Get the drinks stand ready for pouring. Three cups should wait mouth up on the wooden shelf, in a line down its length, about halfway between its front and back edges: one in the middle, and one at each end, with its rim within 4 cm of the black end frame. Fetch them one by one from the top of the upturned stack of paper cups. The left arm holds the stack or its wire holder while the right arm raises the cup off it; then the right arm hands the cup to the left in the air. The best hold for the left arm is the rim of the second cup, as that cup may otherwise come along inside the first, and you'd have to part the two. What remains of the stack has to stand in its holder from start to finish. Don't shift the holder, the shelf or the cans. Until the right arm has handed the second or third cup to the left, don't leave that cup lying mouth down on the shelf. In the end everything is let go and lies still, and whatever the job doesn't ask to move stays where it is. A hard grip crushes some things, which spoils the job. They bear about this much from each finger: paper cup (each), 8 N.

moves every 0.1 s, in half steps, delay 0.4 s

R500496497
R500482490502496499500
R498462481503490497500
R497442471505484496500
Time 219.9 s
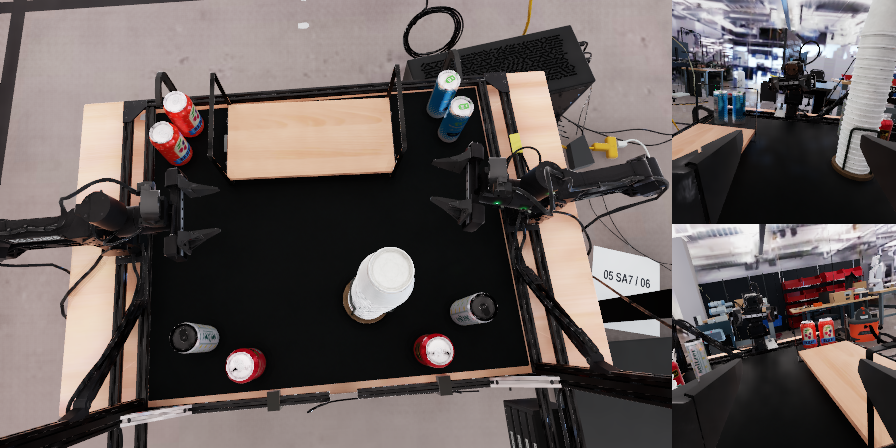C575 R548706325402489514513516598080 L444705311599491511511493401080

R494426461507480496500
R492414452507476496500
R487406446507474496500
R483402439509472495500
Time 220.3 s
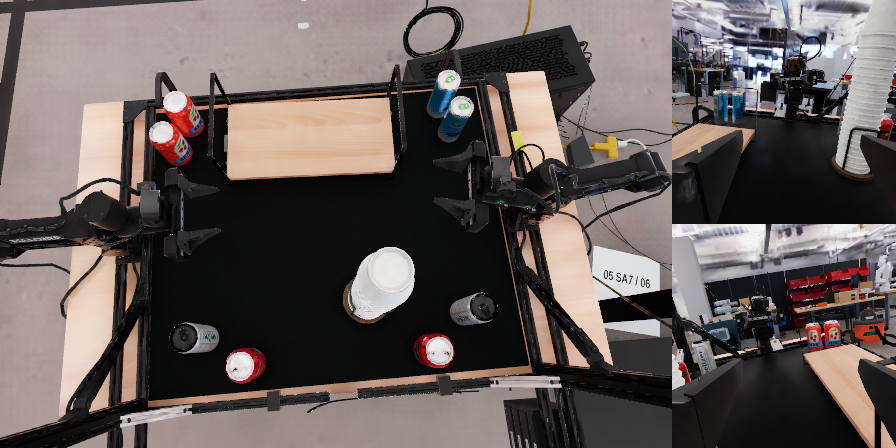C575 R547699322401489508507515599080 L444705311599491511511493401080

R478402433509472495500
R476400427509470495500
R473406424509470495500
R472414422509470495500
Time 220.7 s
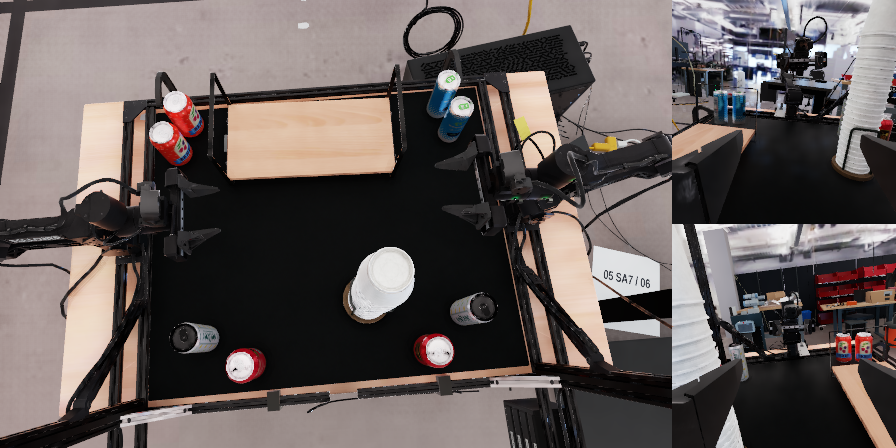C575 R546683313401492493492510599080 L444705311599491511511493401080

R471424423509472498500
R473432429507476499500
R477444434506478498500
R480456444506482498500
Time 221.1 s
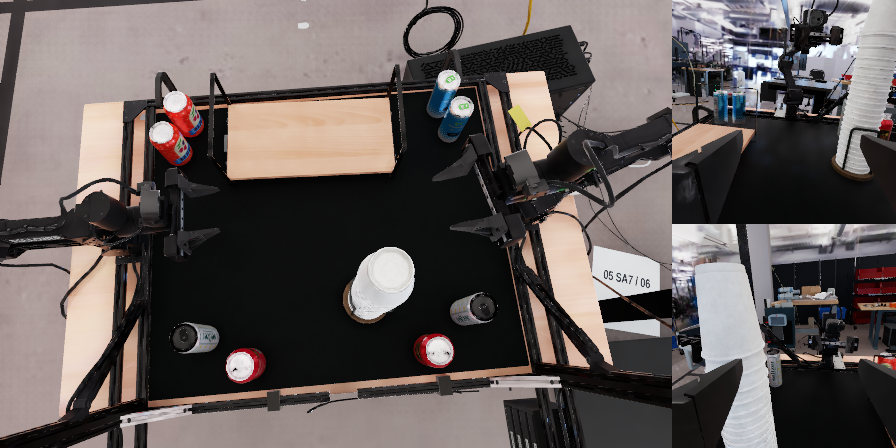C575 R540662296405497469469504595080 L444705311599491511511493401080

R485470460504488499500
R491484474502492499500
R495494488
hold
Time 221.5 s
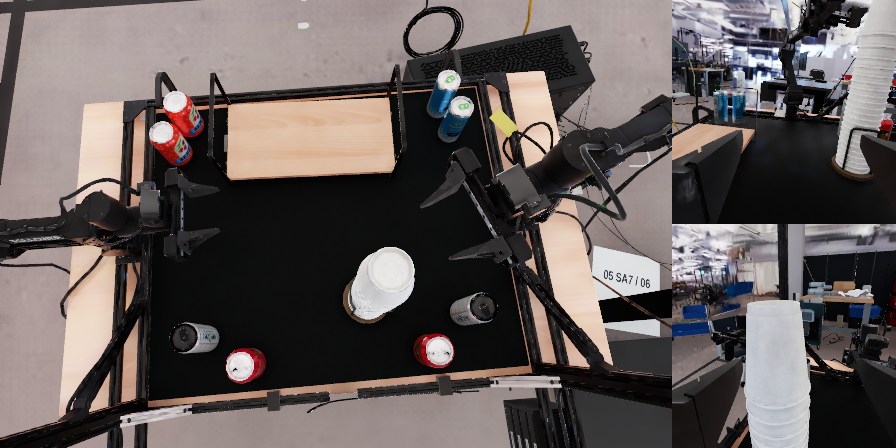C575 R535651282411501455455500589080 L444705311599491511511493401080

hold
hold
hold
L502498499
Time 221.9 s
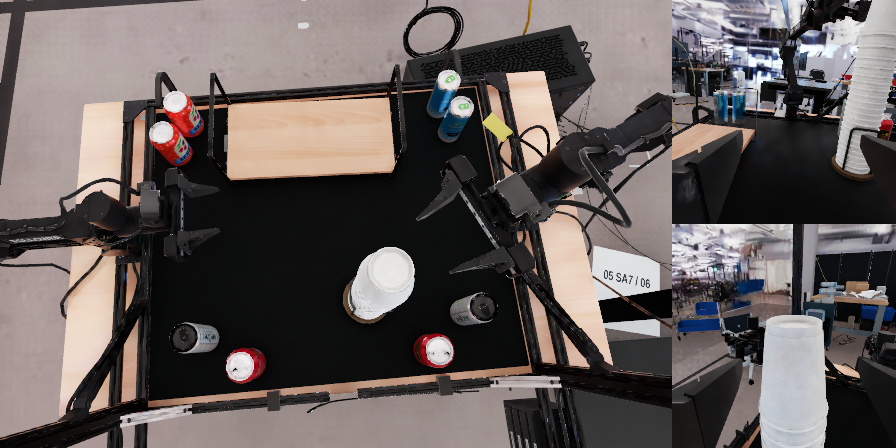C575 R534649279412501452452499588080 L444705311599491511511493401080

L502488496
L505474493502504499500
L510464490501506502500
L516452484503508500500
L523446481503508500500
L533440480503510500500
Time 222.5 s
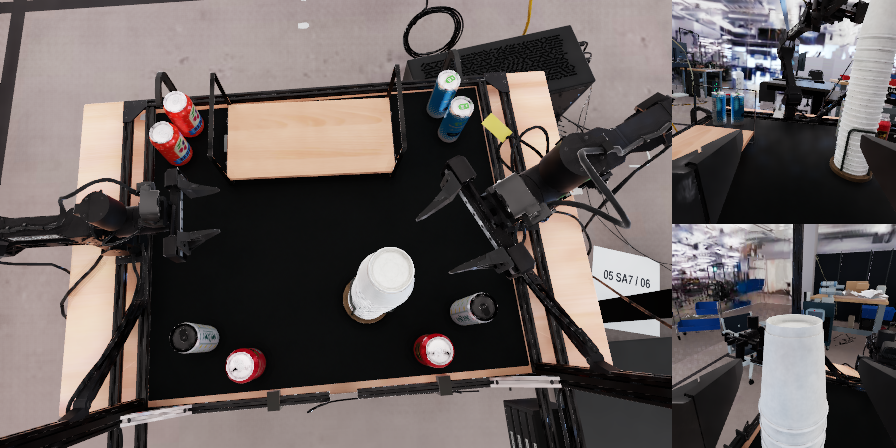C575 R533649279412502452452499588080 L444703310599491511510494401080

L544436474503512500500
L554434471503510500500
L565438465503512500500
L576444463503512500500
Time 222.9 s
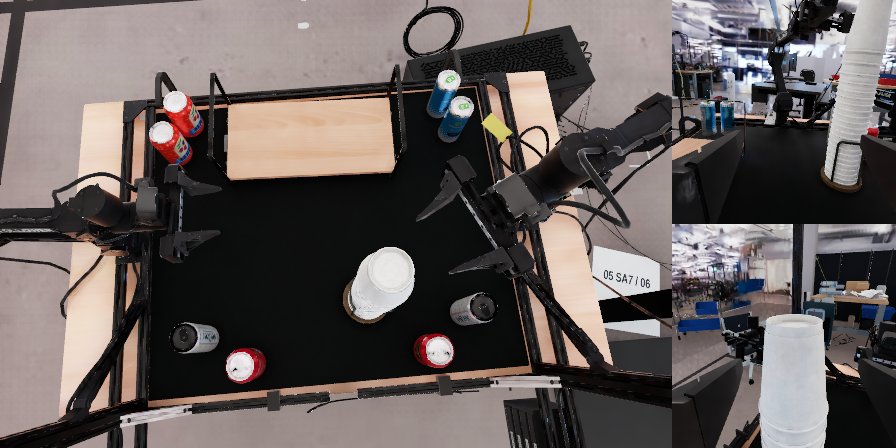C575 R533649279412502452452499588080 L449692306600492504504495400080

L585452459503514500500
L591462453503514500500
L594472451503514500500
L593480449503512500500
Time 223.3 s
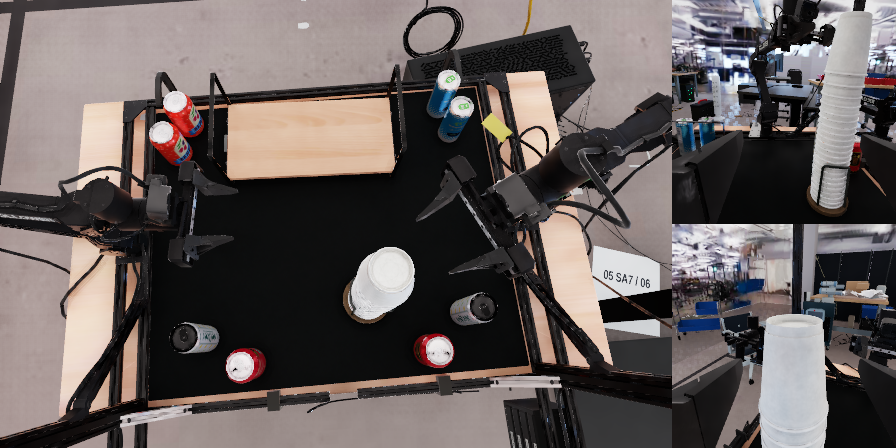C575 R533649279412502452452499588080 L461680300600492496495497400080

L592492448503510500500
L585500449503510500500
L576506451503510500500
L565510457503508500500
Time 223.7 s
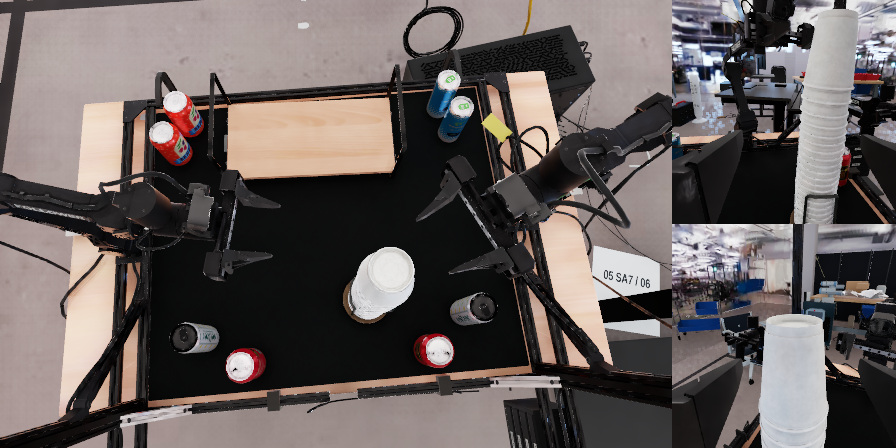C575 R533649279412502452452499588080 L478676291599494487487499401080

L553514464502506499500
L538512474
L523506484500504500500
L511502494
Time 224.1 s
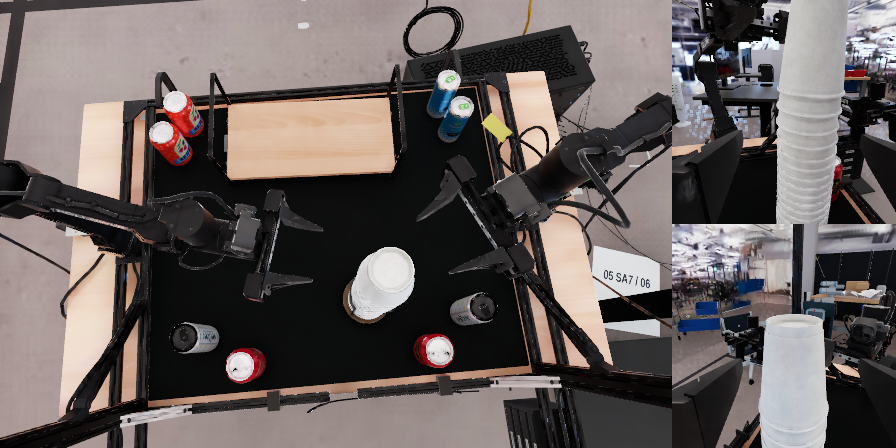C575 R533649279412502452452499588080 L496677280598496479479501402080

hold
hold
hold
hold
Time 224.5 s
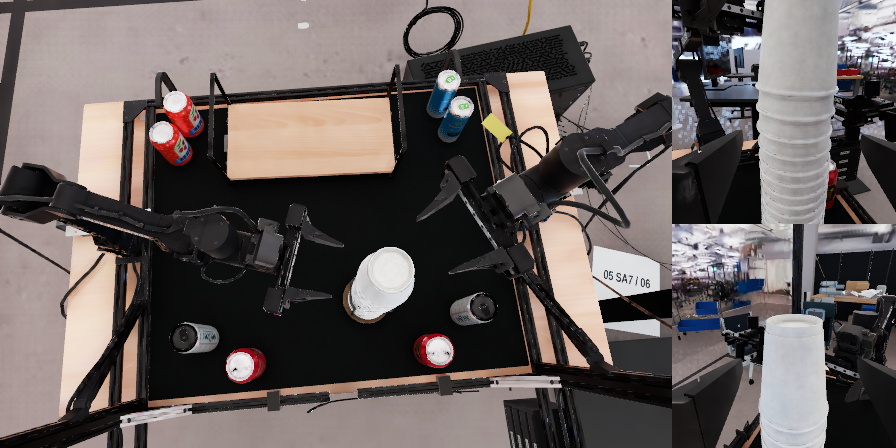C575 R533649279412502452452499588080 L502679276597495476477502403080

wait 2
R492500496 L507500499
R485500491 L513498497
R480498488 L516498497
R480498488 L517498496501500502500
R478498489 L517498496
R478498489499500498500 L517498496
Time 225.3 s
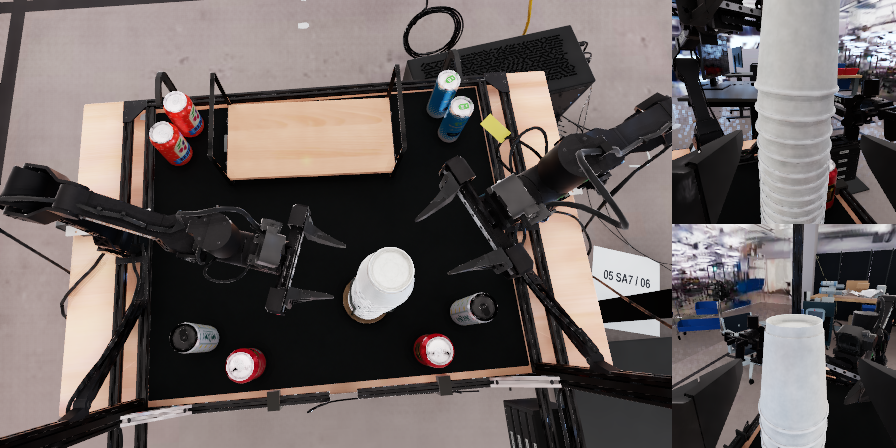C575 R532649278412502452452499588080 L503679276597496476476502403080

R480496488 L519500498
R483498488 L517496496
R489500493 L510498497
R488498495 L510500500501498502500
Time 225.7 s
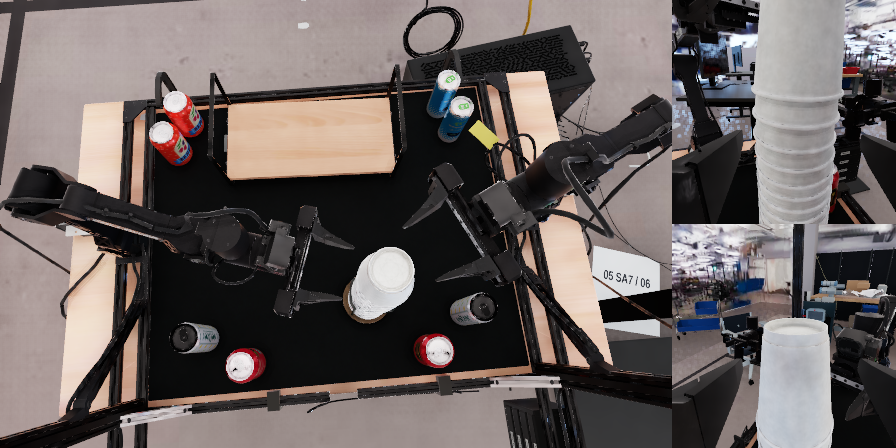C575 R528649276412502452452499588080 L506679275597496476476502403080

R486498493 L512500498
R488498492499500498500 L512500498
R489498493 L510500500
R489498493 L509498498
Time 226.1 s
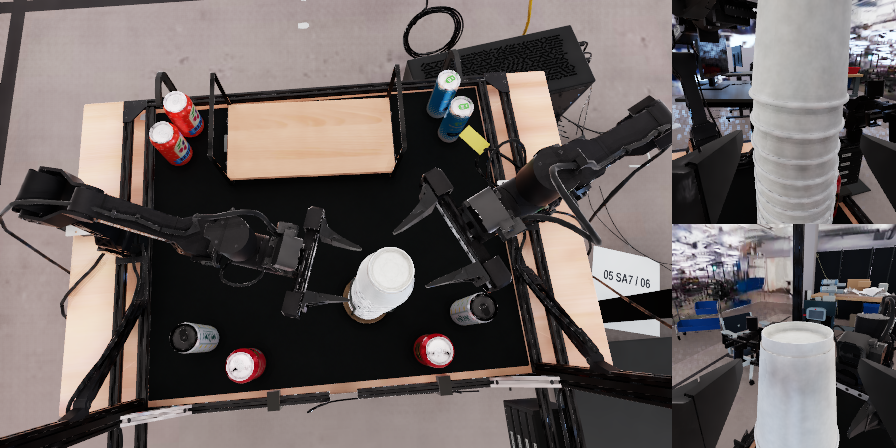C575 R525649274412502452452500588080 L509679274597497476476502403080

R488498495 L510500497
R491498495 L509500498
R492498496 L507500499
R492498496 L507500499
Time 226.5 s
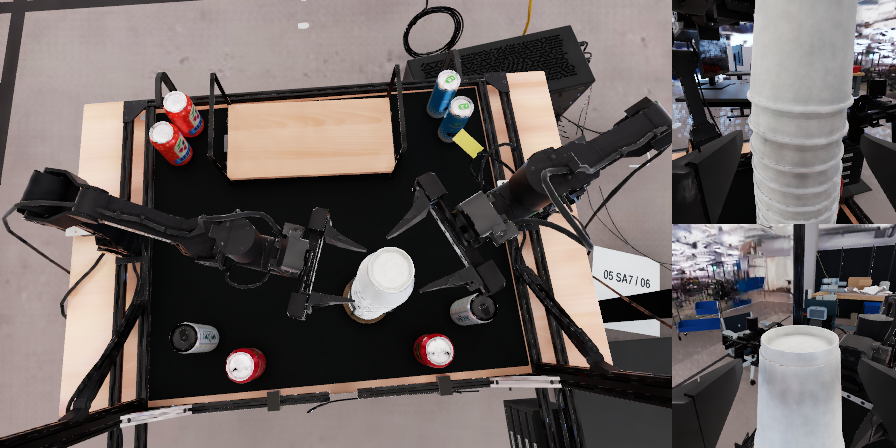C575 R522649272413503452452501587080 L511678274597497477477502403080

R492500496 L507500499501500502500
R492500494 L507500496
R492500494 L507498496
R492498496 L507498499
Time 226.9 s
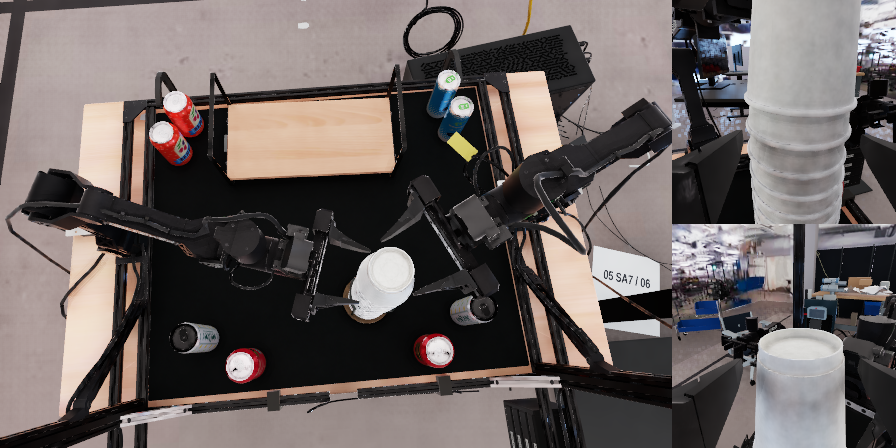C575 R520649272412503452452501588080 L513678273597497477477502403080

R490498498 L507500499
R492500496 L507502499
R492498496499500498500 L507502499
R492498496 L507500496
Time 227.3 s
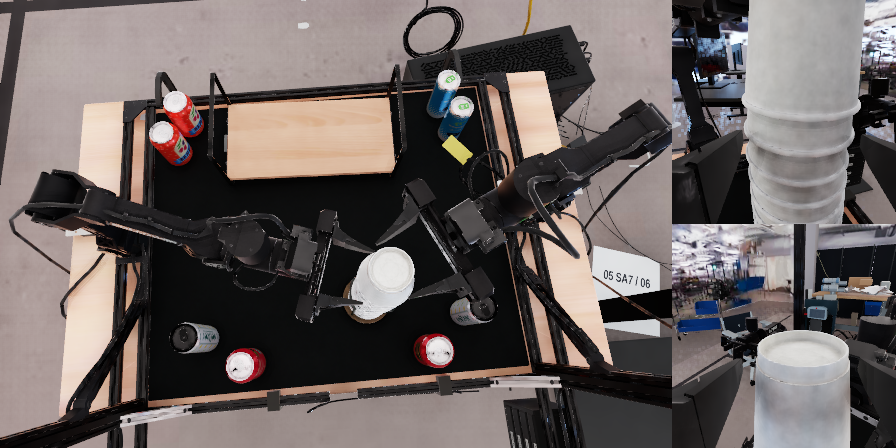C575 R519649270413503452452501587080 L514678273597498477477502403080

R496498495 L504500499
hold
hold
hold
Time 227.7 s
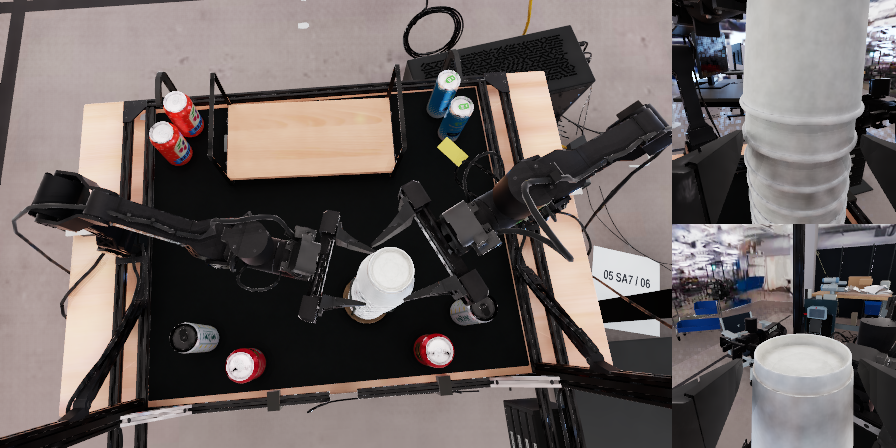C575 R517649270412504452452502588080 L515679273597498477477502403080

hold
R501500502500500500495 L500500500500500500495
R501500502501500502495 L501500502500500500495
R500500500500500500495 L500500500500500500495
R500502500500500500495 L500498500500500500495
R500500500500500500495 L500500500500500500495
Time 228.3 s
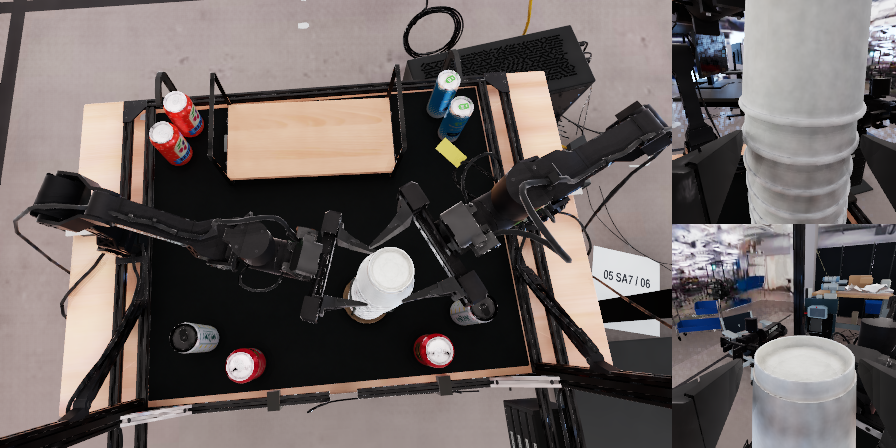C575 R517649269413504452452502588079 L516679272597498477477503403079

R498502501502500499495 L500498500500500500508
R500500500500500500495
R500500500500500500495
R500502500500500500495
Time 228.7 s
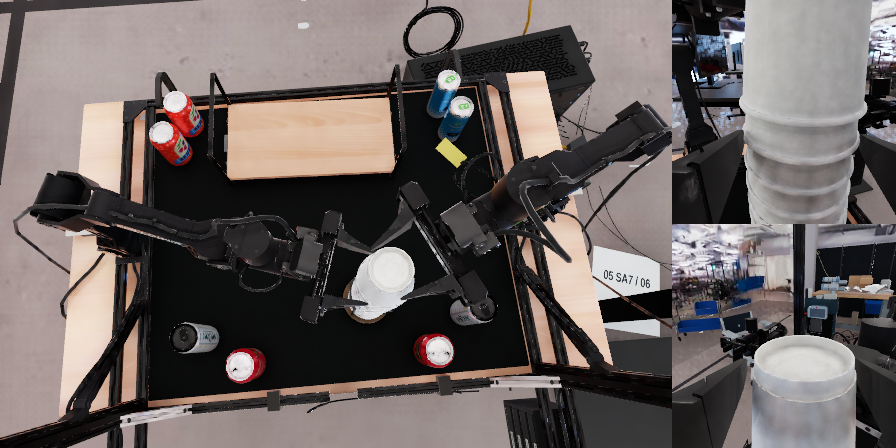C575 R517649269413504452452502588072 L516679272597498477477503403078

R500500500500500500495
R500500500500500500495
R500500500500500500495
R500500500500500500495
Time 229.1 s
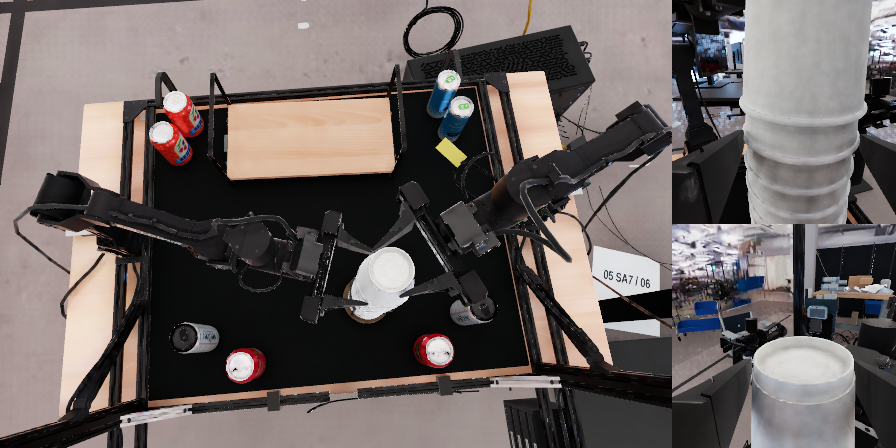C575 R517649270413504452452502588065 L516679272597498477477503403078

R500500500500500500495
R500500500500500500508
hold
hold
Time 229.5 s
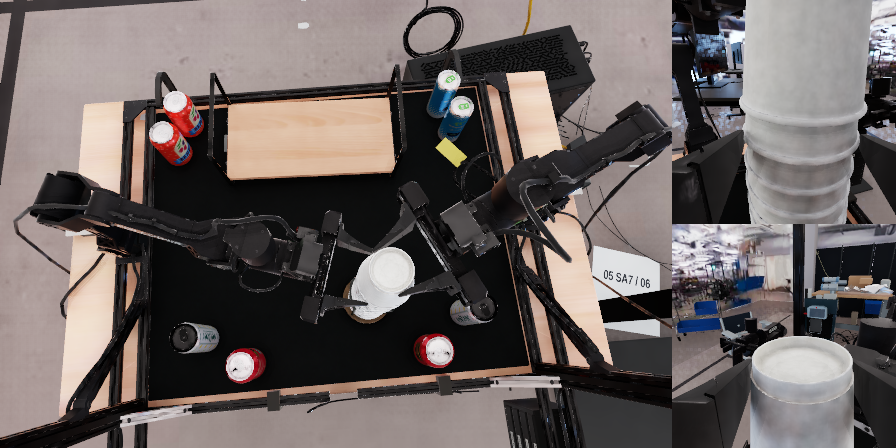C575 R517649270412504452452502588064 L516679272597498477477503403078

hold
R500490500
R500480500
R500476500
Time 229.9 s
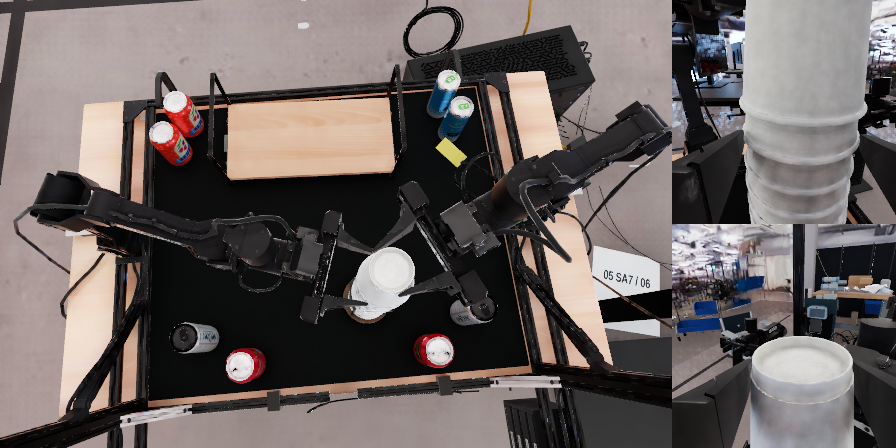C575 R517649270412504452452502588064 L516679272597498477477503403078

R500474500
R500476500
R500476500
R498476501
R498474501
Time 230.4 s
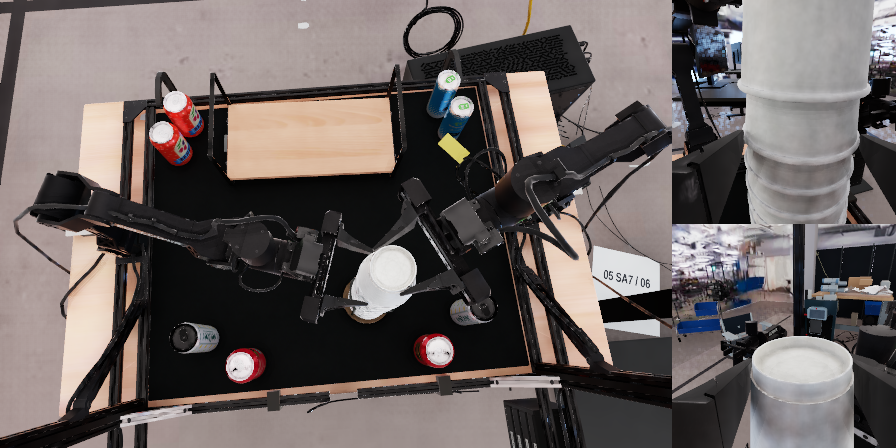C575 R517645269412504452452502588064 L516679272597498477477503403078

R500474500
R500476500
R500474500
R500474500
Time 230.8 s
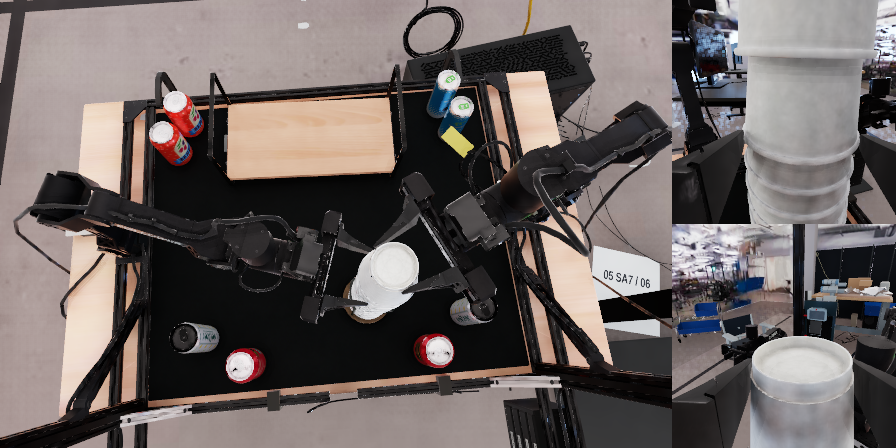C575 R517640270412503452452502588064 L516679272597498477477503403078

R500476500
R498476501
R498474501
R500476500
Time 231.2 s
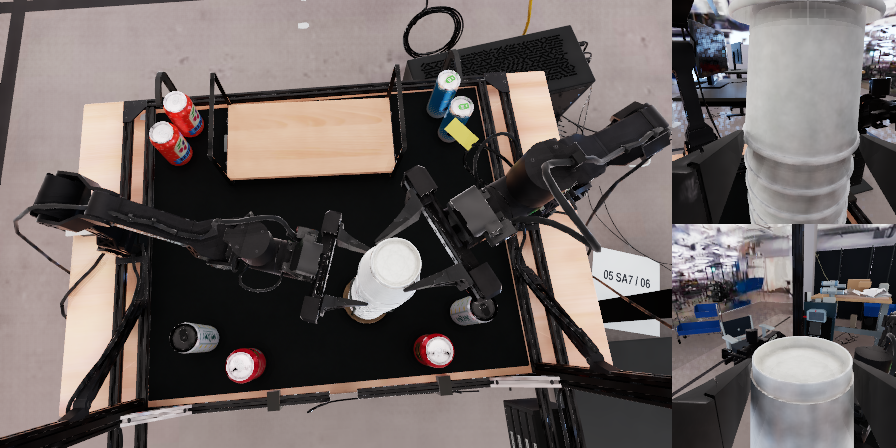C575 R517634270412503452452502588064 L516679272597498477477503403078

R500476500
R500476500
R500476500
R500474500
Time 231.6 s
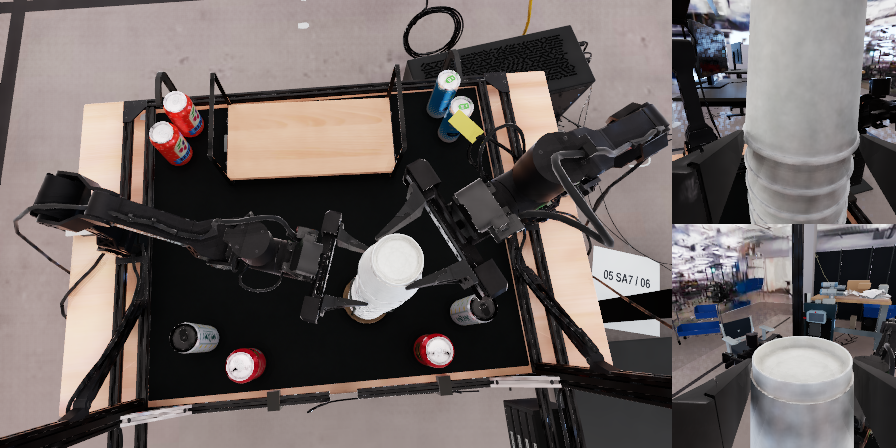C575 R517630270412503452452502588064 L516679272597498477477503403078

R500484500
hold
hold
hold
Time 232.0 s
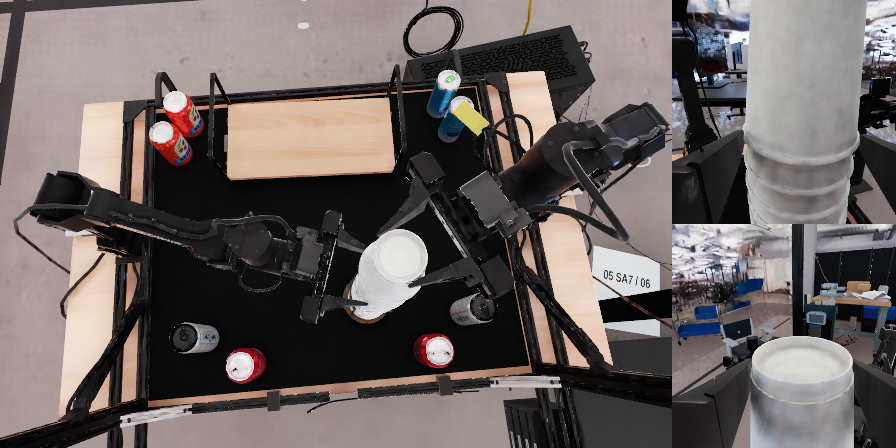C575 R516624270412503452452502588064 L516679272597498477477503403078

hold
L500502500500500500514
hold
hold
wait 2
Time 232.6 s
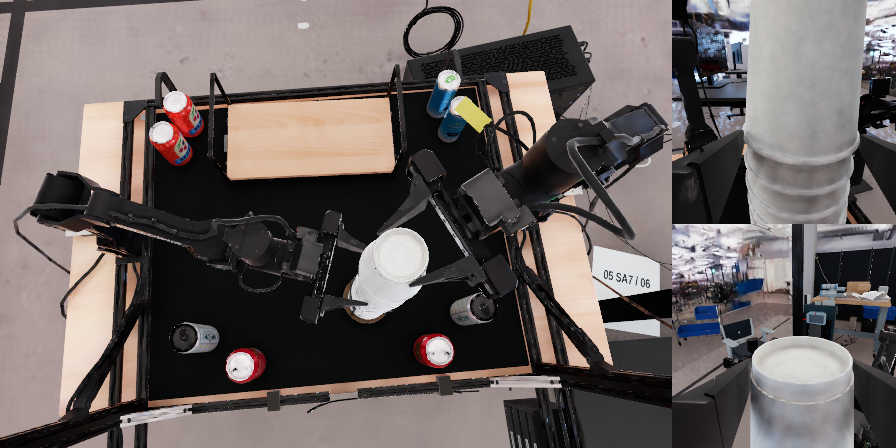C575 R516624270412504452452502588064 L516679272597498477477503403078

R499496508514500504500 L490500503
R498490517526498510500 L481500505
R499486521534498513500 L479496509490500500500
R499486521535500515500 L482490512480498501500
R502490522535500515500 L484486516473498502500
R499494521535500515500 L486484517473498502500
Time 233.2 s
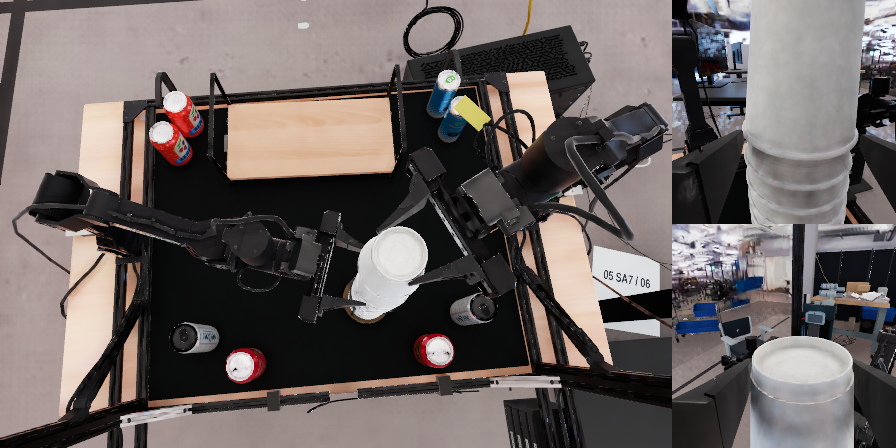C575 R516623271412505452452493587064 L514679273597498477477503403079

R499498521535500518500 L487484519473498502500
R501504520535500518500 L487484516473498502500
R502512519531500516500 L490482516472498500500
R502514519528500516500 L491484518470496501500
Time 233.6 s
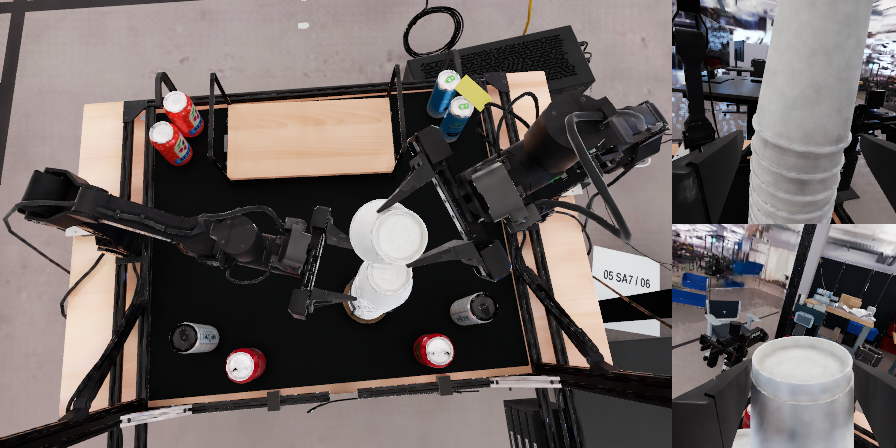C575 R516621276412508453453467582064 L511677276598496478478487403079

R503518516526500515500 L491482518470496501500
R504518515524500514500 L492480519472496500500
R503520513521500513500 L491482518472496500500
R503518513519500513500 L493480516470496501500
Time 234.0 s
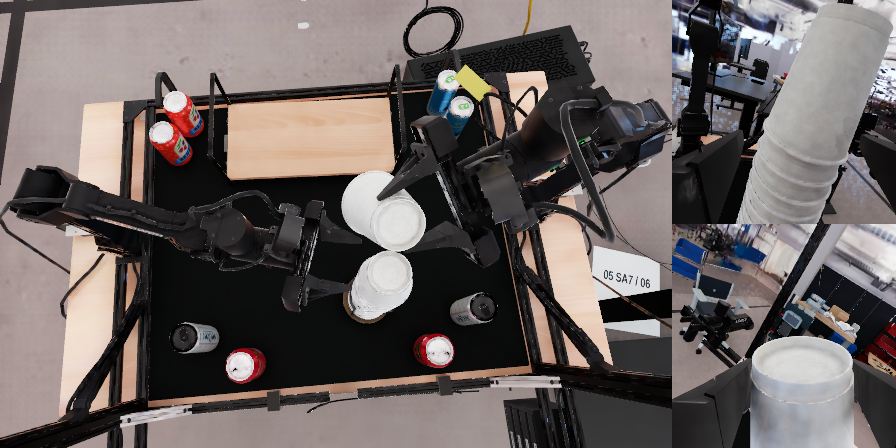C575 R516623280412508454458445572064 L509673279598493482480469407079

R502520512519500513500 L494480518470494501500
R502520512519498513500 L494480518471494503500
R502522512519498513500 L494480518470494501500
R503522510517498512500 L494480518470496501500
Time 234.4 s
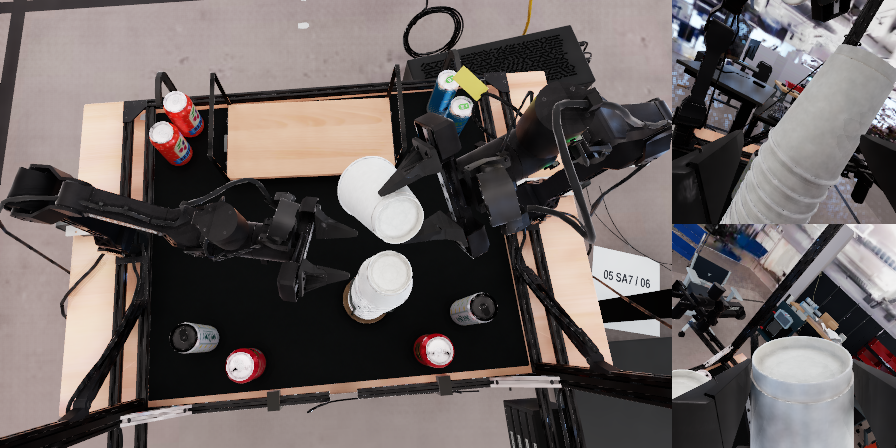C575 R516627282411507455462432563064 L507670282599491486483453413079

R505522509519500510500 L494480518470496501500
R503520510520500512500 L494480518471496503500
R502520509519498513500 L494478518470494501500
R502520512519498513500 L496478517470494501500
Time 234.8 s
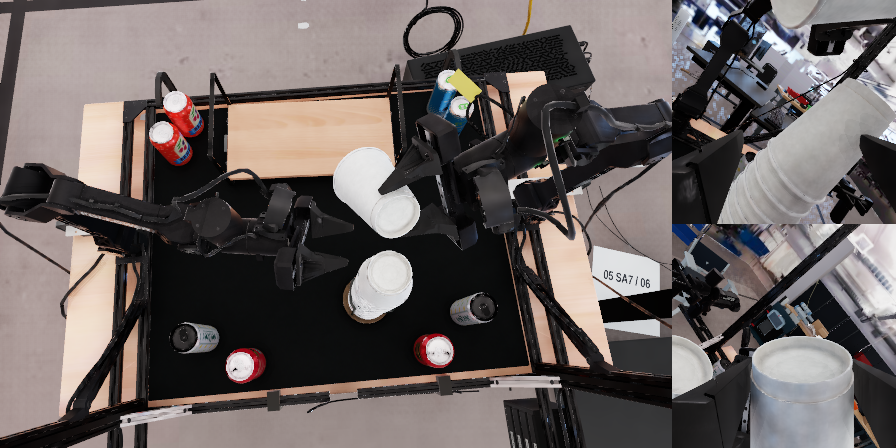C575 R516632285411505454469421553064 L506666286599490493488434426079

R502522512519498513500 L496480517470494501500
R502522512519498513500 L494480518472496500500
R502522509519498513500 L494480518473496502500
R502522509519498510500 L496480517473496502500
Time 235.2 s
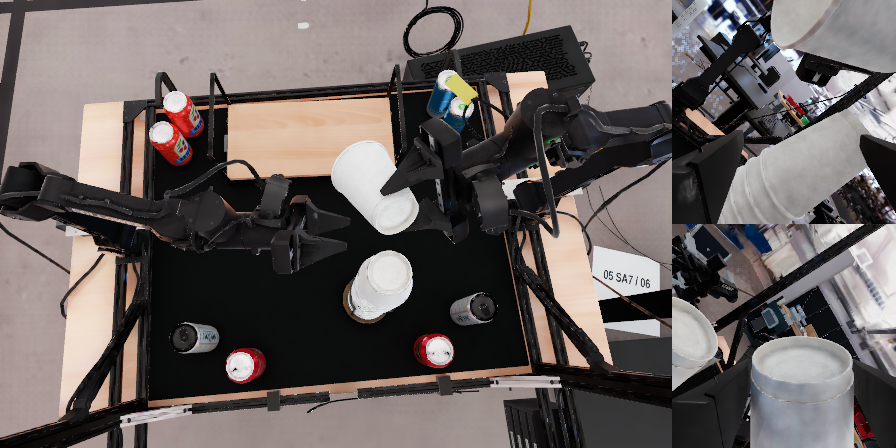C575 R517636287411504454475412541064 L505662289600491499492420440079

R502512506512500508500 L498486510483496501500
R502510506511500507500 L498488510483496501500
R504512505512498508500 L496486511483496501500
R502514506514498507500 L496486511482498500500
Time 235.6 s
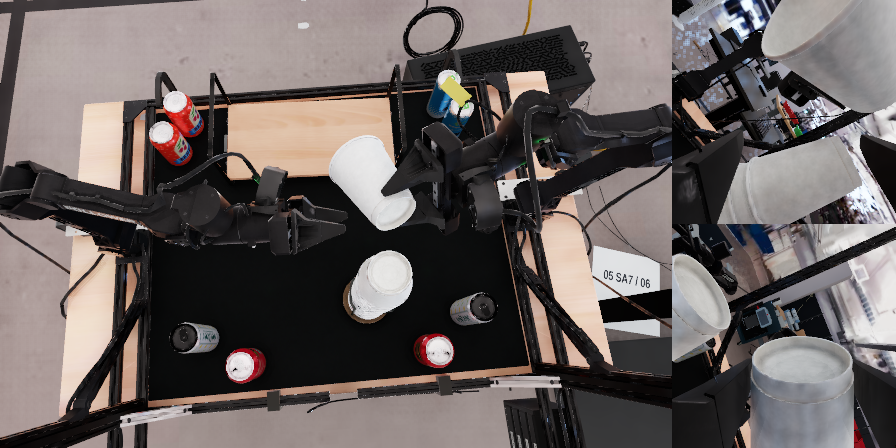C575 R517641289412502453482406529064 L504659292600493504496410457079

R501512504512498508500 L498488510483498501500
R501512504511500507500 L496486508483498501500
R501512504511500507500 L496488508484498500500
R501508504511498507500 L496490508487498500500
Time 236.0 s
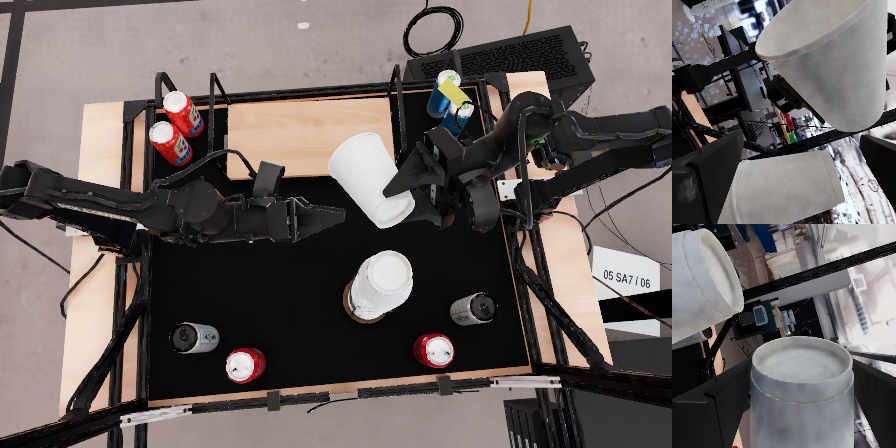C575 R517644290412502452486403521064 L504656294600495507497405468079

R501508504508498506500 L496490508487498500500
R503508503508500506500 L498490507487498500500
R503506503507500505500 L498490507490498500500
R501508504508500504500 L498492507490498500500
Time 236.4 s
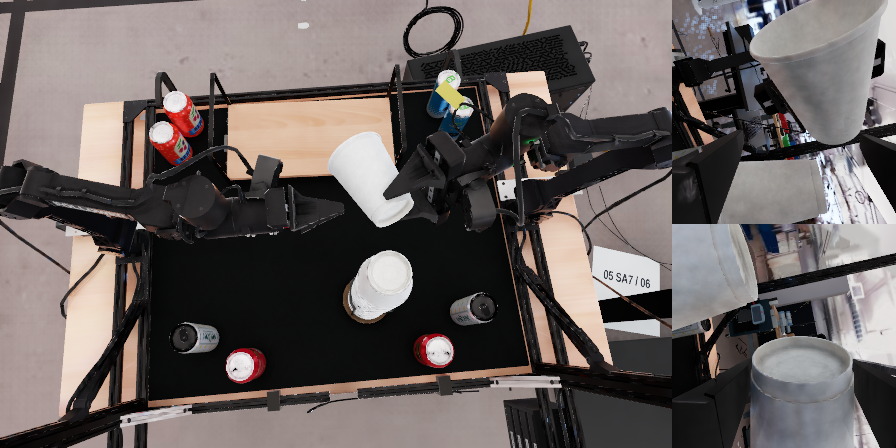C575 R517646291413501452491401514064 L504654296600496509499403477079

R501508504509498505500 L498490507490498500500
R501506502507498505500 L498492507492498499500
R501504502505500503500 L498492507493498501500
R501506502507500505500 L498494504490498500500
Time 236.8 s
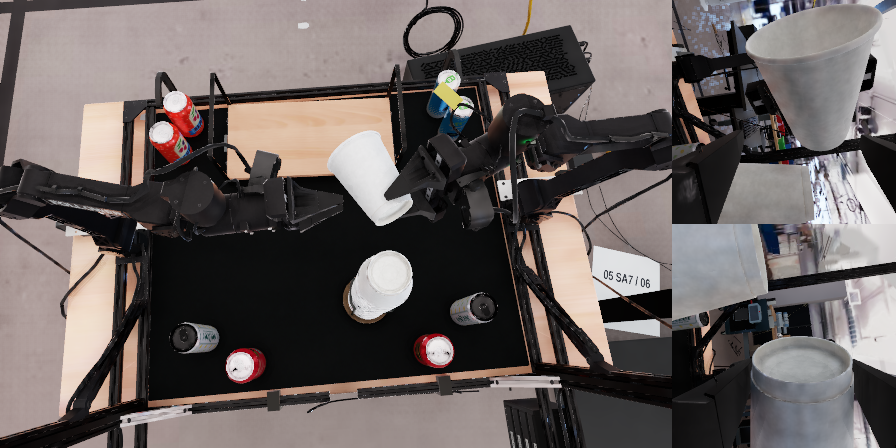C575 R517648292413501451493401509064 L503653297599498511500401484079

R501506504508500506500 L497490505489498499500
R501508504509498505500 L498490507489498499500
R503506503508498504500 L498490507490498500500
R503504500505500503500 L497492505491498502500
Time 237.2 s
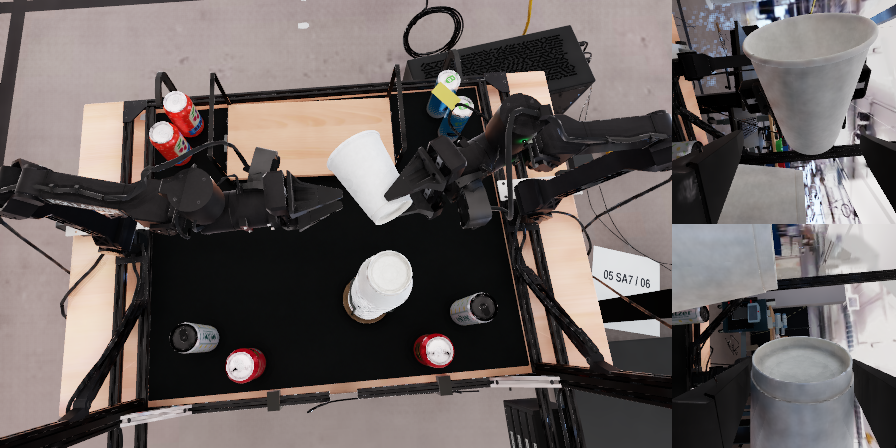C575 R518649292413501450496400505064 L503652298599499512500401489079

L498494501
L498496501
hold
hold
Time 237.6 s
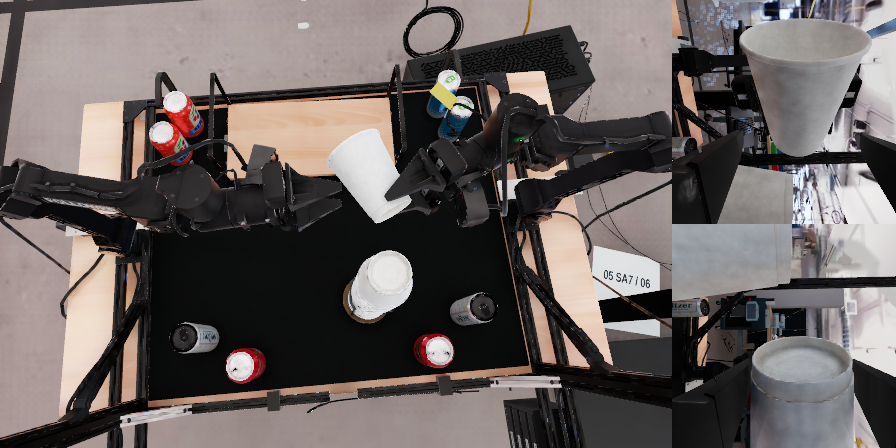C575 R518651293414501450499400499064 L503651299599501514501400498079

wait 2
L521498503
L543500506
L532500505
L527500504
L529500504
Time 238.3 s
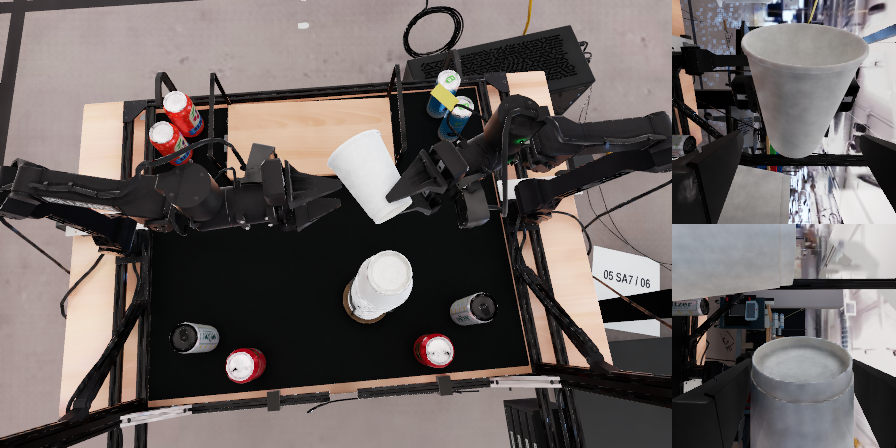C575 R518651293413501450500400499064 L504650300599501515501400499079

L534500503
L520500502
L514498501
L515500503502500499500
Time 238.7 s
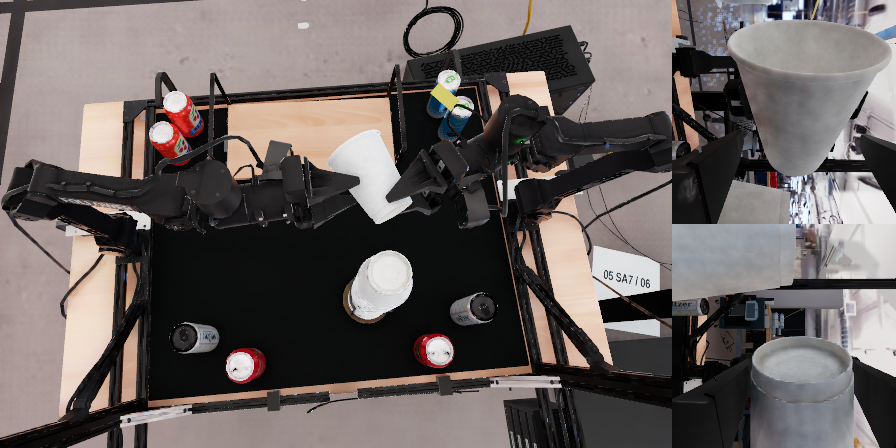C575 R518651293413501450500400499064 L511650301599501515501400499079

L517500502
L514500501
L511498501
L511500501
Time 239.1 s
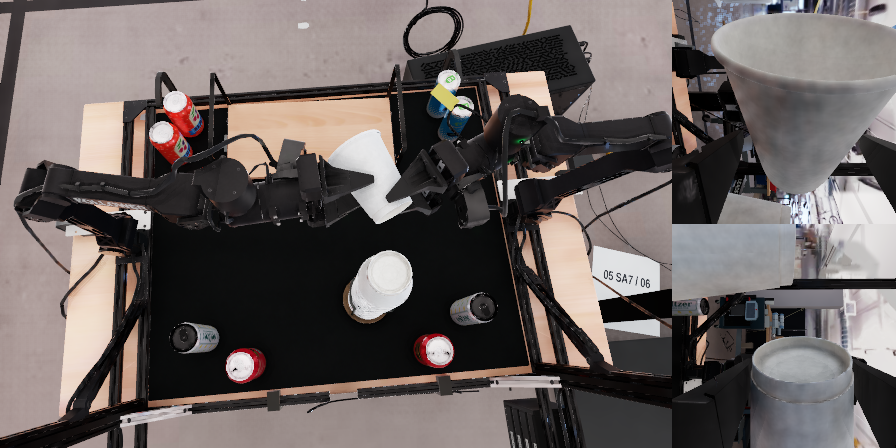C575 R518651293413501450500400499064 L514650301599501515501400499079

L511500501
L511500501
L506500501
hold
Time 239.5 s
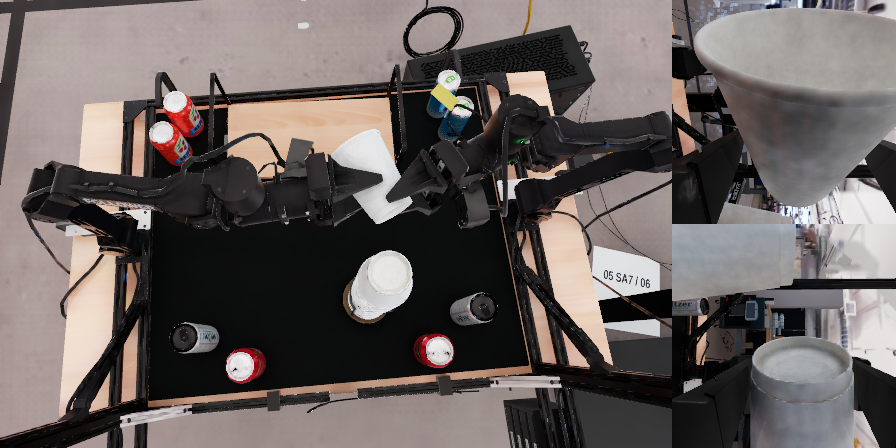C575 R518651293413501450500400499064 L517650302599500515501400498079

hold
hold
hold
hold
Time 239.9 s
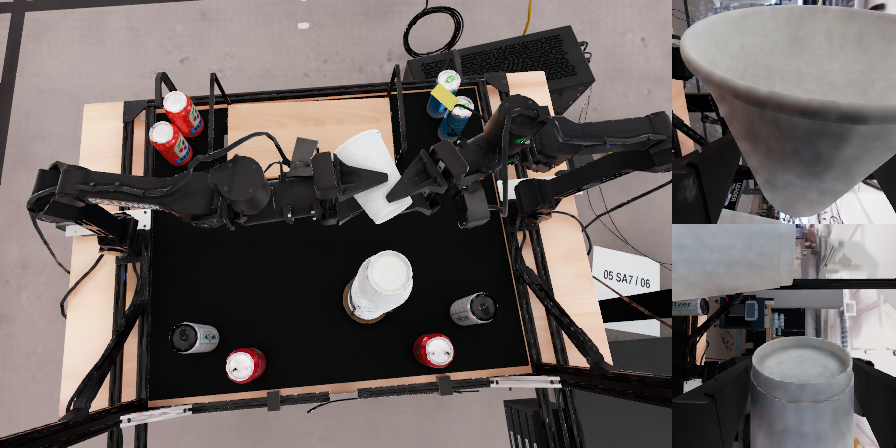C575 R518651293413501450500400499064 L518650302599500515501400498079

hold
L500498500500500500495
L501498502500500500495
L500500500500500500495
L500500500500500500495
L502502499500500500495
L500500500500500500495
L501502502500500500495
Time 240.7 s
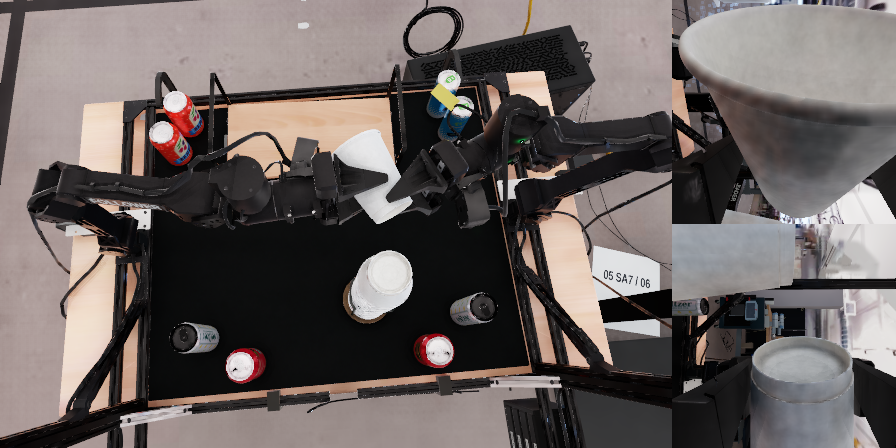C575 R518651293413501450500400499064 L518650302599500515501400498075

L500502500500500500495
L500502500500500500508
hold
hold
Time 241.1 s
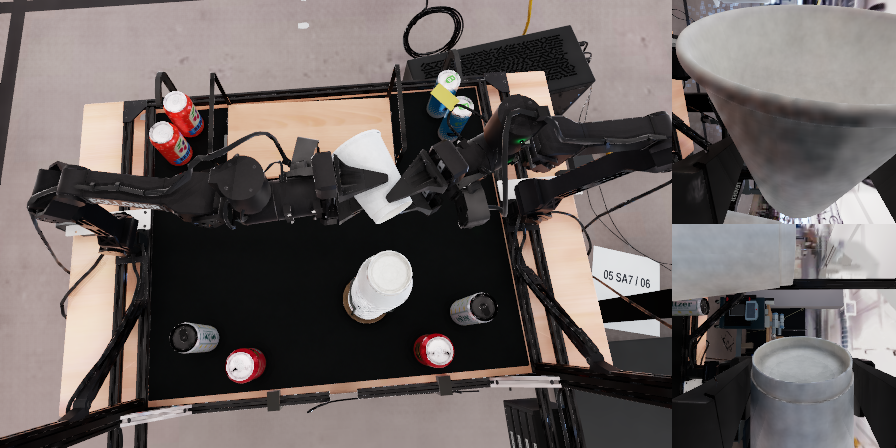C575 R518651293413501450500400499064 L518650302599500515500400498073

hold
R500500500500500500516
R500500500500500500516
R500500500500500500511
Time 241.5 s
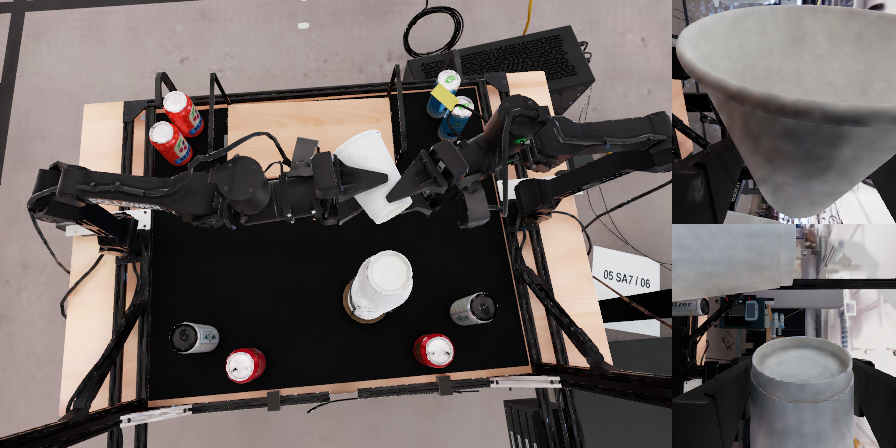C575 R518651293413501450500400499064 L518650302599500515500400498073

hold
hold
hold
hold
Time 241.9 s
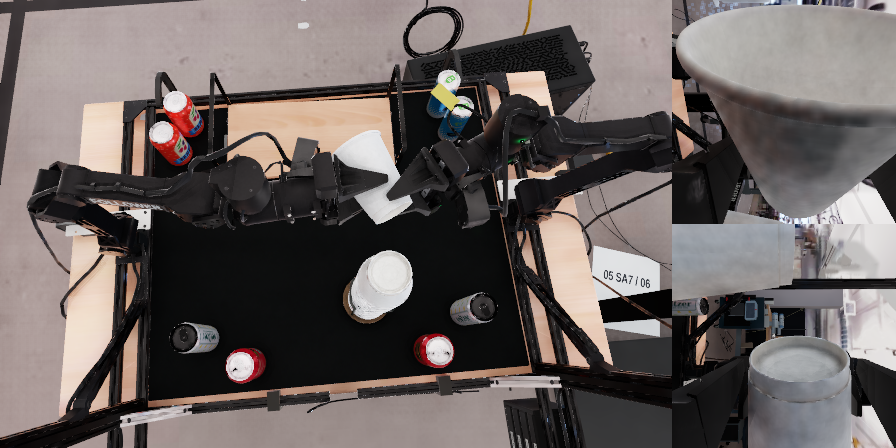C575 R518651293413501450500400499078 L518651302599500515500400498073

R510500500
R521500501
R526502500
R523504497497498497500
R514504499
R514502499491500495500
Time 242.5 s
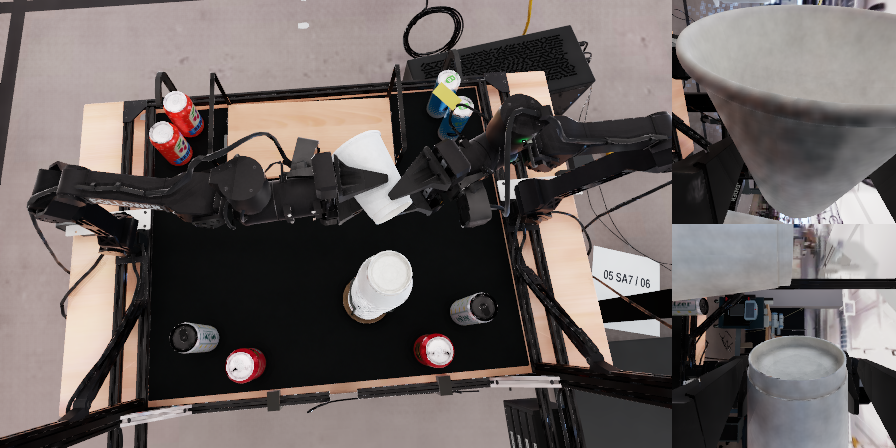C575 R520650293413500450500400499079 L518651302599500515500400498073

R516502497485500491500
R516502494484500490500
R513502497484500490500
R512504495484500490500
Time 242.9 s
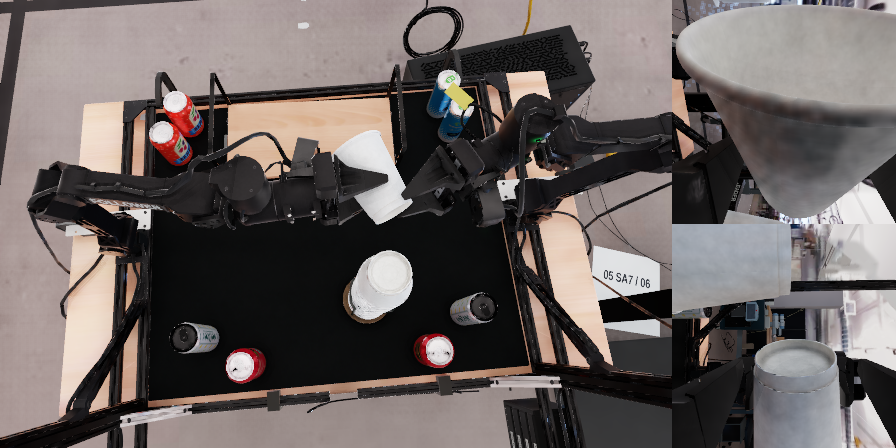C575 R524651293414500450499400501079 L518651302599500515500400498074

R512504495484500490500
R510502497485500491500
R507502499489500493500
R506502498491500495500
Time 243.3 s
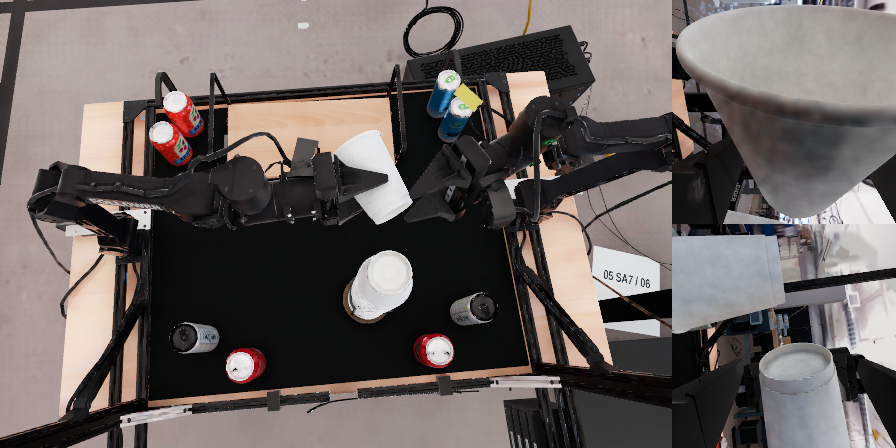C575 R527650292413500450492401513079 L518651302599500515500400498074

R507502496488500492500
R509502495487500490500
R509500495485500491500
R507500496486500493500
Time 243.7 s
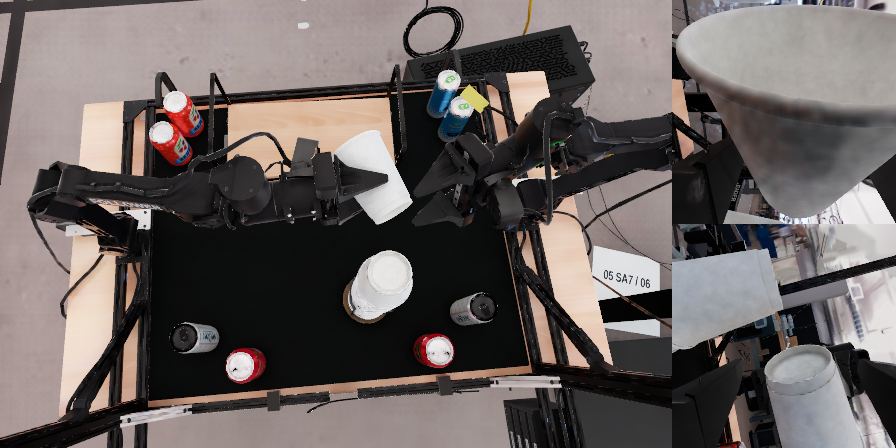C575 R528650291413500450488403521079 L518651302599500515500400498074

R509500498486500493500
R509502495485500491500
R509504495484500490500
R507500496485500491500
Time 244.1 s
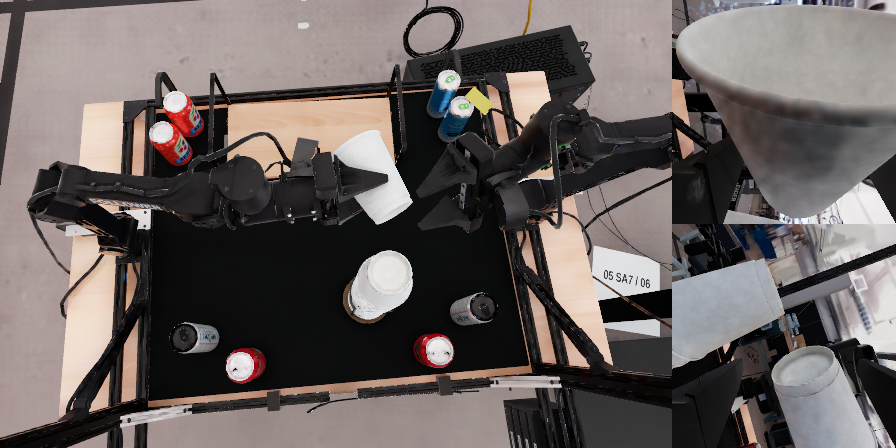C575 R530651291413501450482407531079 L518651302599500515500400498074

R507502496488500492500
R503502497493500495500
hold
hold
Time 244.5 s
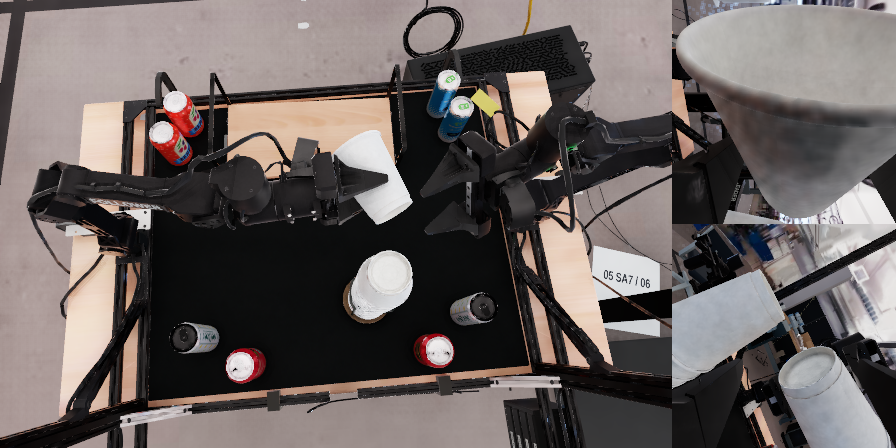C575 R532651290413501451477411540079 L518651302599500515500400498074

hold
hold
hold
L503504503503500503500
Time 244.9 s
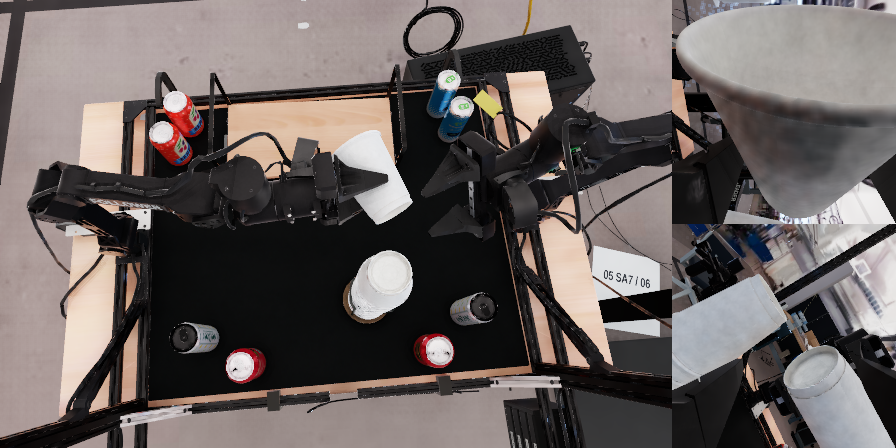C575 R532651290413501451475413542079 L518651302599500515500400498074

L505512512508498504500
L512526524515494506500
L516544536525490511500
L520556546530488514500
L521568558536486519500
L521578566541486521500
L518588573544484526500
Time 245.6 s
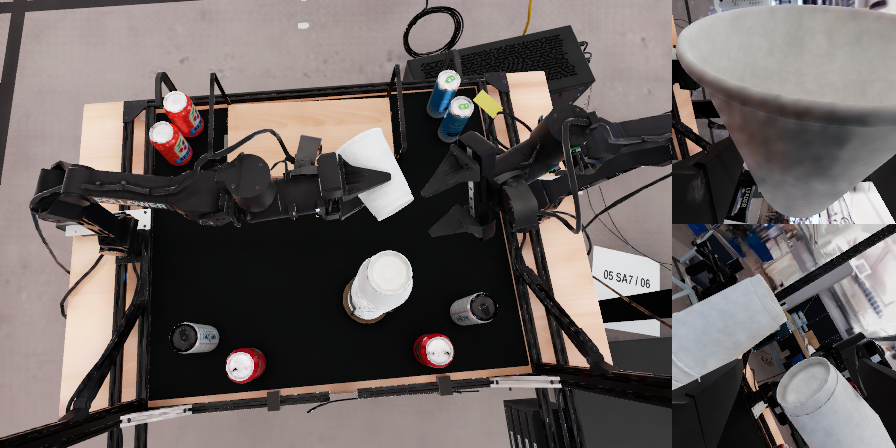C575 R532651290413501451475413542079 L520656306598503517505401488074

L514594579547484529500
L507598585548486533500
L501600587549486535500
L496602586548488536500
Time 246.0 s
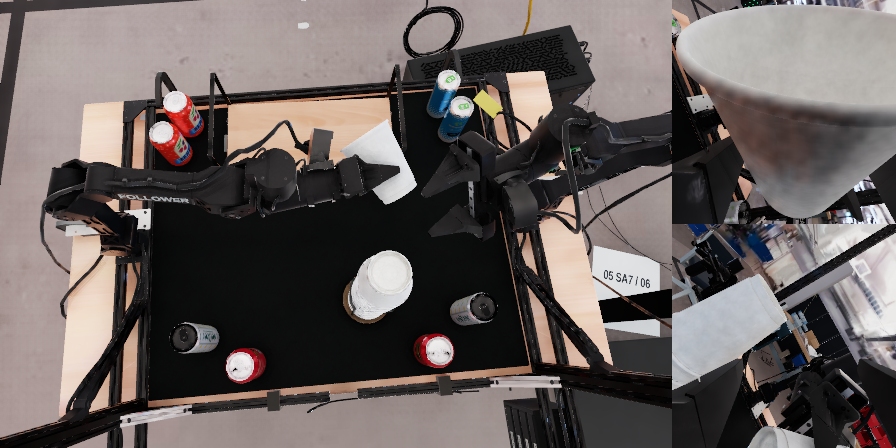C575 R532651290413501451475413543079 L524671318595511528521410463074

L489600587547490539500
L482598585545490538500
L476594582542492538500
L473588574537494539500
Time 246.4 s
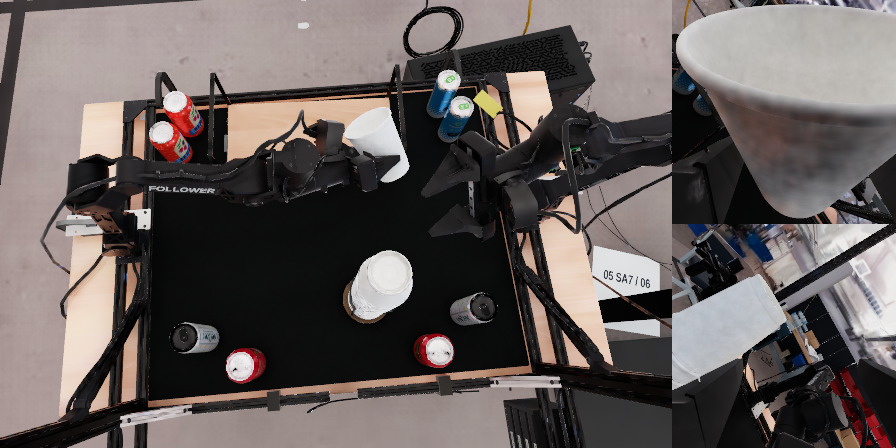C575 R532651290413501451475413543079 L525691336589521541544435438074

L469582567533494537500
L470572558529496533500
L471560550524498529500
L475550539519498523500
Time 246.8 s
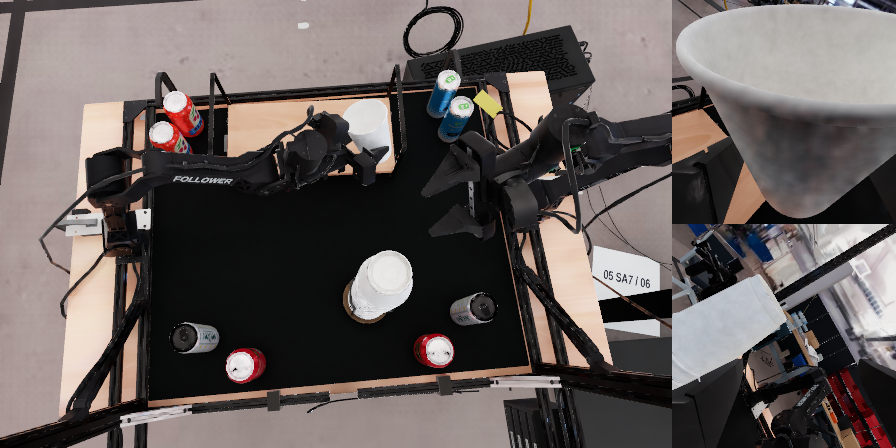C575 R532651290413501451475413543079 L520710352580530552560469426074

L482536528514498517500
L490520516509500511500
L495506507
hold
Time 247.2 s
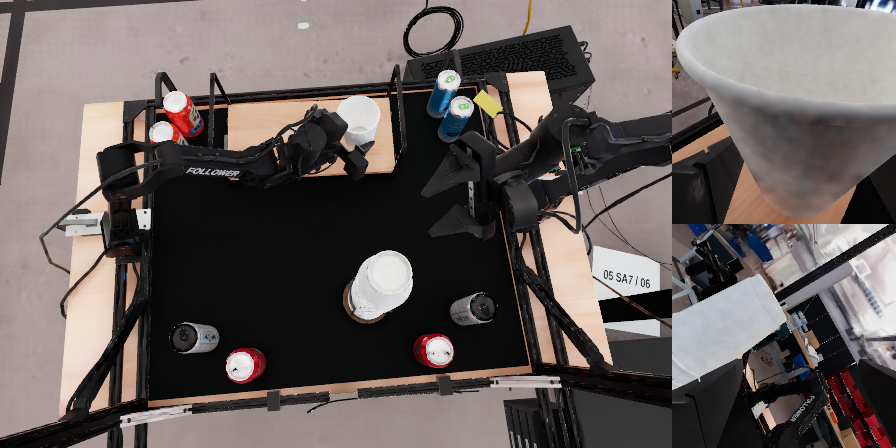C575 R532651290413501451475413543079 L514723362573536559564495424074

hold
hold
hold
hold
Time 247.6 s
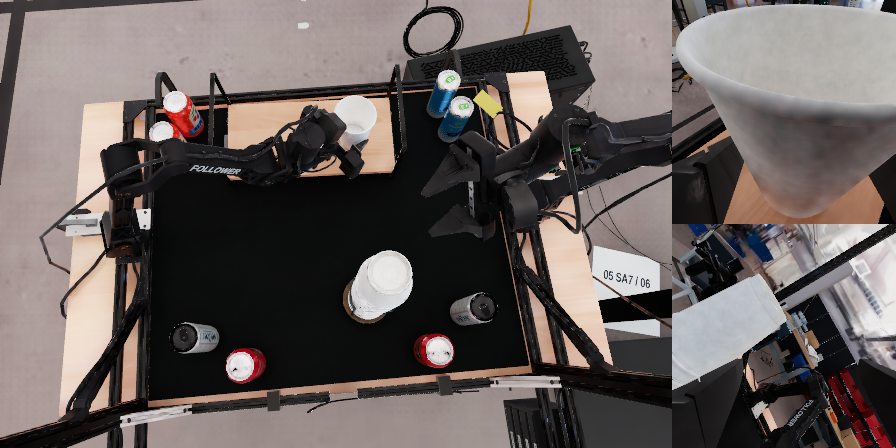C575 R532651290413501451475413543079 L513726364571537560564501424074

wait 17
L515512511
L526524522
L520518518
L516514516
L517516517
L518516516
L512510511
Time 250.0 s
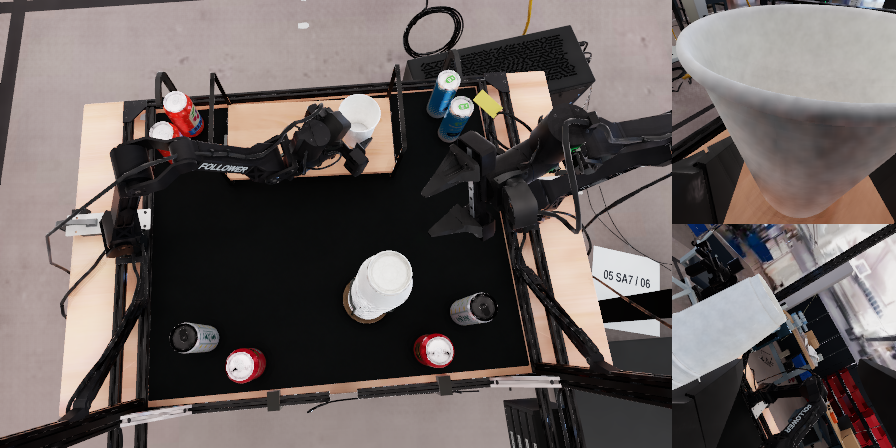C575 R532651290413501451475413543079 L516729367571537560565501424074

L509510508
L508512506
L506512508
L505508506
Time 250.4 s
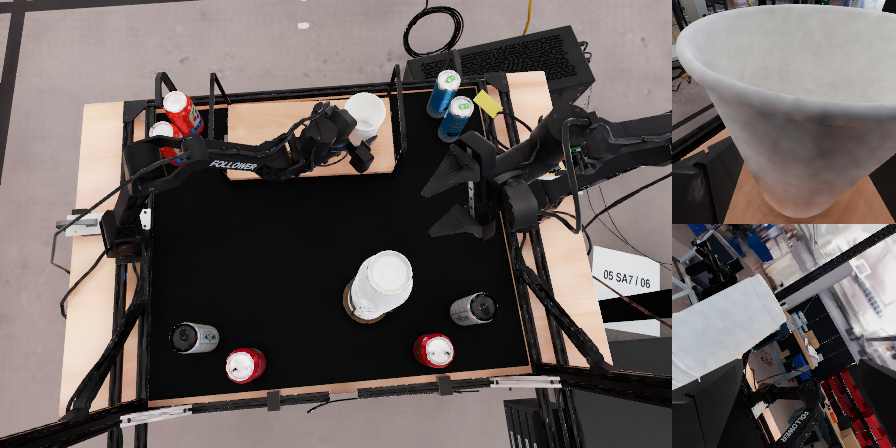C575 R532651290413501451475413543079 L519732370571537560565501424074

L507506505
L505506503
L505510503
L504508505
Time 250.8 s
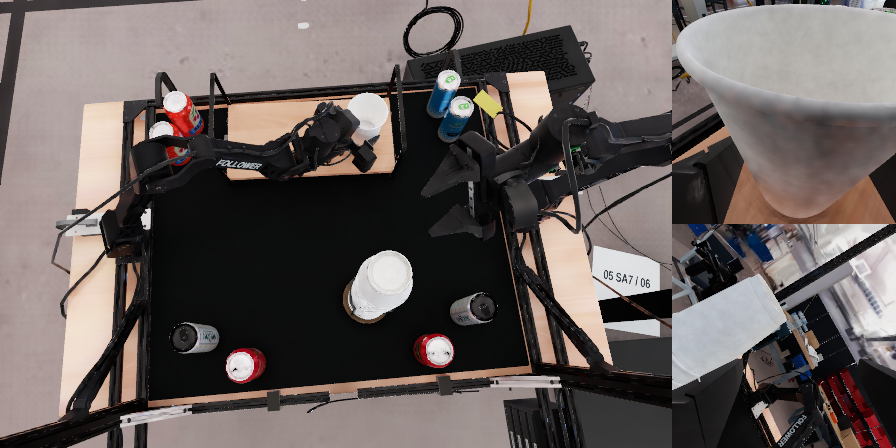C575 R532651290413501451475413543079 L520734371571537560565501424074

L501504504
hold
hold
hold
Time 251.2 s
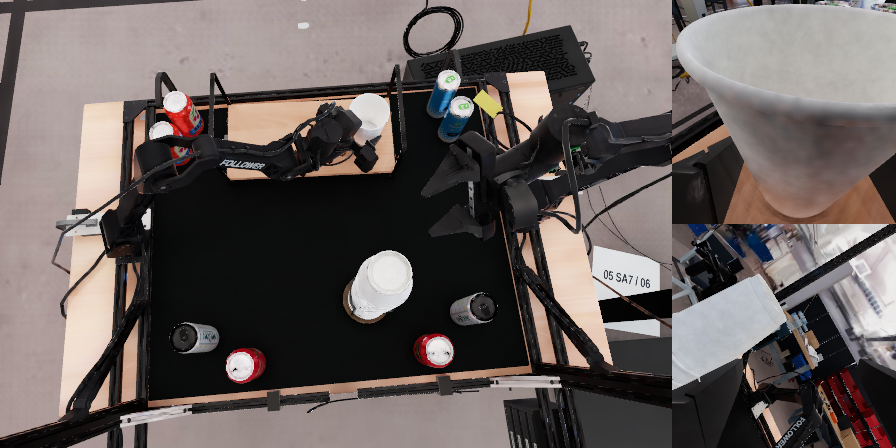C575 R532651290413501451475413543079 L521735371571537560565501424074

L500502500500500500514
L500502500500500500507
L500500500500500500505
hold
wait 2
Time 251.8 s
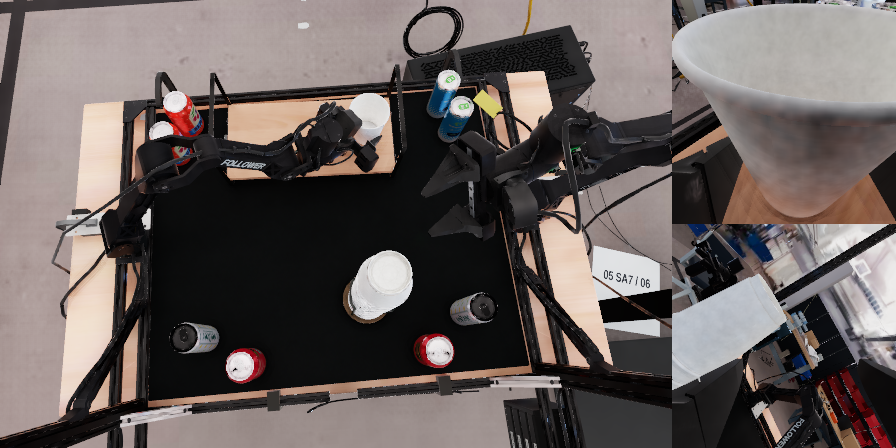C575 R532651290413501451475413543079 L521736372571537560565501424079

L487496487
L474496478
L467490470
L468482474
L472484479
L485490489
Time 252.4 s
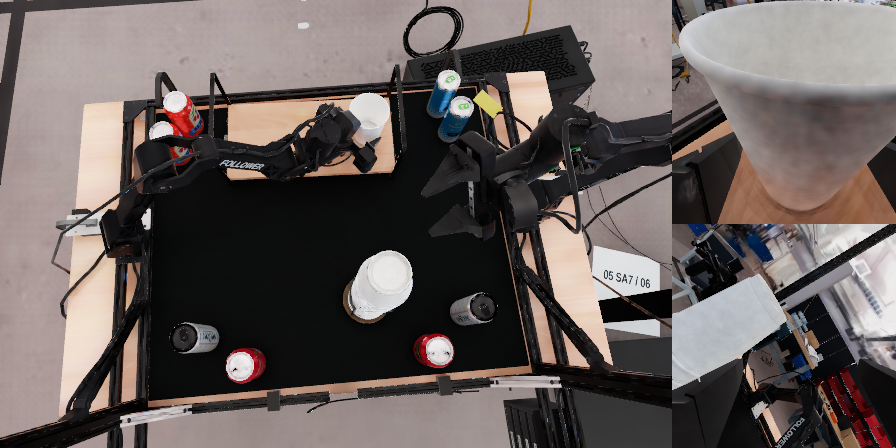C575 R532651290413501451475413543079 L520736370571537560564501423079

L480482482
L467470473
L475478479
L492492494
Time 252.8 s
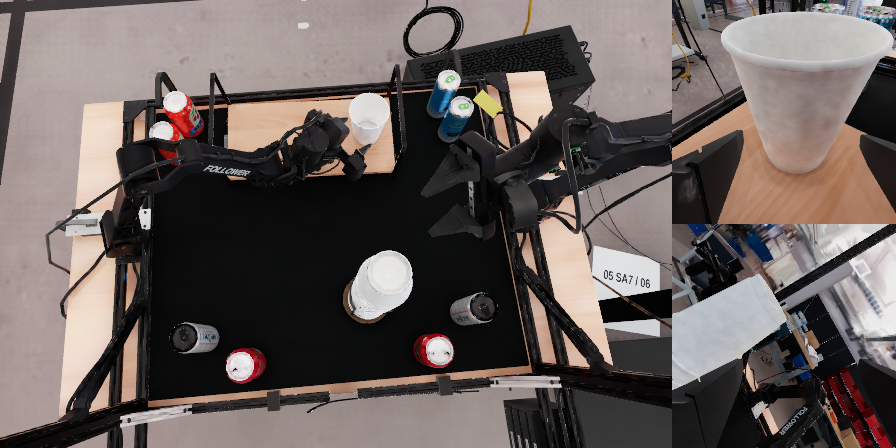C575 R532651290413501451475413543079 L514733365571537560564501423079

hold
hold
hold
hold
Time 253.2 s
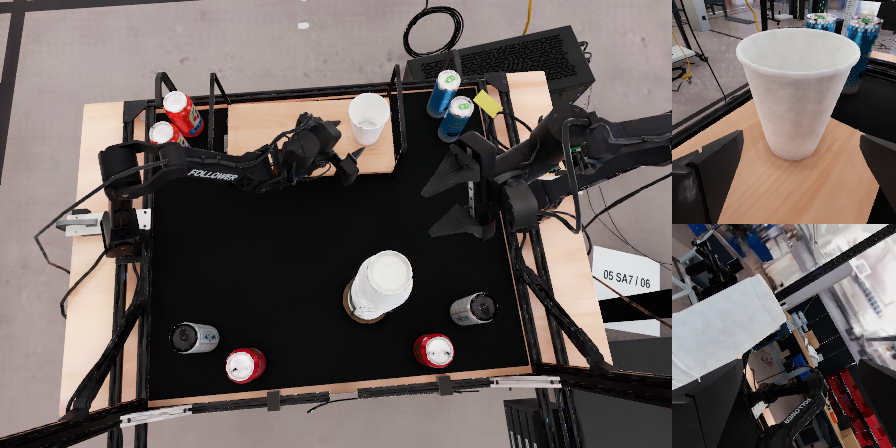C575 R532651290413501451475413543079 L510729362571537560564501423079

L505488481500506497500
L512458433502522490500
L515418371503542482500
L508388315505562475500
L484374282510572471500
L454372271510578468500
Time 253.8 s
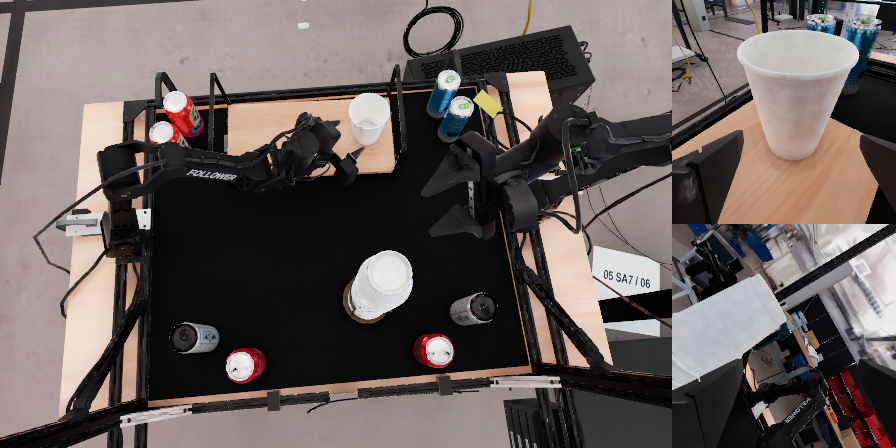C575 R532651290413501451475413543079 L511726357575535557561500421079

L427382283512576467500
L413404312510568468500
L417428358508552475500
L441458416504532483500
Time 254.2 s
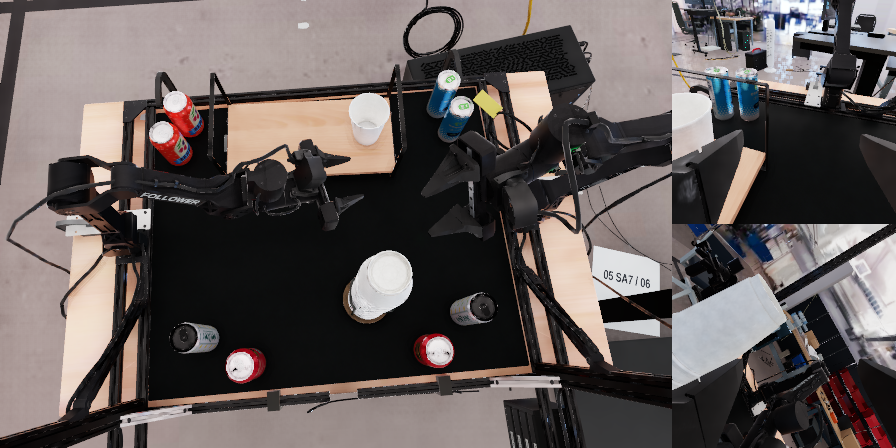C575 R532651290413501451475413543079 L509701316598515516516496401079

L473484468502514493500
L495498494
hold
hold
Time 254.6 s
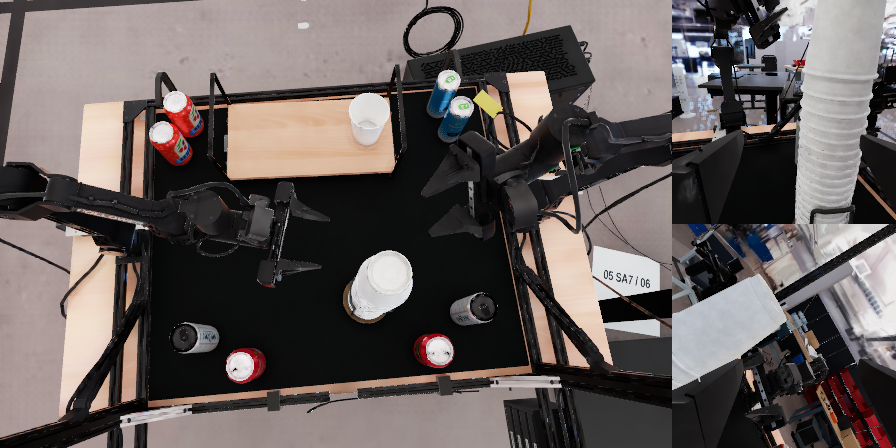C575 R532651290413501451475413543079 L494685286597498478478501402079

hold
hold
R495502491485500491500 L506498492
R490504482473500483500 L514498486
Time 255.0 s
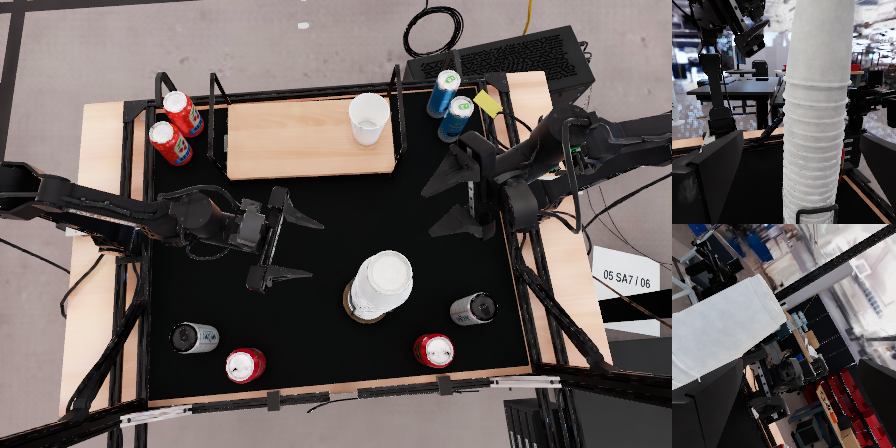C575 R532651290413501451475413543079 L493685286597497477477502403079

R489504478465500480500 L519498482
R489502478465500480500 L520498483
R489502478465498480500 L520498483
R489502478465498480500 L521496485
R488504479465500480500 L521496485501500502500
R489504478465500480500 L521498485
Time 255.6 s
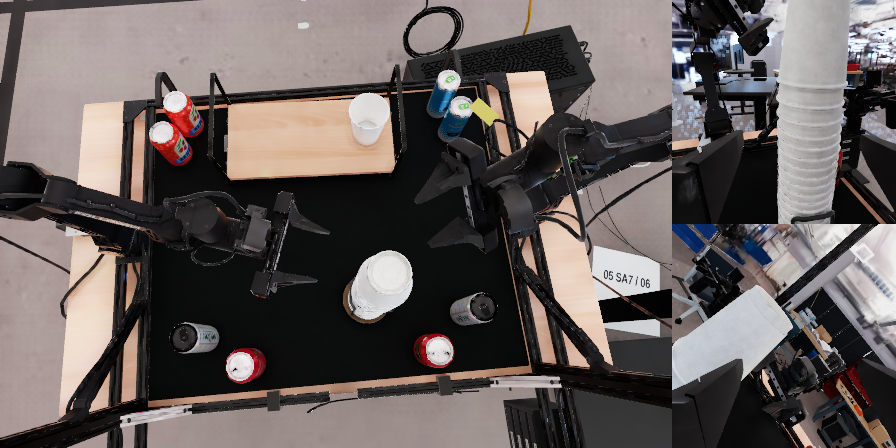C575 R531652285413502451464428559079 L496685282597497476476502403079

R489504478465500480500 L521498488
R487504477465500480500 L522500489
R487504477466500481500 L524496488
R488502479468500483500 L522498489
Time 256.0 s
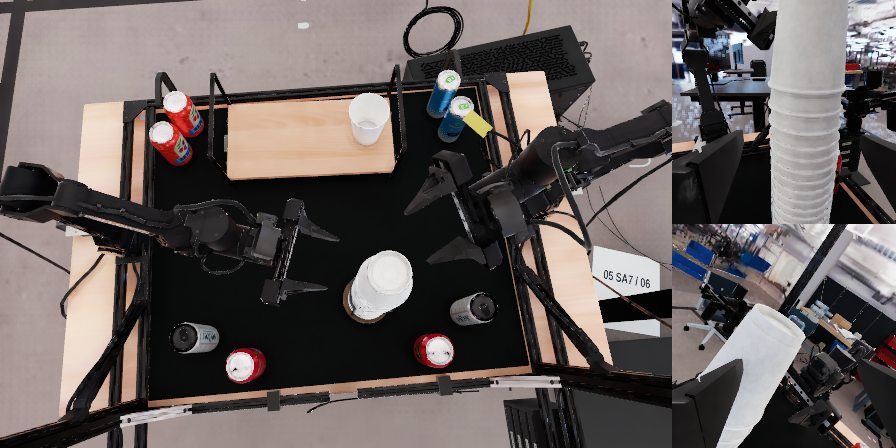C575 R528653281414504450455450574079 L500684279597498476476503403079

R494502487480500488500 L513498494
R492502491482500491500 L513500494
R488502489481502490500 L516500494
R488504489480502488500 L515500496
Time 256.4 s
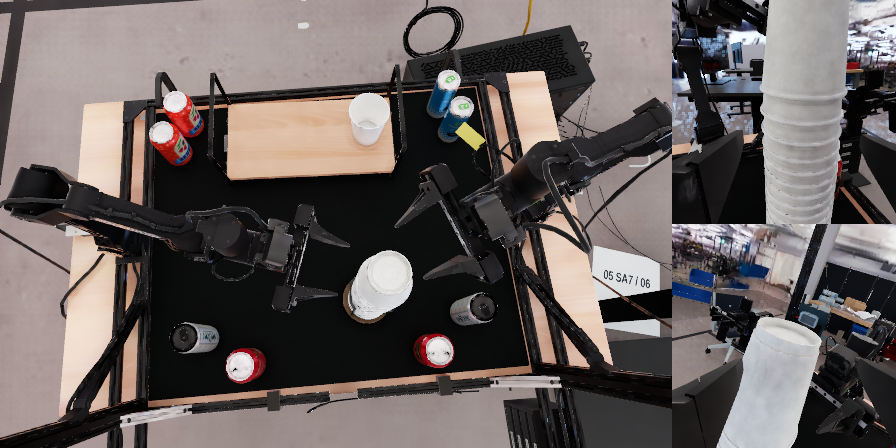C575 R526654276414504450450475583079 L505684276597498476476503403079

R490504490482502491500 L515498496501500502500
R489504493486502493500 L515500496
R490504490488502492500 L513498494
R491502492489502493500 L510498497
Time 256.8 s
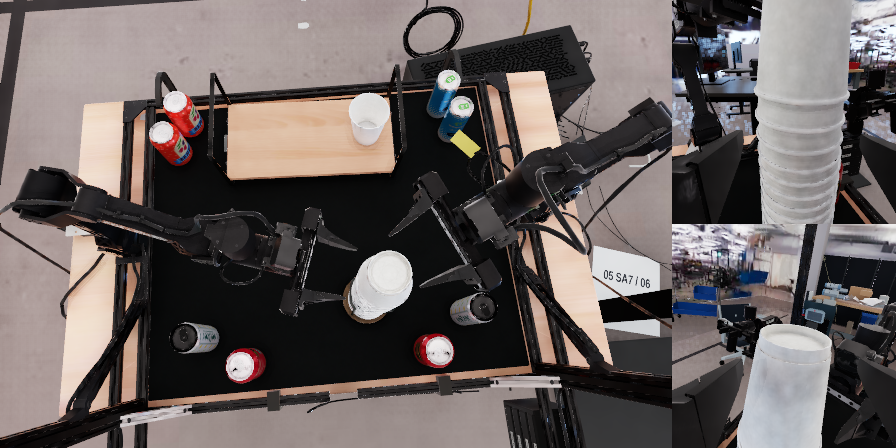C575 R524654274414504450450488586079 L507684275597498476476503403079

R491500495493500498500 L509498498
R492500496 L509498498
R492500496 L509498498
R492500496 L509500498
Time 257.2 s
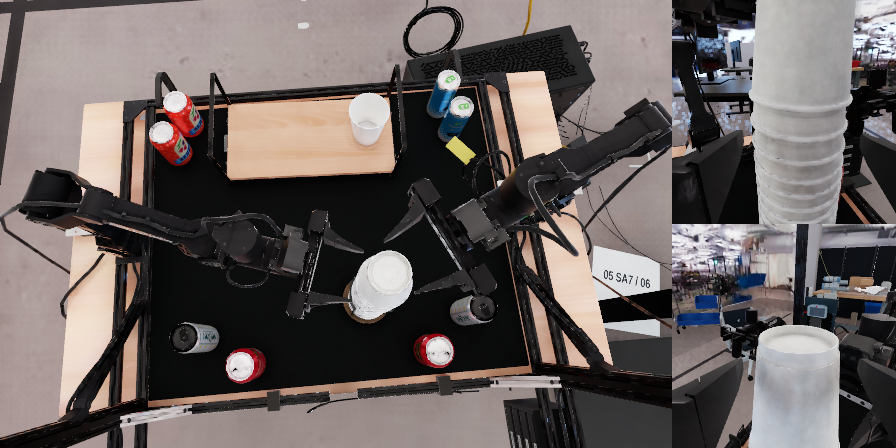C575 R522655272413504451451500587079 L510684274597499476476503403079

R492500494499502498500 L509500498
R493498495 L507498499
R493498495 L509500498
R493500498 L509500498
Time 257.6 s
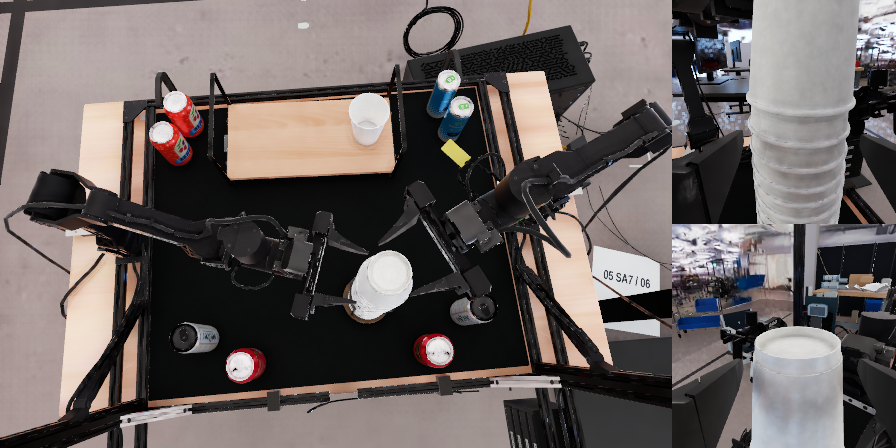C575 R520655272413504451451501587079 L512684274597499476476503403079

R493500495 L509498498
R492500496 L509500498
R492498496 L510500500
R495498497 L507498499
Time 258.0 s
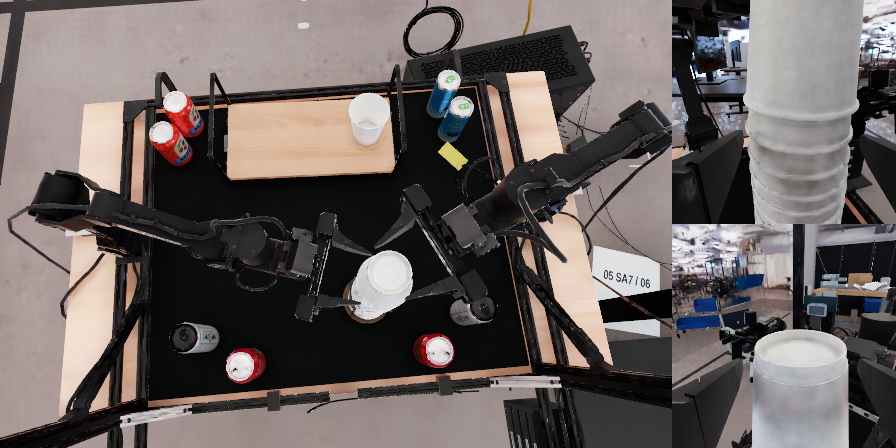C575 R519656271412504452452501588079 L514684273597499476476503403079

R497498497 L503498500
hold
hold
hold
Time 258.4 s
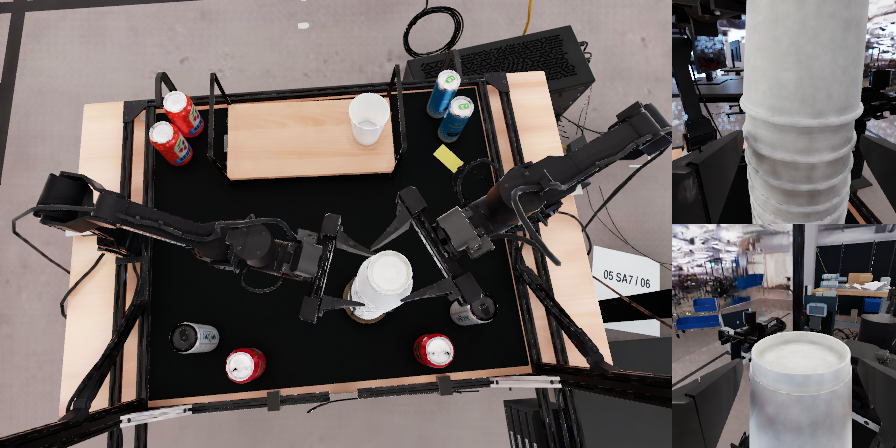C575 R517656270412504452452501588079 L515684273597499476476503403079

hold
R500500500500500500495 L500498500500498500495
R498500501498500501495 L500500500500498500495
R500500500500500500495 L500500500500500500495
R502500499500498500495 L501500502500500500495
R501500502500500500495 L500502500501500502495
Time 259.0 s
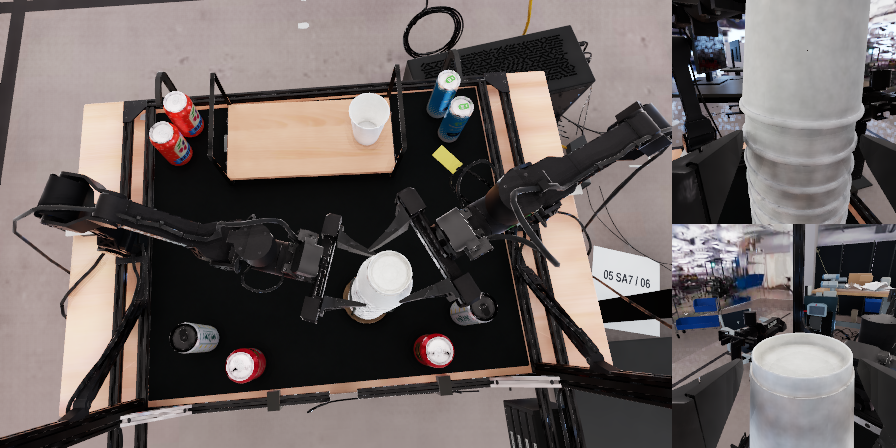C575 R517655270412504452452501588078 L515684273597499476476503403078

R500502500500500500495 L500500500500500500495
R500502500500500500495 L500500500500500500508
R500500500500500500495
R500502500500500500495
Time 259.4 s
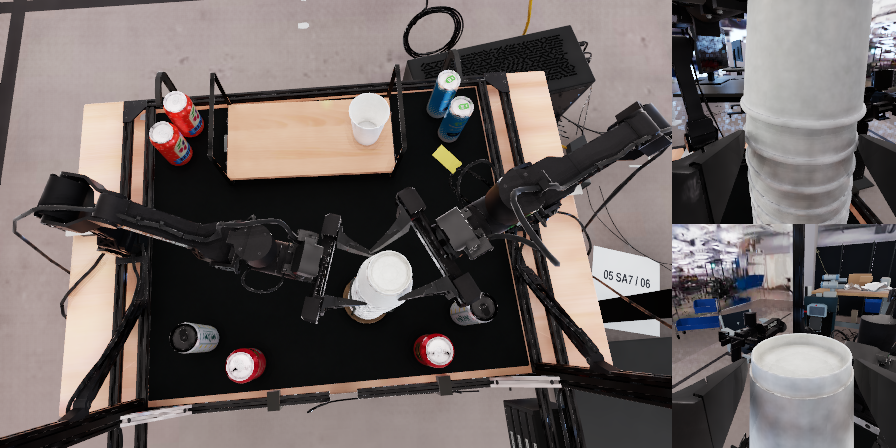C575 R517655270413504451451501587071 L516684273597499477477503403077

R500502500500500500495
R500500500500500500495
R500500500500500500495
R500502500500500500495
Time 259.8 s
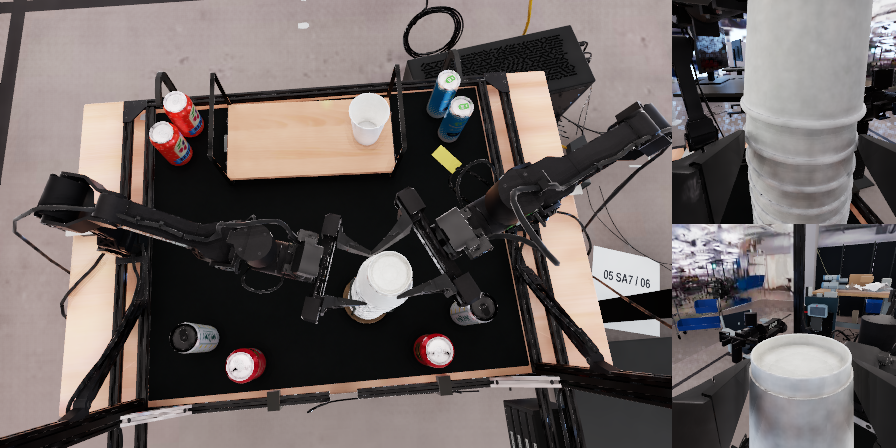C575 R517655270413504451451501587066 L516684273597499477477503403077

R500500500500500500508
hold
hold
hold
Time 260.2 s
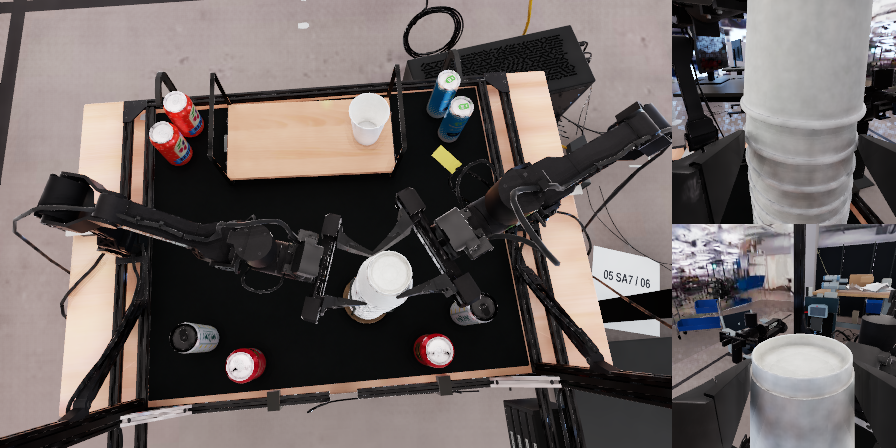C575 R517655270413504451451501587065 L516684273597499477477503403077

R500490500
R500480500
R501472502
R500474500
R500474500
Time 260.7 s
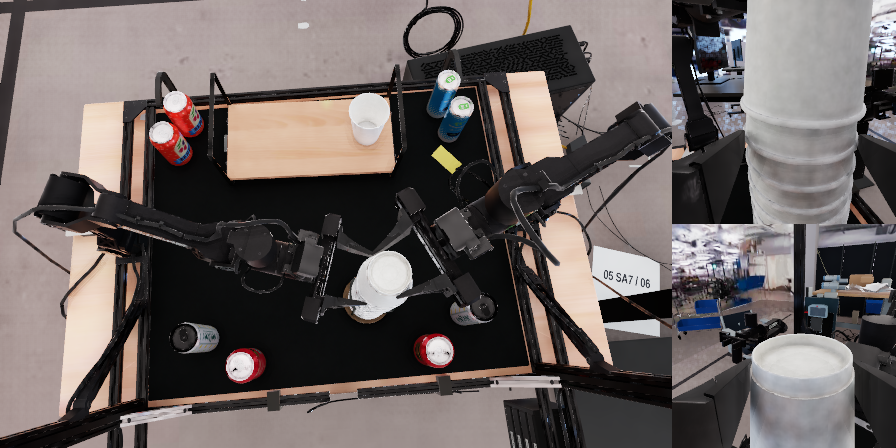C575 R517655270413504451451501587065 L516684273597499477477503403077

R500476500
R500476500
R500474500
R500474500
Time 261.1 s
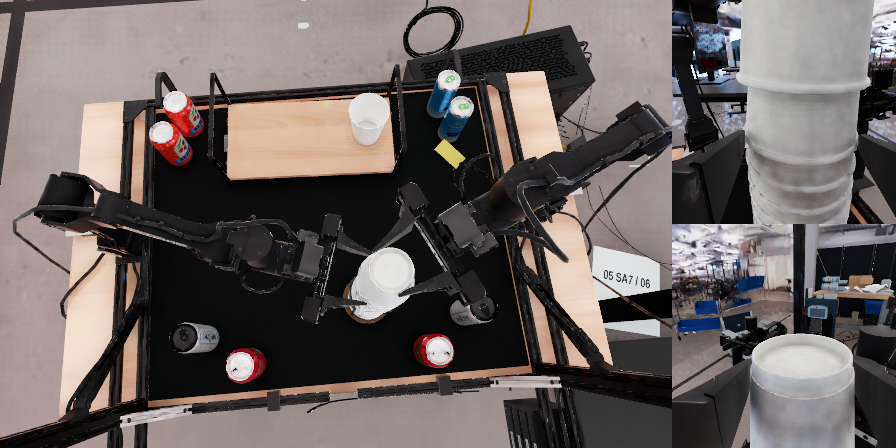C575 R517650270413504452452501587065 L516684273597499477477503403077

R500474500
R500474500
R500474500
R500476500
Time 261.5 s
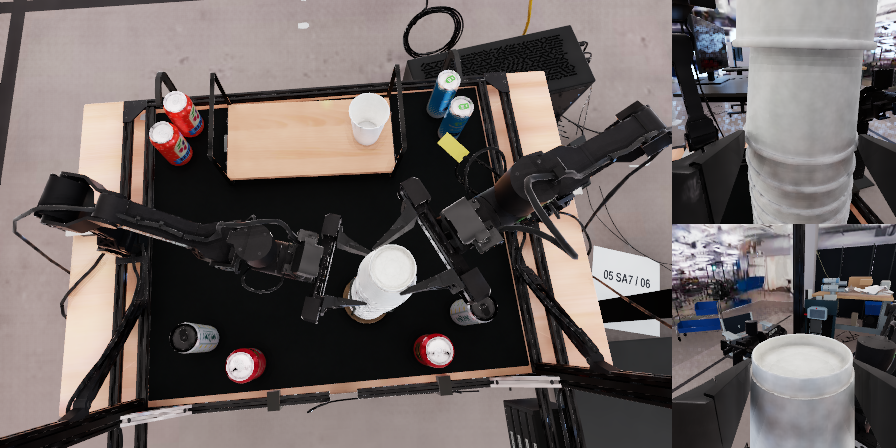C575 R517644270413503452452501588065 L516684273597499477477503403077

R500476500
R500474500
R500474500
R500474500
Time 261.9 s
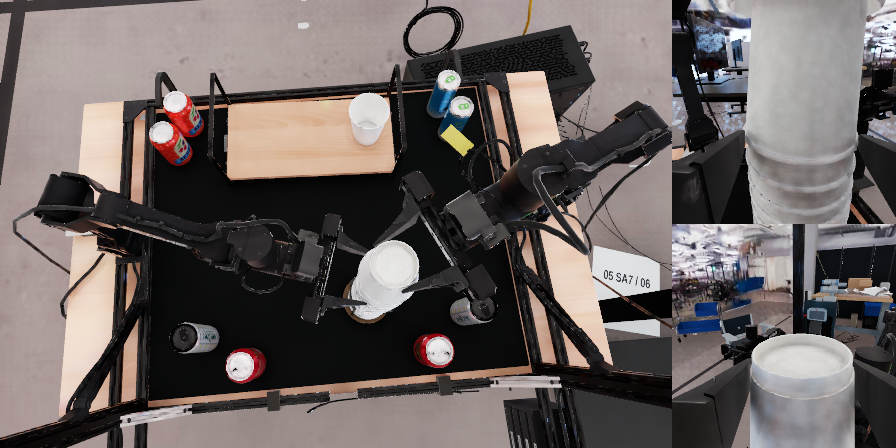C575 R517639270412504452452501588065 L516684273597499477477503403077

R500476500
R500474500
R500472500
R500484500
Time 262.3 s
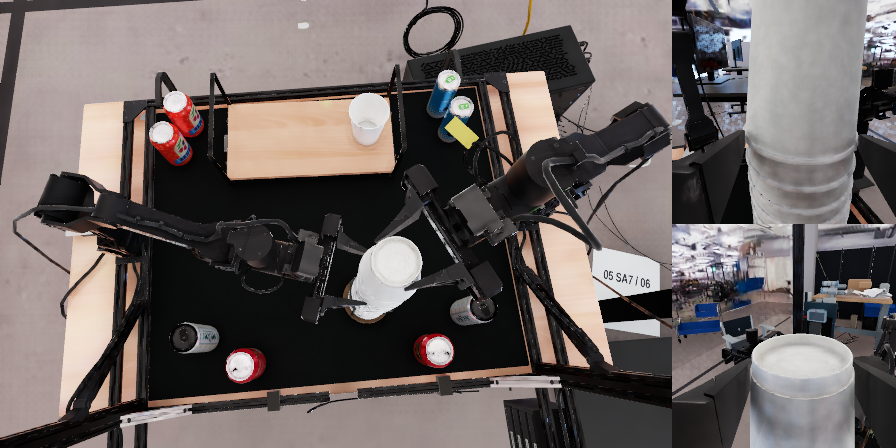C575 R517635270412504452452501588065 L516684273597499477477503403077

R502496499
hold
hold
hold
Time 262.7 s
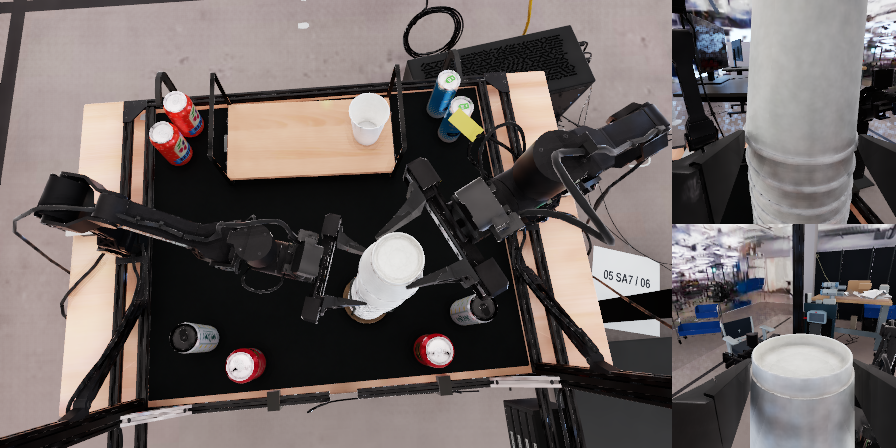C575 R517630270412503452452501588065 L516684273597499477477503403077

L500500500500500500514
hold
hold
hold
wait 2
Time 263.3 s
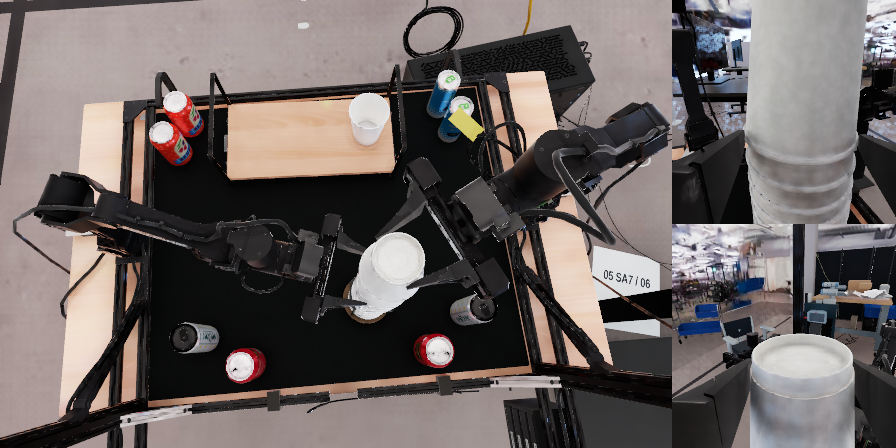C575 R517630270413504452452501588065 L516684273597499477477503403079

R498494510514500504500 L491500502
R497488518527500511500 L481500505
R498484523535500515500 L478496511488500502500
R498488523535500515500 L479488512477500501500
R498492523537500516500 L484484516472498500500
R498496523537500516500 L486486514472498500500
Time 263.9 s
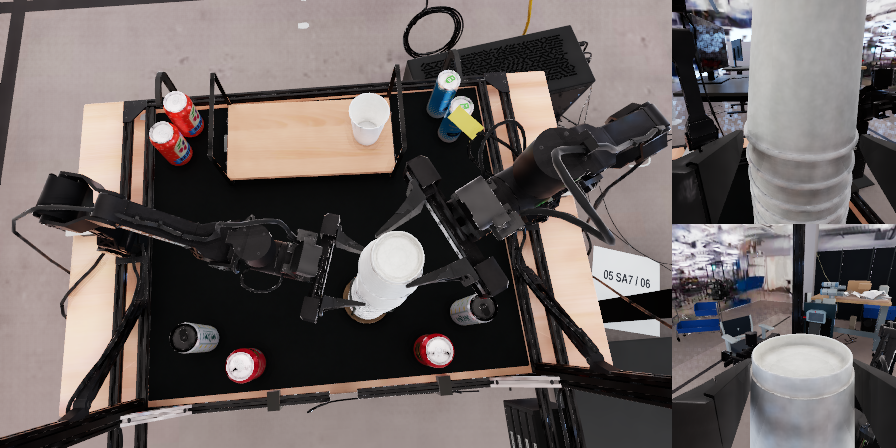C575 R516629272412505452452493587065 L514684273597500477477503403079

R501500523537500516500 L487482516470498501500
R501506523538500518500 L487482516470498501500
R501514520535500518500 L488480517470496501500
R502518519530500517500 L490484519470496501500
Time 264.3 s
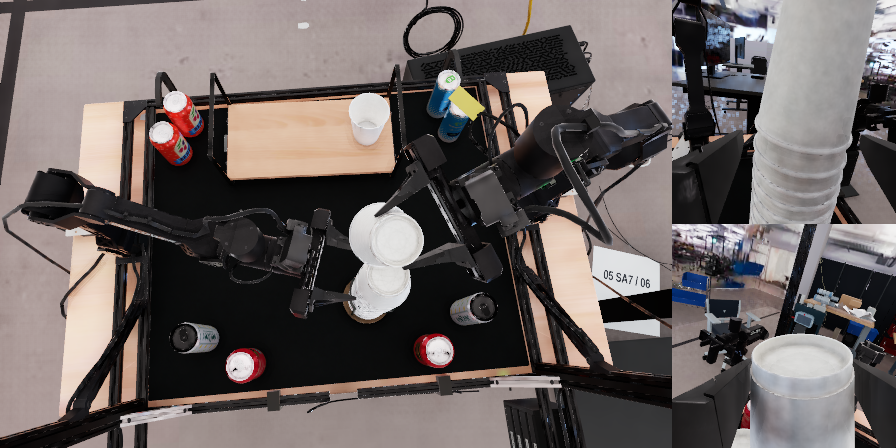C575 R516627276412507453453469583065 L511682276598497478478489403079

R501520514526500515500 L491482518467496501500
R503520513524500514500 L493480516467496501500
R503522513523500515500 L494480518470494501500
R503522513523498515500 L494478518470494501500
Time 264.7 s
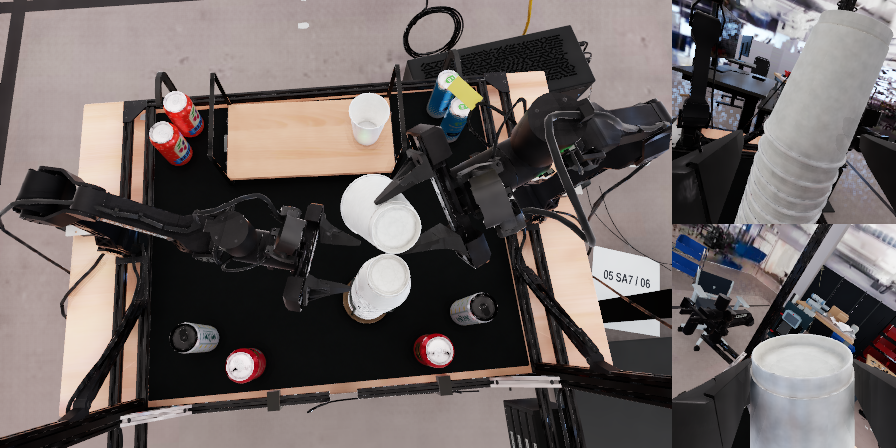C575 R516630280412508454458442570065 L508678279598494482481467408079

R502522512521498513500 L494480518467494501500
R505520512521500513500 L494478518467496501500
R503522510520500515500 L494478518469496500500
R503524510519498513500 L494478518470494501500
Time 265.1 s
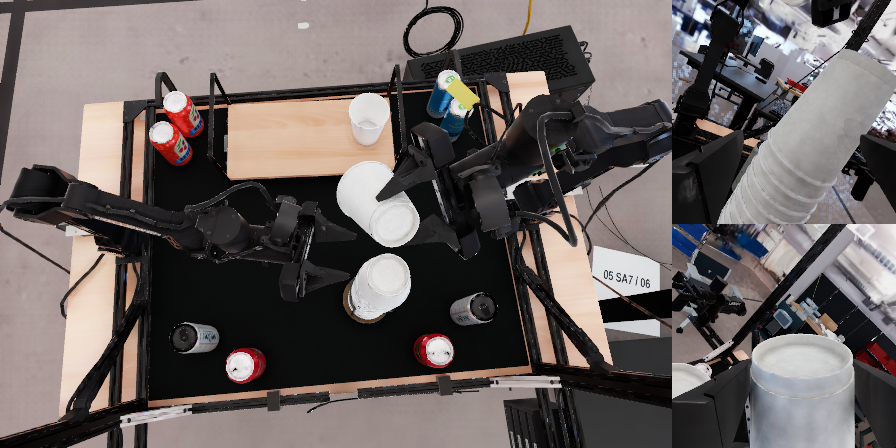C575 R516634283411507454463430561065 L507675282599492487485450415079

R502522512520498512500 L495478519470494501500
R503522510521498513500 L495478519468494503500
R503522510521500513500 L496478517467494501500
R505522509519498513500 L496478517469494500500
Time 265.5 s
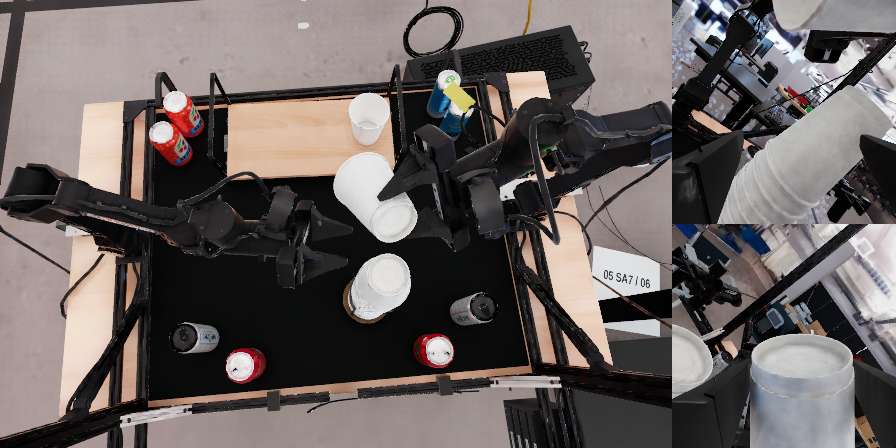C575 R516638285411505454470419550065 L506671286599491493489432427079

R502524509519498513500 L496478517469494500500
R502524509519498513500 L496478517470496501500
R502514506512500508500 L496486511481498502500
R503512503512498508500 L496488508483498501500
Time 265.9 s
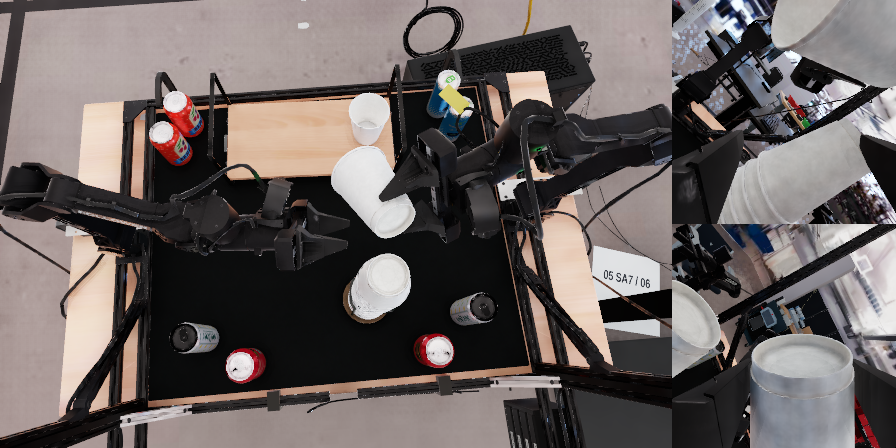C575 R517644288411503454478409536065 L506667290600492501494416446079

R502512506515498509500 L498486510482496500500
R501514507515500509500 L498486510480496501500
R502512506512500508500 L496486511483496501500
R502512506511500507500 L498488510483498501500
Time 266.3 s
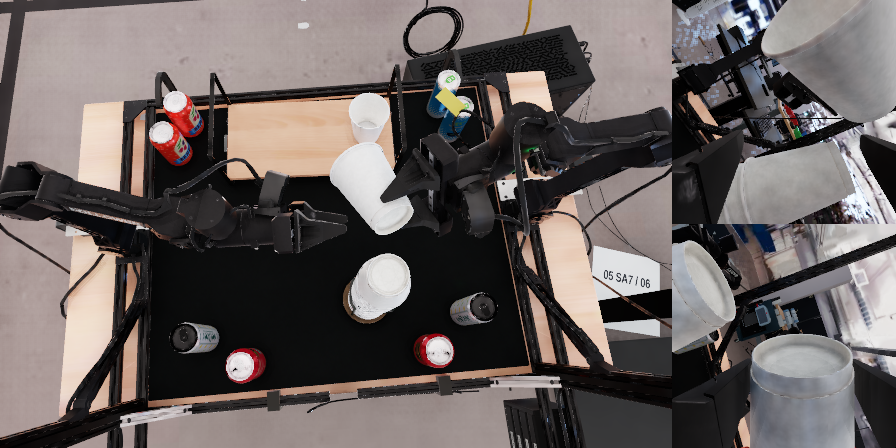C575 R517647289412502453483405527065 L505664293600494505497409458079

R502512506511498507500 L496488508483498501500
R503510503509498505500 L496488508484498500500
R501508502509500505500 L498490507487498500500
R503506500508500506500 L498490507489498499500
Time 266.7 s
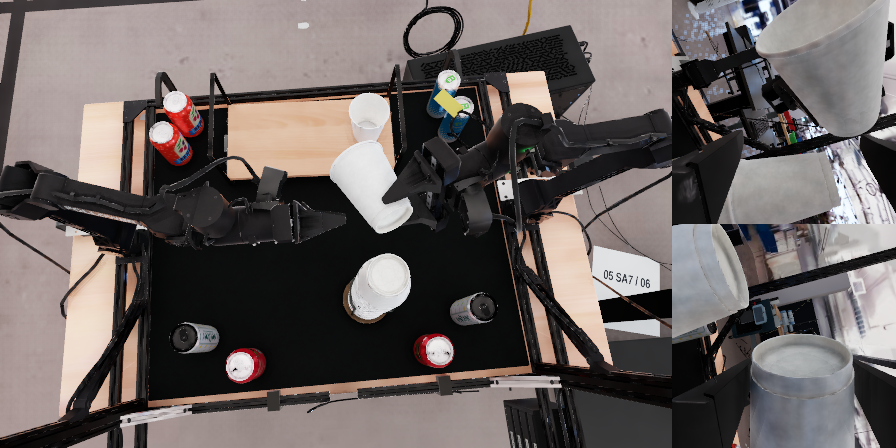C575 R517650290412501452489402518065 L504662294600496508498404471079

R501508504508500506500 L498490504489498499500
R501510504507498505500 L498490507489498499500
R501508504508498504500 L498490507490498500500
R501506502505498503500 L499492506490498500500
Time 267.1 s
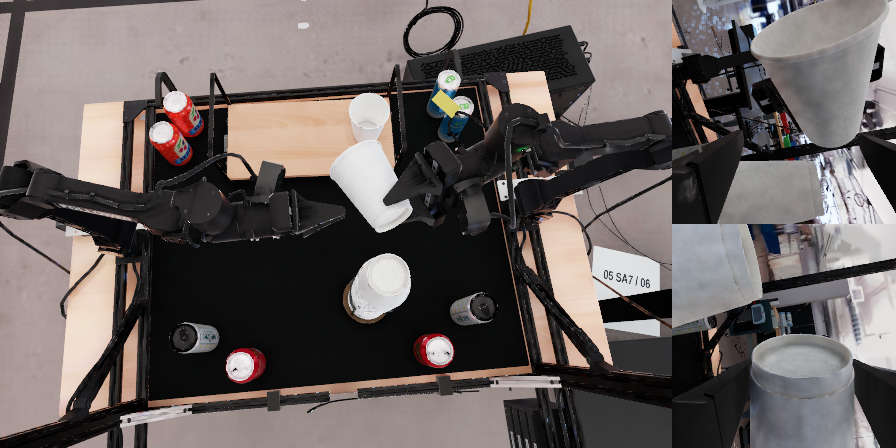C575 R518652291413501451492401511065 L504660296599497510499402480079

R501504502507500505500 L498494504490498500500
R501506502507500505500 L498492504490500500500
R503508503507500505500 L498490504490500500500
R503508503507500505500 L498488507490498500500
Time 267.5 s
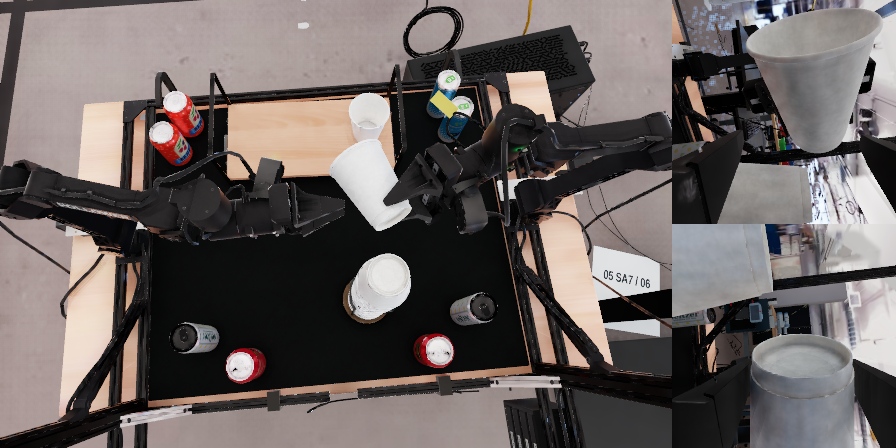C575 R518654292413501451495400507065 L504659297599498512500401486079

R501508504508500504500 L498490507489498499500
R500506503508498504500 L498492504490498500500
L498496504
hold
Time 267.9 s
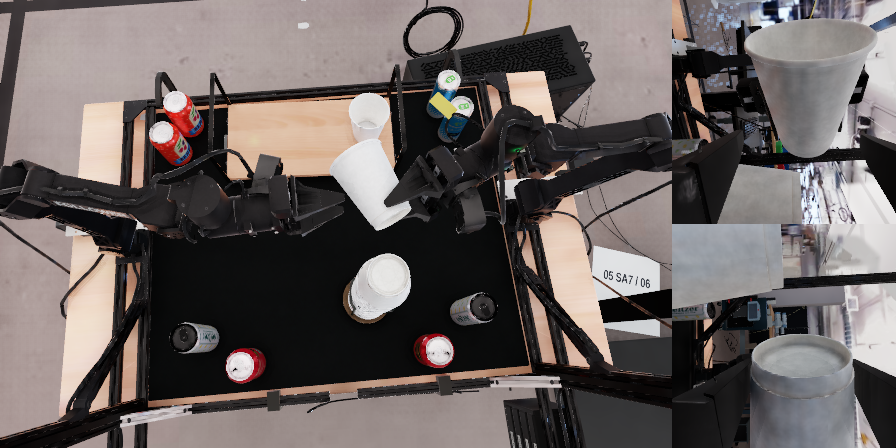C575 R518656292413501451498400503065 L504657298599500513501400493079

hold
hold
L520498502
L541498505
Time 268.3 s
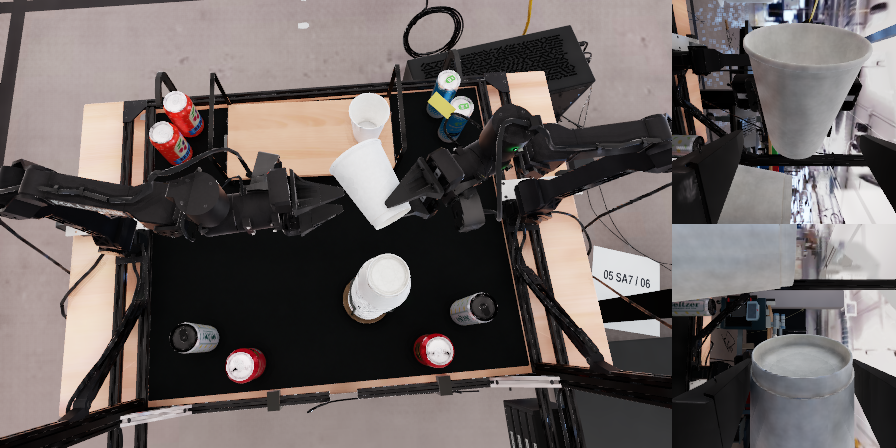C575 R518657292414501450500400499065 L503656299599501514501400498079

L531496506
L527498504
L528496503502502499500
L531498503
L518498503
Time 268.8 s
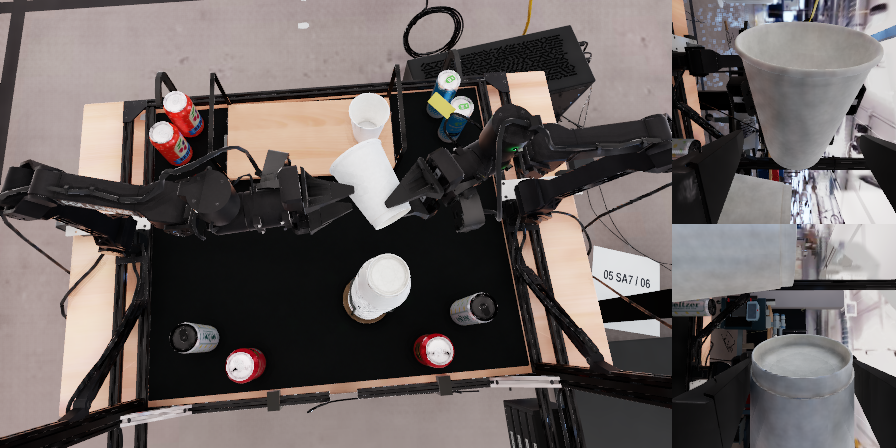C575 R518657292414501450500400499065 L508656300599501515501400498079

L515498503
L515498503
L515498503
L513498503
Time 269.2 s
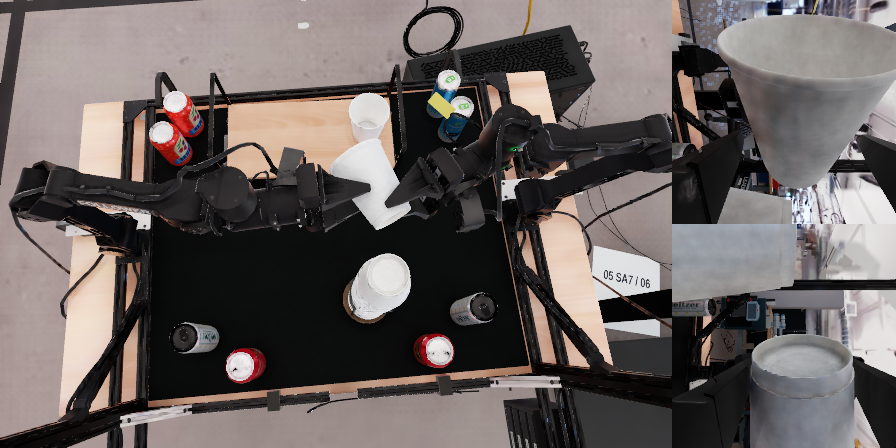C575 R518657292414501450500400499065 L513656300599501514501400498079

L511500501
L511500501
L510500500
L510500500
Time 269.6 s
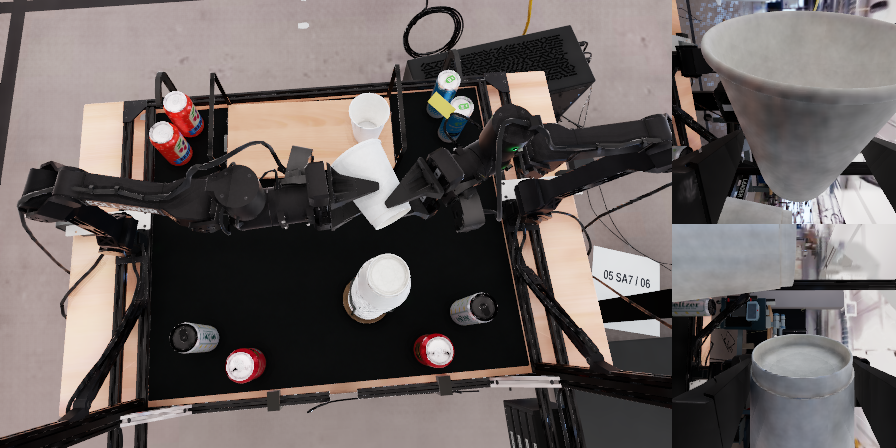C575 R518657292414501450500400499065 L516656301599501514501400498079

L508500501
L504498502
hold
hold
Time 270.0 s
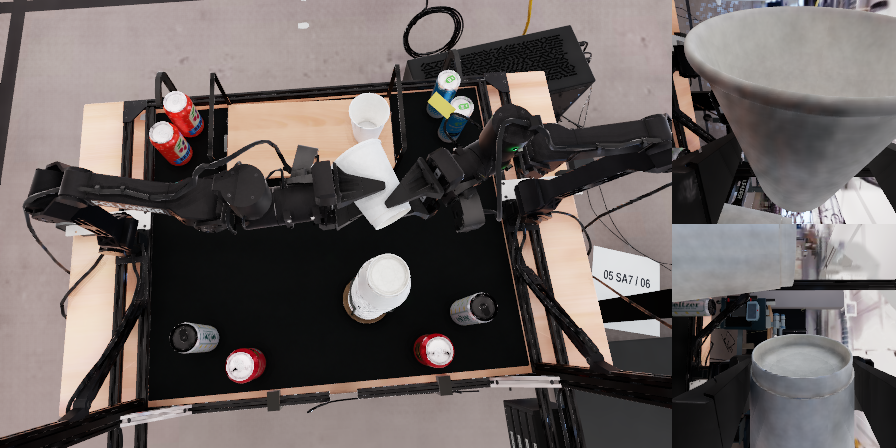C575 R518657292414501450500400499065 L518656301599501514501400498079

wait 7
L500500500500500500495
L498500501500500500495
L500500500500500500495
L500500500500500500495
L500498500500500500495
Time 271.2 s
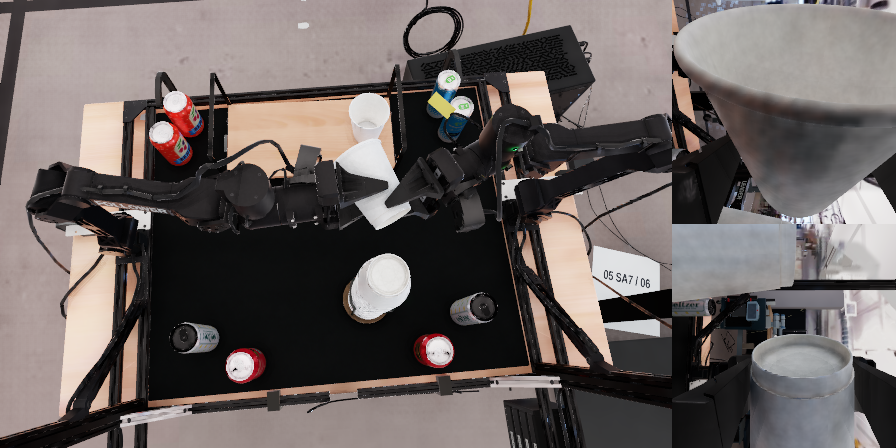C575 R518657292414501450500400499065 L519656301599501514501400498078

L500498500500500500495
L500500500500500500495
L500500500500500500495
L500500500500500500508
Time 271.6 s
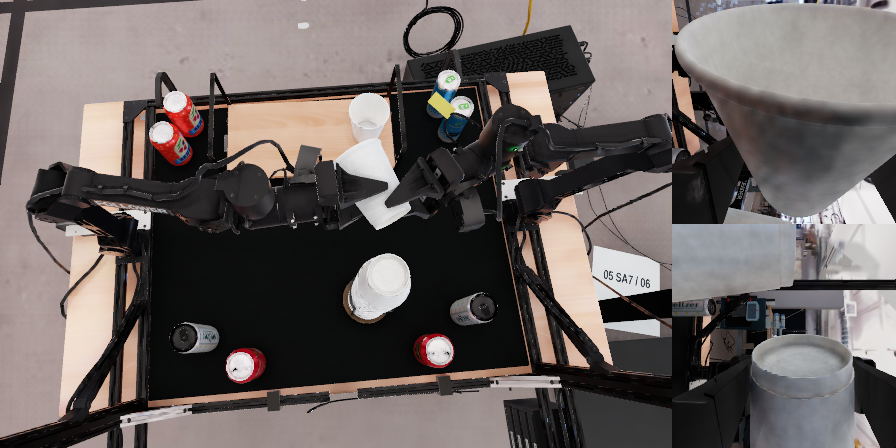C575 R518657292414501450500400499065 L519656301599501514501400498074

hold
hold
hold
hold
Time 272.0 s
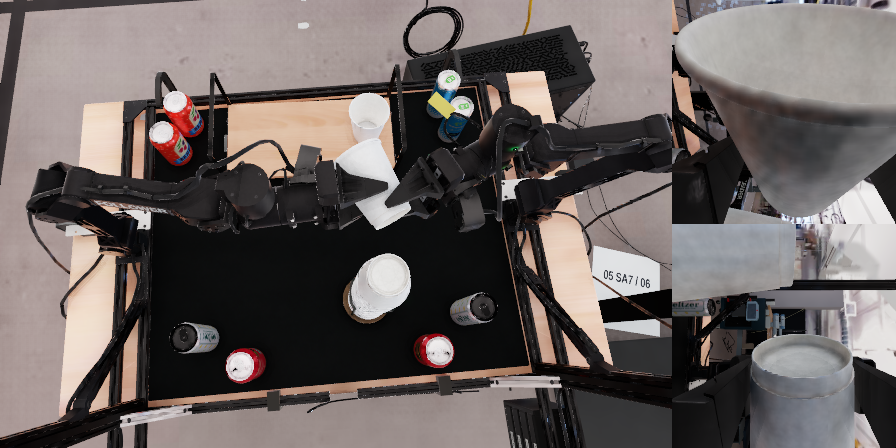C575 R518656292414501450500400499065 L519656301599501514501400498073

hold
hold
R503498500500500500516
R501500502500502500516
R500500500500500500511
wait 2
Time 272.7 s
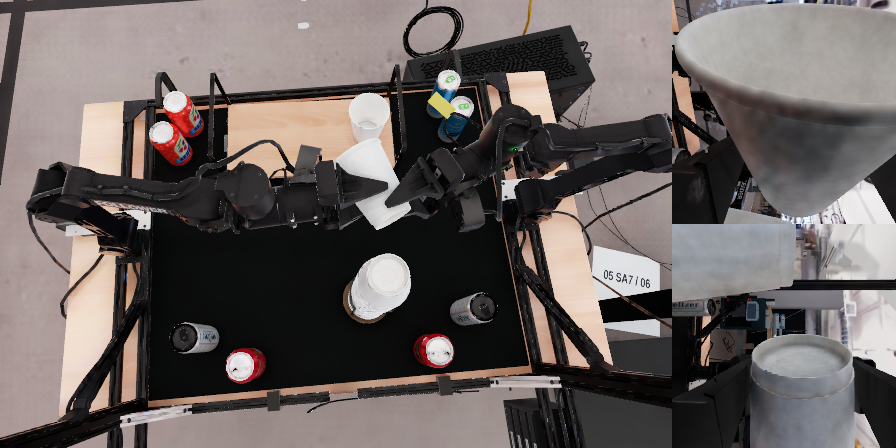C575 R518657292414501450500400499069 L519656301599501514501400498073

hold
hold
R510500500
R521502501
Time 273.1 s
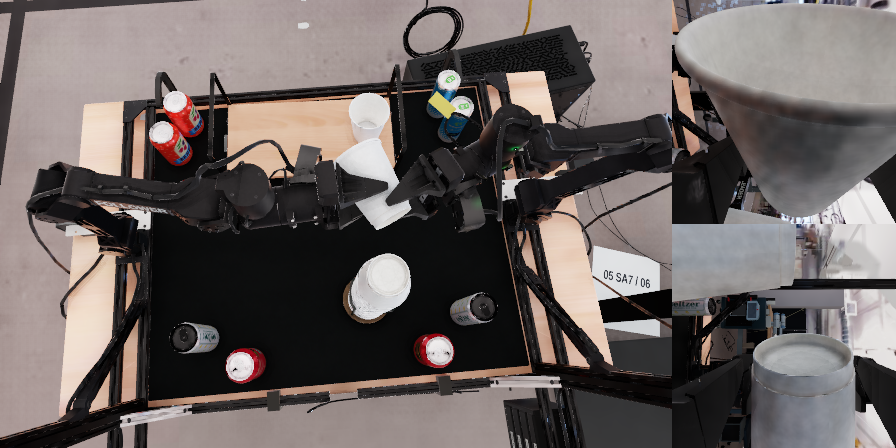C575 R518657293413501450500400499079 L519656301599501514501400498073

R526502500
R524500498497500500500
R517500499
R514502499491500495500
R514502499485502491500
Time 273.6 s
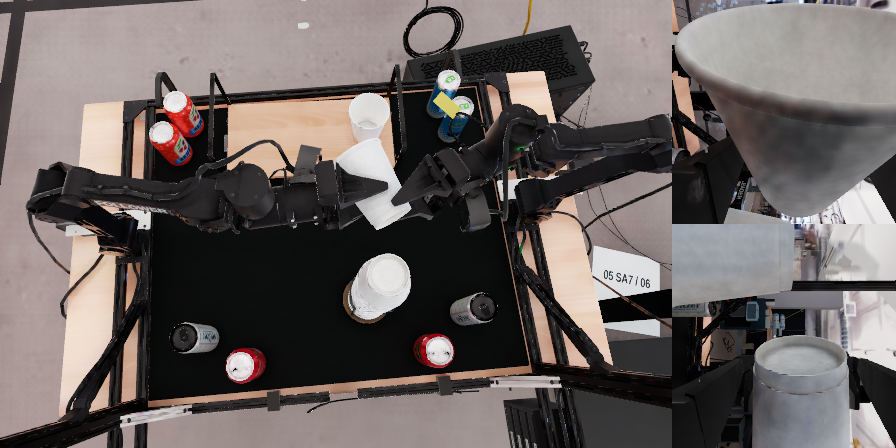C575 R521656292414500449500400499079 L519656301599501514501400498073

R516500497484500490500
R516502497484500490500
R514502499483500488500
R513502497484500490500
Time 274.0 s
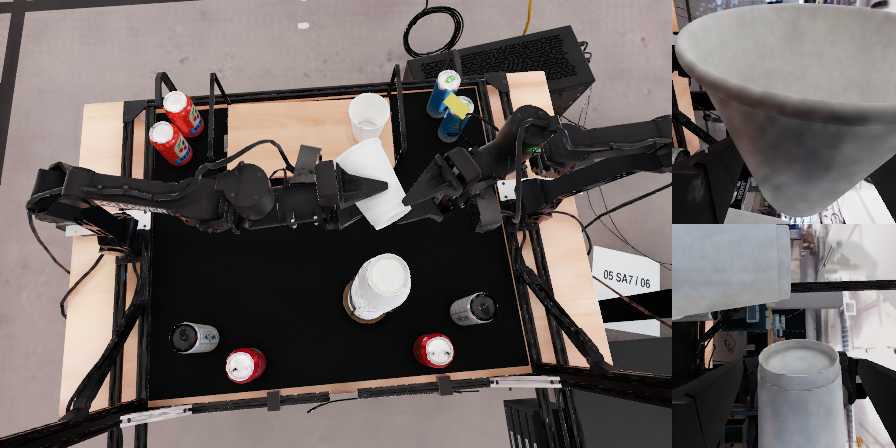C575 R525656292414500450497400505079 L519656301599501514501400498073

R510500497485500491500
R506500498491500495500
R507500496491500495500
R509500498489502493500
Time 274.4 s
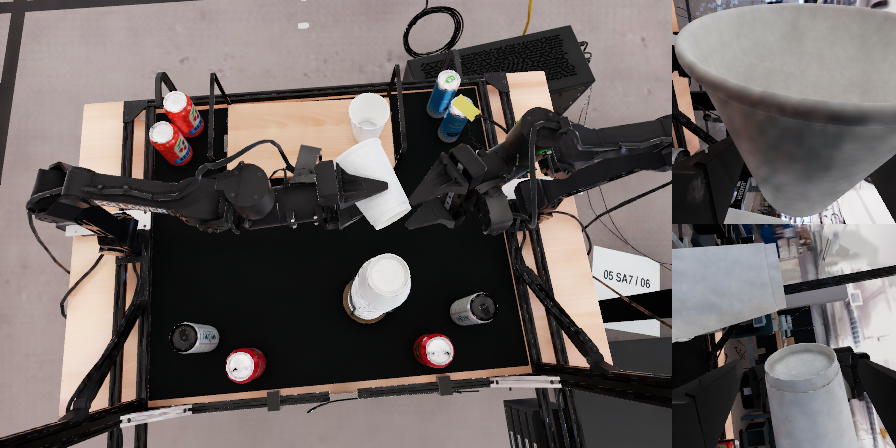C575 R527657291414501450491402515079 L519656301599501514501400498073

R510500497486500493500
R509502498485500491500
R509500498485500491500
R510500497485500491500
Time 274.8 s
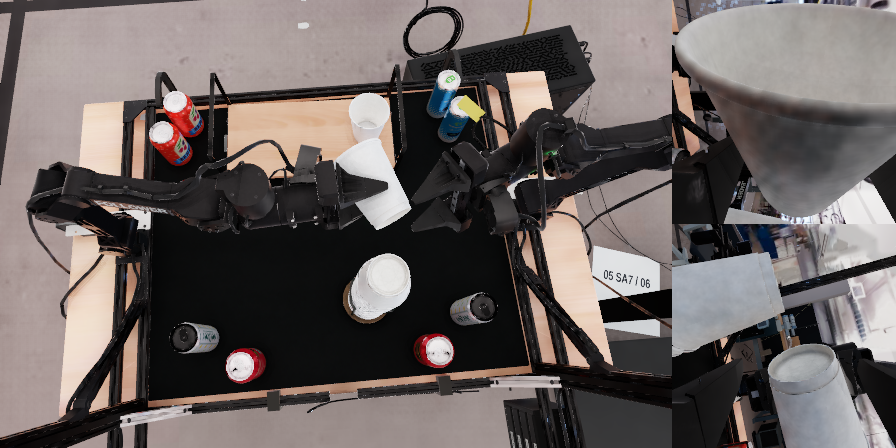C575 R529656291413501450487403522079 L519656301599501514501400498073

R510500497485500491500
R507502496485500491500
R507502496485500491500
R507500496488502492500
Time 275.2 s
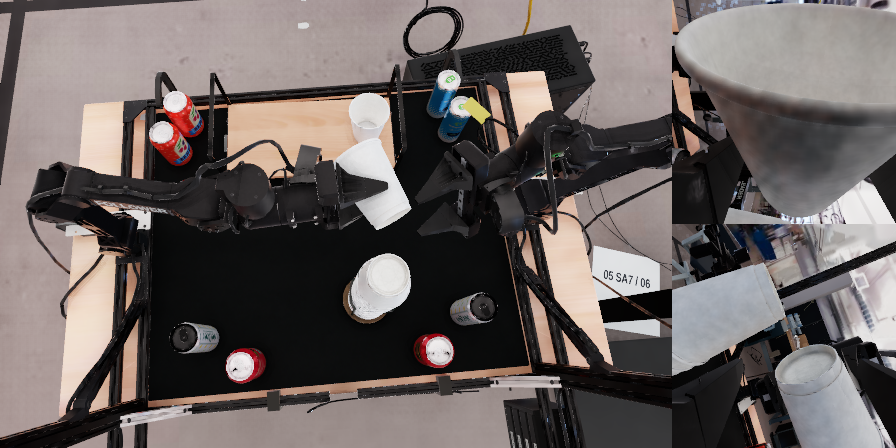C575 R531656290413501450480408533079 L519656301599501514501400498073

R504500499495500497500
hold
hold
hold
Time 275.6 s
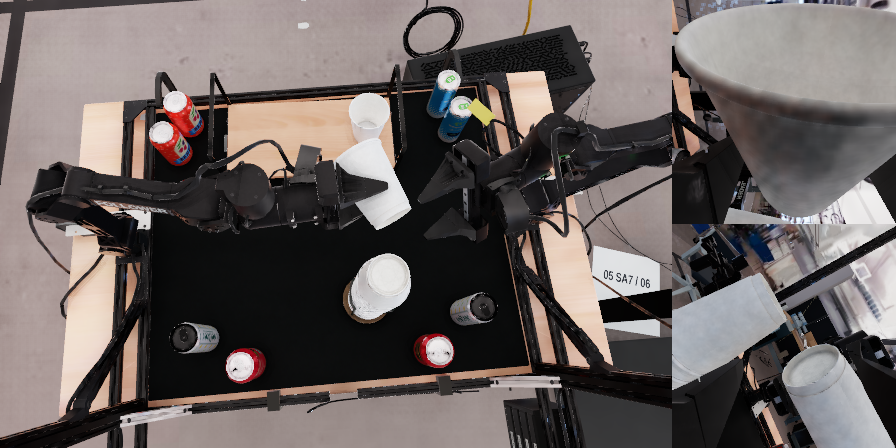C575 R532657289413501450476412541079 L519656301599501514501400498073

hold
hold
L502512509500498503500
L507546533500488516500
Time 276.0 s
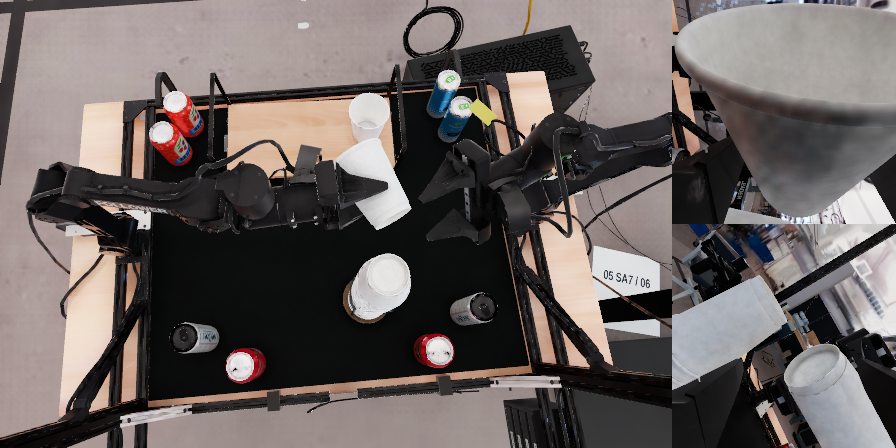C575 R533656289413501450475413543079 L519656301599501514501400498073

L509594568503472532500
L502638600505458547500
L480668627507448559500
L452686643510442569500
L418688653515438578500
L384676652522436583500
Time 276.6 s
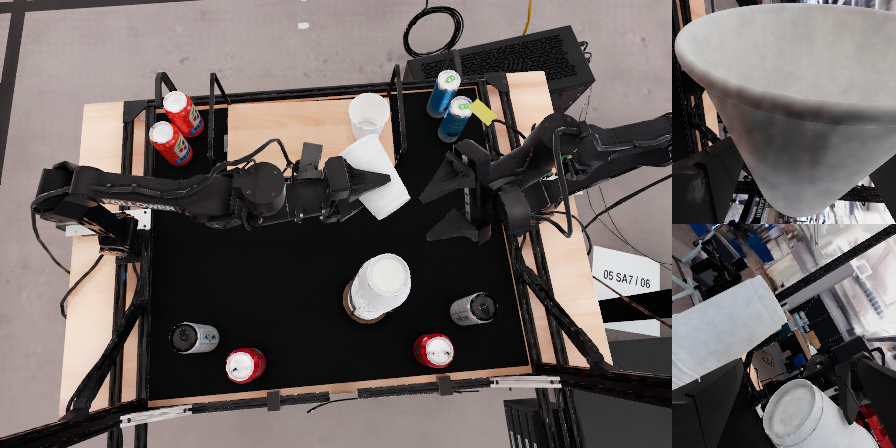C575 R533657289413501450475413542079 L520672313594518529520402497073

L358652642526438585500
L343622624527446586500
L341590605526454585500
L351558584525462581500
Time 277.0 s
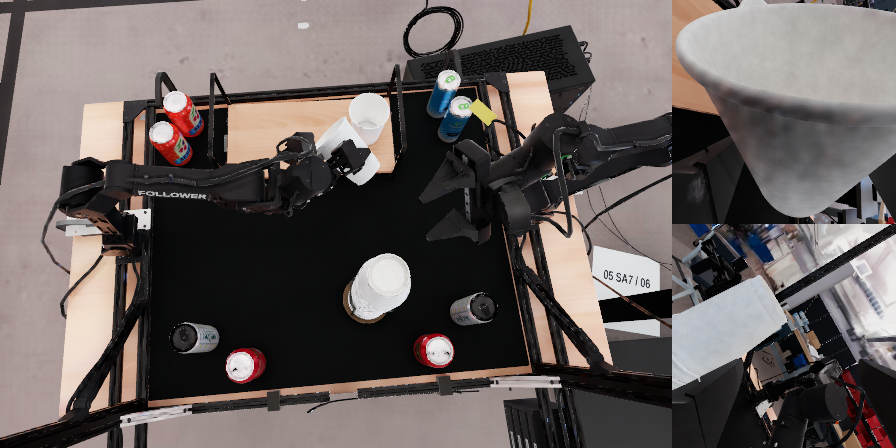C575 R533657289413501450475413542079 L504708343554553566567426505073

L370534563523470572500
L398516545518480560500
L427508531514488545500
L458500519507494528500
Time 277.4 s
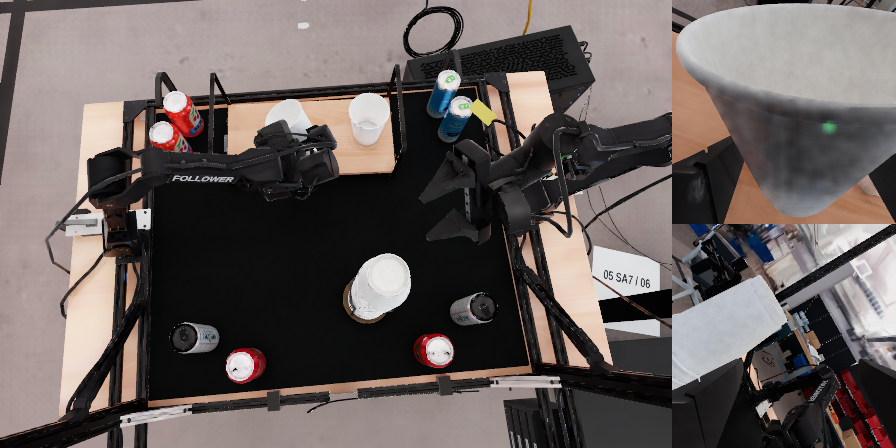C575 R533657289413501450475413542079 L477726363502554584592465520073

L482500507503498510500
L496500501
hold
hold
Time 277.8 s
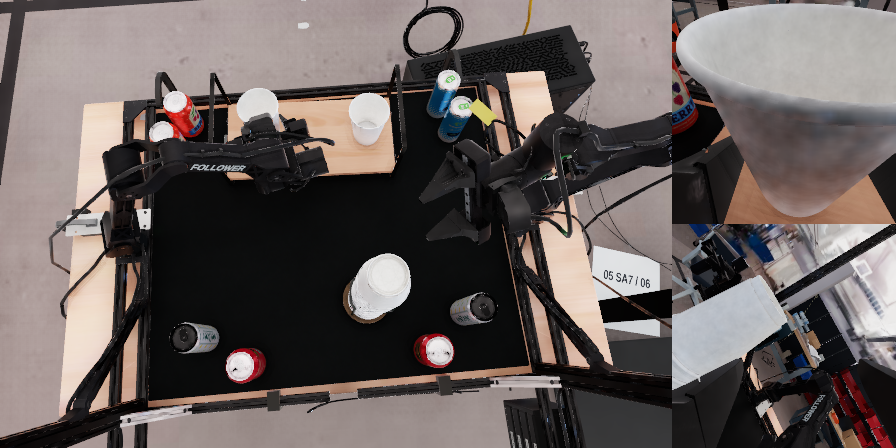C575 R533657289413501450475413542079 L457729372472537588595500530073

hold
L489508496500492500500
L480516491498486501500
L478518489500486503500
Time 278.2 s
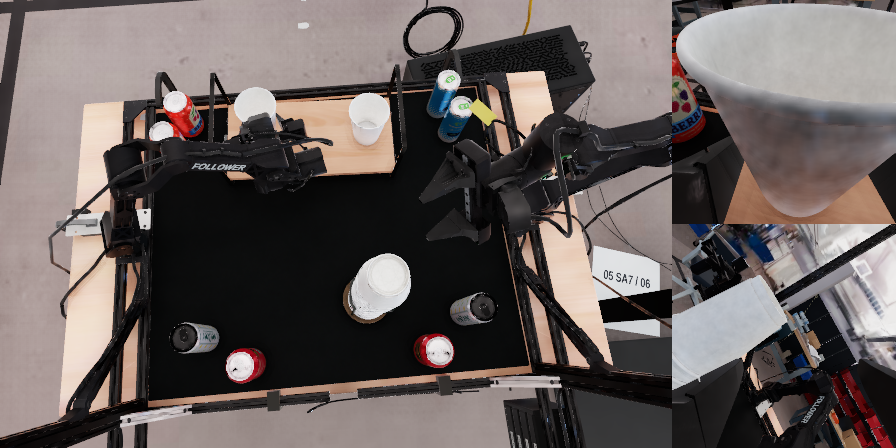C575 R533657289413501450475413542079 L457729372472537588595501530073

L485512491498492501500
L491512495500494500500
L493514495
L495512497500496500500
L495510497498496501500
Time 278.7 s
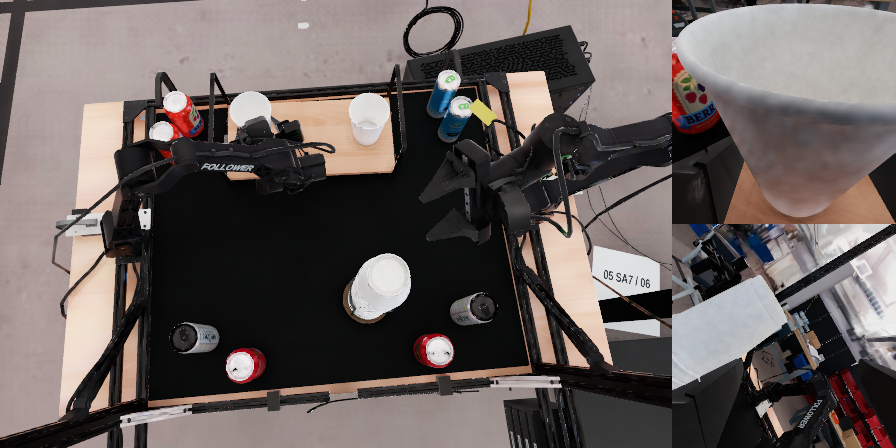C575 R533657289413501450475413542079 L454732371465537586593501537073

L496510498500496500500
L495510497500496500500
L495510497
L496508498500496500500
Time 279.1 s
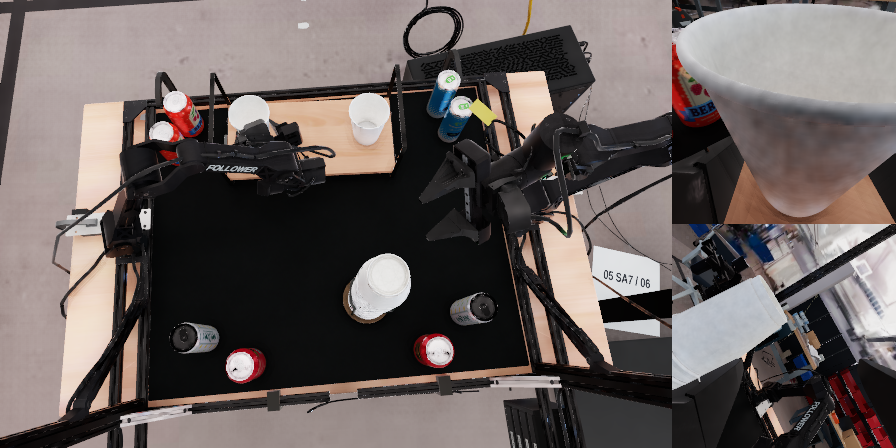C575 R533657289413501450475413542079 L452734370462537585591501540073

L497504500
hold
hold
hold
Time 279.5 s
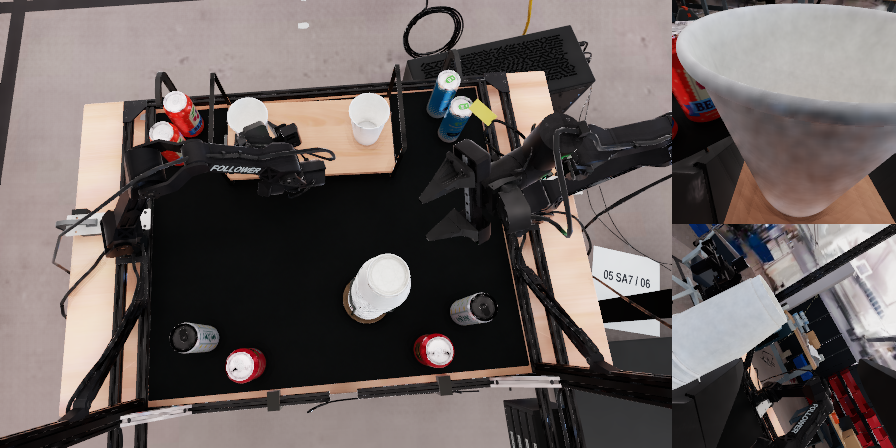C575 R533657289413501450475413542079 L451735370460537584591501542073

L499500498500500500514
L499500498500500500507
L500502500500500500505
hold
hold
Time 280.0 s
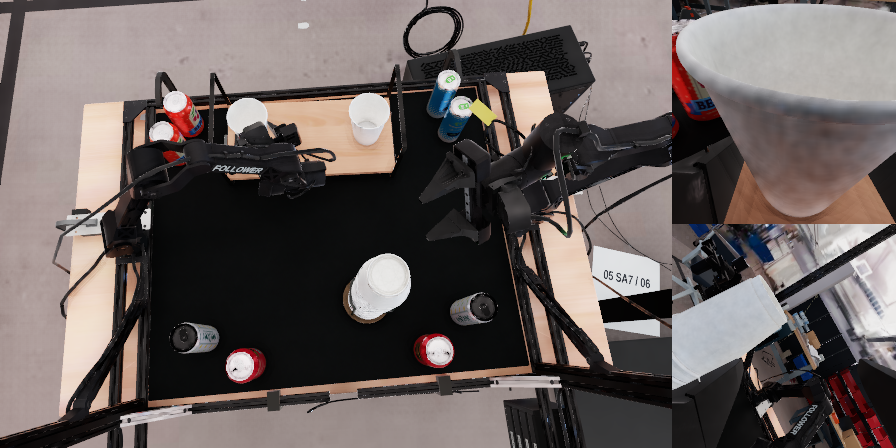C575 R533657289413501450475413542079 L451736370459537584590500544075

hold
L507498484
L514496470
L524492460498512501500
L528490459500522503500
L529490463500530503500
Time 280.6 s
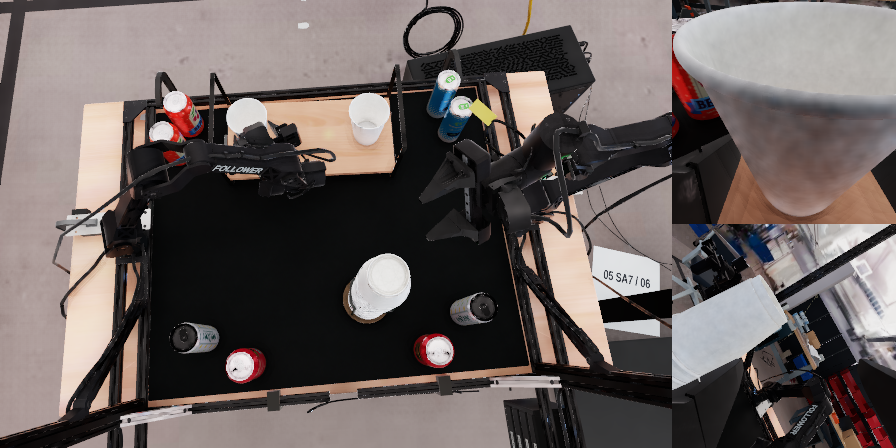C575 R533657289413501450475413542079 L451736369459537584590501543079

L529490469501534502500
L527492473502536499500
L527492476502536499500
L516494484502522499500
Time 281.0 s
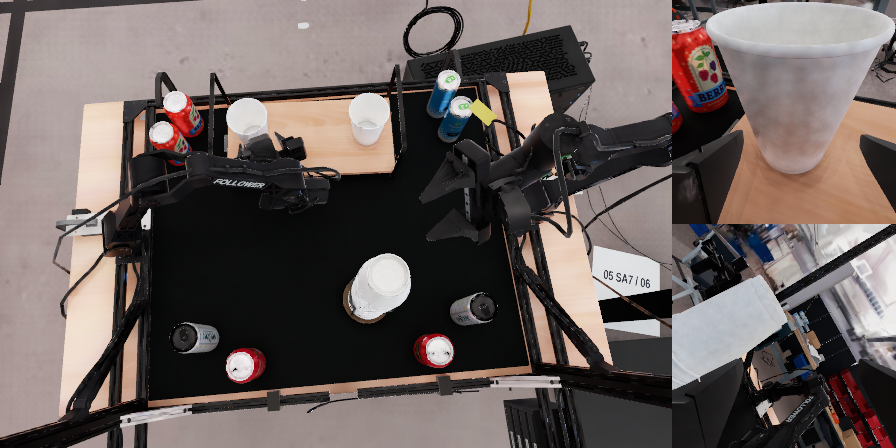C575 R533657289413501450475413542079 L456734361469536588595502532079

L511494485500520500500
L510492484500522500500
L513494487502522499500
L512486483500520497500
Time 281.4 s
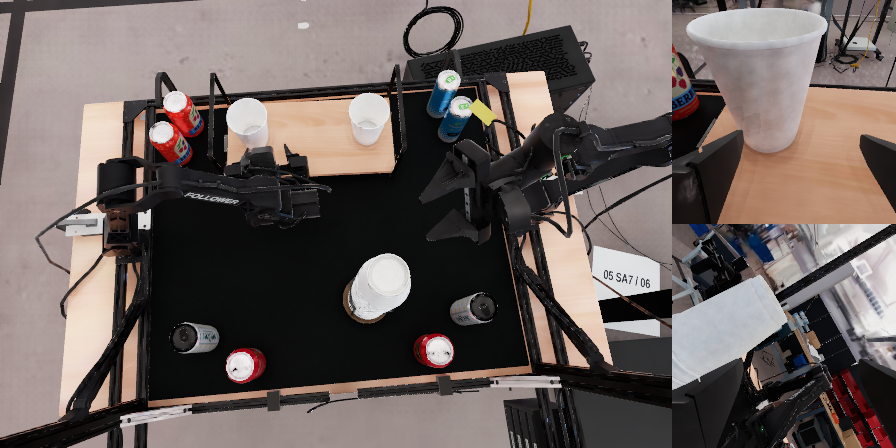C575 R533657289413501450475413542079 L462733356491537593600502509079

L512478477500520497500
L509484482499514498500
L502496496
hold
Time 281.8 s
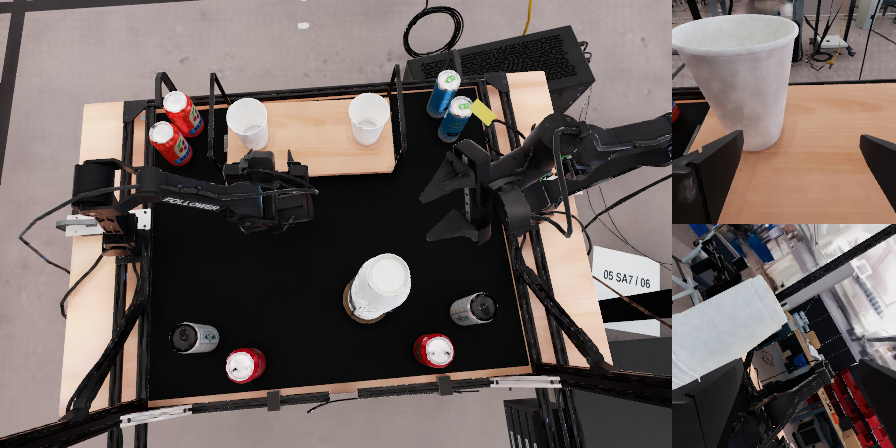C575 R533657289413501450475413542079 L464731354503536593600501497079

hold
hold
hold
hold
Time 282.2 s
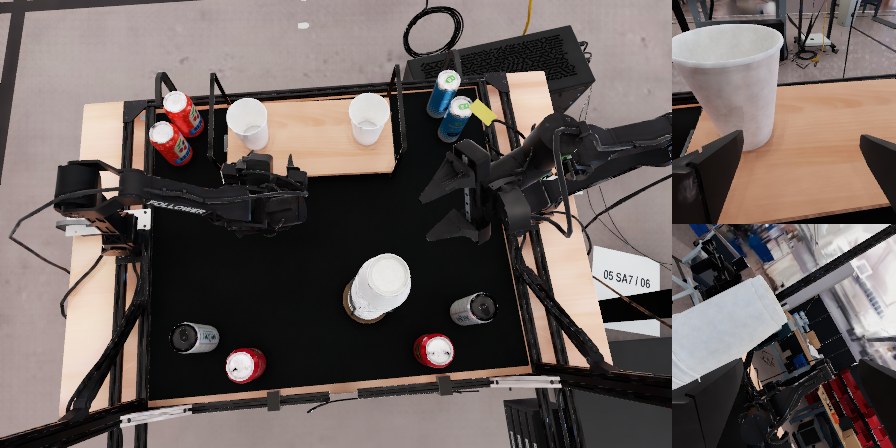C575 R533657289413501450475413542079 L465729351510537592599501489079

L503502497498502501500
L512504490494508499500
L526508481487516497500
L540510470481528495500
L553510457476538493500
L565502441478548492500
L574490429481558490500
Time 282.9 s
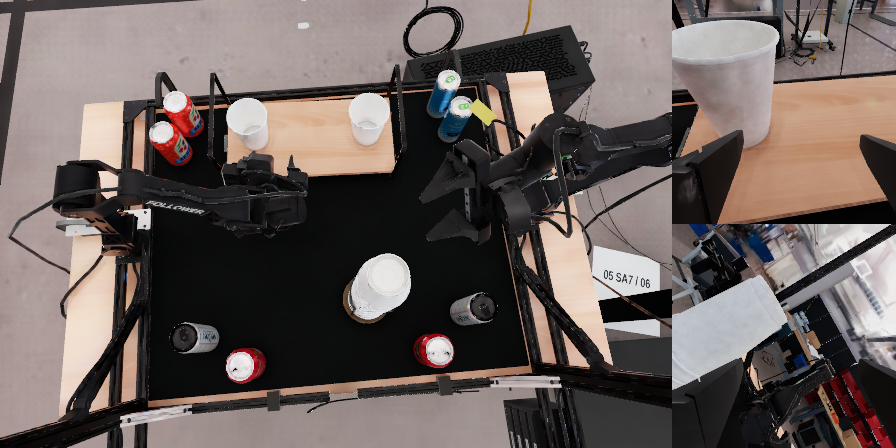C575 R533657289413501450475413542079 L467730349515541590599499484079

L578474418486568486500
L577456405492576481500
L571440395501578476500
L561424388510580471500
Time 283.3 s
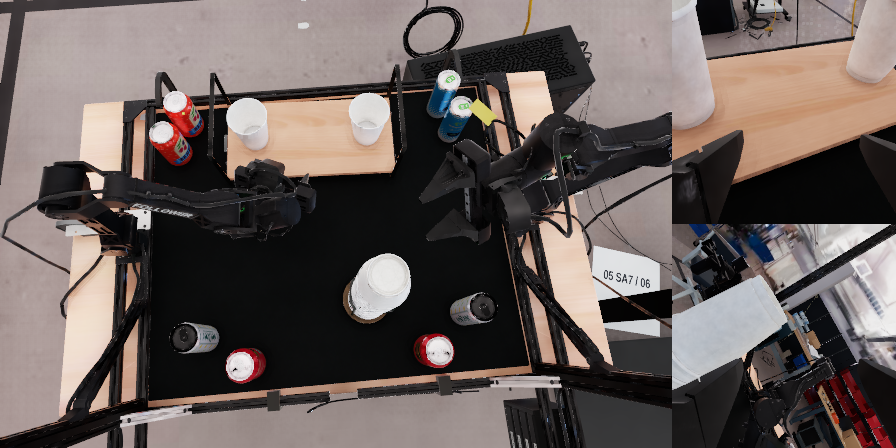C575 R533657289413501450475413542079 L479730338544552573589489455079

L545410385517578468500
L527404387523574465500
L509402391528568462500
L494406401529560460500
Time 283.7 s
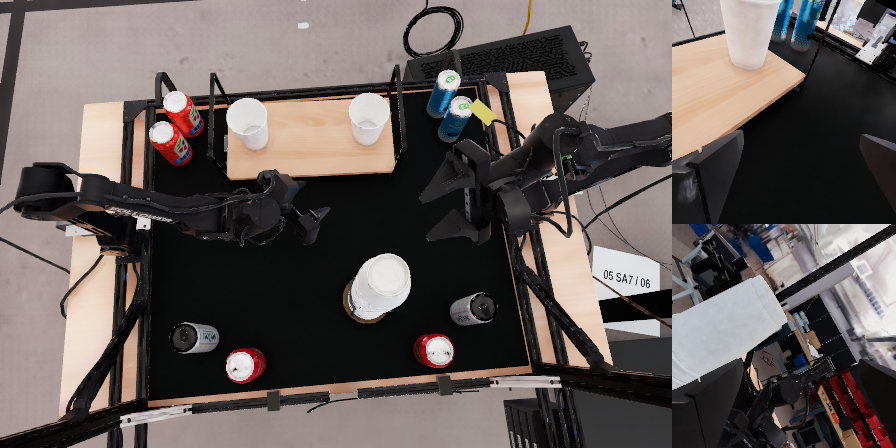C575 R533657289413501450475413542079 L494720318582543538550477417079

L483418416529550463500
L478432433526538468500
L479450450518528475500
L486470473510516484500
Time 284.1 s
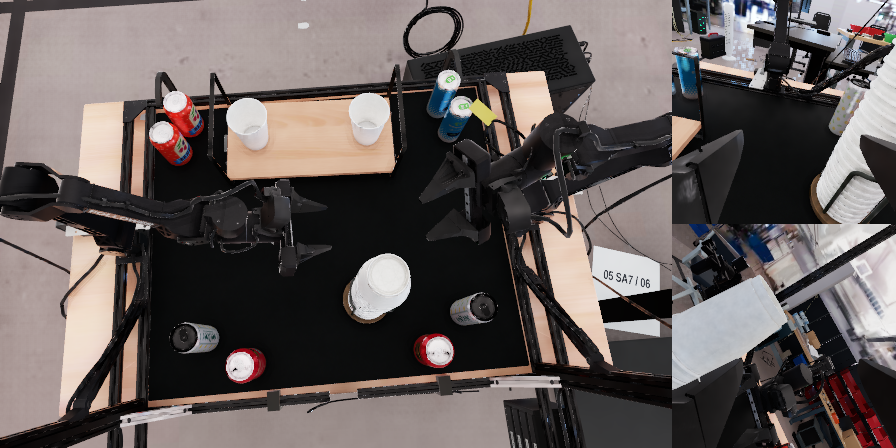C575 R533657289413501450475413542079 L497703299598520502506484401079

L494490489505506493500
hold
hold
hold
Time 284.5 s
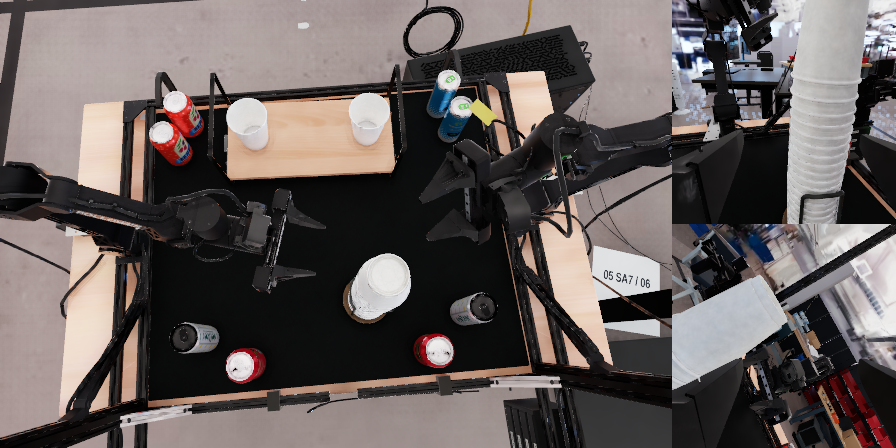C575 R533657289413501450475413542079 L493689286597499477477502403079

hold
R495502491485500491500 L508498494
R492504481472500482500 L514498486
R489504478464500478500 L519498482
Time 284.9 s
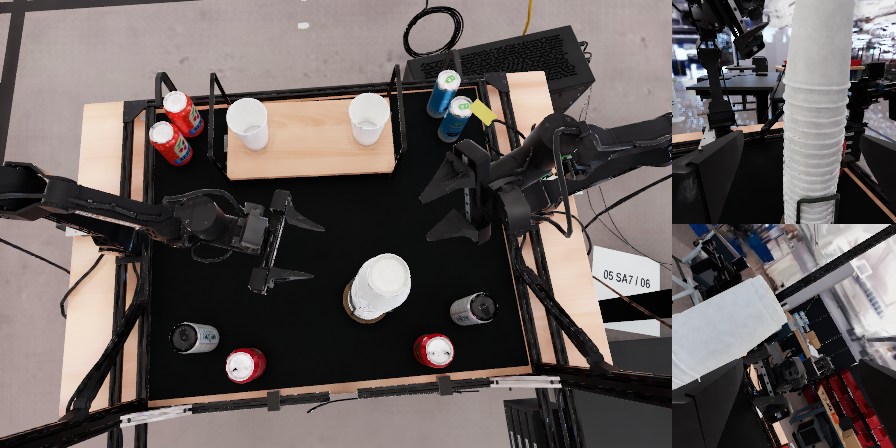C575 R533657289413501450475413542079 L493689285597499477477502403079

R489502478465500480500 L520500483
R488504476465500480500 L522498482
R489502478465500480500 L522498482
R489502478465498480500 L523498484
R489502478465498480500 L523498487
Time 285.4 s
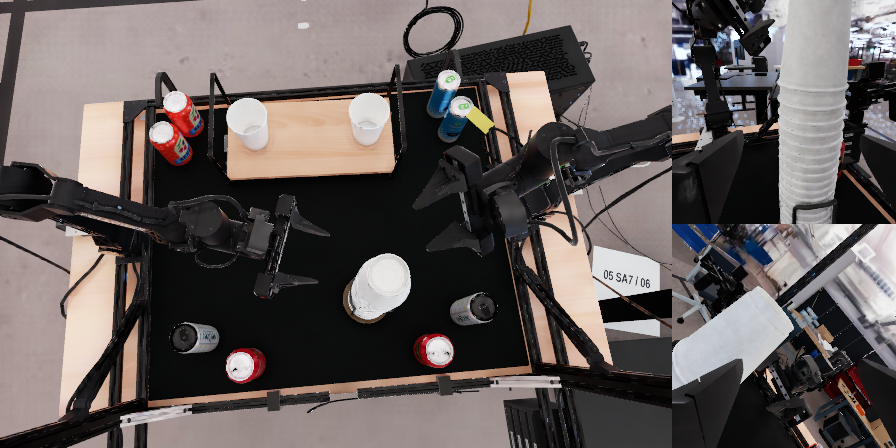C575 R531658285413502450464428559079 L496689282597499477477502403079

R487504477465500480500 L521498485
R488502476465500480500 L523500487
R488502479465500480500 L523498487
R488504479466500481500 L524500488
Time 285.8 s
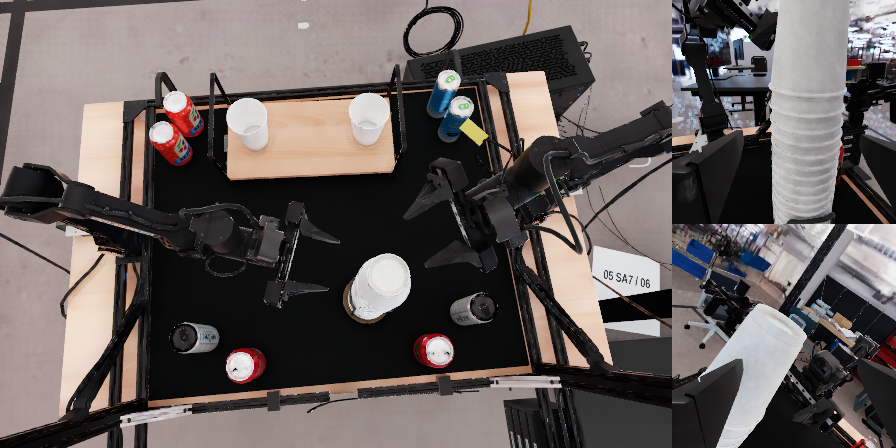C575 R529658281414503450456447572079 L500689280597499477477502403079

R491502486480500488500 L515498493
R491502489482500491500 L512500493
R490502490481502490500 L515500493
R488502489481502490500 L515500493
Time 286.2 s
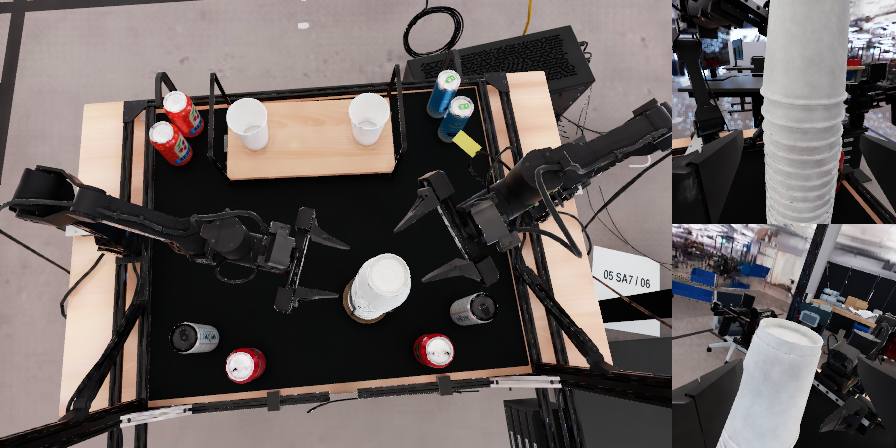C575 R526660276414504449450475583079 L505689277597499477477503403079

R490500490482502491500 L515500496
R488502492485502491500 L515498496
R488502492486502493500 L515498496
R491500492491502495500 L513500494
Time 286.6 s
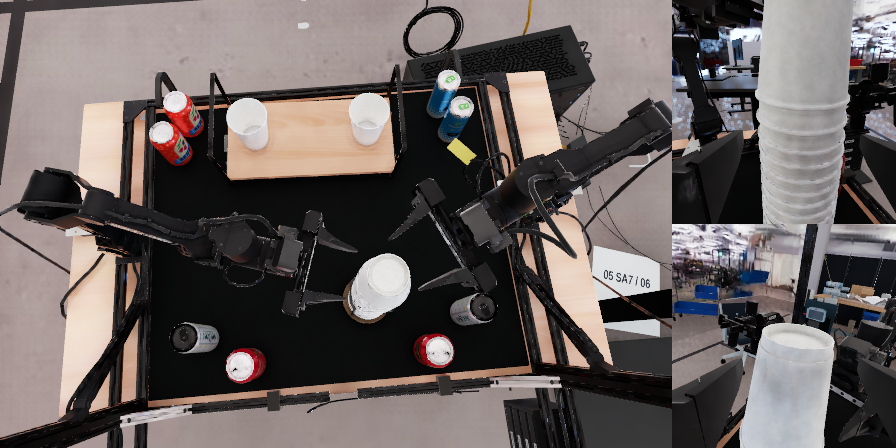C575 R524660274414504450449490586079 L508689275597499477477503403079

R491500495493502498500 L510500497
R492500496 L509498495
R492500496 L509498495
R492500496 L509498495
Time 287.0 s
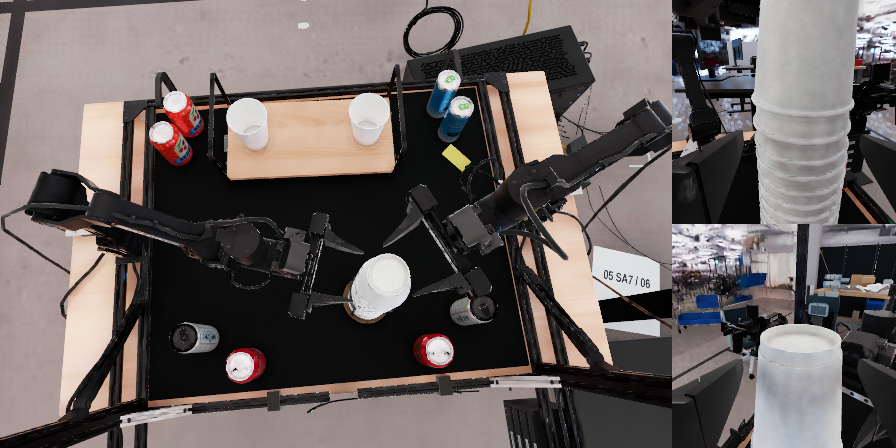C575 R522661272413504451450499587079 L510689275597499477477503403079

R491500495499500498500 L510500497
R493498495 L509500498
R493498495 L507500499
R492500496 L509498498
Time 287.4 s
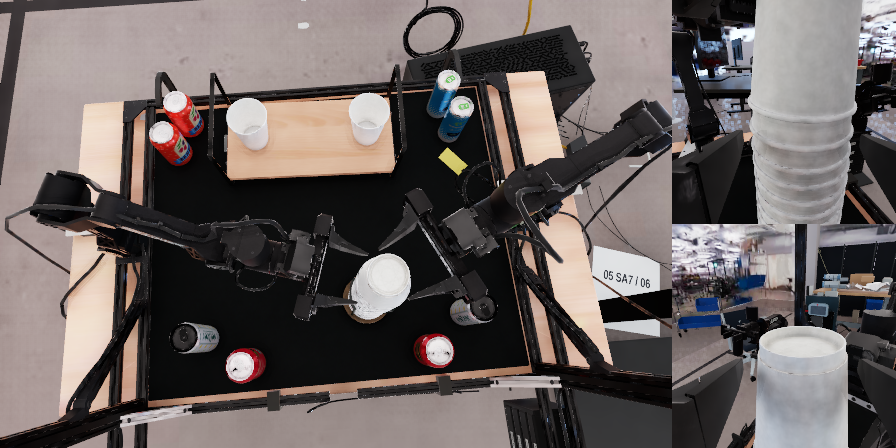C575 R521661271413504451451501587079 L512689274597499477477503403079

R492500496 L509500498
R492498496 L509500498
R492498494 L510502497
R493498495 L507500496
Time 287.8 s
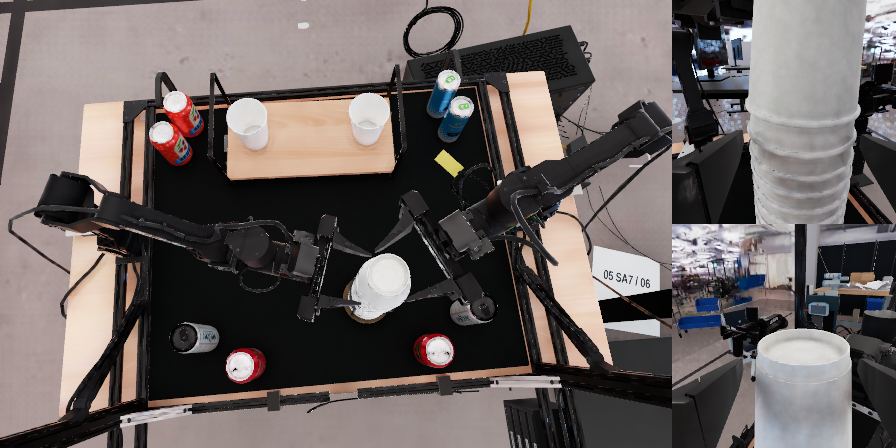C575 R519661270413504451451501587079 L514689273597499477477503403079

R496498498 L503500497
hold
hold
hold
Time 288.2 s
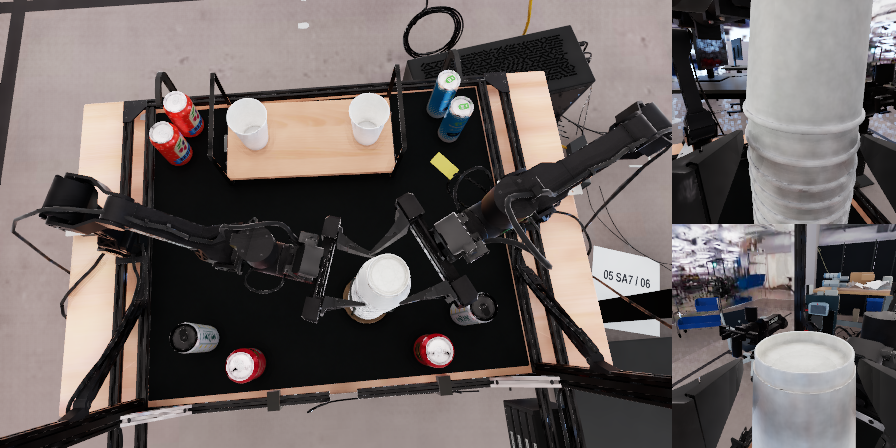C575 R518661269413504451451501587079 L516689273597499477477503403079

hold
R502496499500500500495 L500500500501500502495
R500498500500500500495 L502502499501500502495
R500500500500500500495 L502498499500500500495
R500500500500500500495 L500498500500500500495
R500502500500500500495 L500500500500500500495
R500500500500500500495 L498500501500500500495
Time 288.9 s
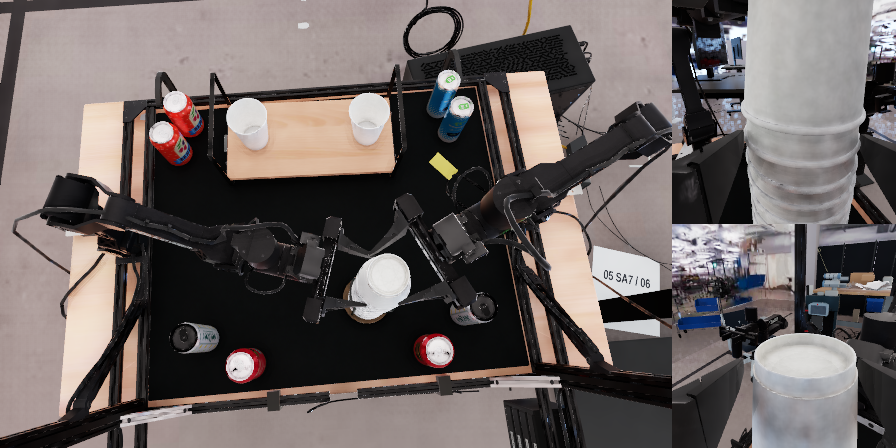C575 R517661269413504451451501587075 L516689273597500477477503403076

R500502500500500500495 L498500501500500500495
R500500500500500500495 L501500502500500500495
R500500500500500500495 L501500502500500500495
R500498500500500500495 L500500500500500500508
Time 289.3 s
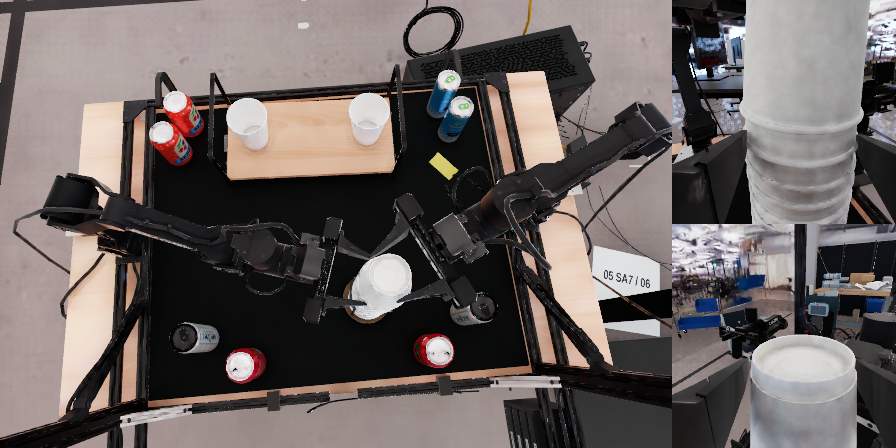C575 R517661269413504451451501587070 L516689273597500477477503403072

R500500500500500500495
R500500500500500500495
R500504500500500500495
R500500500500500500508
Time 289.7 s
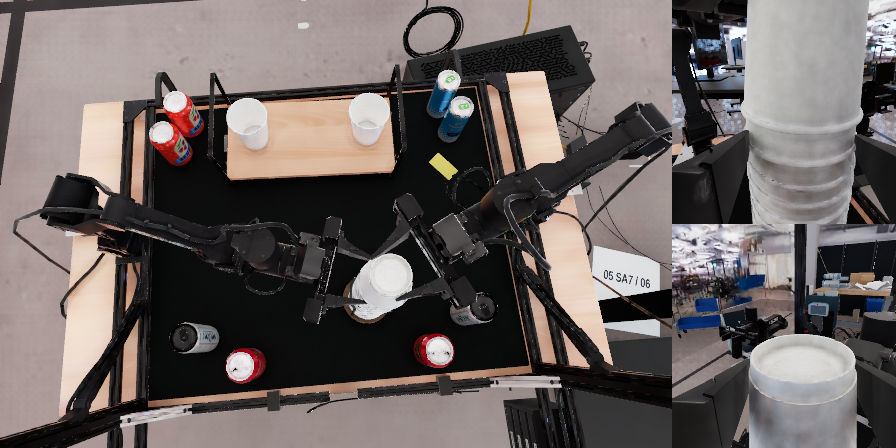C575 R517661269413504451451501587065 L516688273597500477477503403069

hold
hold
hold
hold
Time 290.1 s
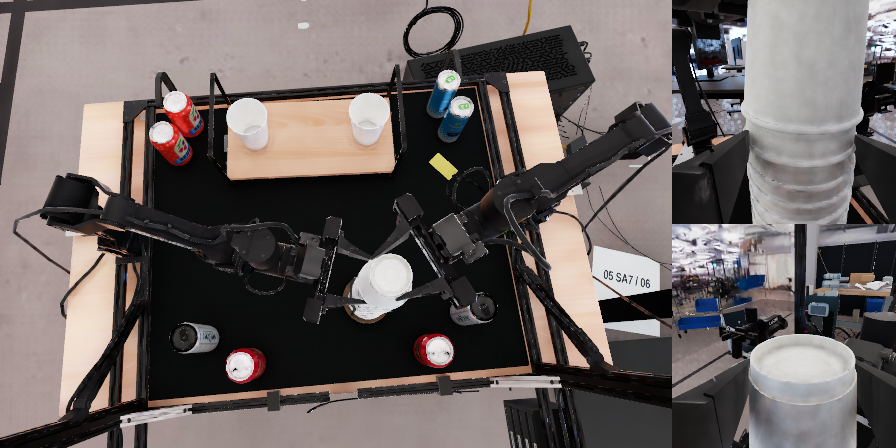C575 R517661269413504451451501587065 L516688273597500477477503403069

R500490500
R500478500
R500472500
R501472502
R500474500
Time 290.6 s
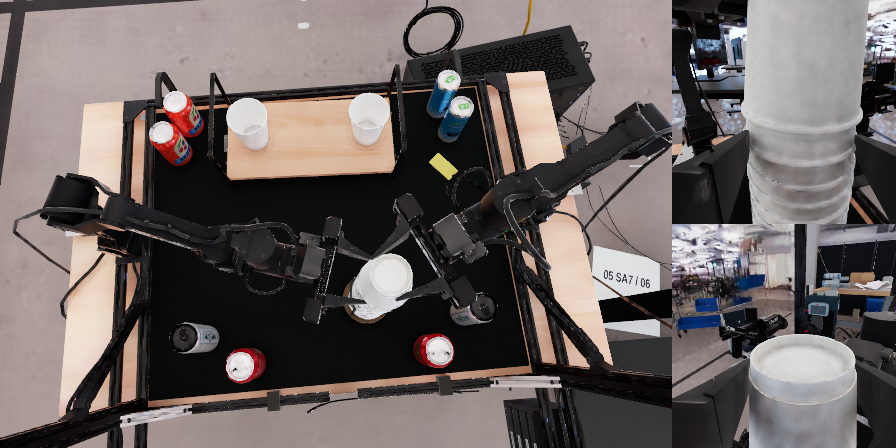C575 R517661269413504451451501587065 L516688273597500477477503403069

R500474500
R500474500
R500472500
R500474500
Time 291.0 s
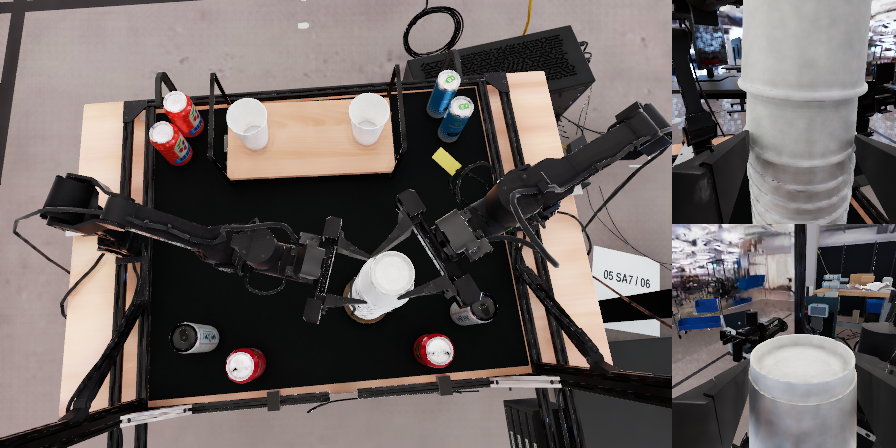C575 R517656269413504451451501587065 L516688273597500477477503403069

R500472500
R500474500
R498474501
R498474501
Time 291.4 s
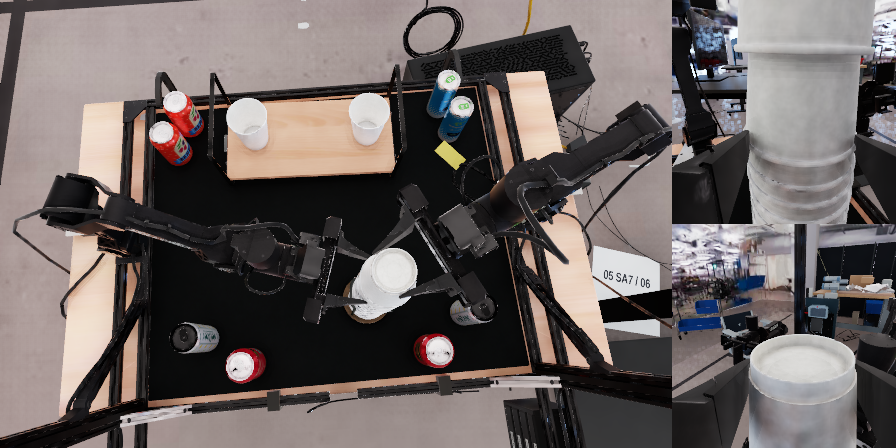C575 R517650269413504451451501587065 L516688273597500477477503403069

R500474500
R500474500
R500474500
R500474500
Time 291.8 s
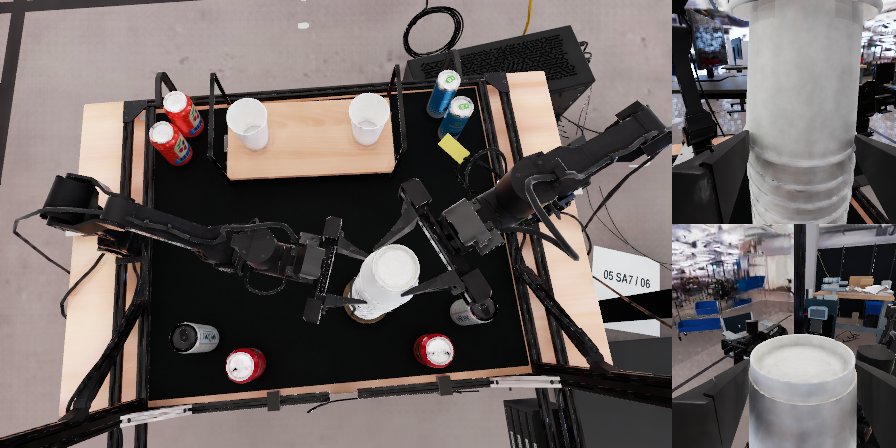C575 R517645270413504452452501587065 L516688273597500477477503403069

R500474500
R500474500
R498474501
R500484500
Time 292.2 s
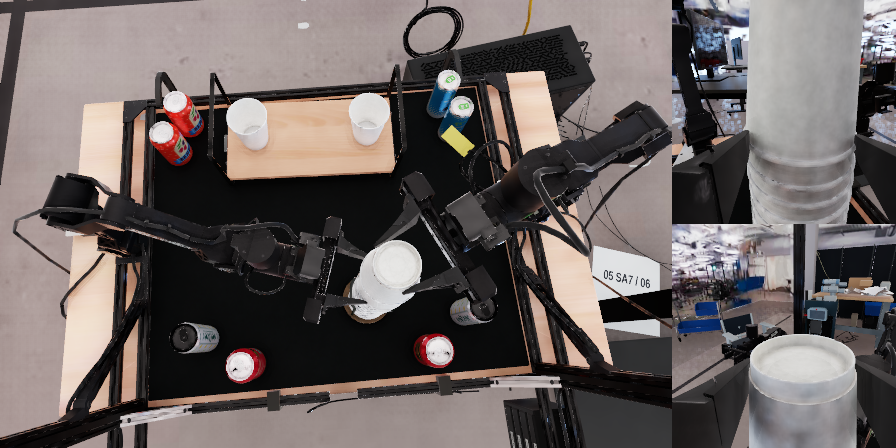C575 R517639270413504452452501587065 L516688273597500477477503403069

R500496500
hold
hold
hold
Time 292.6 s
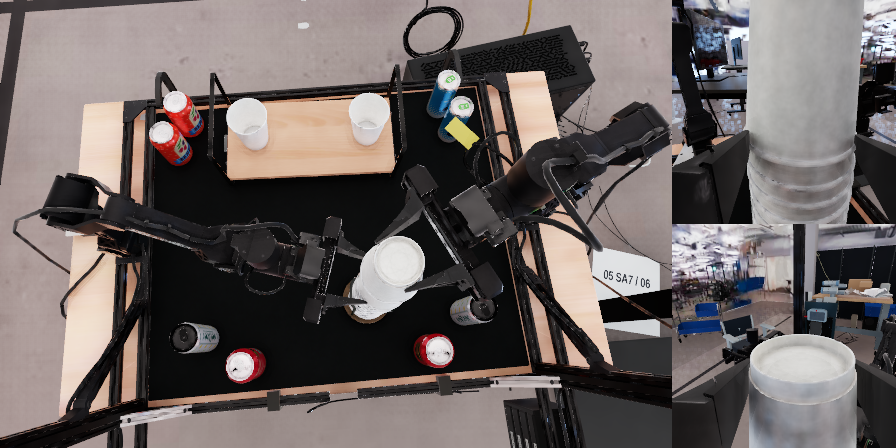C575 R517635270413504452452501587065 L516688273597500477477503403069

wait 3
L500500500500500500514
L500500500500500500512
L500500500500500500508
hold
hold
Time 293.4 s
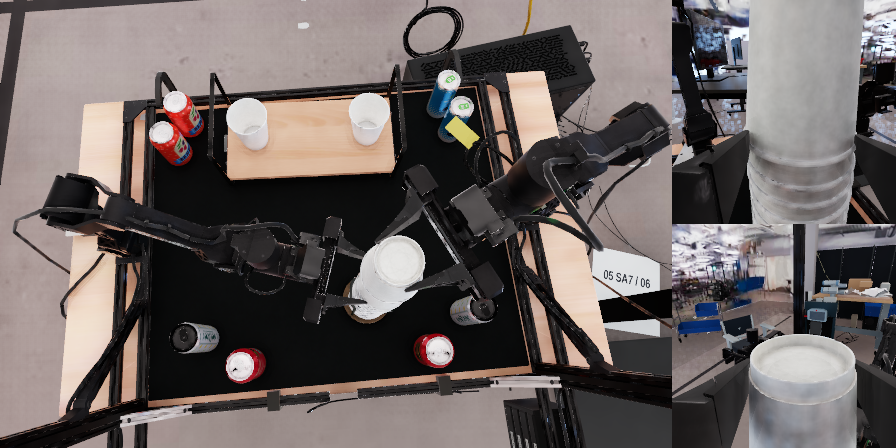C575 R517635270413504452452501587065 L516689273597500477477503403071

hold
R499492508514500507500 L491500502
R498488517527498511500 L481502505
R498486520535498515500 L478496508490500500500
R500486518535500515500 L480488511480500501500
R500492518535500515500 L484486516474498500500
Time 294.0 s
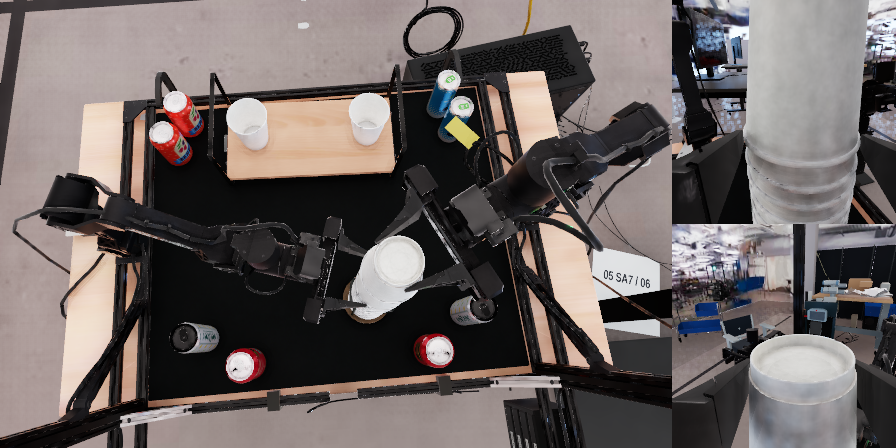C575 R517635270413504452452500587065 L515689273597500477477503403079

R499494521535500515500 L486484517472498500500
R497502521534500516500 L487484516472498500500
R498504520535500518500 L488482517472498500500
R500512518534500516500 L490482516473498502500
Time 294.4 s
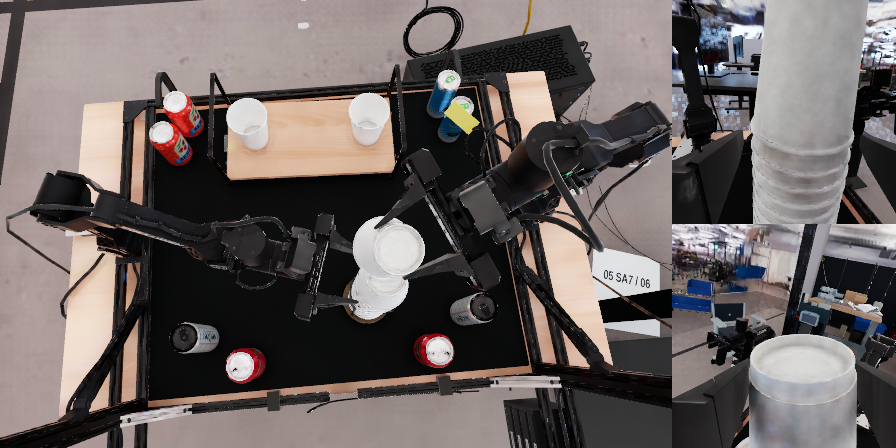C575 R516632274413507452452476584065 L512688275597499478478495403079

R501514517531500516500 L491482518472496500500
R501520517527500517500 L491482518470496501500
R501520514526500515500 L491482518470496501500
R503520513523498515500 L493480516470496501500
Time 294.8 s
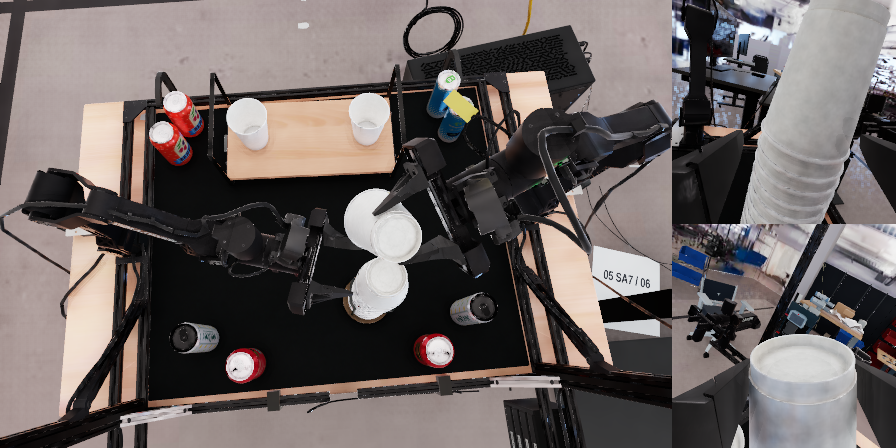C575 R516633278412508453455451575065 L510685278598496480479476405079

R503522513521498513500 L494482518470496501500
R502522512520500512500 L494480518470496501500
R502522512520500512500 L494480518470494501500
R502520512519500513500 L496478517470494501500
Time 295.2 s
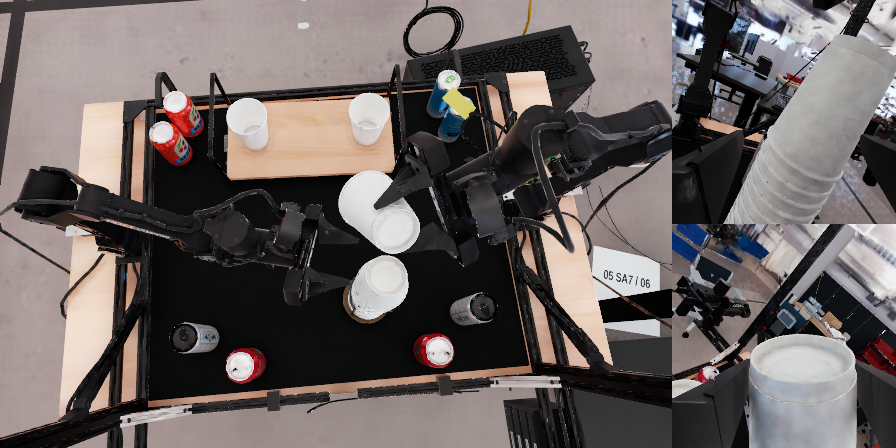C575 R516636281412507454461434564065 L508681281598493484483457411079

R501522514519500513500 L496480517470496501500
R503520510519498513500 L496478517472496500500
R503522510519500513500 L496480517472494500500
R502524509519500510500 L496480517470494501500
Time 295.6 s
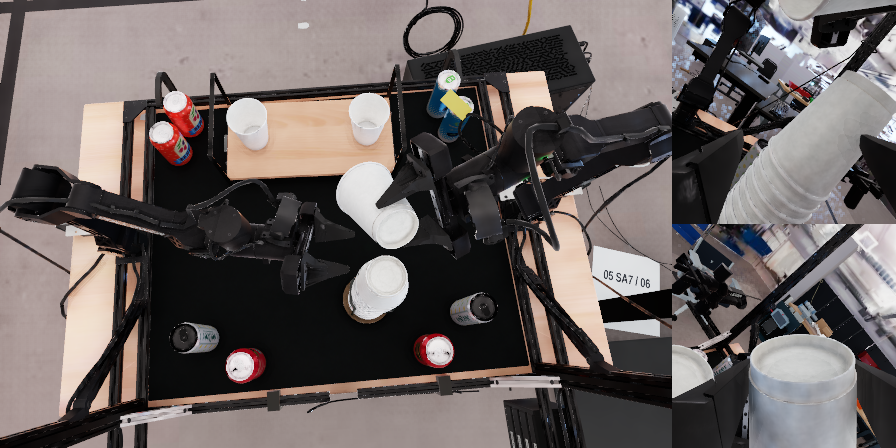C575 R516641284411506454468421552065 L507677285599492491488438423079

R502524512519500510500 L495480519470494501500
R502522512517498512500 L494478518470496501500
R502524509517498512500 L494478518470496501500
R504524507517498512500 L496478517470496501500
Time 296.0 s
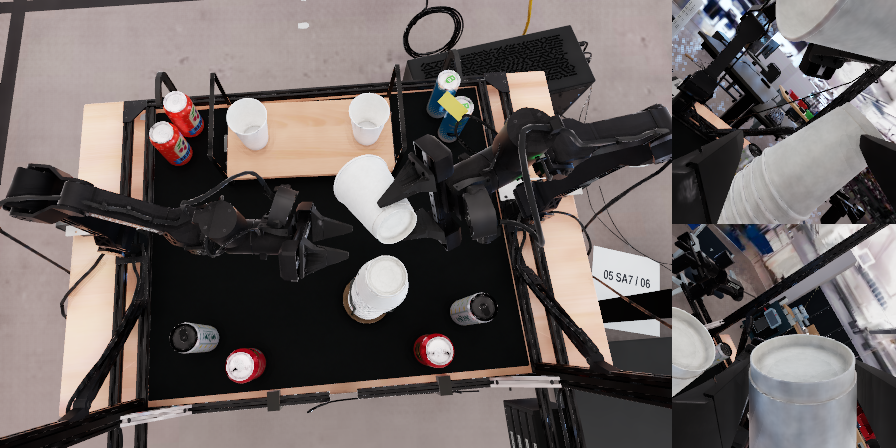C575 R517646286411504454474413541065 L506674288600492497491424436079

R503520510517498512500 L497480515473494502500
R501512507512500508500 L498486510483496501500
R502512506511500507500 L498488510484498500500
R502514506512500508500 L497486513482498500500
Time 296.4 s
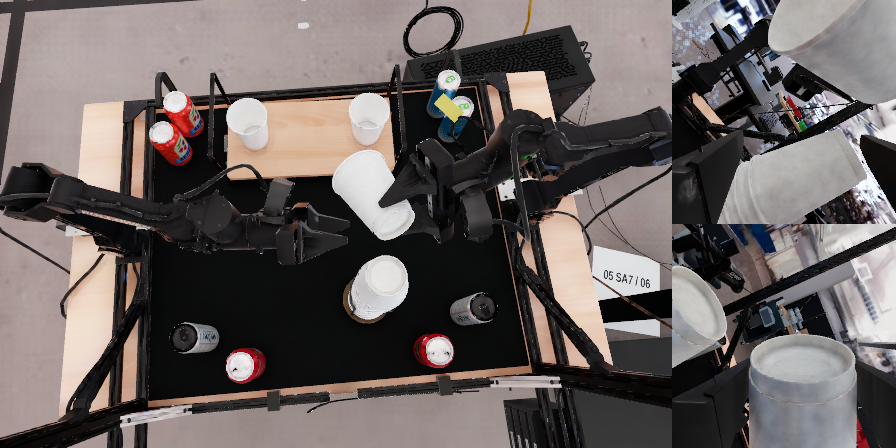C575 R517650288412503453481406530065 L506670292600493501495412453079

R501516507511500507500 L496484511482498500500
R501512504511498507500 L496486508483496501500
R502512506511498507500 L496488508483496501500
R502512506511500507500 L498486510484498500500
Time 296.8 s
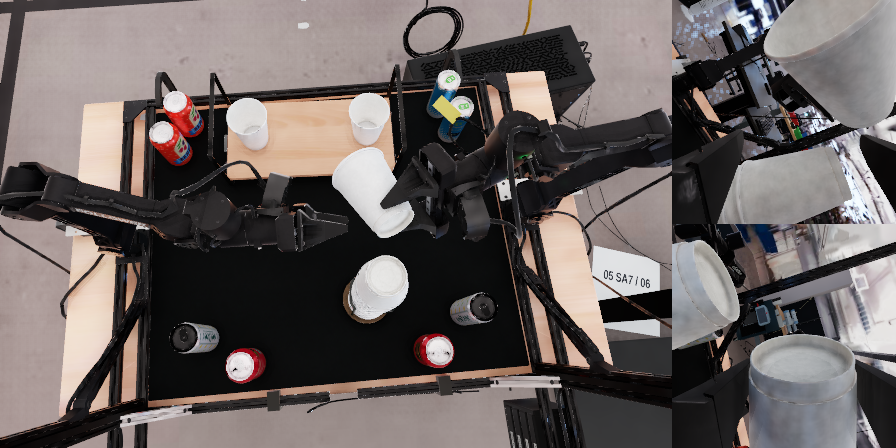C575 R517653289412502453486403522065 L505668294600495505497407465079

R501510504509500505500 L498490507487498500500
R500510503507500505500 L498490507489498499500
R503510503507498505500 L498490507489498499500
R501510504508498504500 L498490507487498500500
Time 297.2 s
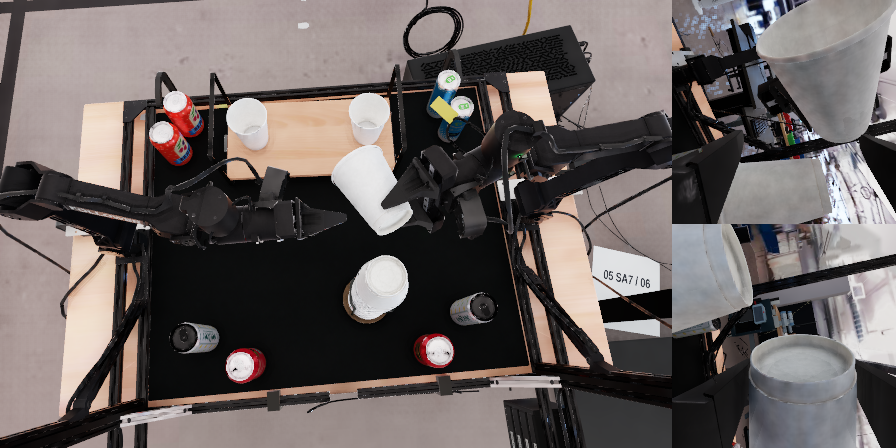C575 R518656290412501452491401514065 L505665296600497508499403476079

R501508504508498504500 L498488507487498500500
R503508503507500505500 L498490507490498500500
R501508502 L498492504493500501500
R501506502505500503500 L498494504492500499500
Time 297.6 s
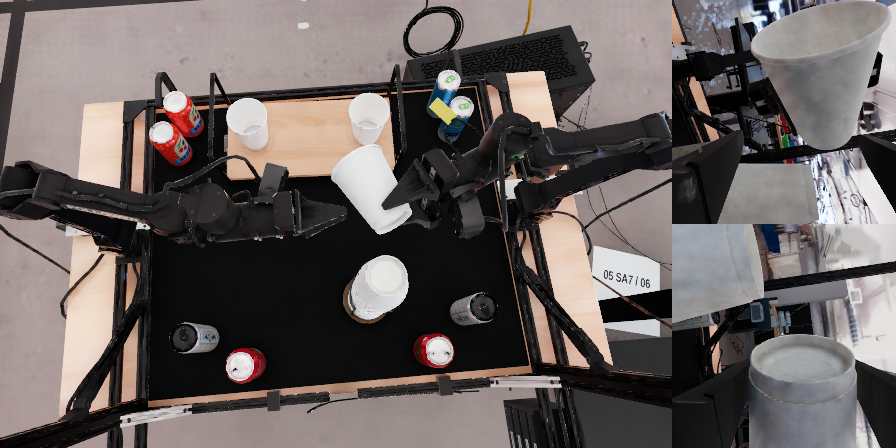C575 R518658291413501451494401509065 L505664297600498510499401483079

R501506502505498503500 L499492506490498500500
R501508504507500505500 L499492506490498500500
R501508504507500505500 L497488505489498499500
R503508503508498504500 L497492505489498499500
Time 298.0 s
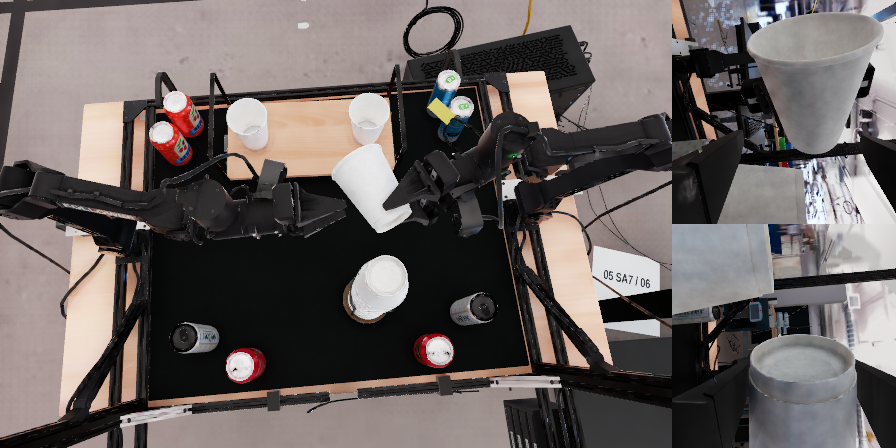C575 R518659292413501451496400506065 L504663298599499511500401488079

R503506503505498503500 L498492507492498499500
L500496503
hold
hold
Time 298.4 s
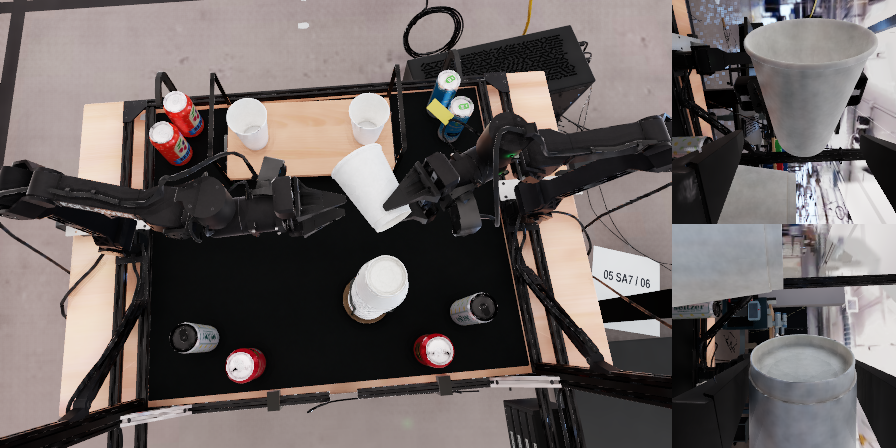C575 R518661293413500451499400501065 L504661299599500512500400497079

hold
hold
hold
hold
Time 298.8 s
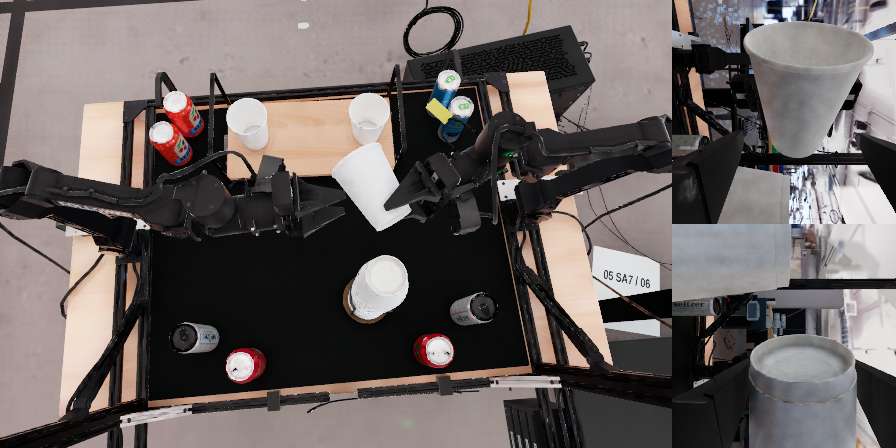C575 R518661293413500450500400499065 L504661299599500513500400498079

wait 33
L520500502
L541496505
L532496505
L527498504
L529498504
L532500505501498502500
L520498502
L515498503
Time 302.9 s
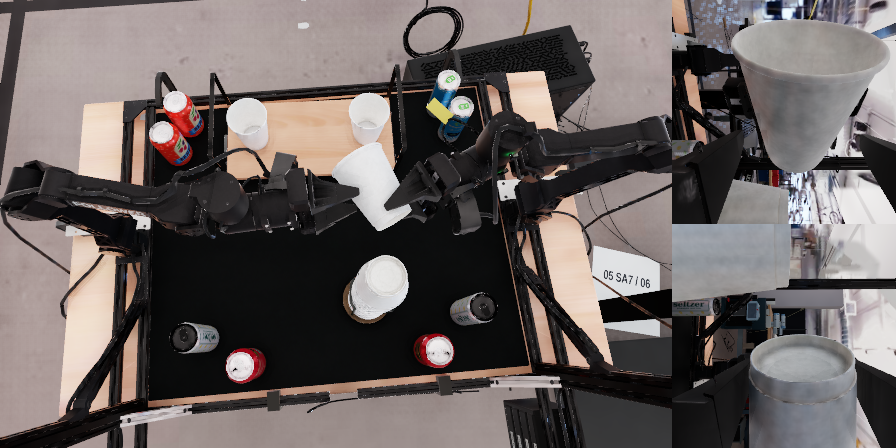C575 R518661293413500450500400499065 L510660300599500513500400498079

L517500504
L515498503
L514500501
L511500501
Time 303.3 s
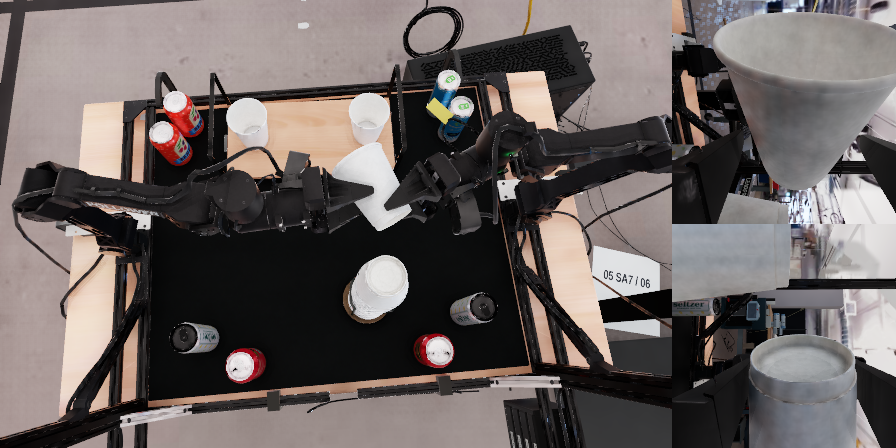C575 R518661293413500450500400499065 L515660301599500514501400498079

L511500501
L510500502
L510500502
L508500501
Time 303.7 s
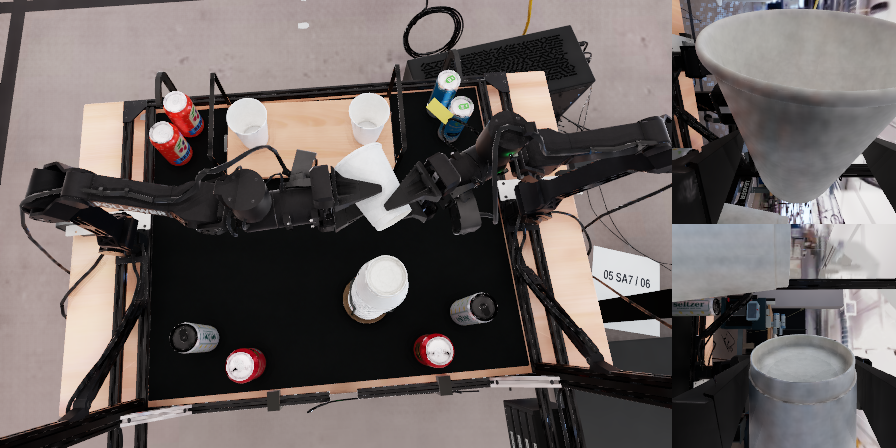C575 R518661293413500450500400499065 L518660301599500514501400498079

L506500501
hold
hold
hold
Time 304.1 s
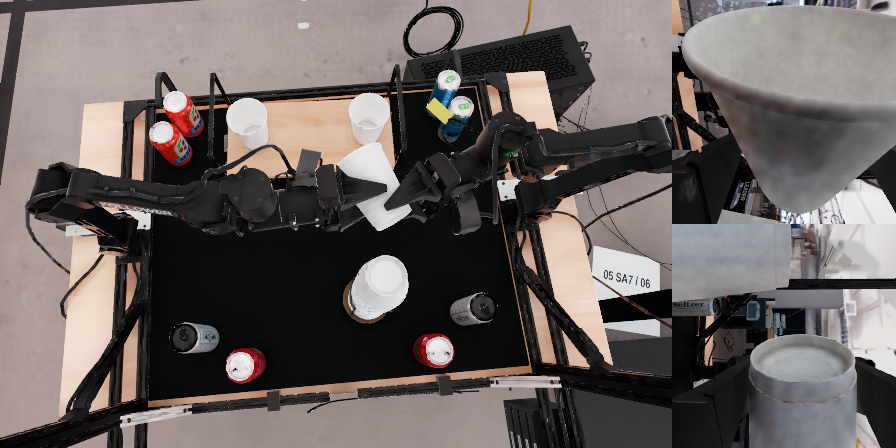C575 R518661293413500450500400499065 L519660302599501514501400498079

hold
L500500500502500499495
L500500500502500499495
L500502500500500500495
L500502500500500500495
L500500500500500500495
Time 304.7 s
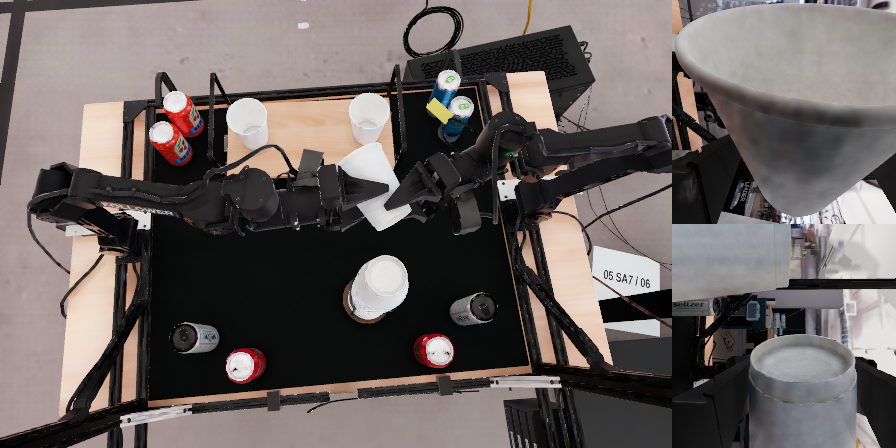C575 R518661293413500450500400499065 L520660302599500514501400498079

L500502500501500502495
L500500500500500500495
L500500500500500500495
L500500500500500500508
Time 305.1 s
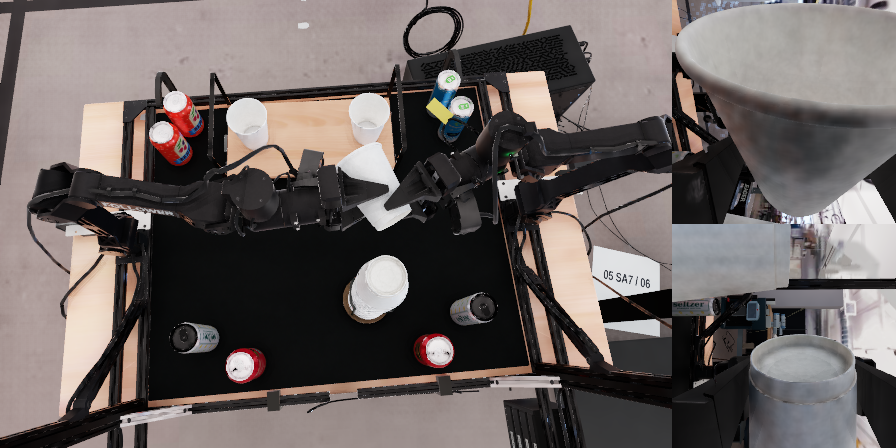C575 R518661293413500450500400499065 L520660302599500514500400497074

hold
hold
hold
hold
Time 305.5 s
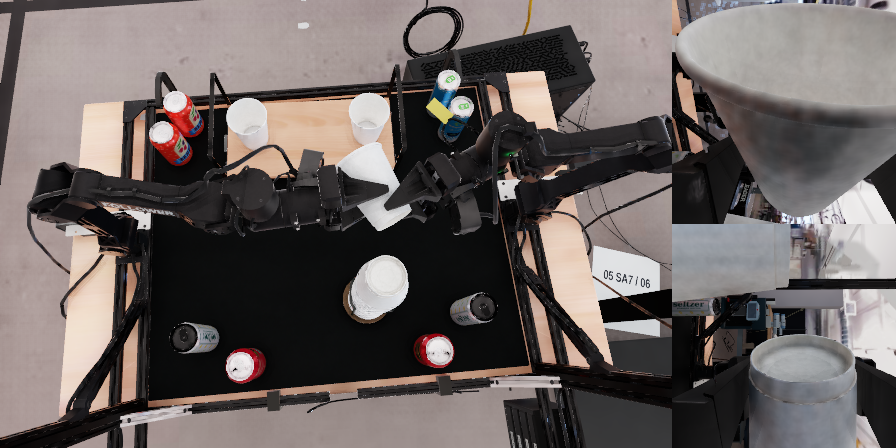C575 R518661293413500450500400499065 L520660302599500514500400497073

hold
hold
R500498500500500500515
R500502500500500500515
R499500498500500500511
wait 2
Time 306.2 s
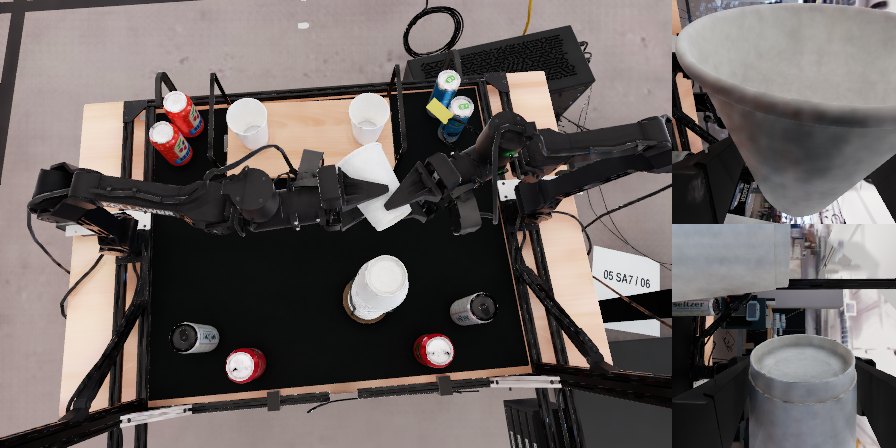C575 R518661293413500450500400499069 L520660302599500514500400497073

hold
hold
R510502500
R521502501
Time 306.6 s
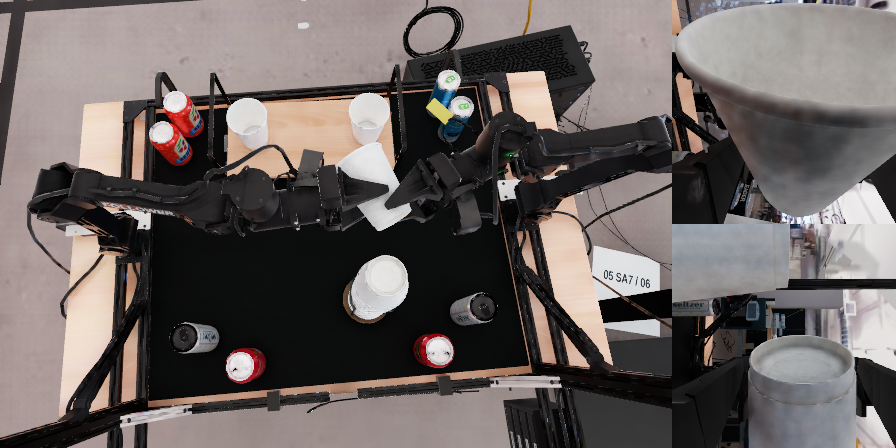C575 R518661293414500450500400499079 L520660302599500514500400497073

R526502500
R524500498
R514502499
R514500499
R516502497
R516502497
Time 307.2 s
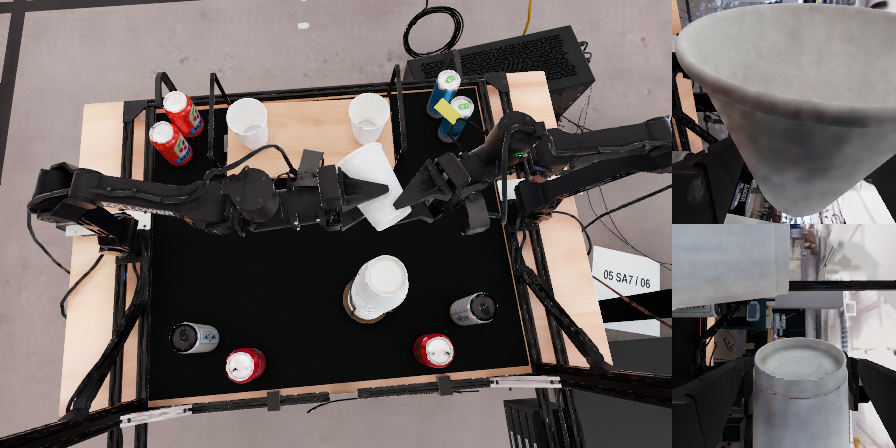C575 R523661292414500450500400499079 L520660302599500514500400497073

R513502497
R513500497
R513502497
R512502498
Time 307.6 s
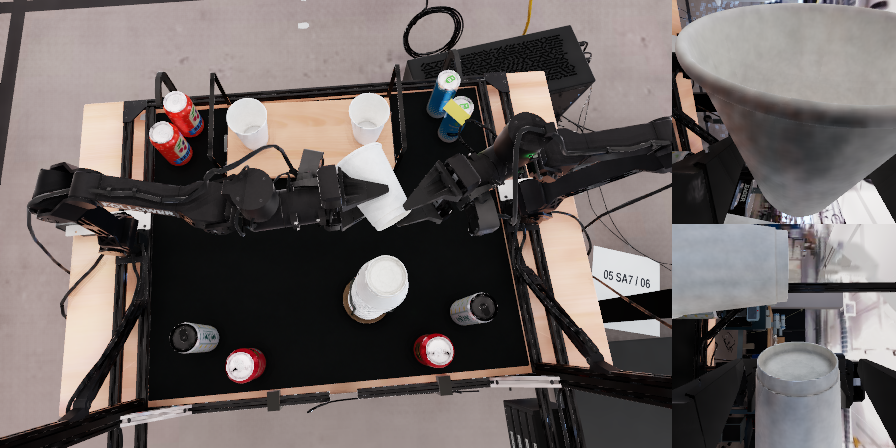C575 R525661292414500450500400499079 L520660302599500514500400497073

R510500497
R510500497
R510502497
R509502498
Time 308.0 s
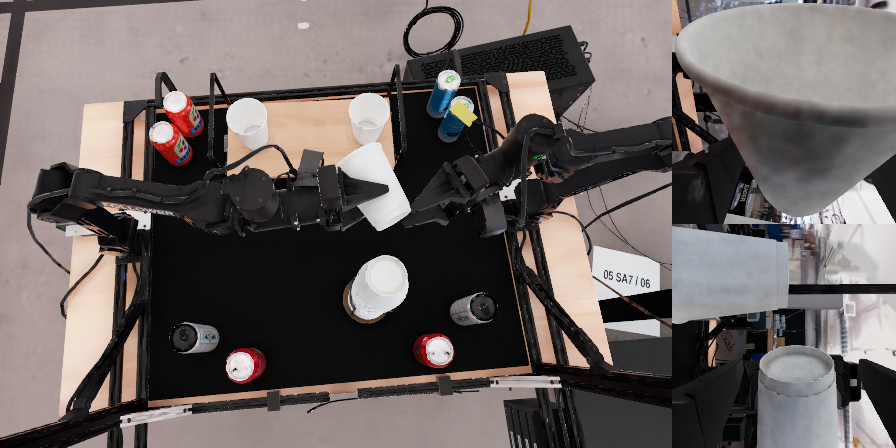C575 R528661291414500450500400499079 L520660302599500514500400497073

R509500498
R506500498
R507500496
R507500496
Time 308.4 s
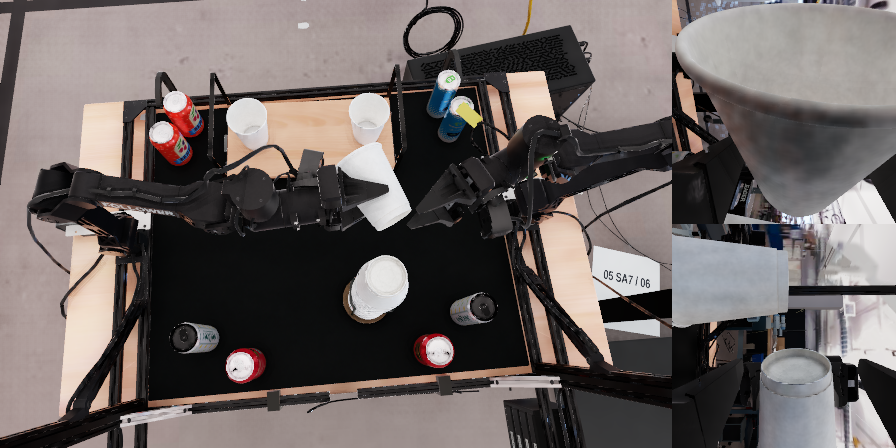C575 R530661291414500450500400499079 L520660302599500514500400497073

R509500495
R509502495
R510502497
R507500499
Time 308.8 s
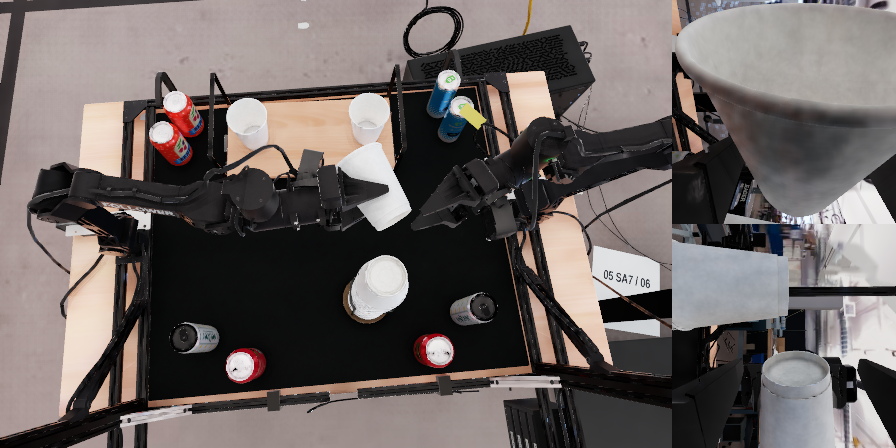C575 R531661290414500450500400499079 L520660302599500514500400497073

R503500500
hold
hold
hold
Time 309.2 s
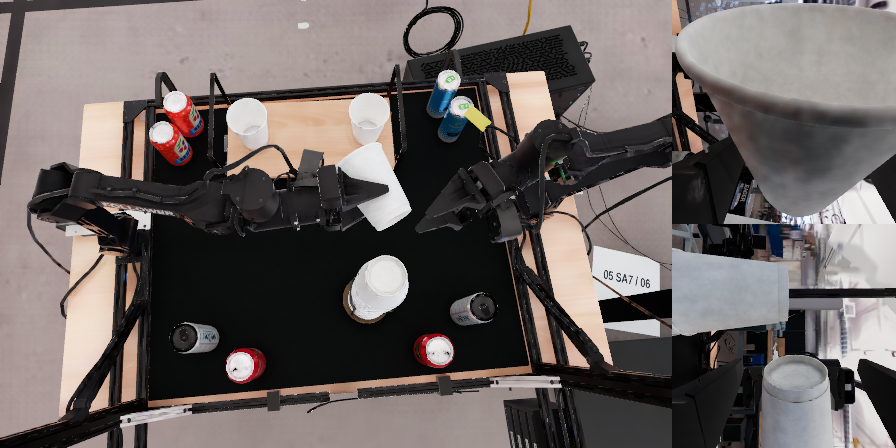C575 R533661289414500450500400499079 L520660302599500514500400497073

L504510507501496504500
L510540531504486515500
L515580563510472528500
L513618595517460543500
L502644615523452556500
L480660633527446568500
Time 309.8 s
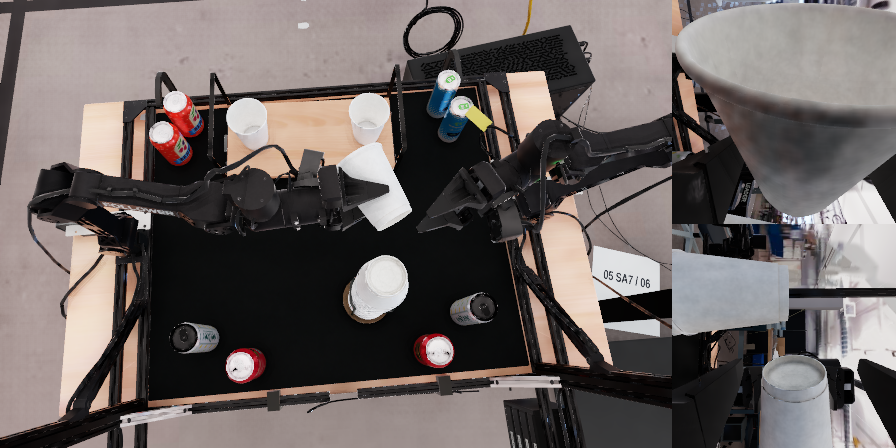C575 R533661289414500450500400499079 L520663303599503517504400497073

L455664641534444576500
L431654640536446582500
L412638632537450583500
L399614617537456583500
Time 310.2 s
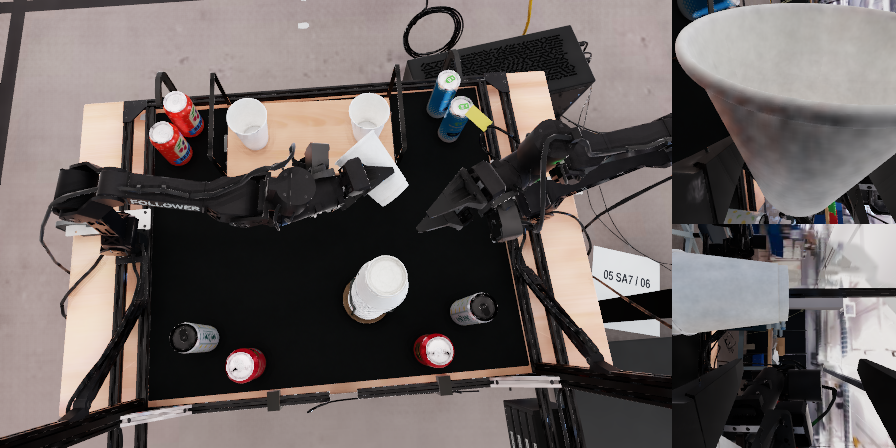C575 R533661289414500450500400499079 L521686322585528544536407489073

L396588601536462582500
L405562583531468575500
L421542562525476562500
L443526544518484547500
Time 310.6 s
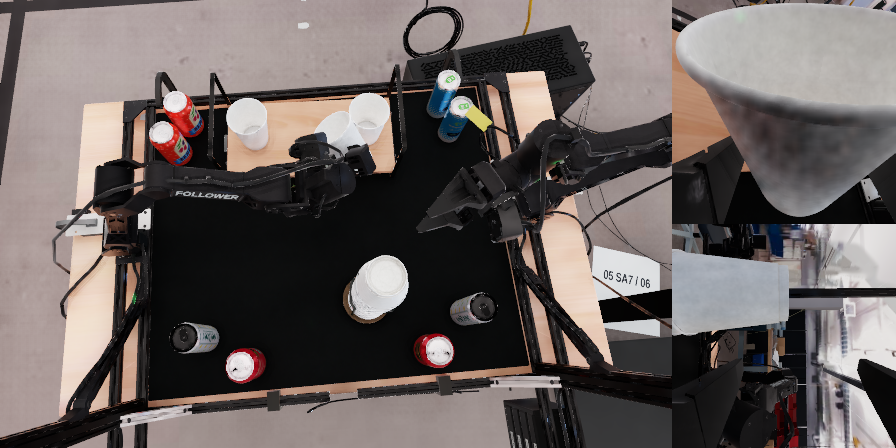C575 R533661289414500450500400499079 L506716349541548578583445490073

L466512525511492530500
L486502509505496512500
hold
hold
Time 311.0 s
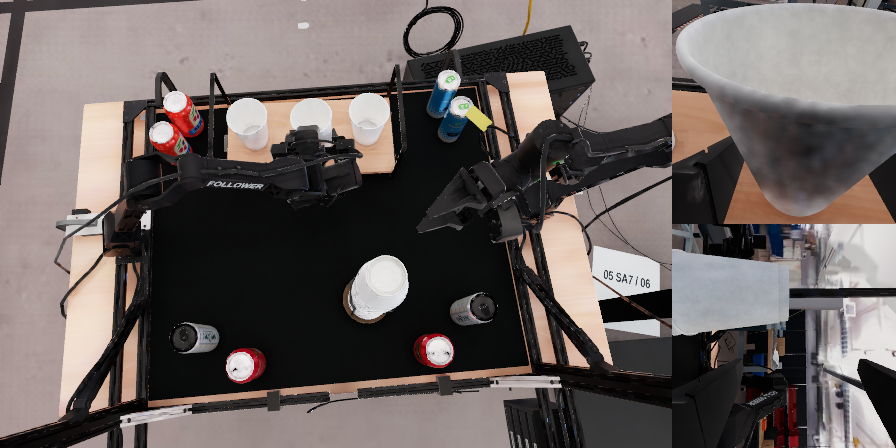C575 R533661289414500450500400499079 L487729366500539592600495503073

hold
hold
hold
hold
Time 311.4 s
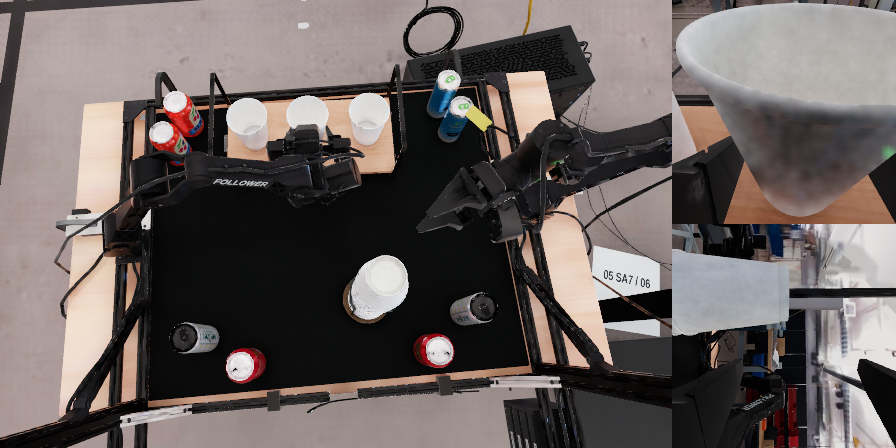C575 R533661289414500450500400499079 L486729367496537593600500504073

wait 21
L499512508
L500518513
L500520516
L500512510
L499510506
L498512504
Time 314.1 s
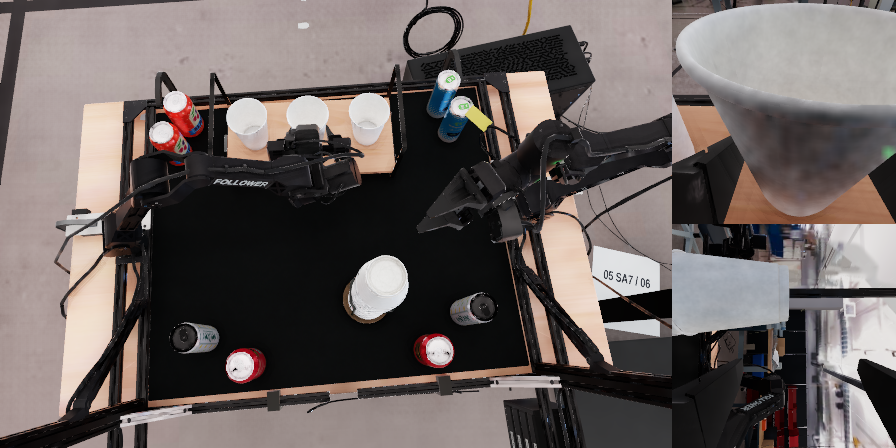C575 R533661289414500450500400499079 L486731368496537593600500504073

L498512504
L501512504
L500510503
L500510503
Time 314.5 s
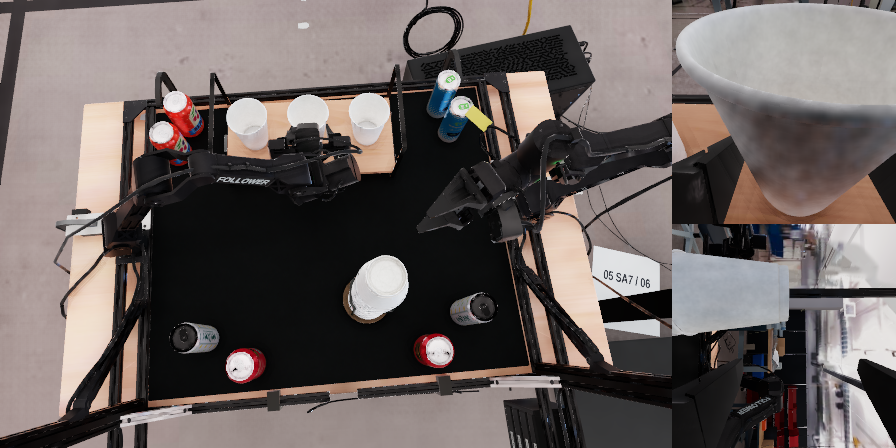C575 R533661289414500450500400499079 L486733370496537593600500504073

L498510504
L501506502
hold
hold
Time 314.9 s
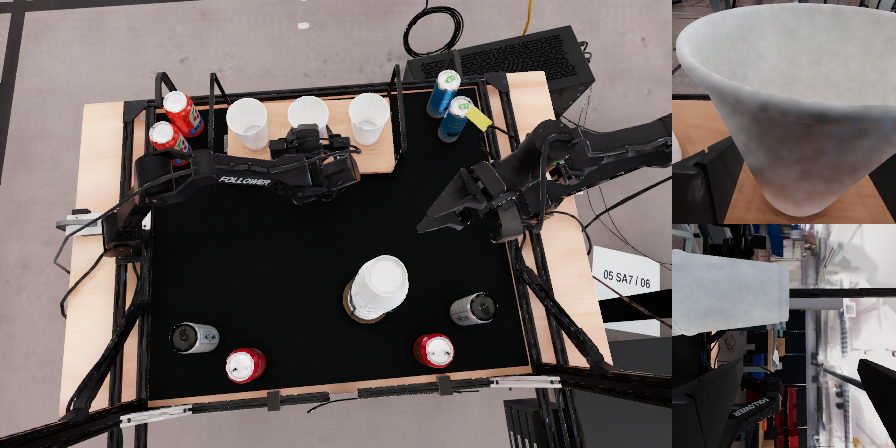C575 R533661289414500450500400499079 L486735370496537593600500504073

hold
hold
L500500500500500500514
L500500500500500500507
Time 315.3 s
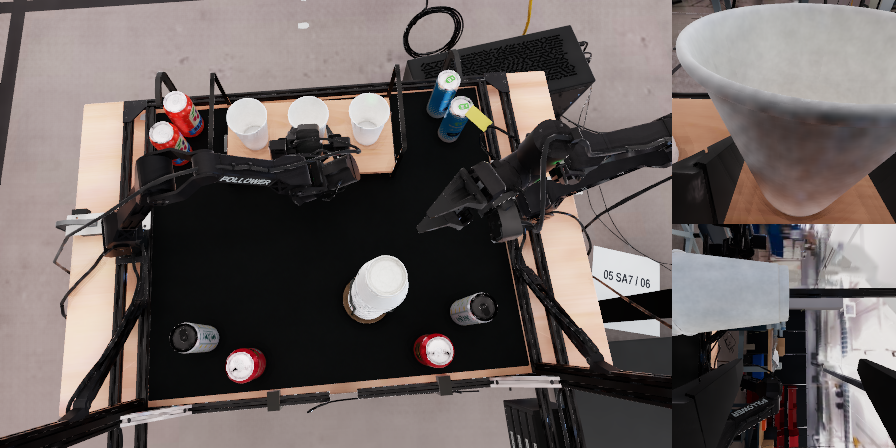C575 R533661289414500450500400499079 L486736371496537593600500504073

L500500500500500500505
hold
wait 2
L500498484
L500496469
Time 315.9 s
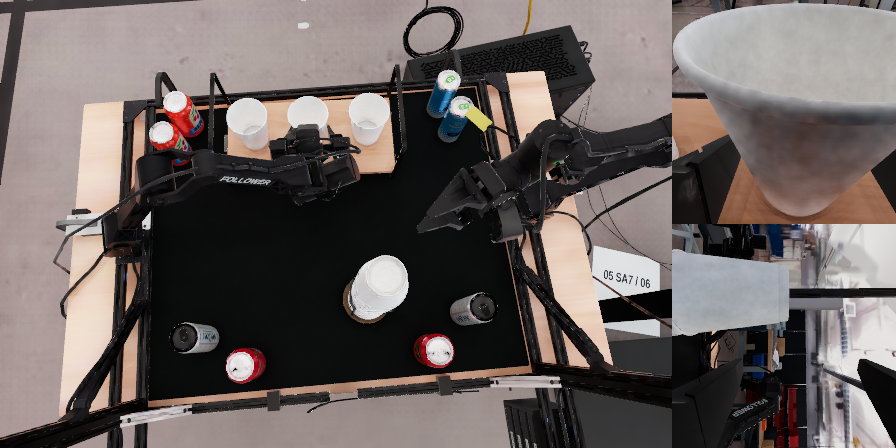C575 R533661289414500450500400499079 L486736371496537593600500504079

L503484459
L501474460
L502462462
L501456463
L499456462
L499456462
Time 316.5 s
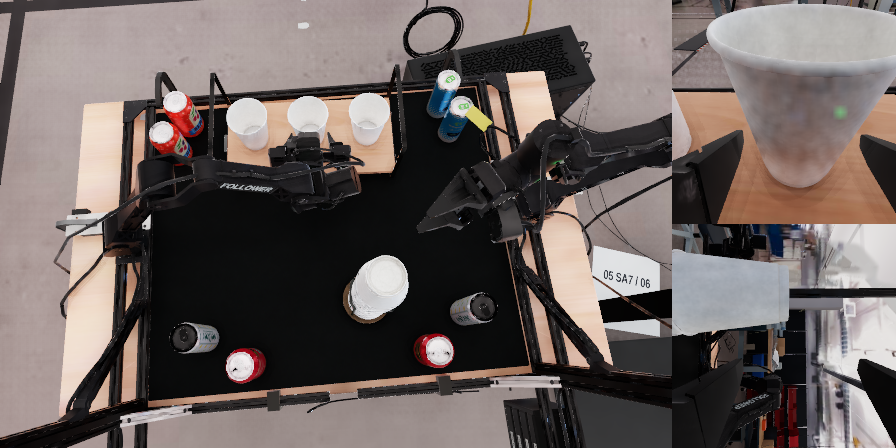C575 R533661289414500450500400499079 L486733364496537593600501504079

L502472477
L499490493
L498500501
hold
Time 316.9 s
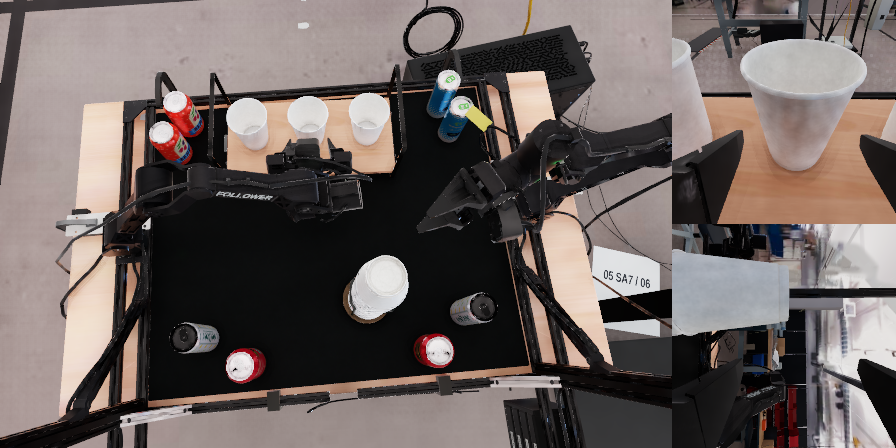C575 R533661289414500450500400499079 L486725356496537593600501504079

hold
hold
hold
hold
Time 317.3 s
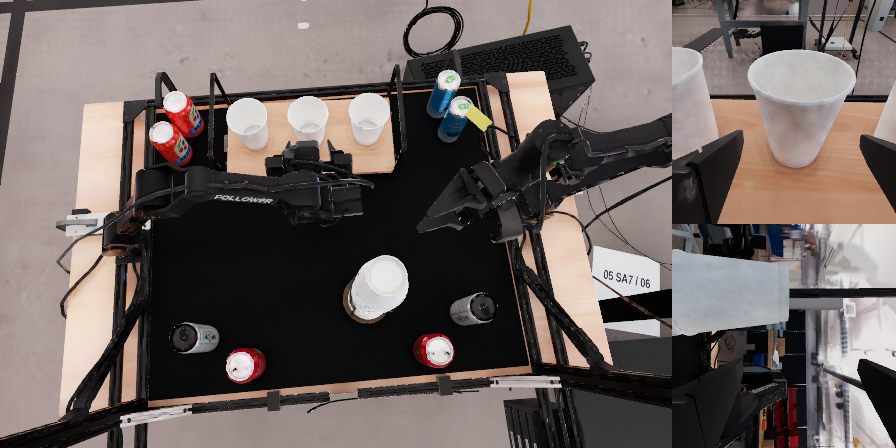C575 R533661289414500450500400499079 L486723355496537593600501504079

hold
hold
hold
hold
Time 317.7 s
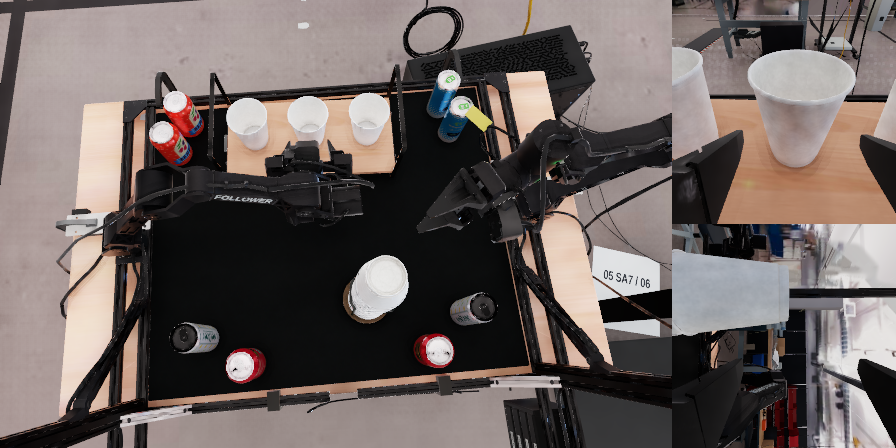C575 R533661289414500450500400499079 L486723355496537593600501504079

hold
hold
hold
hold
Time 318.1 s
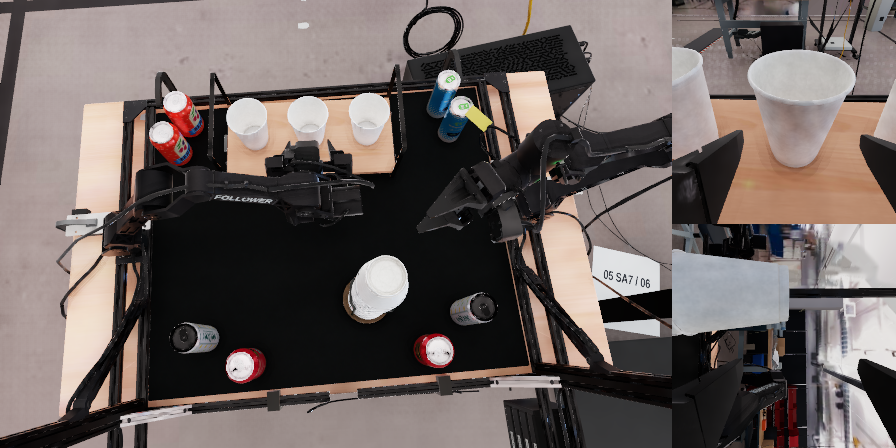C575 R533661289414500450500400499079 L486723355496537593600501504079

hold
hold
hold
hold
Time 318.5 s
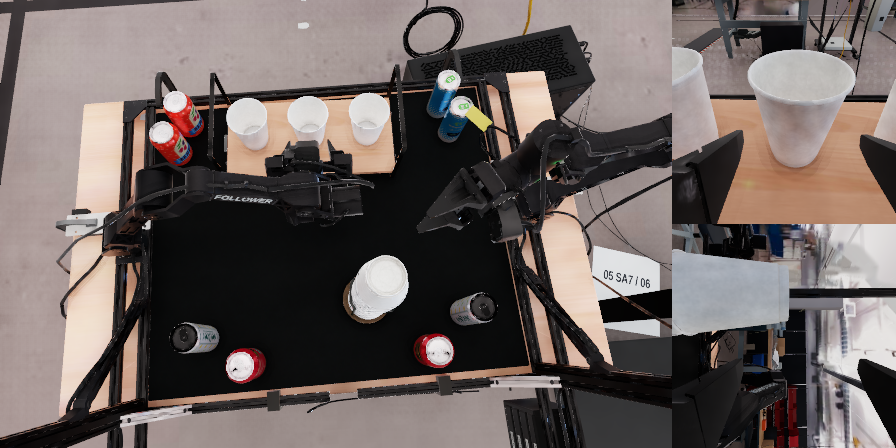C575 R533661289414500450500400499079 L486723355496537593600501504079

done
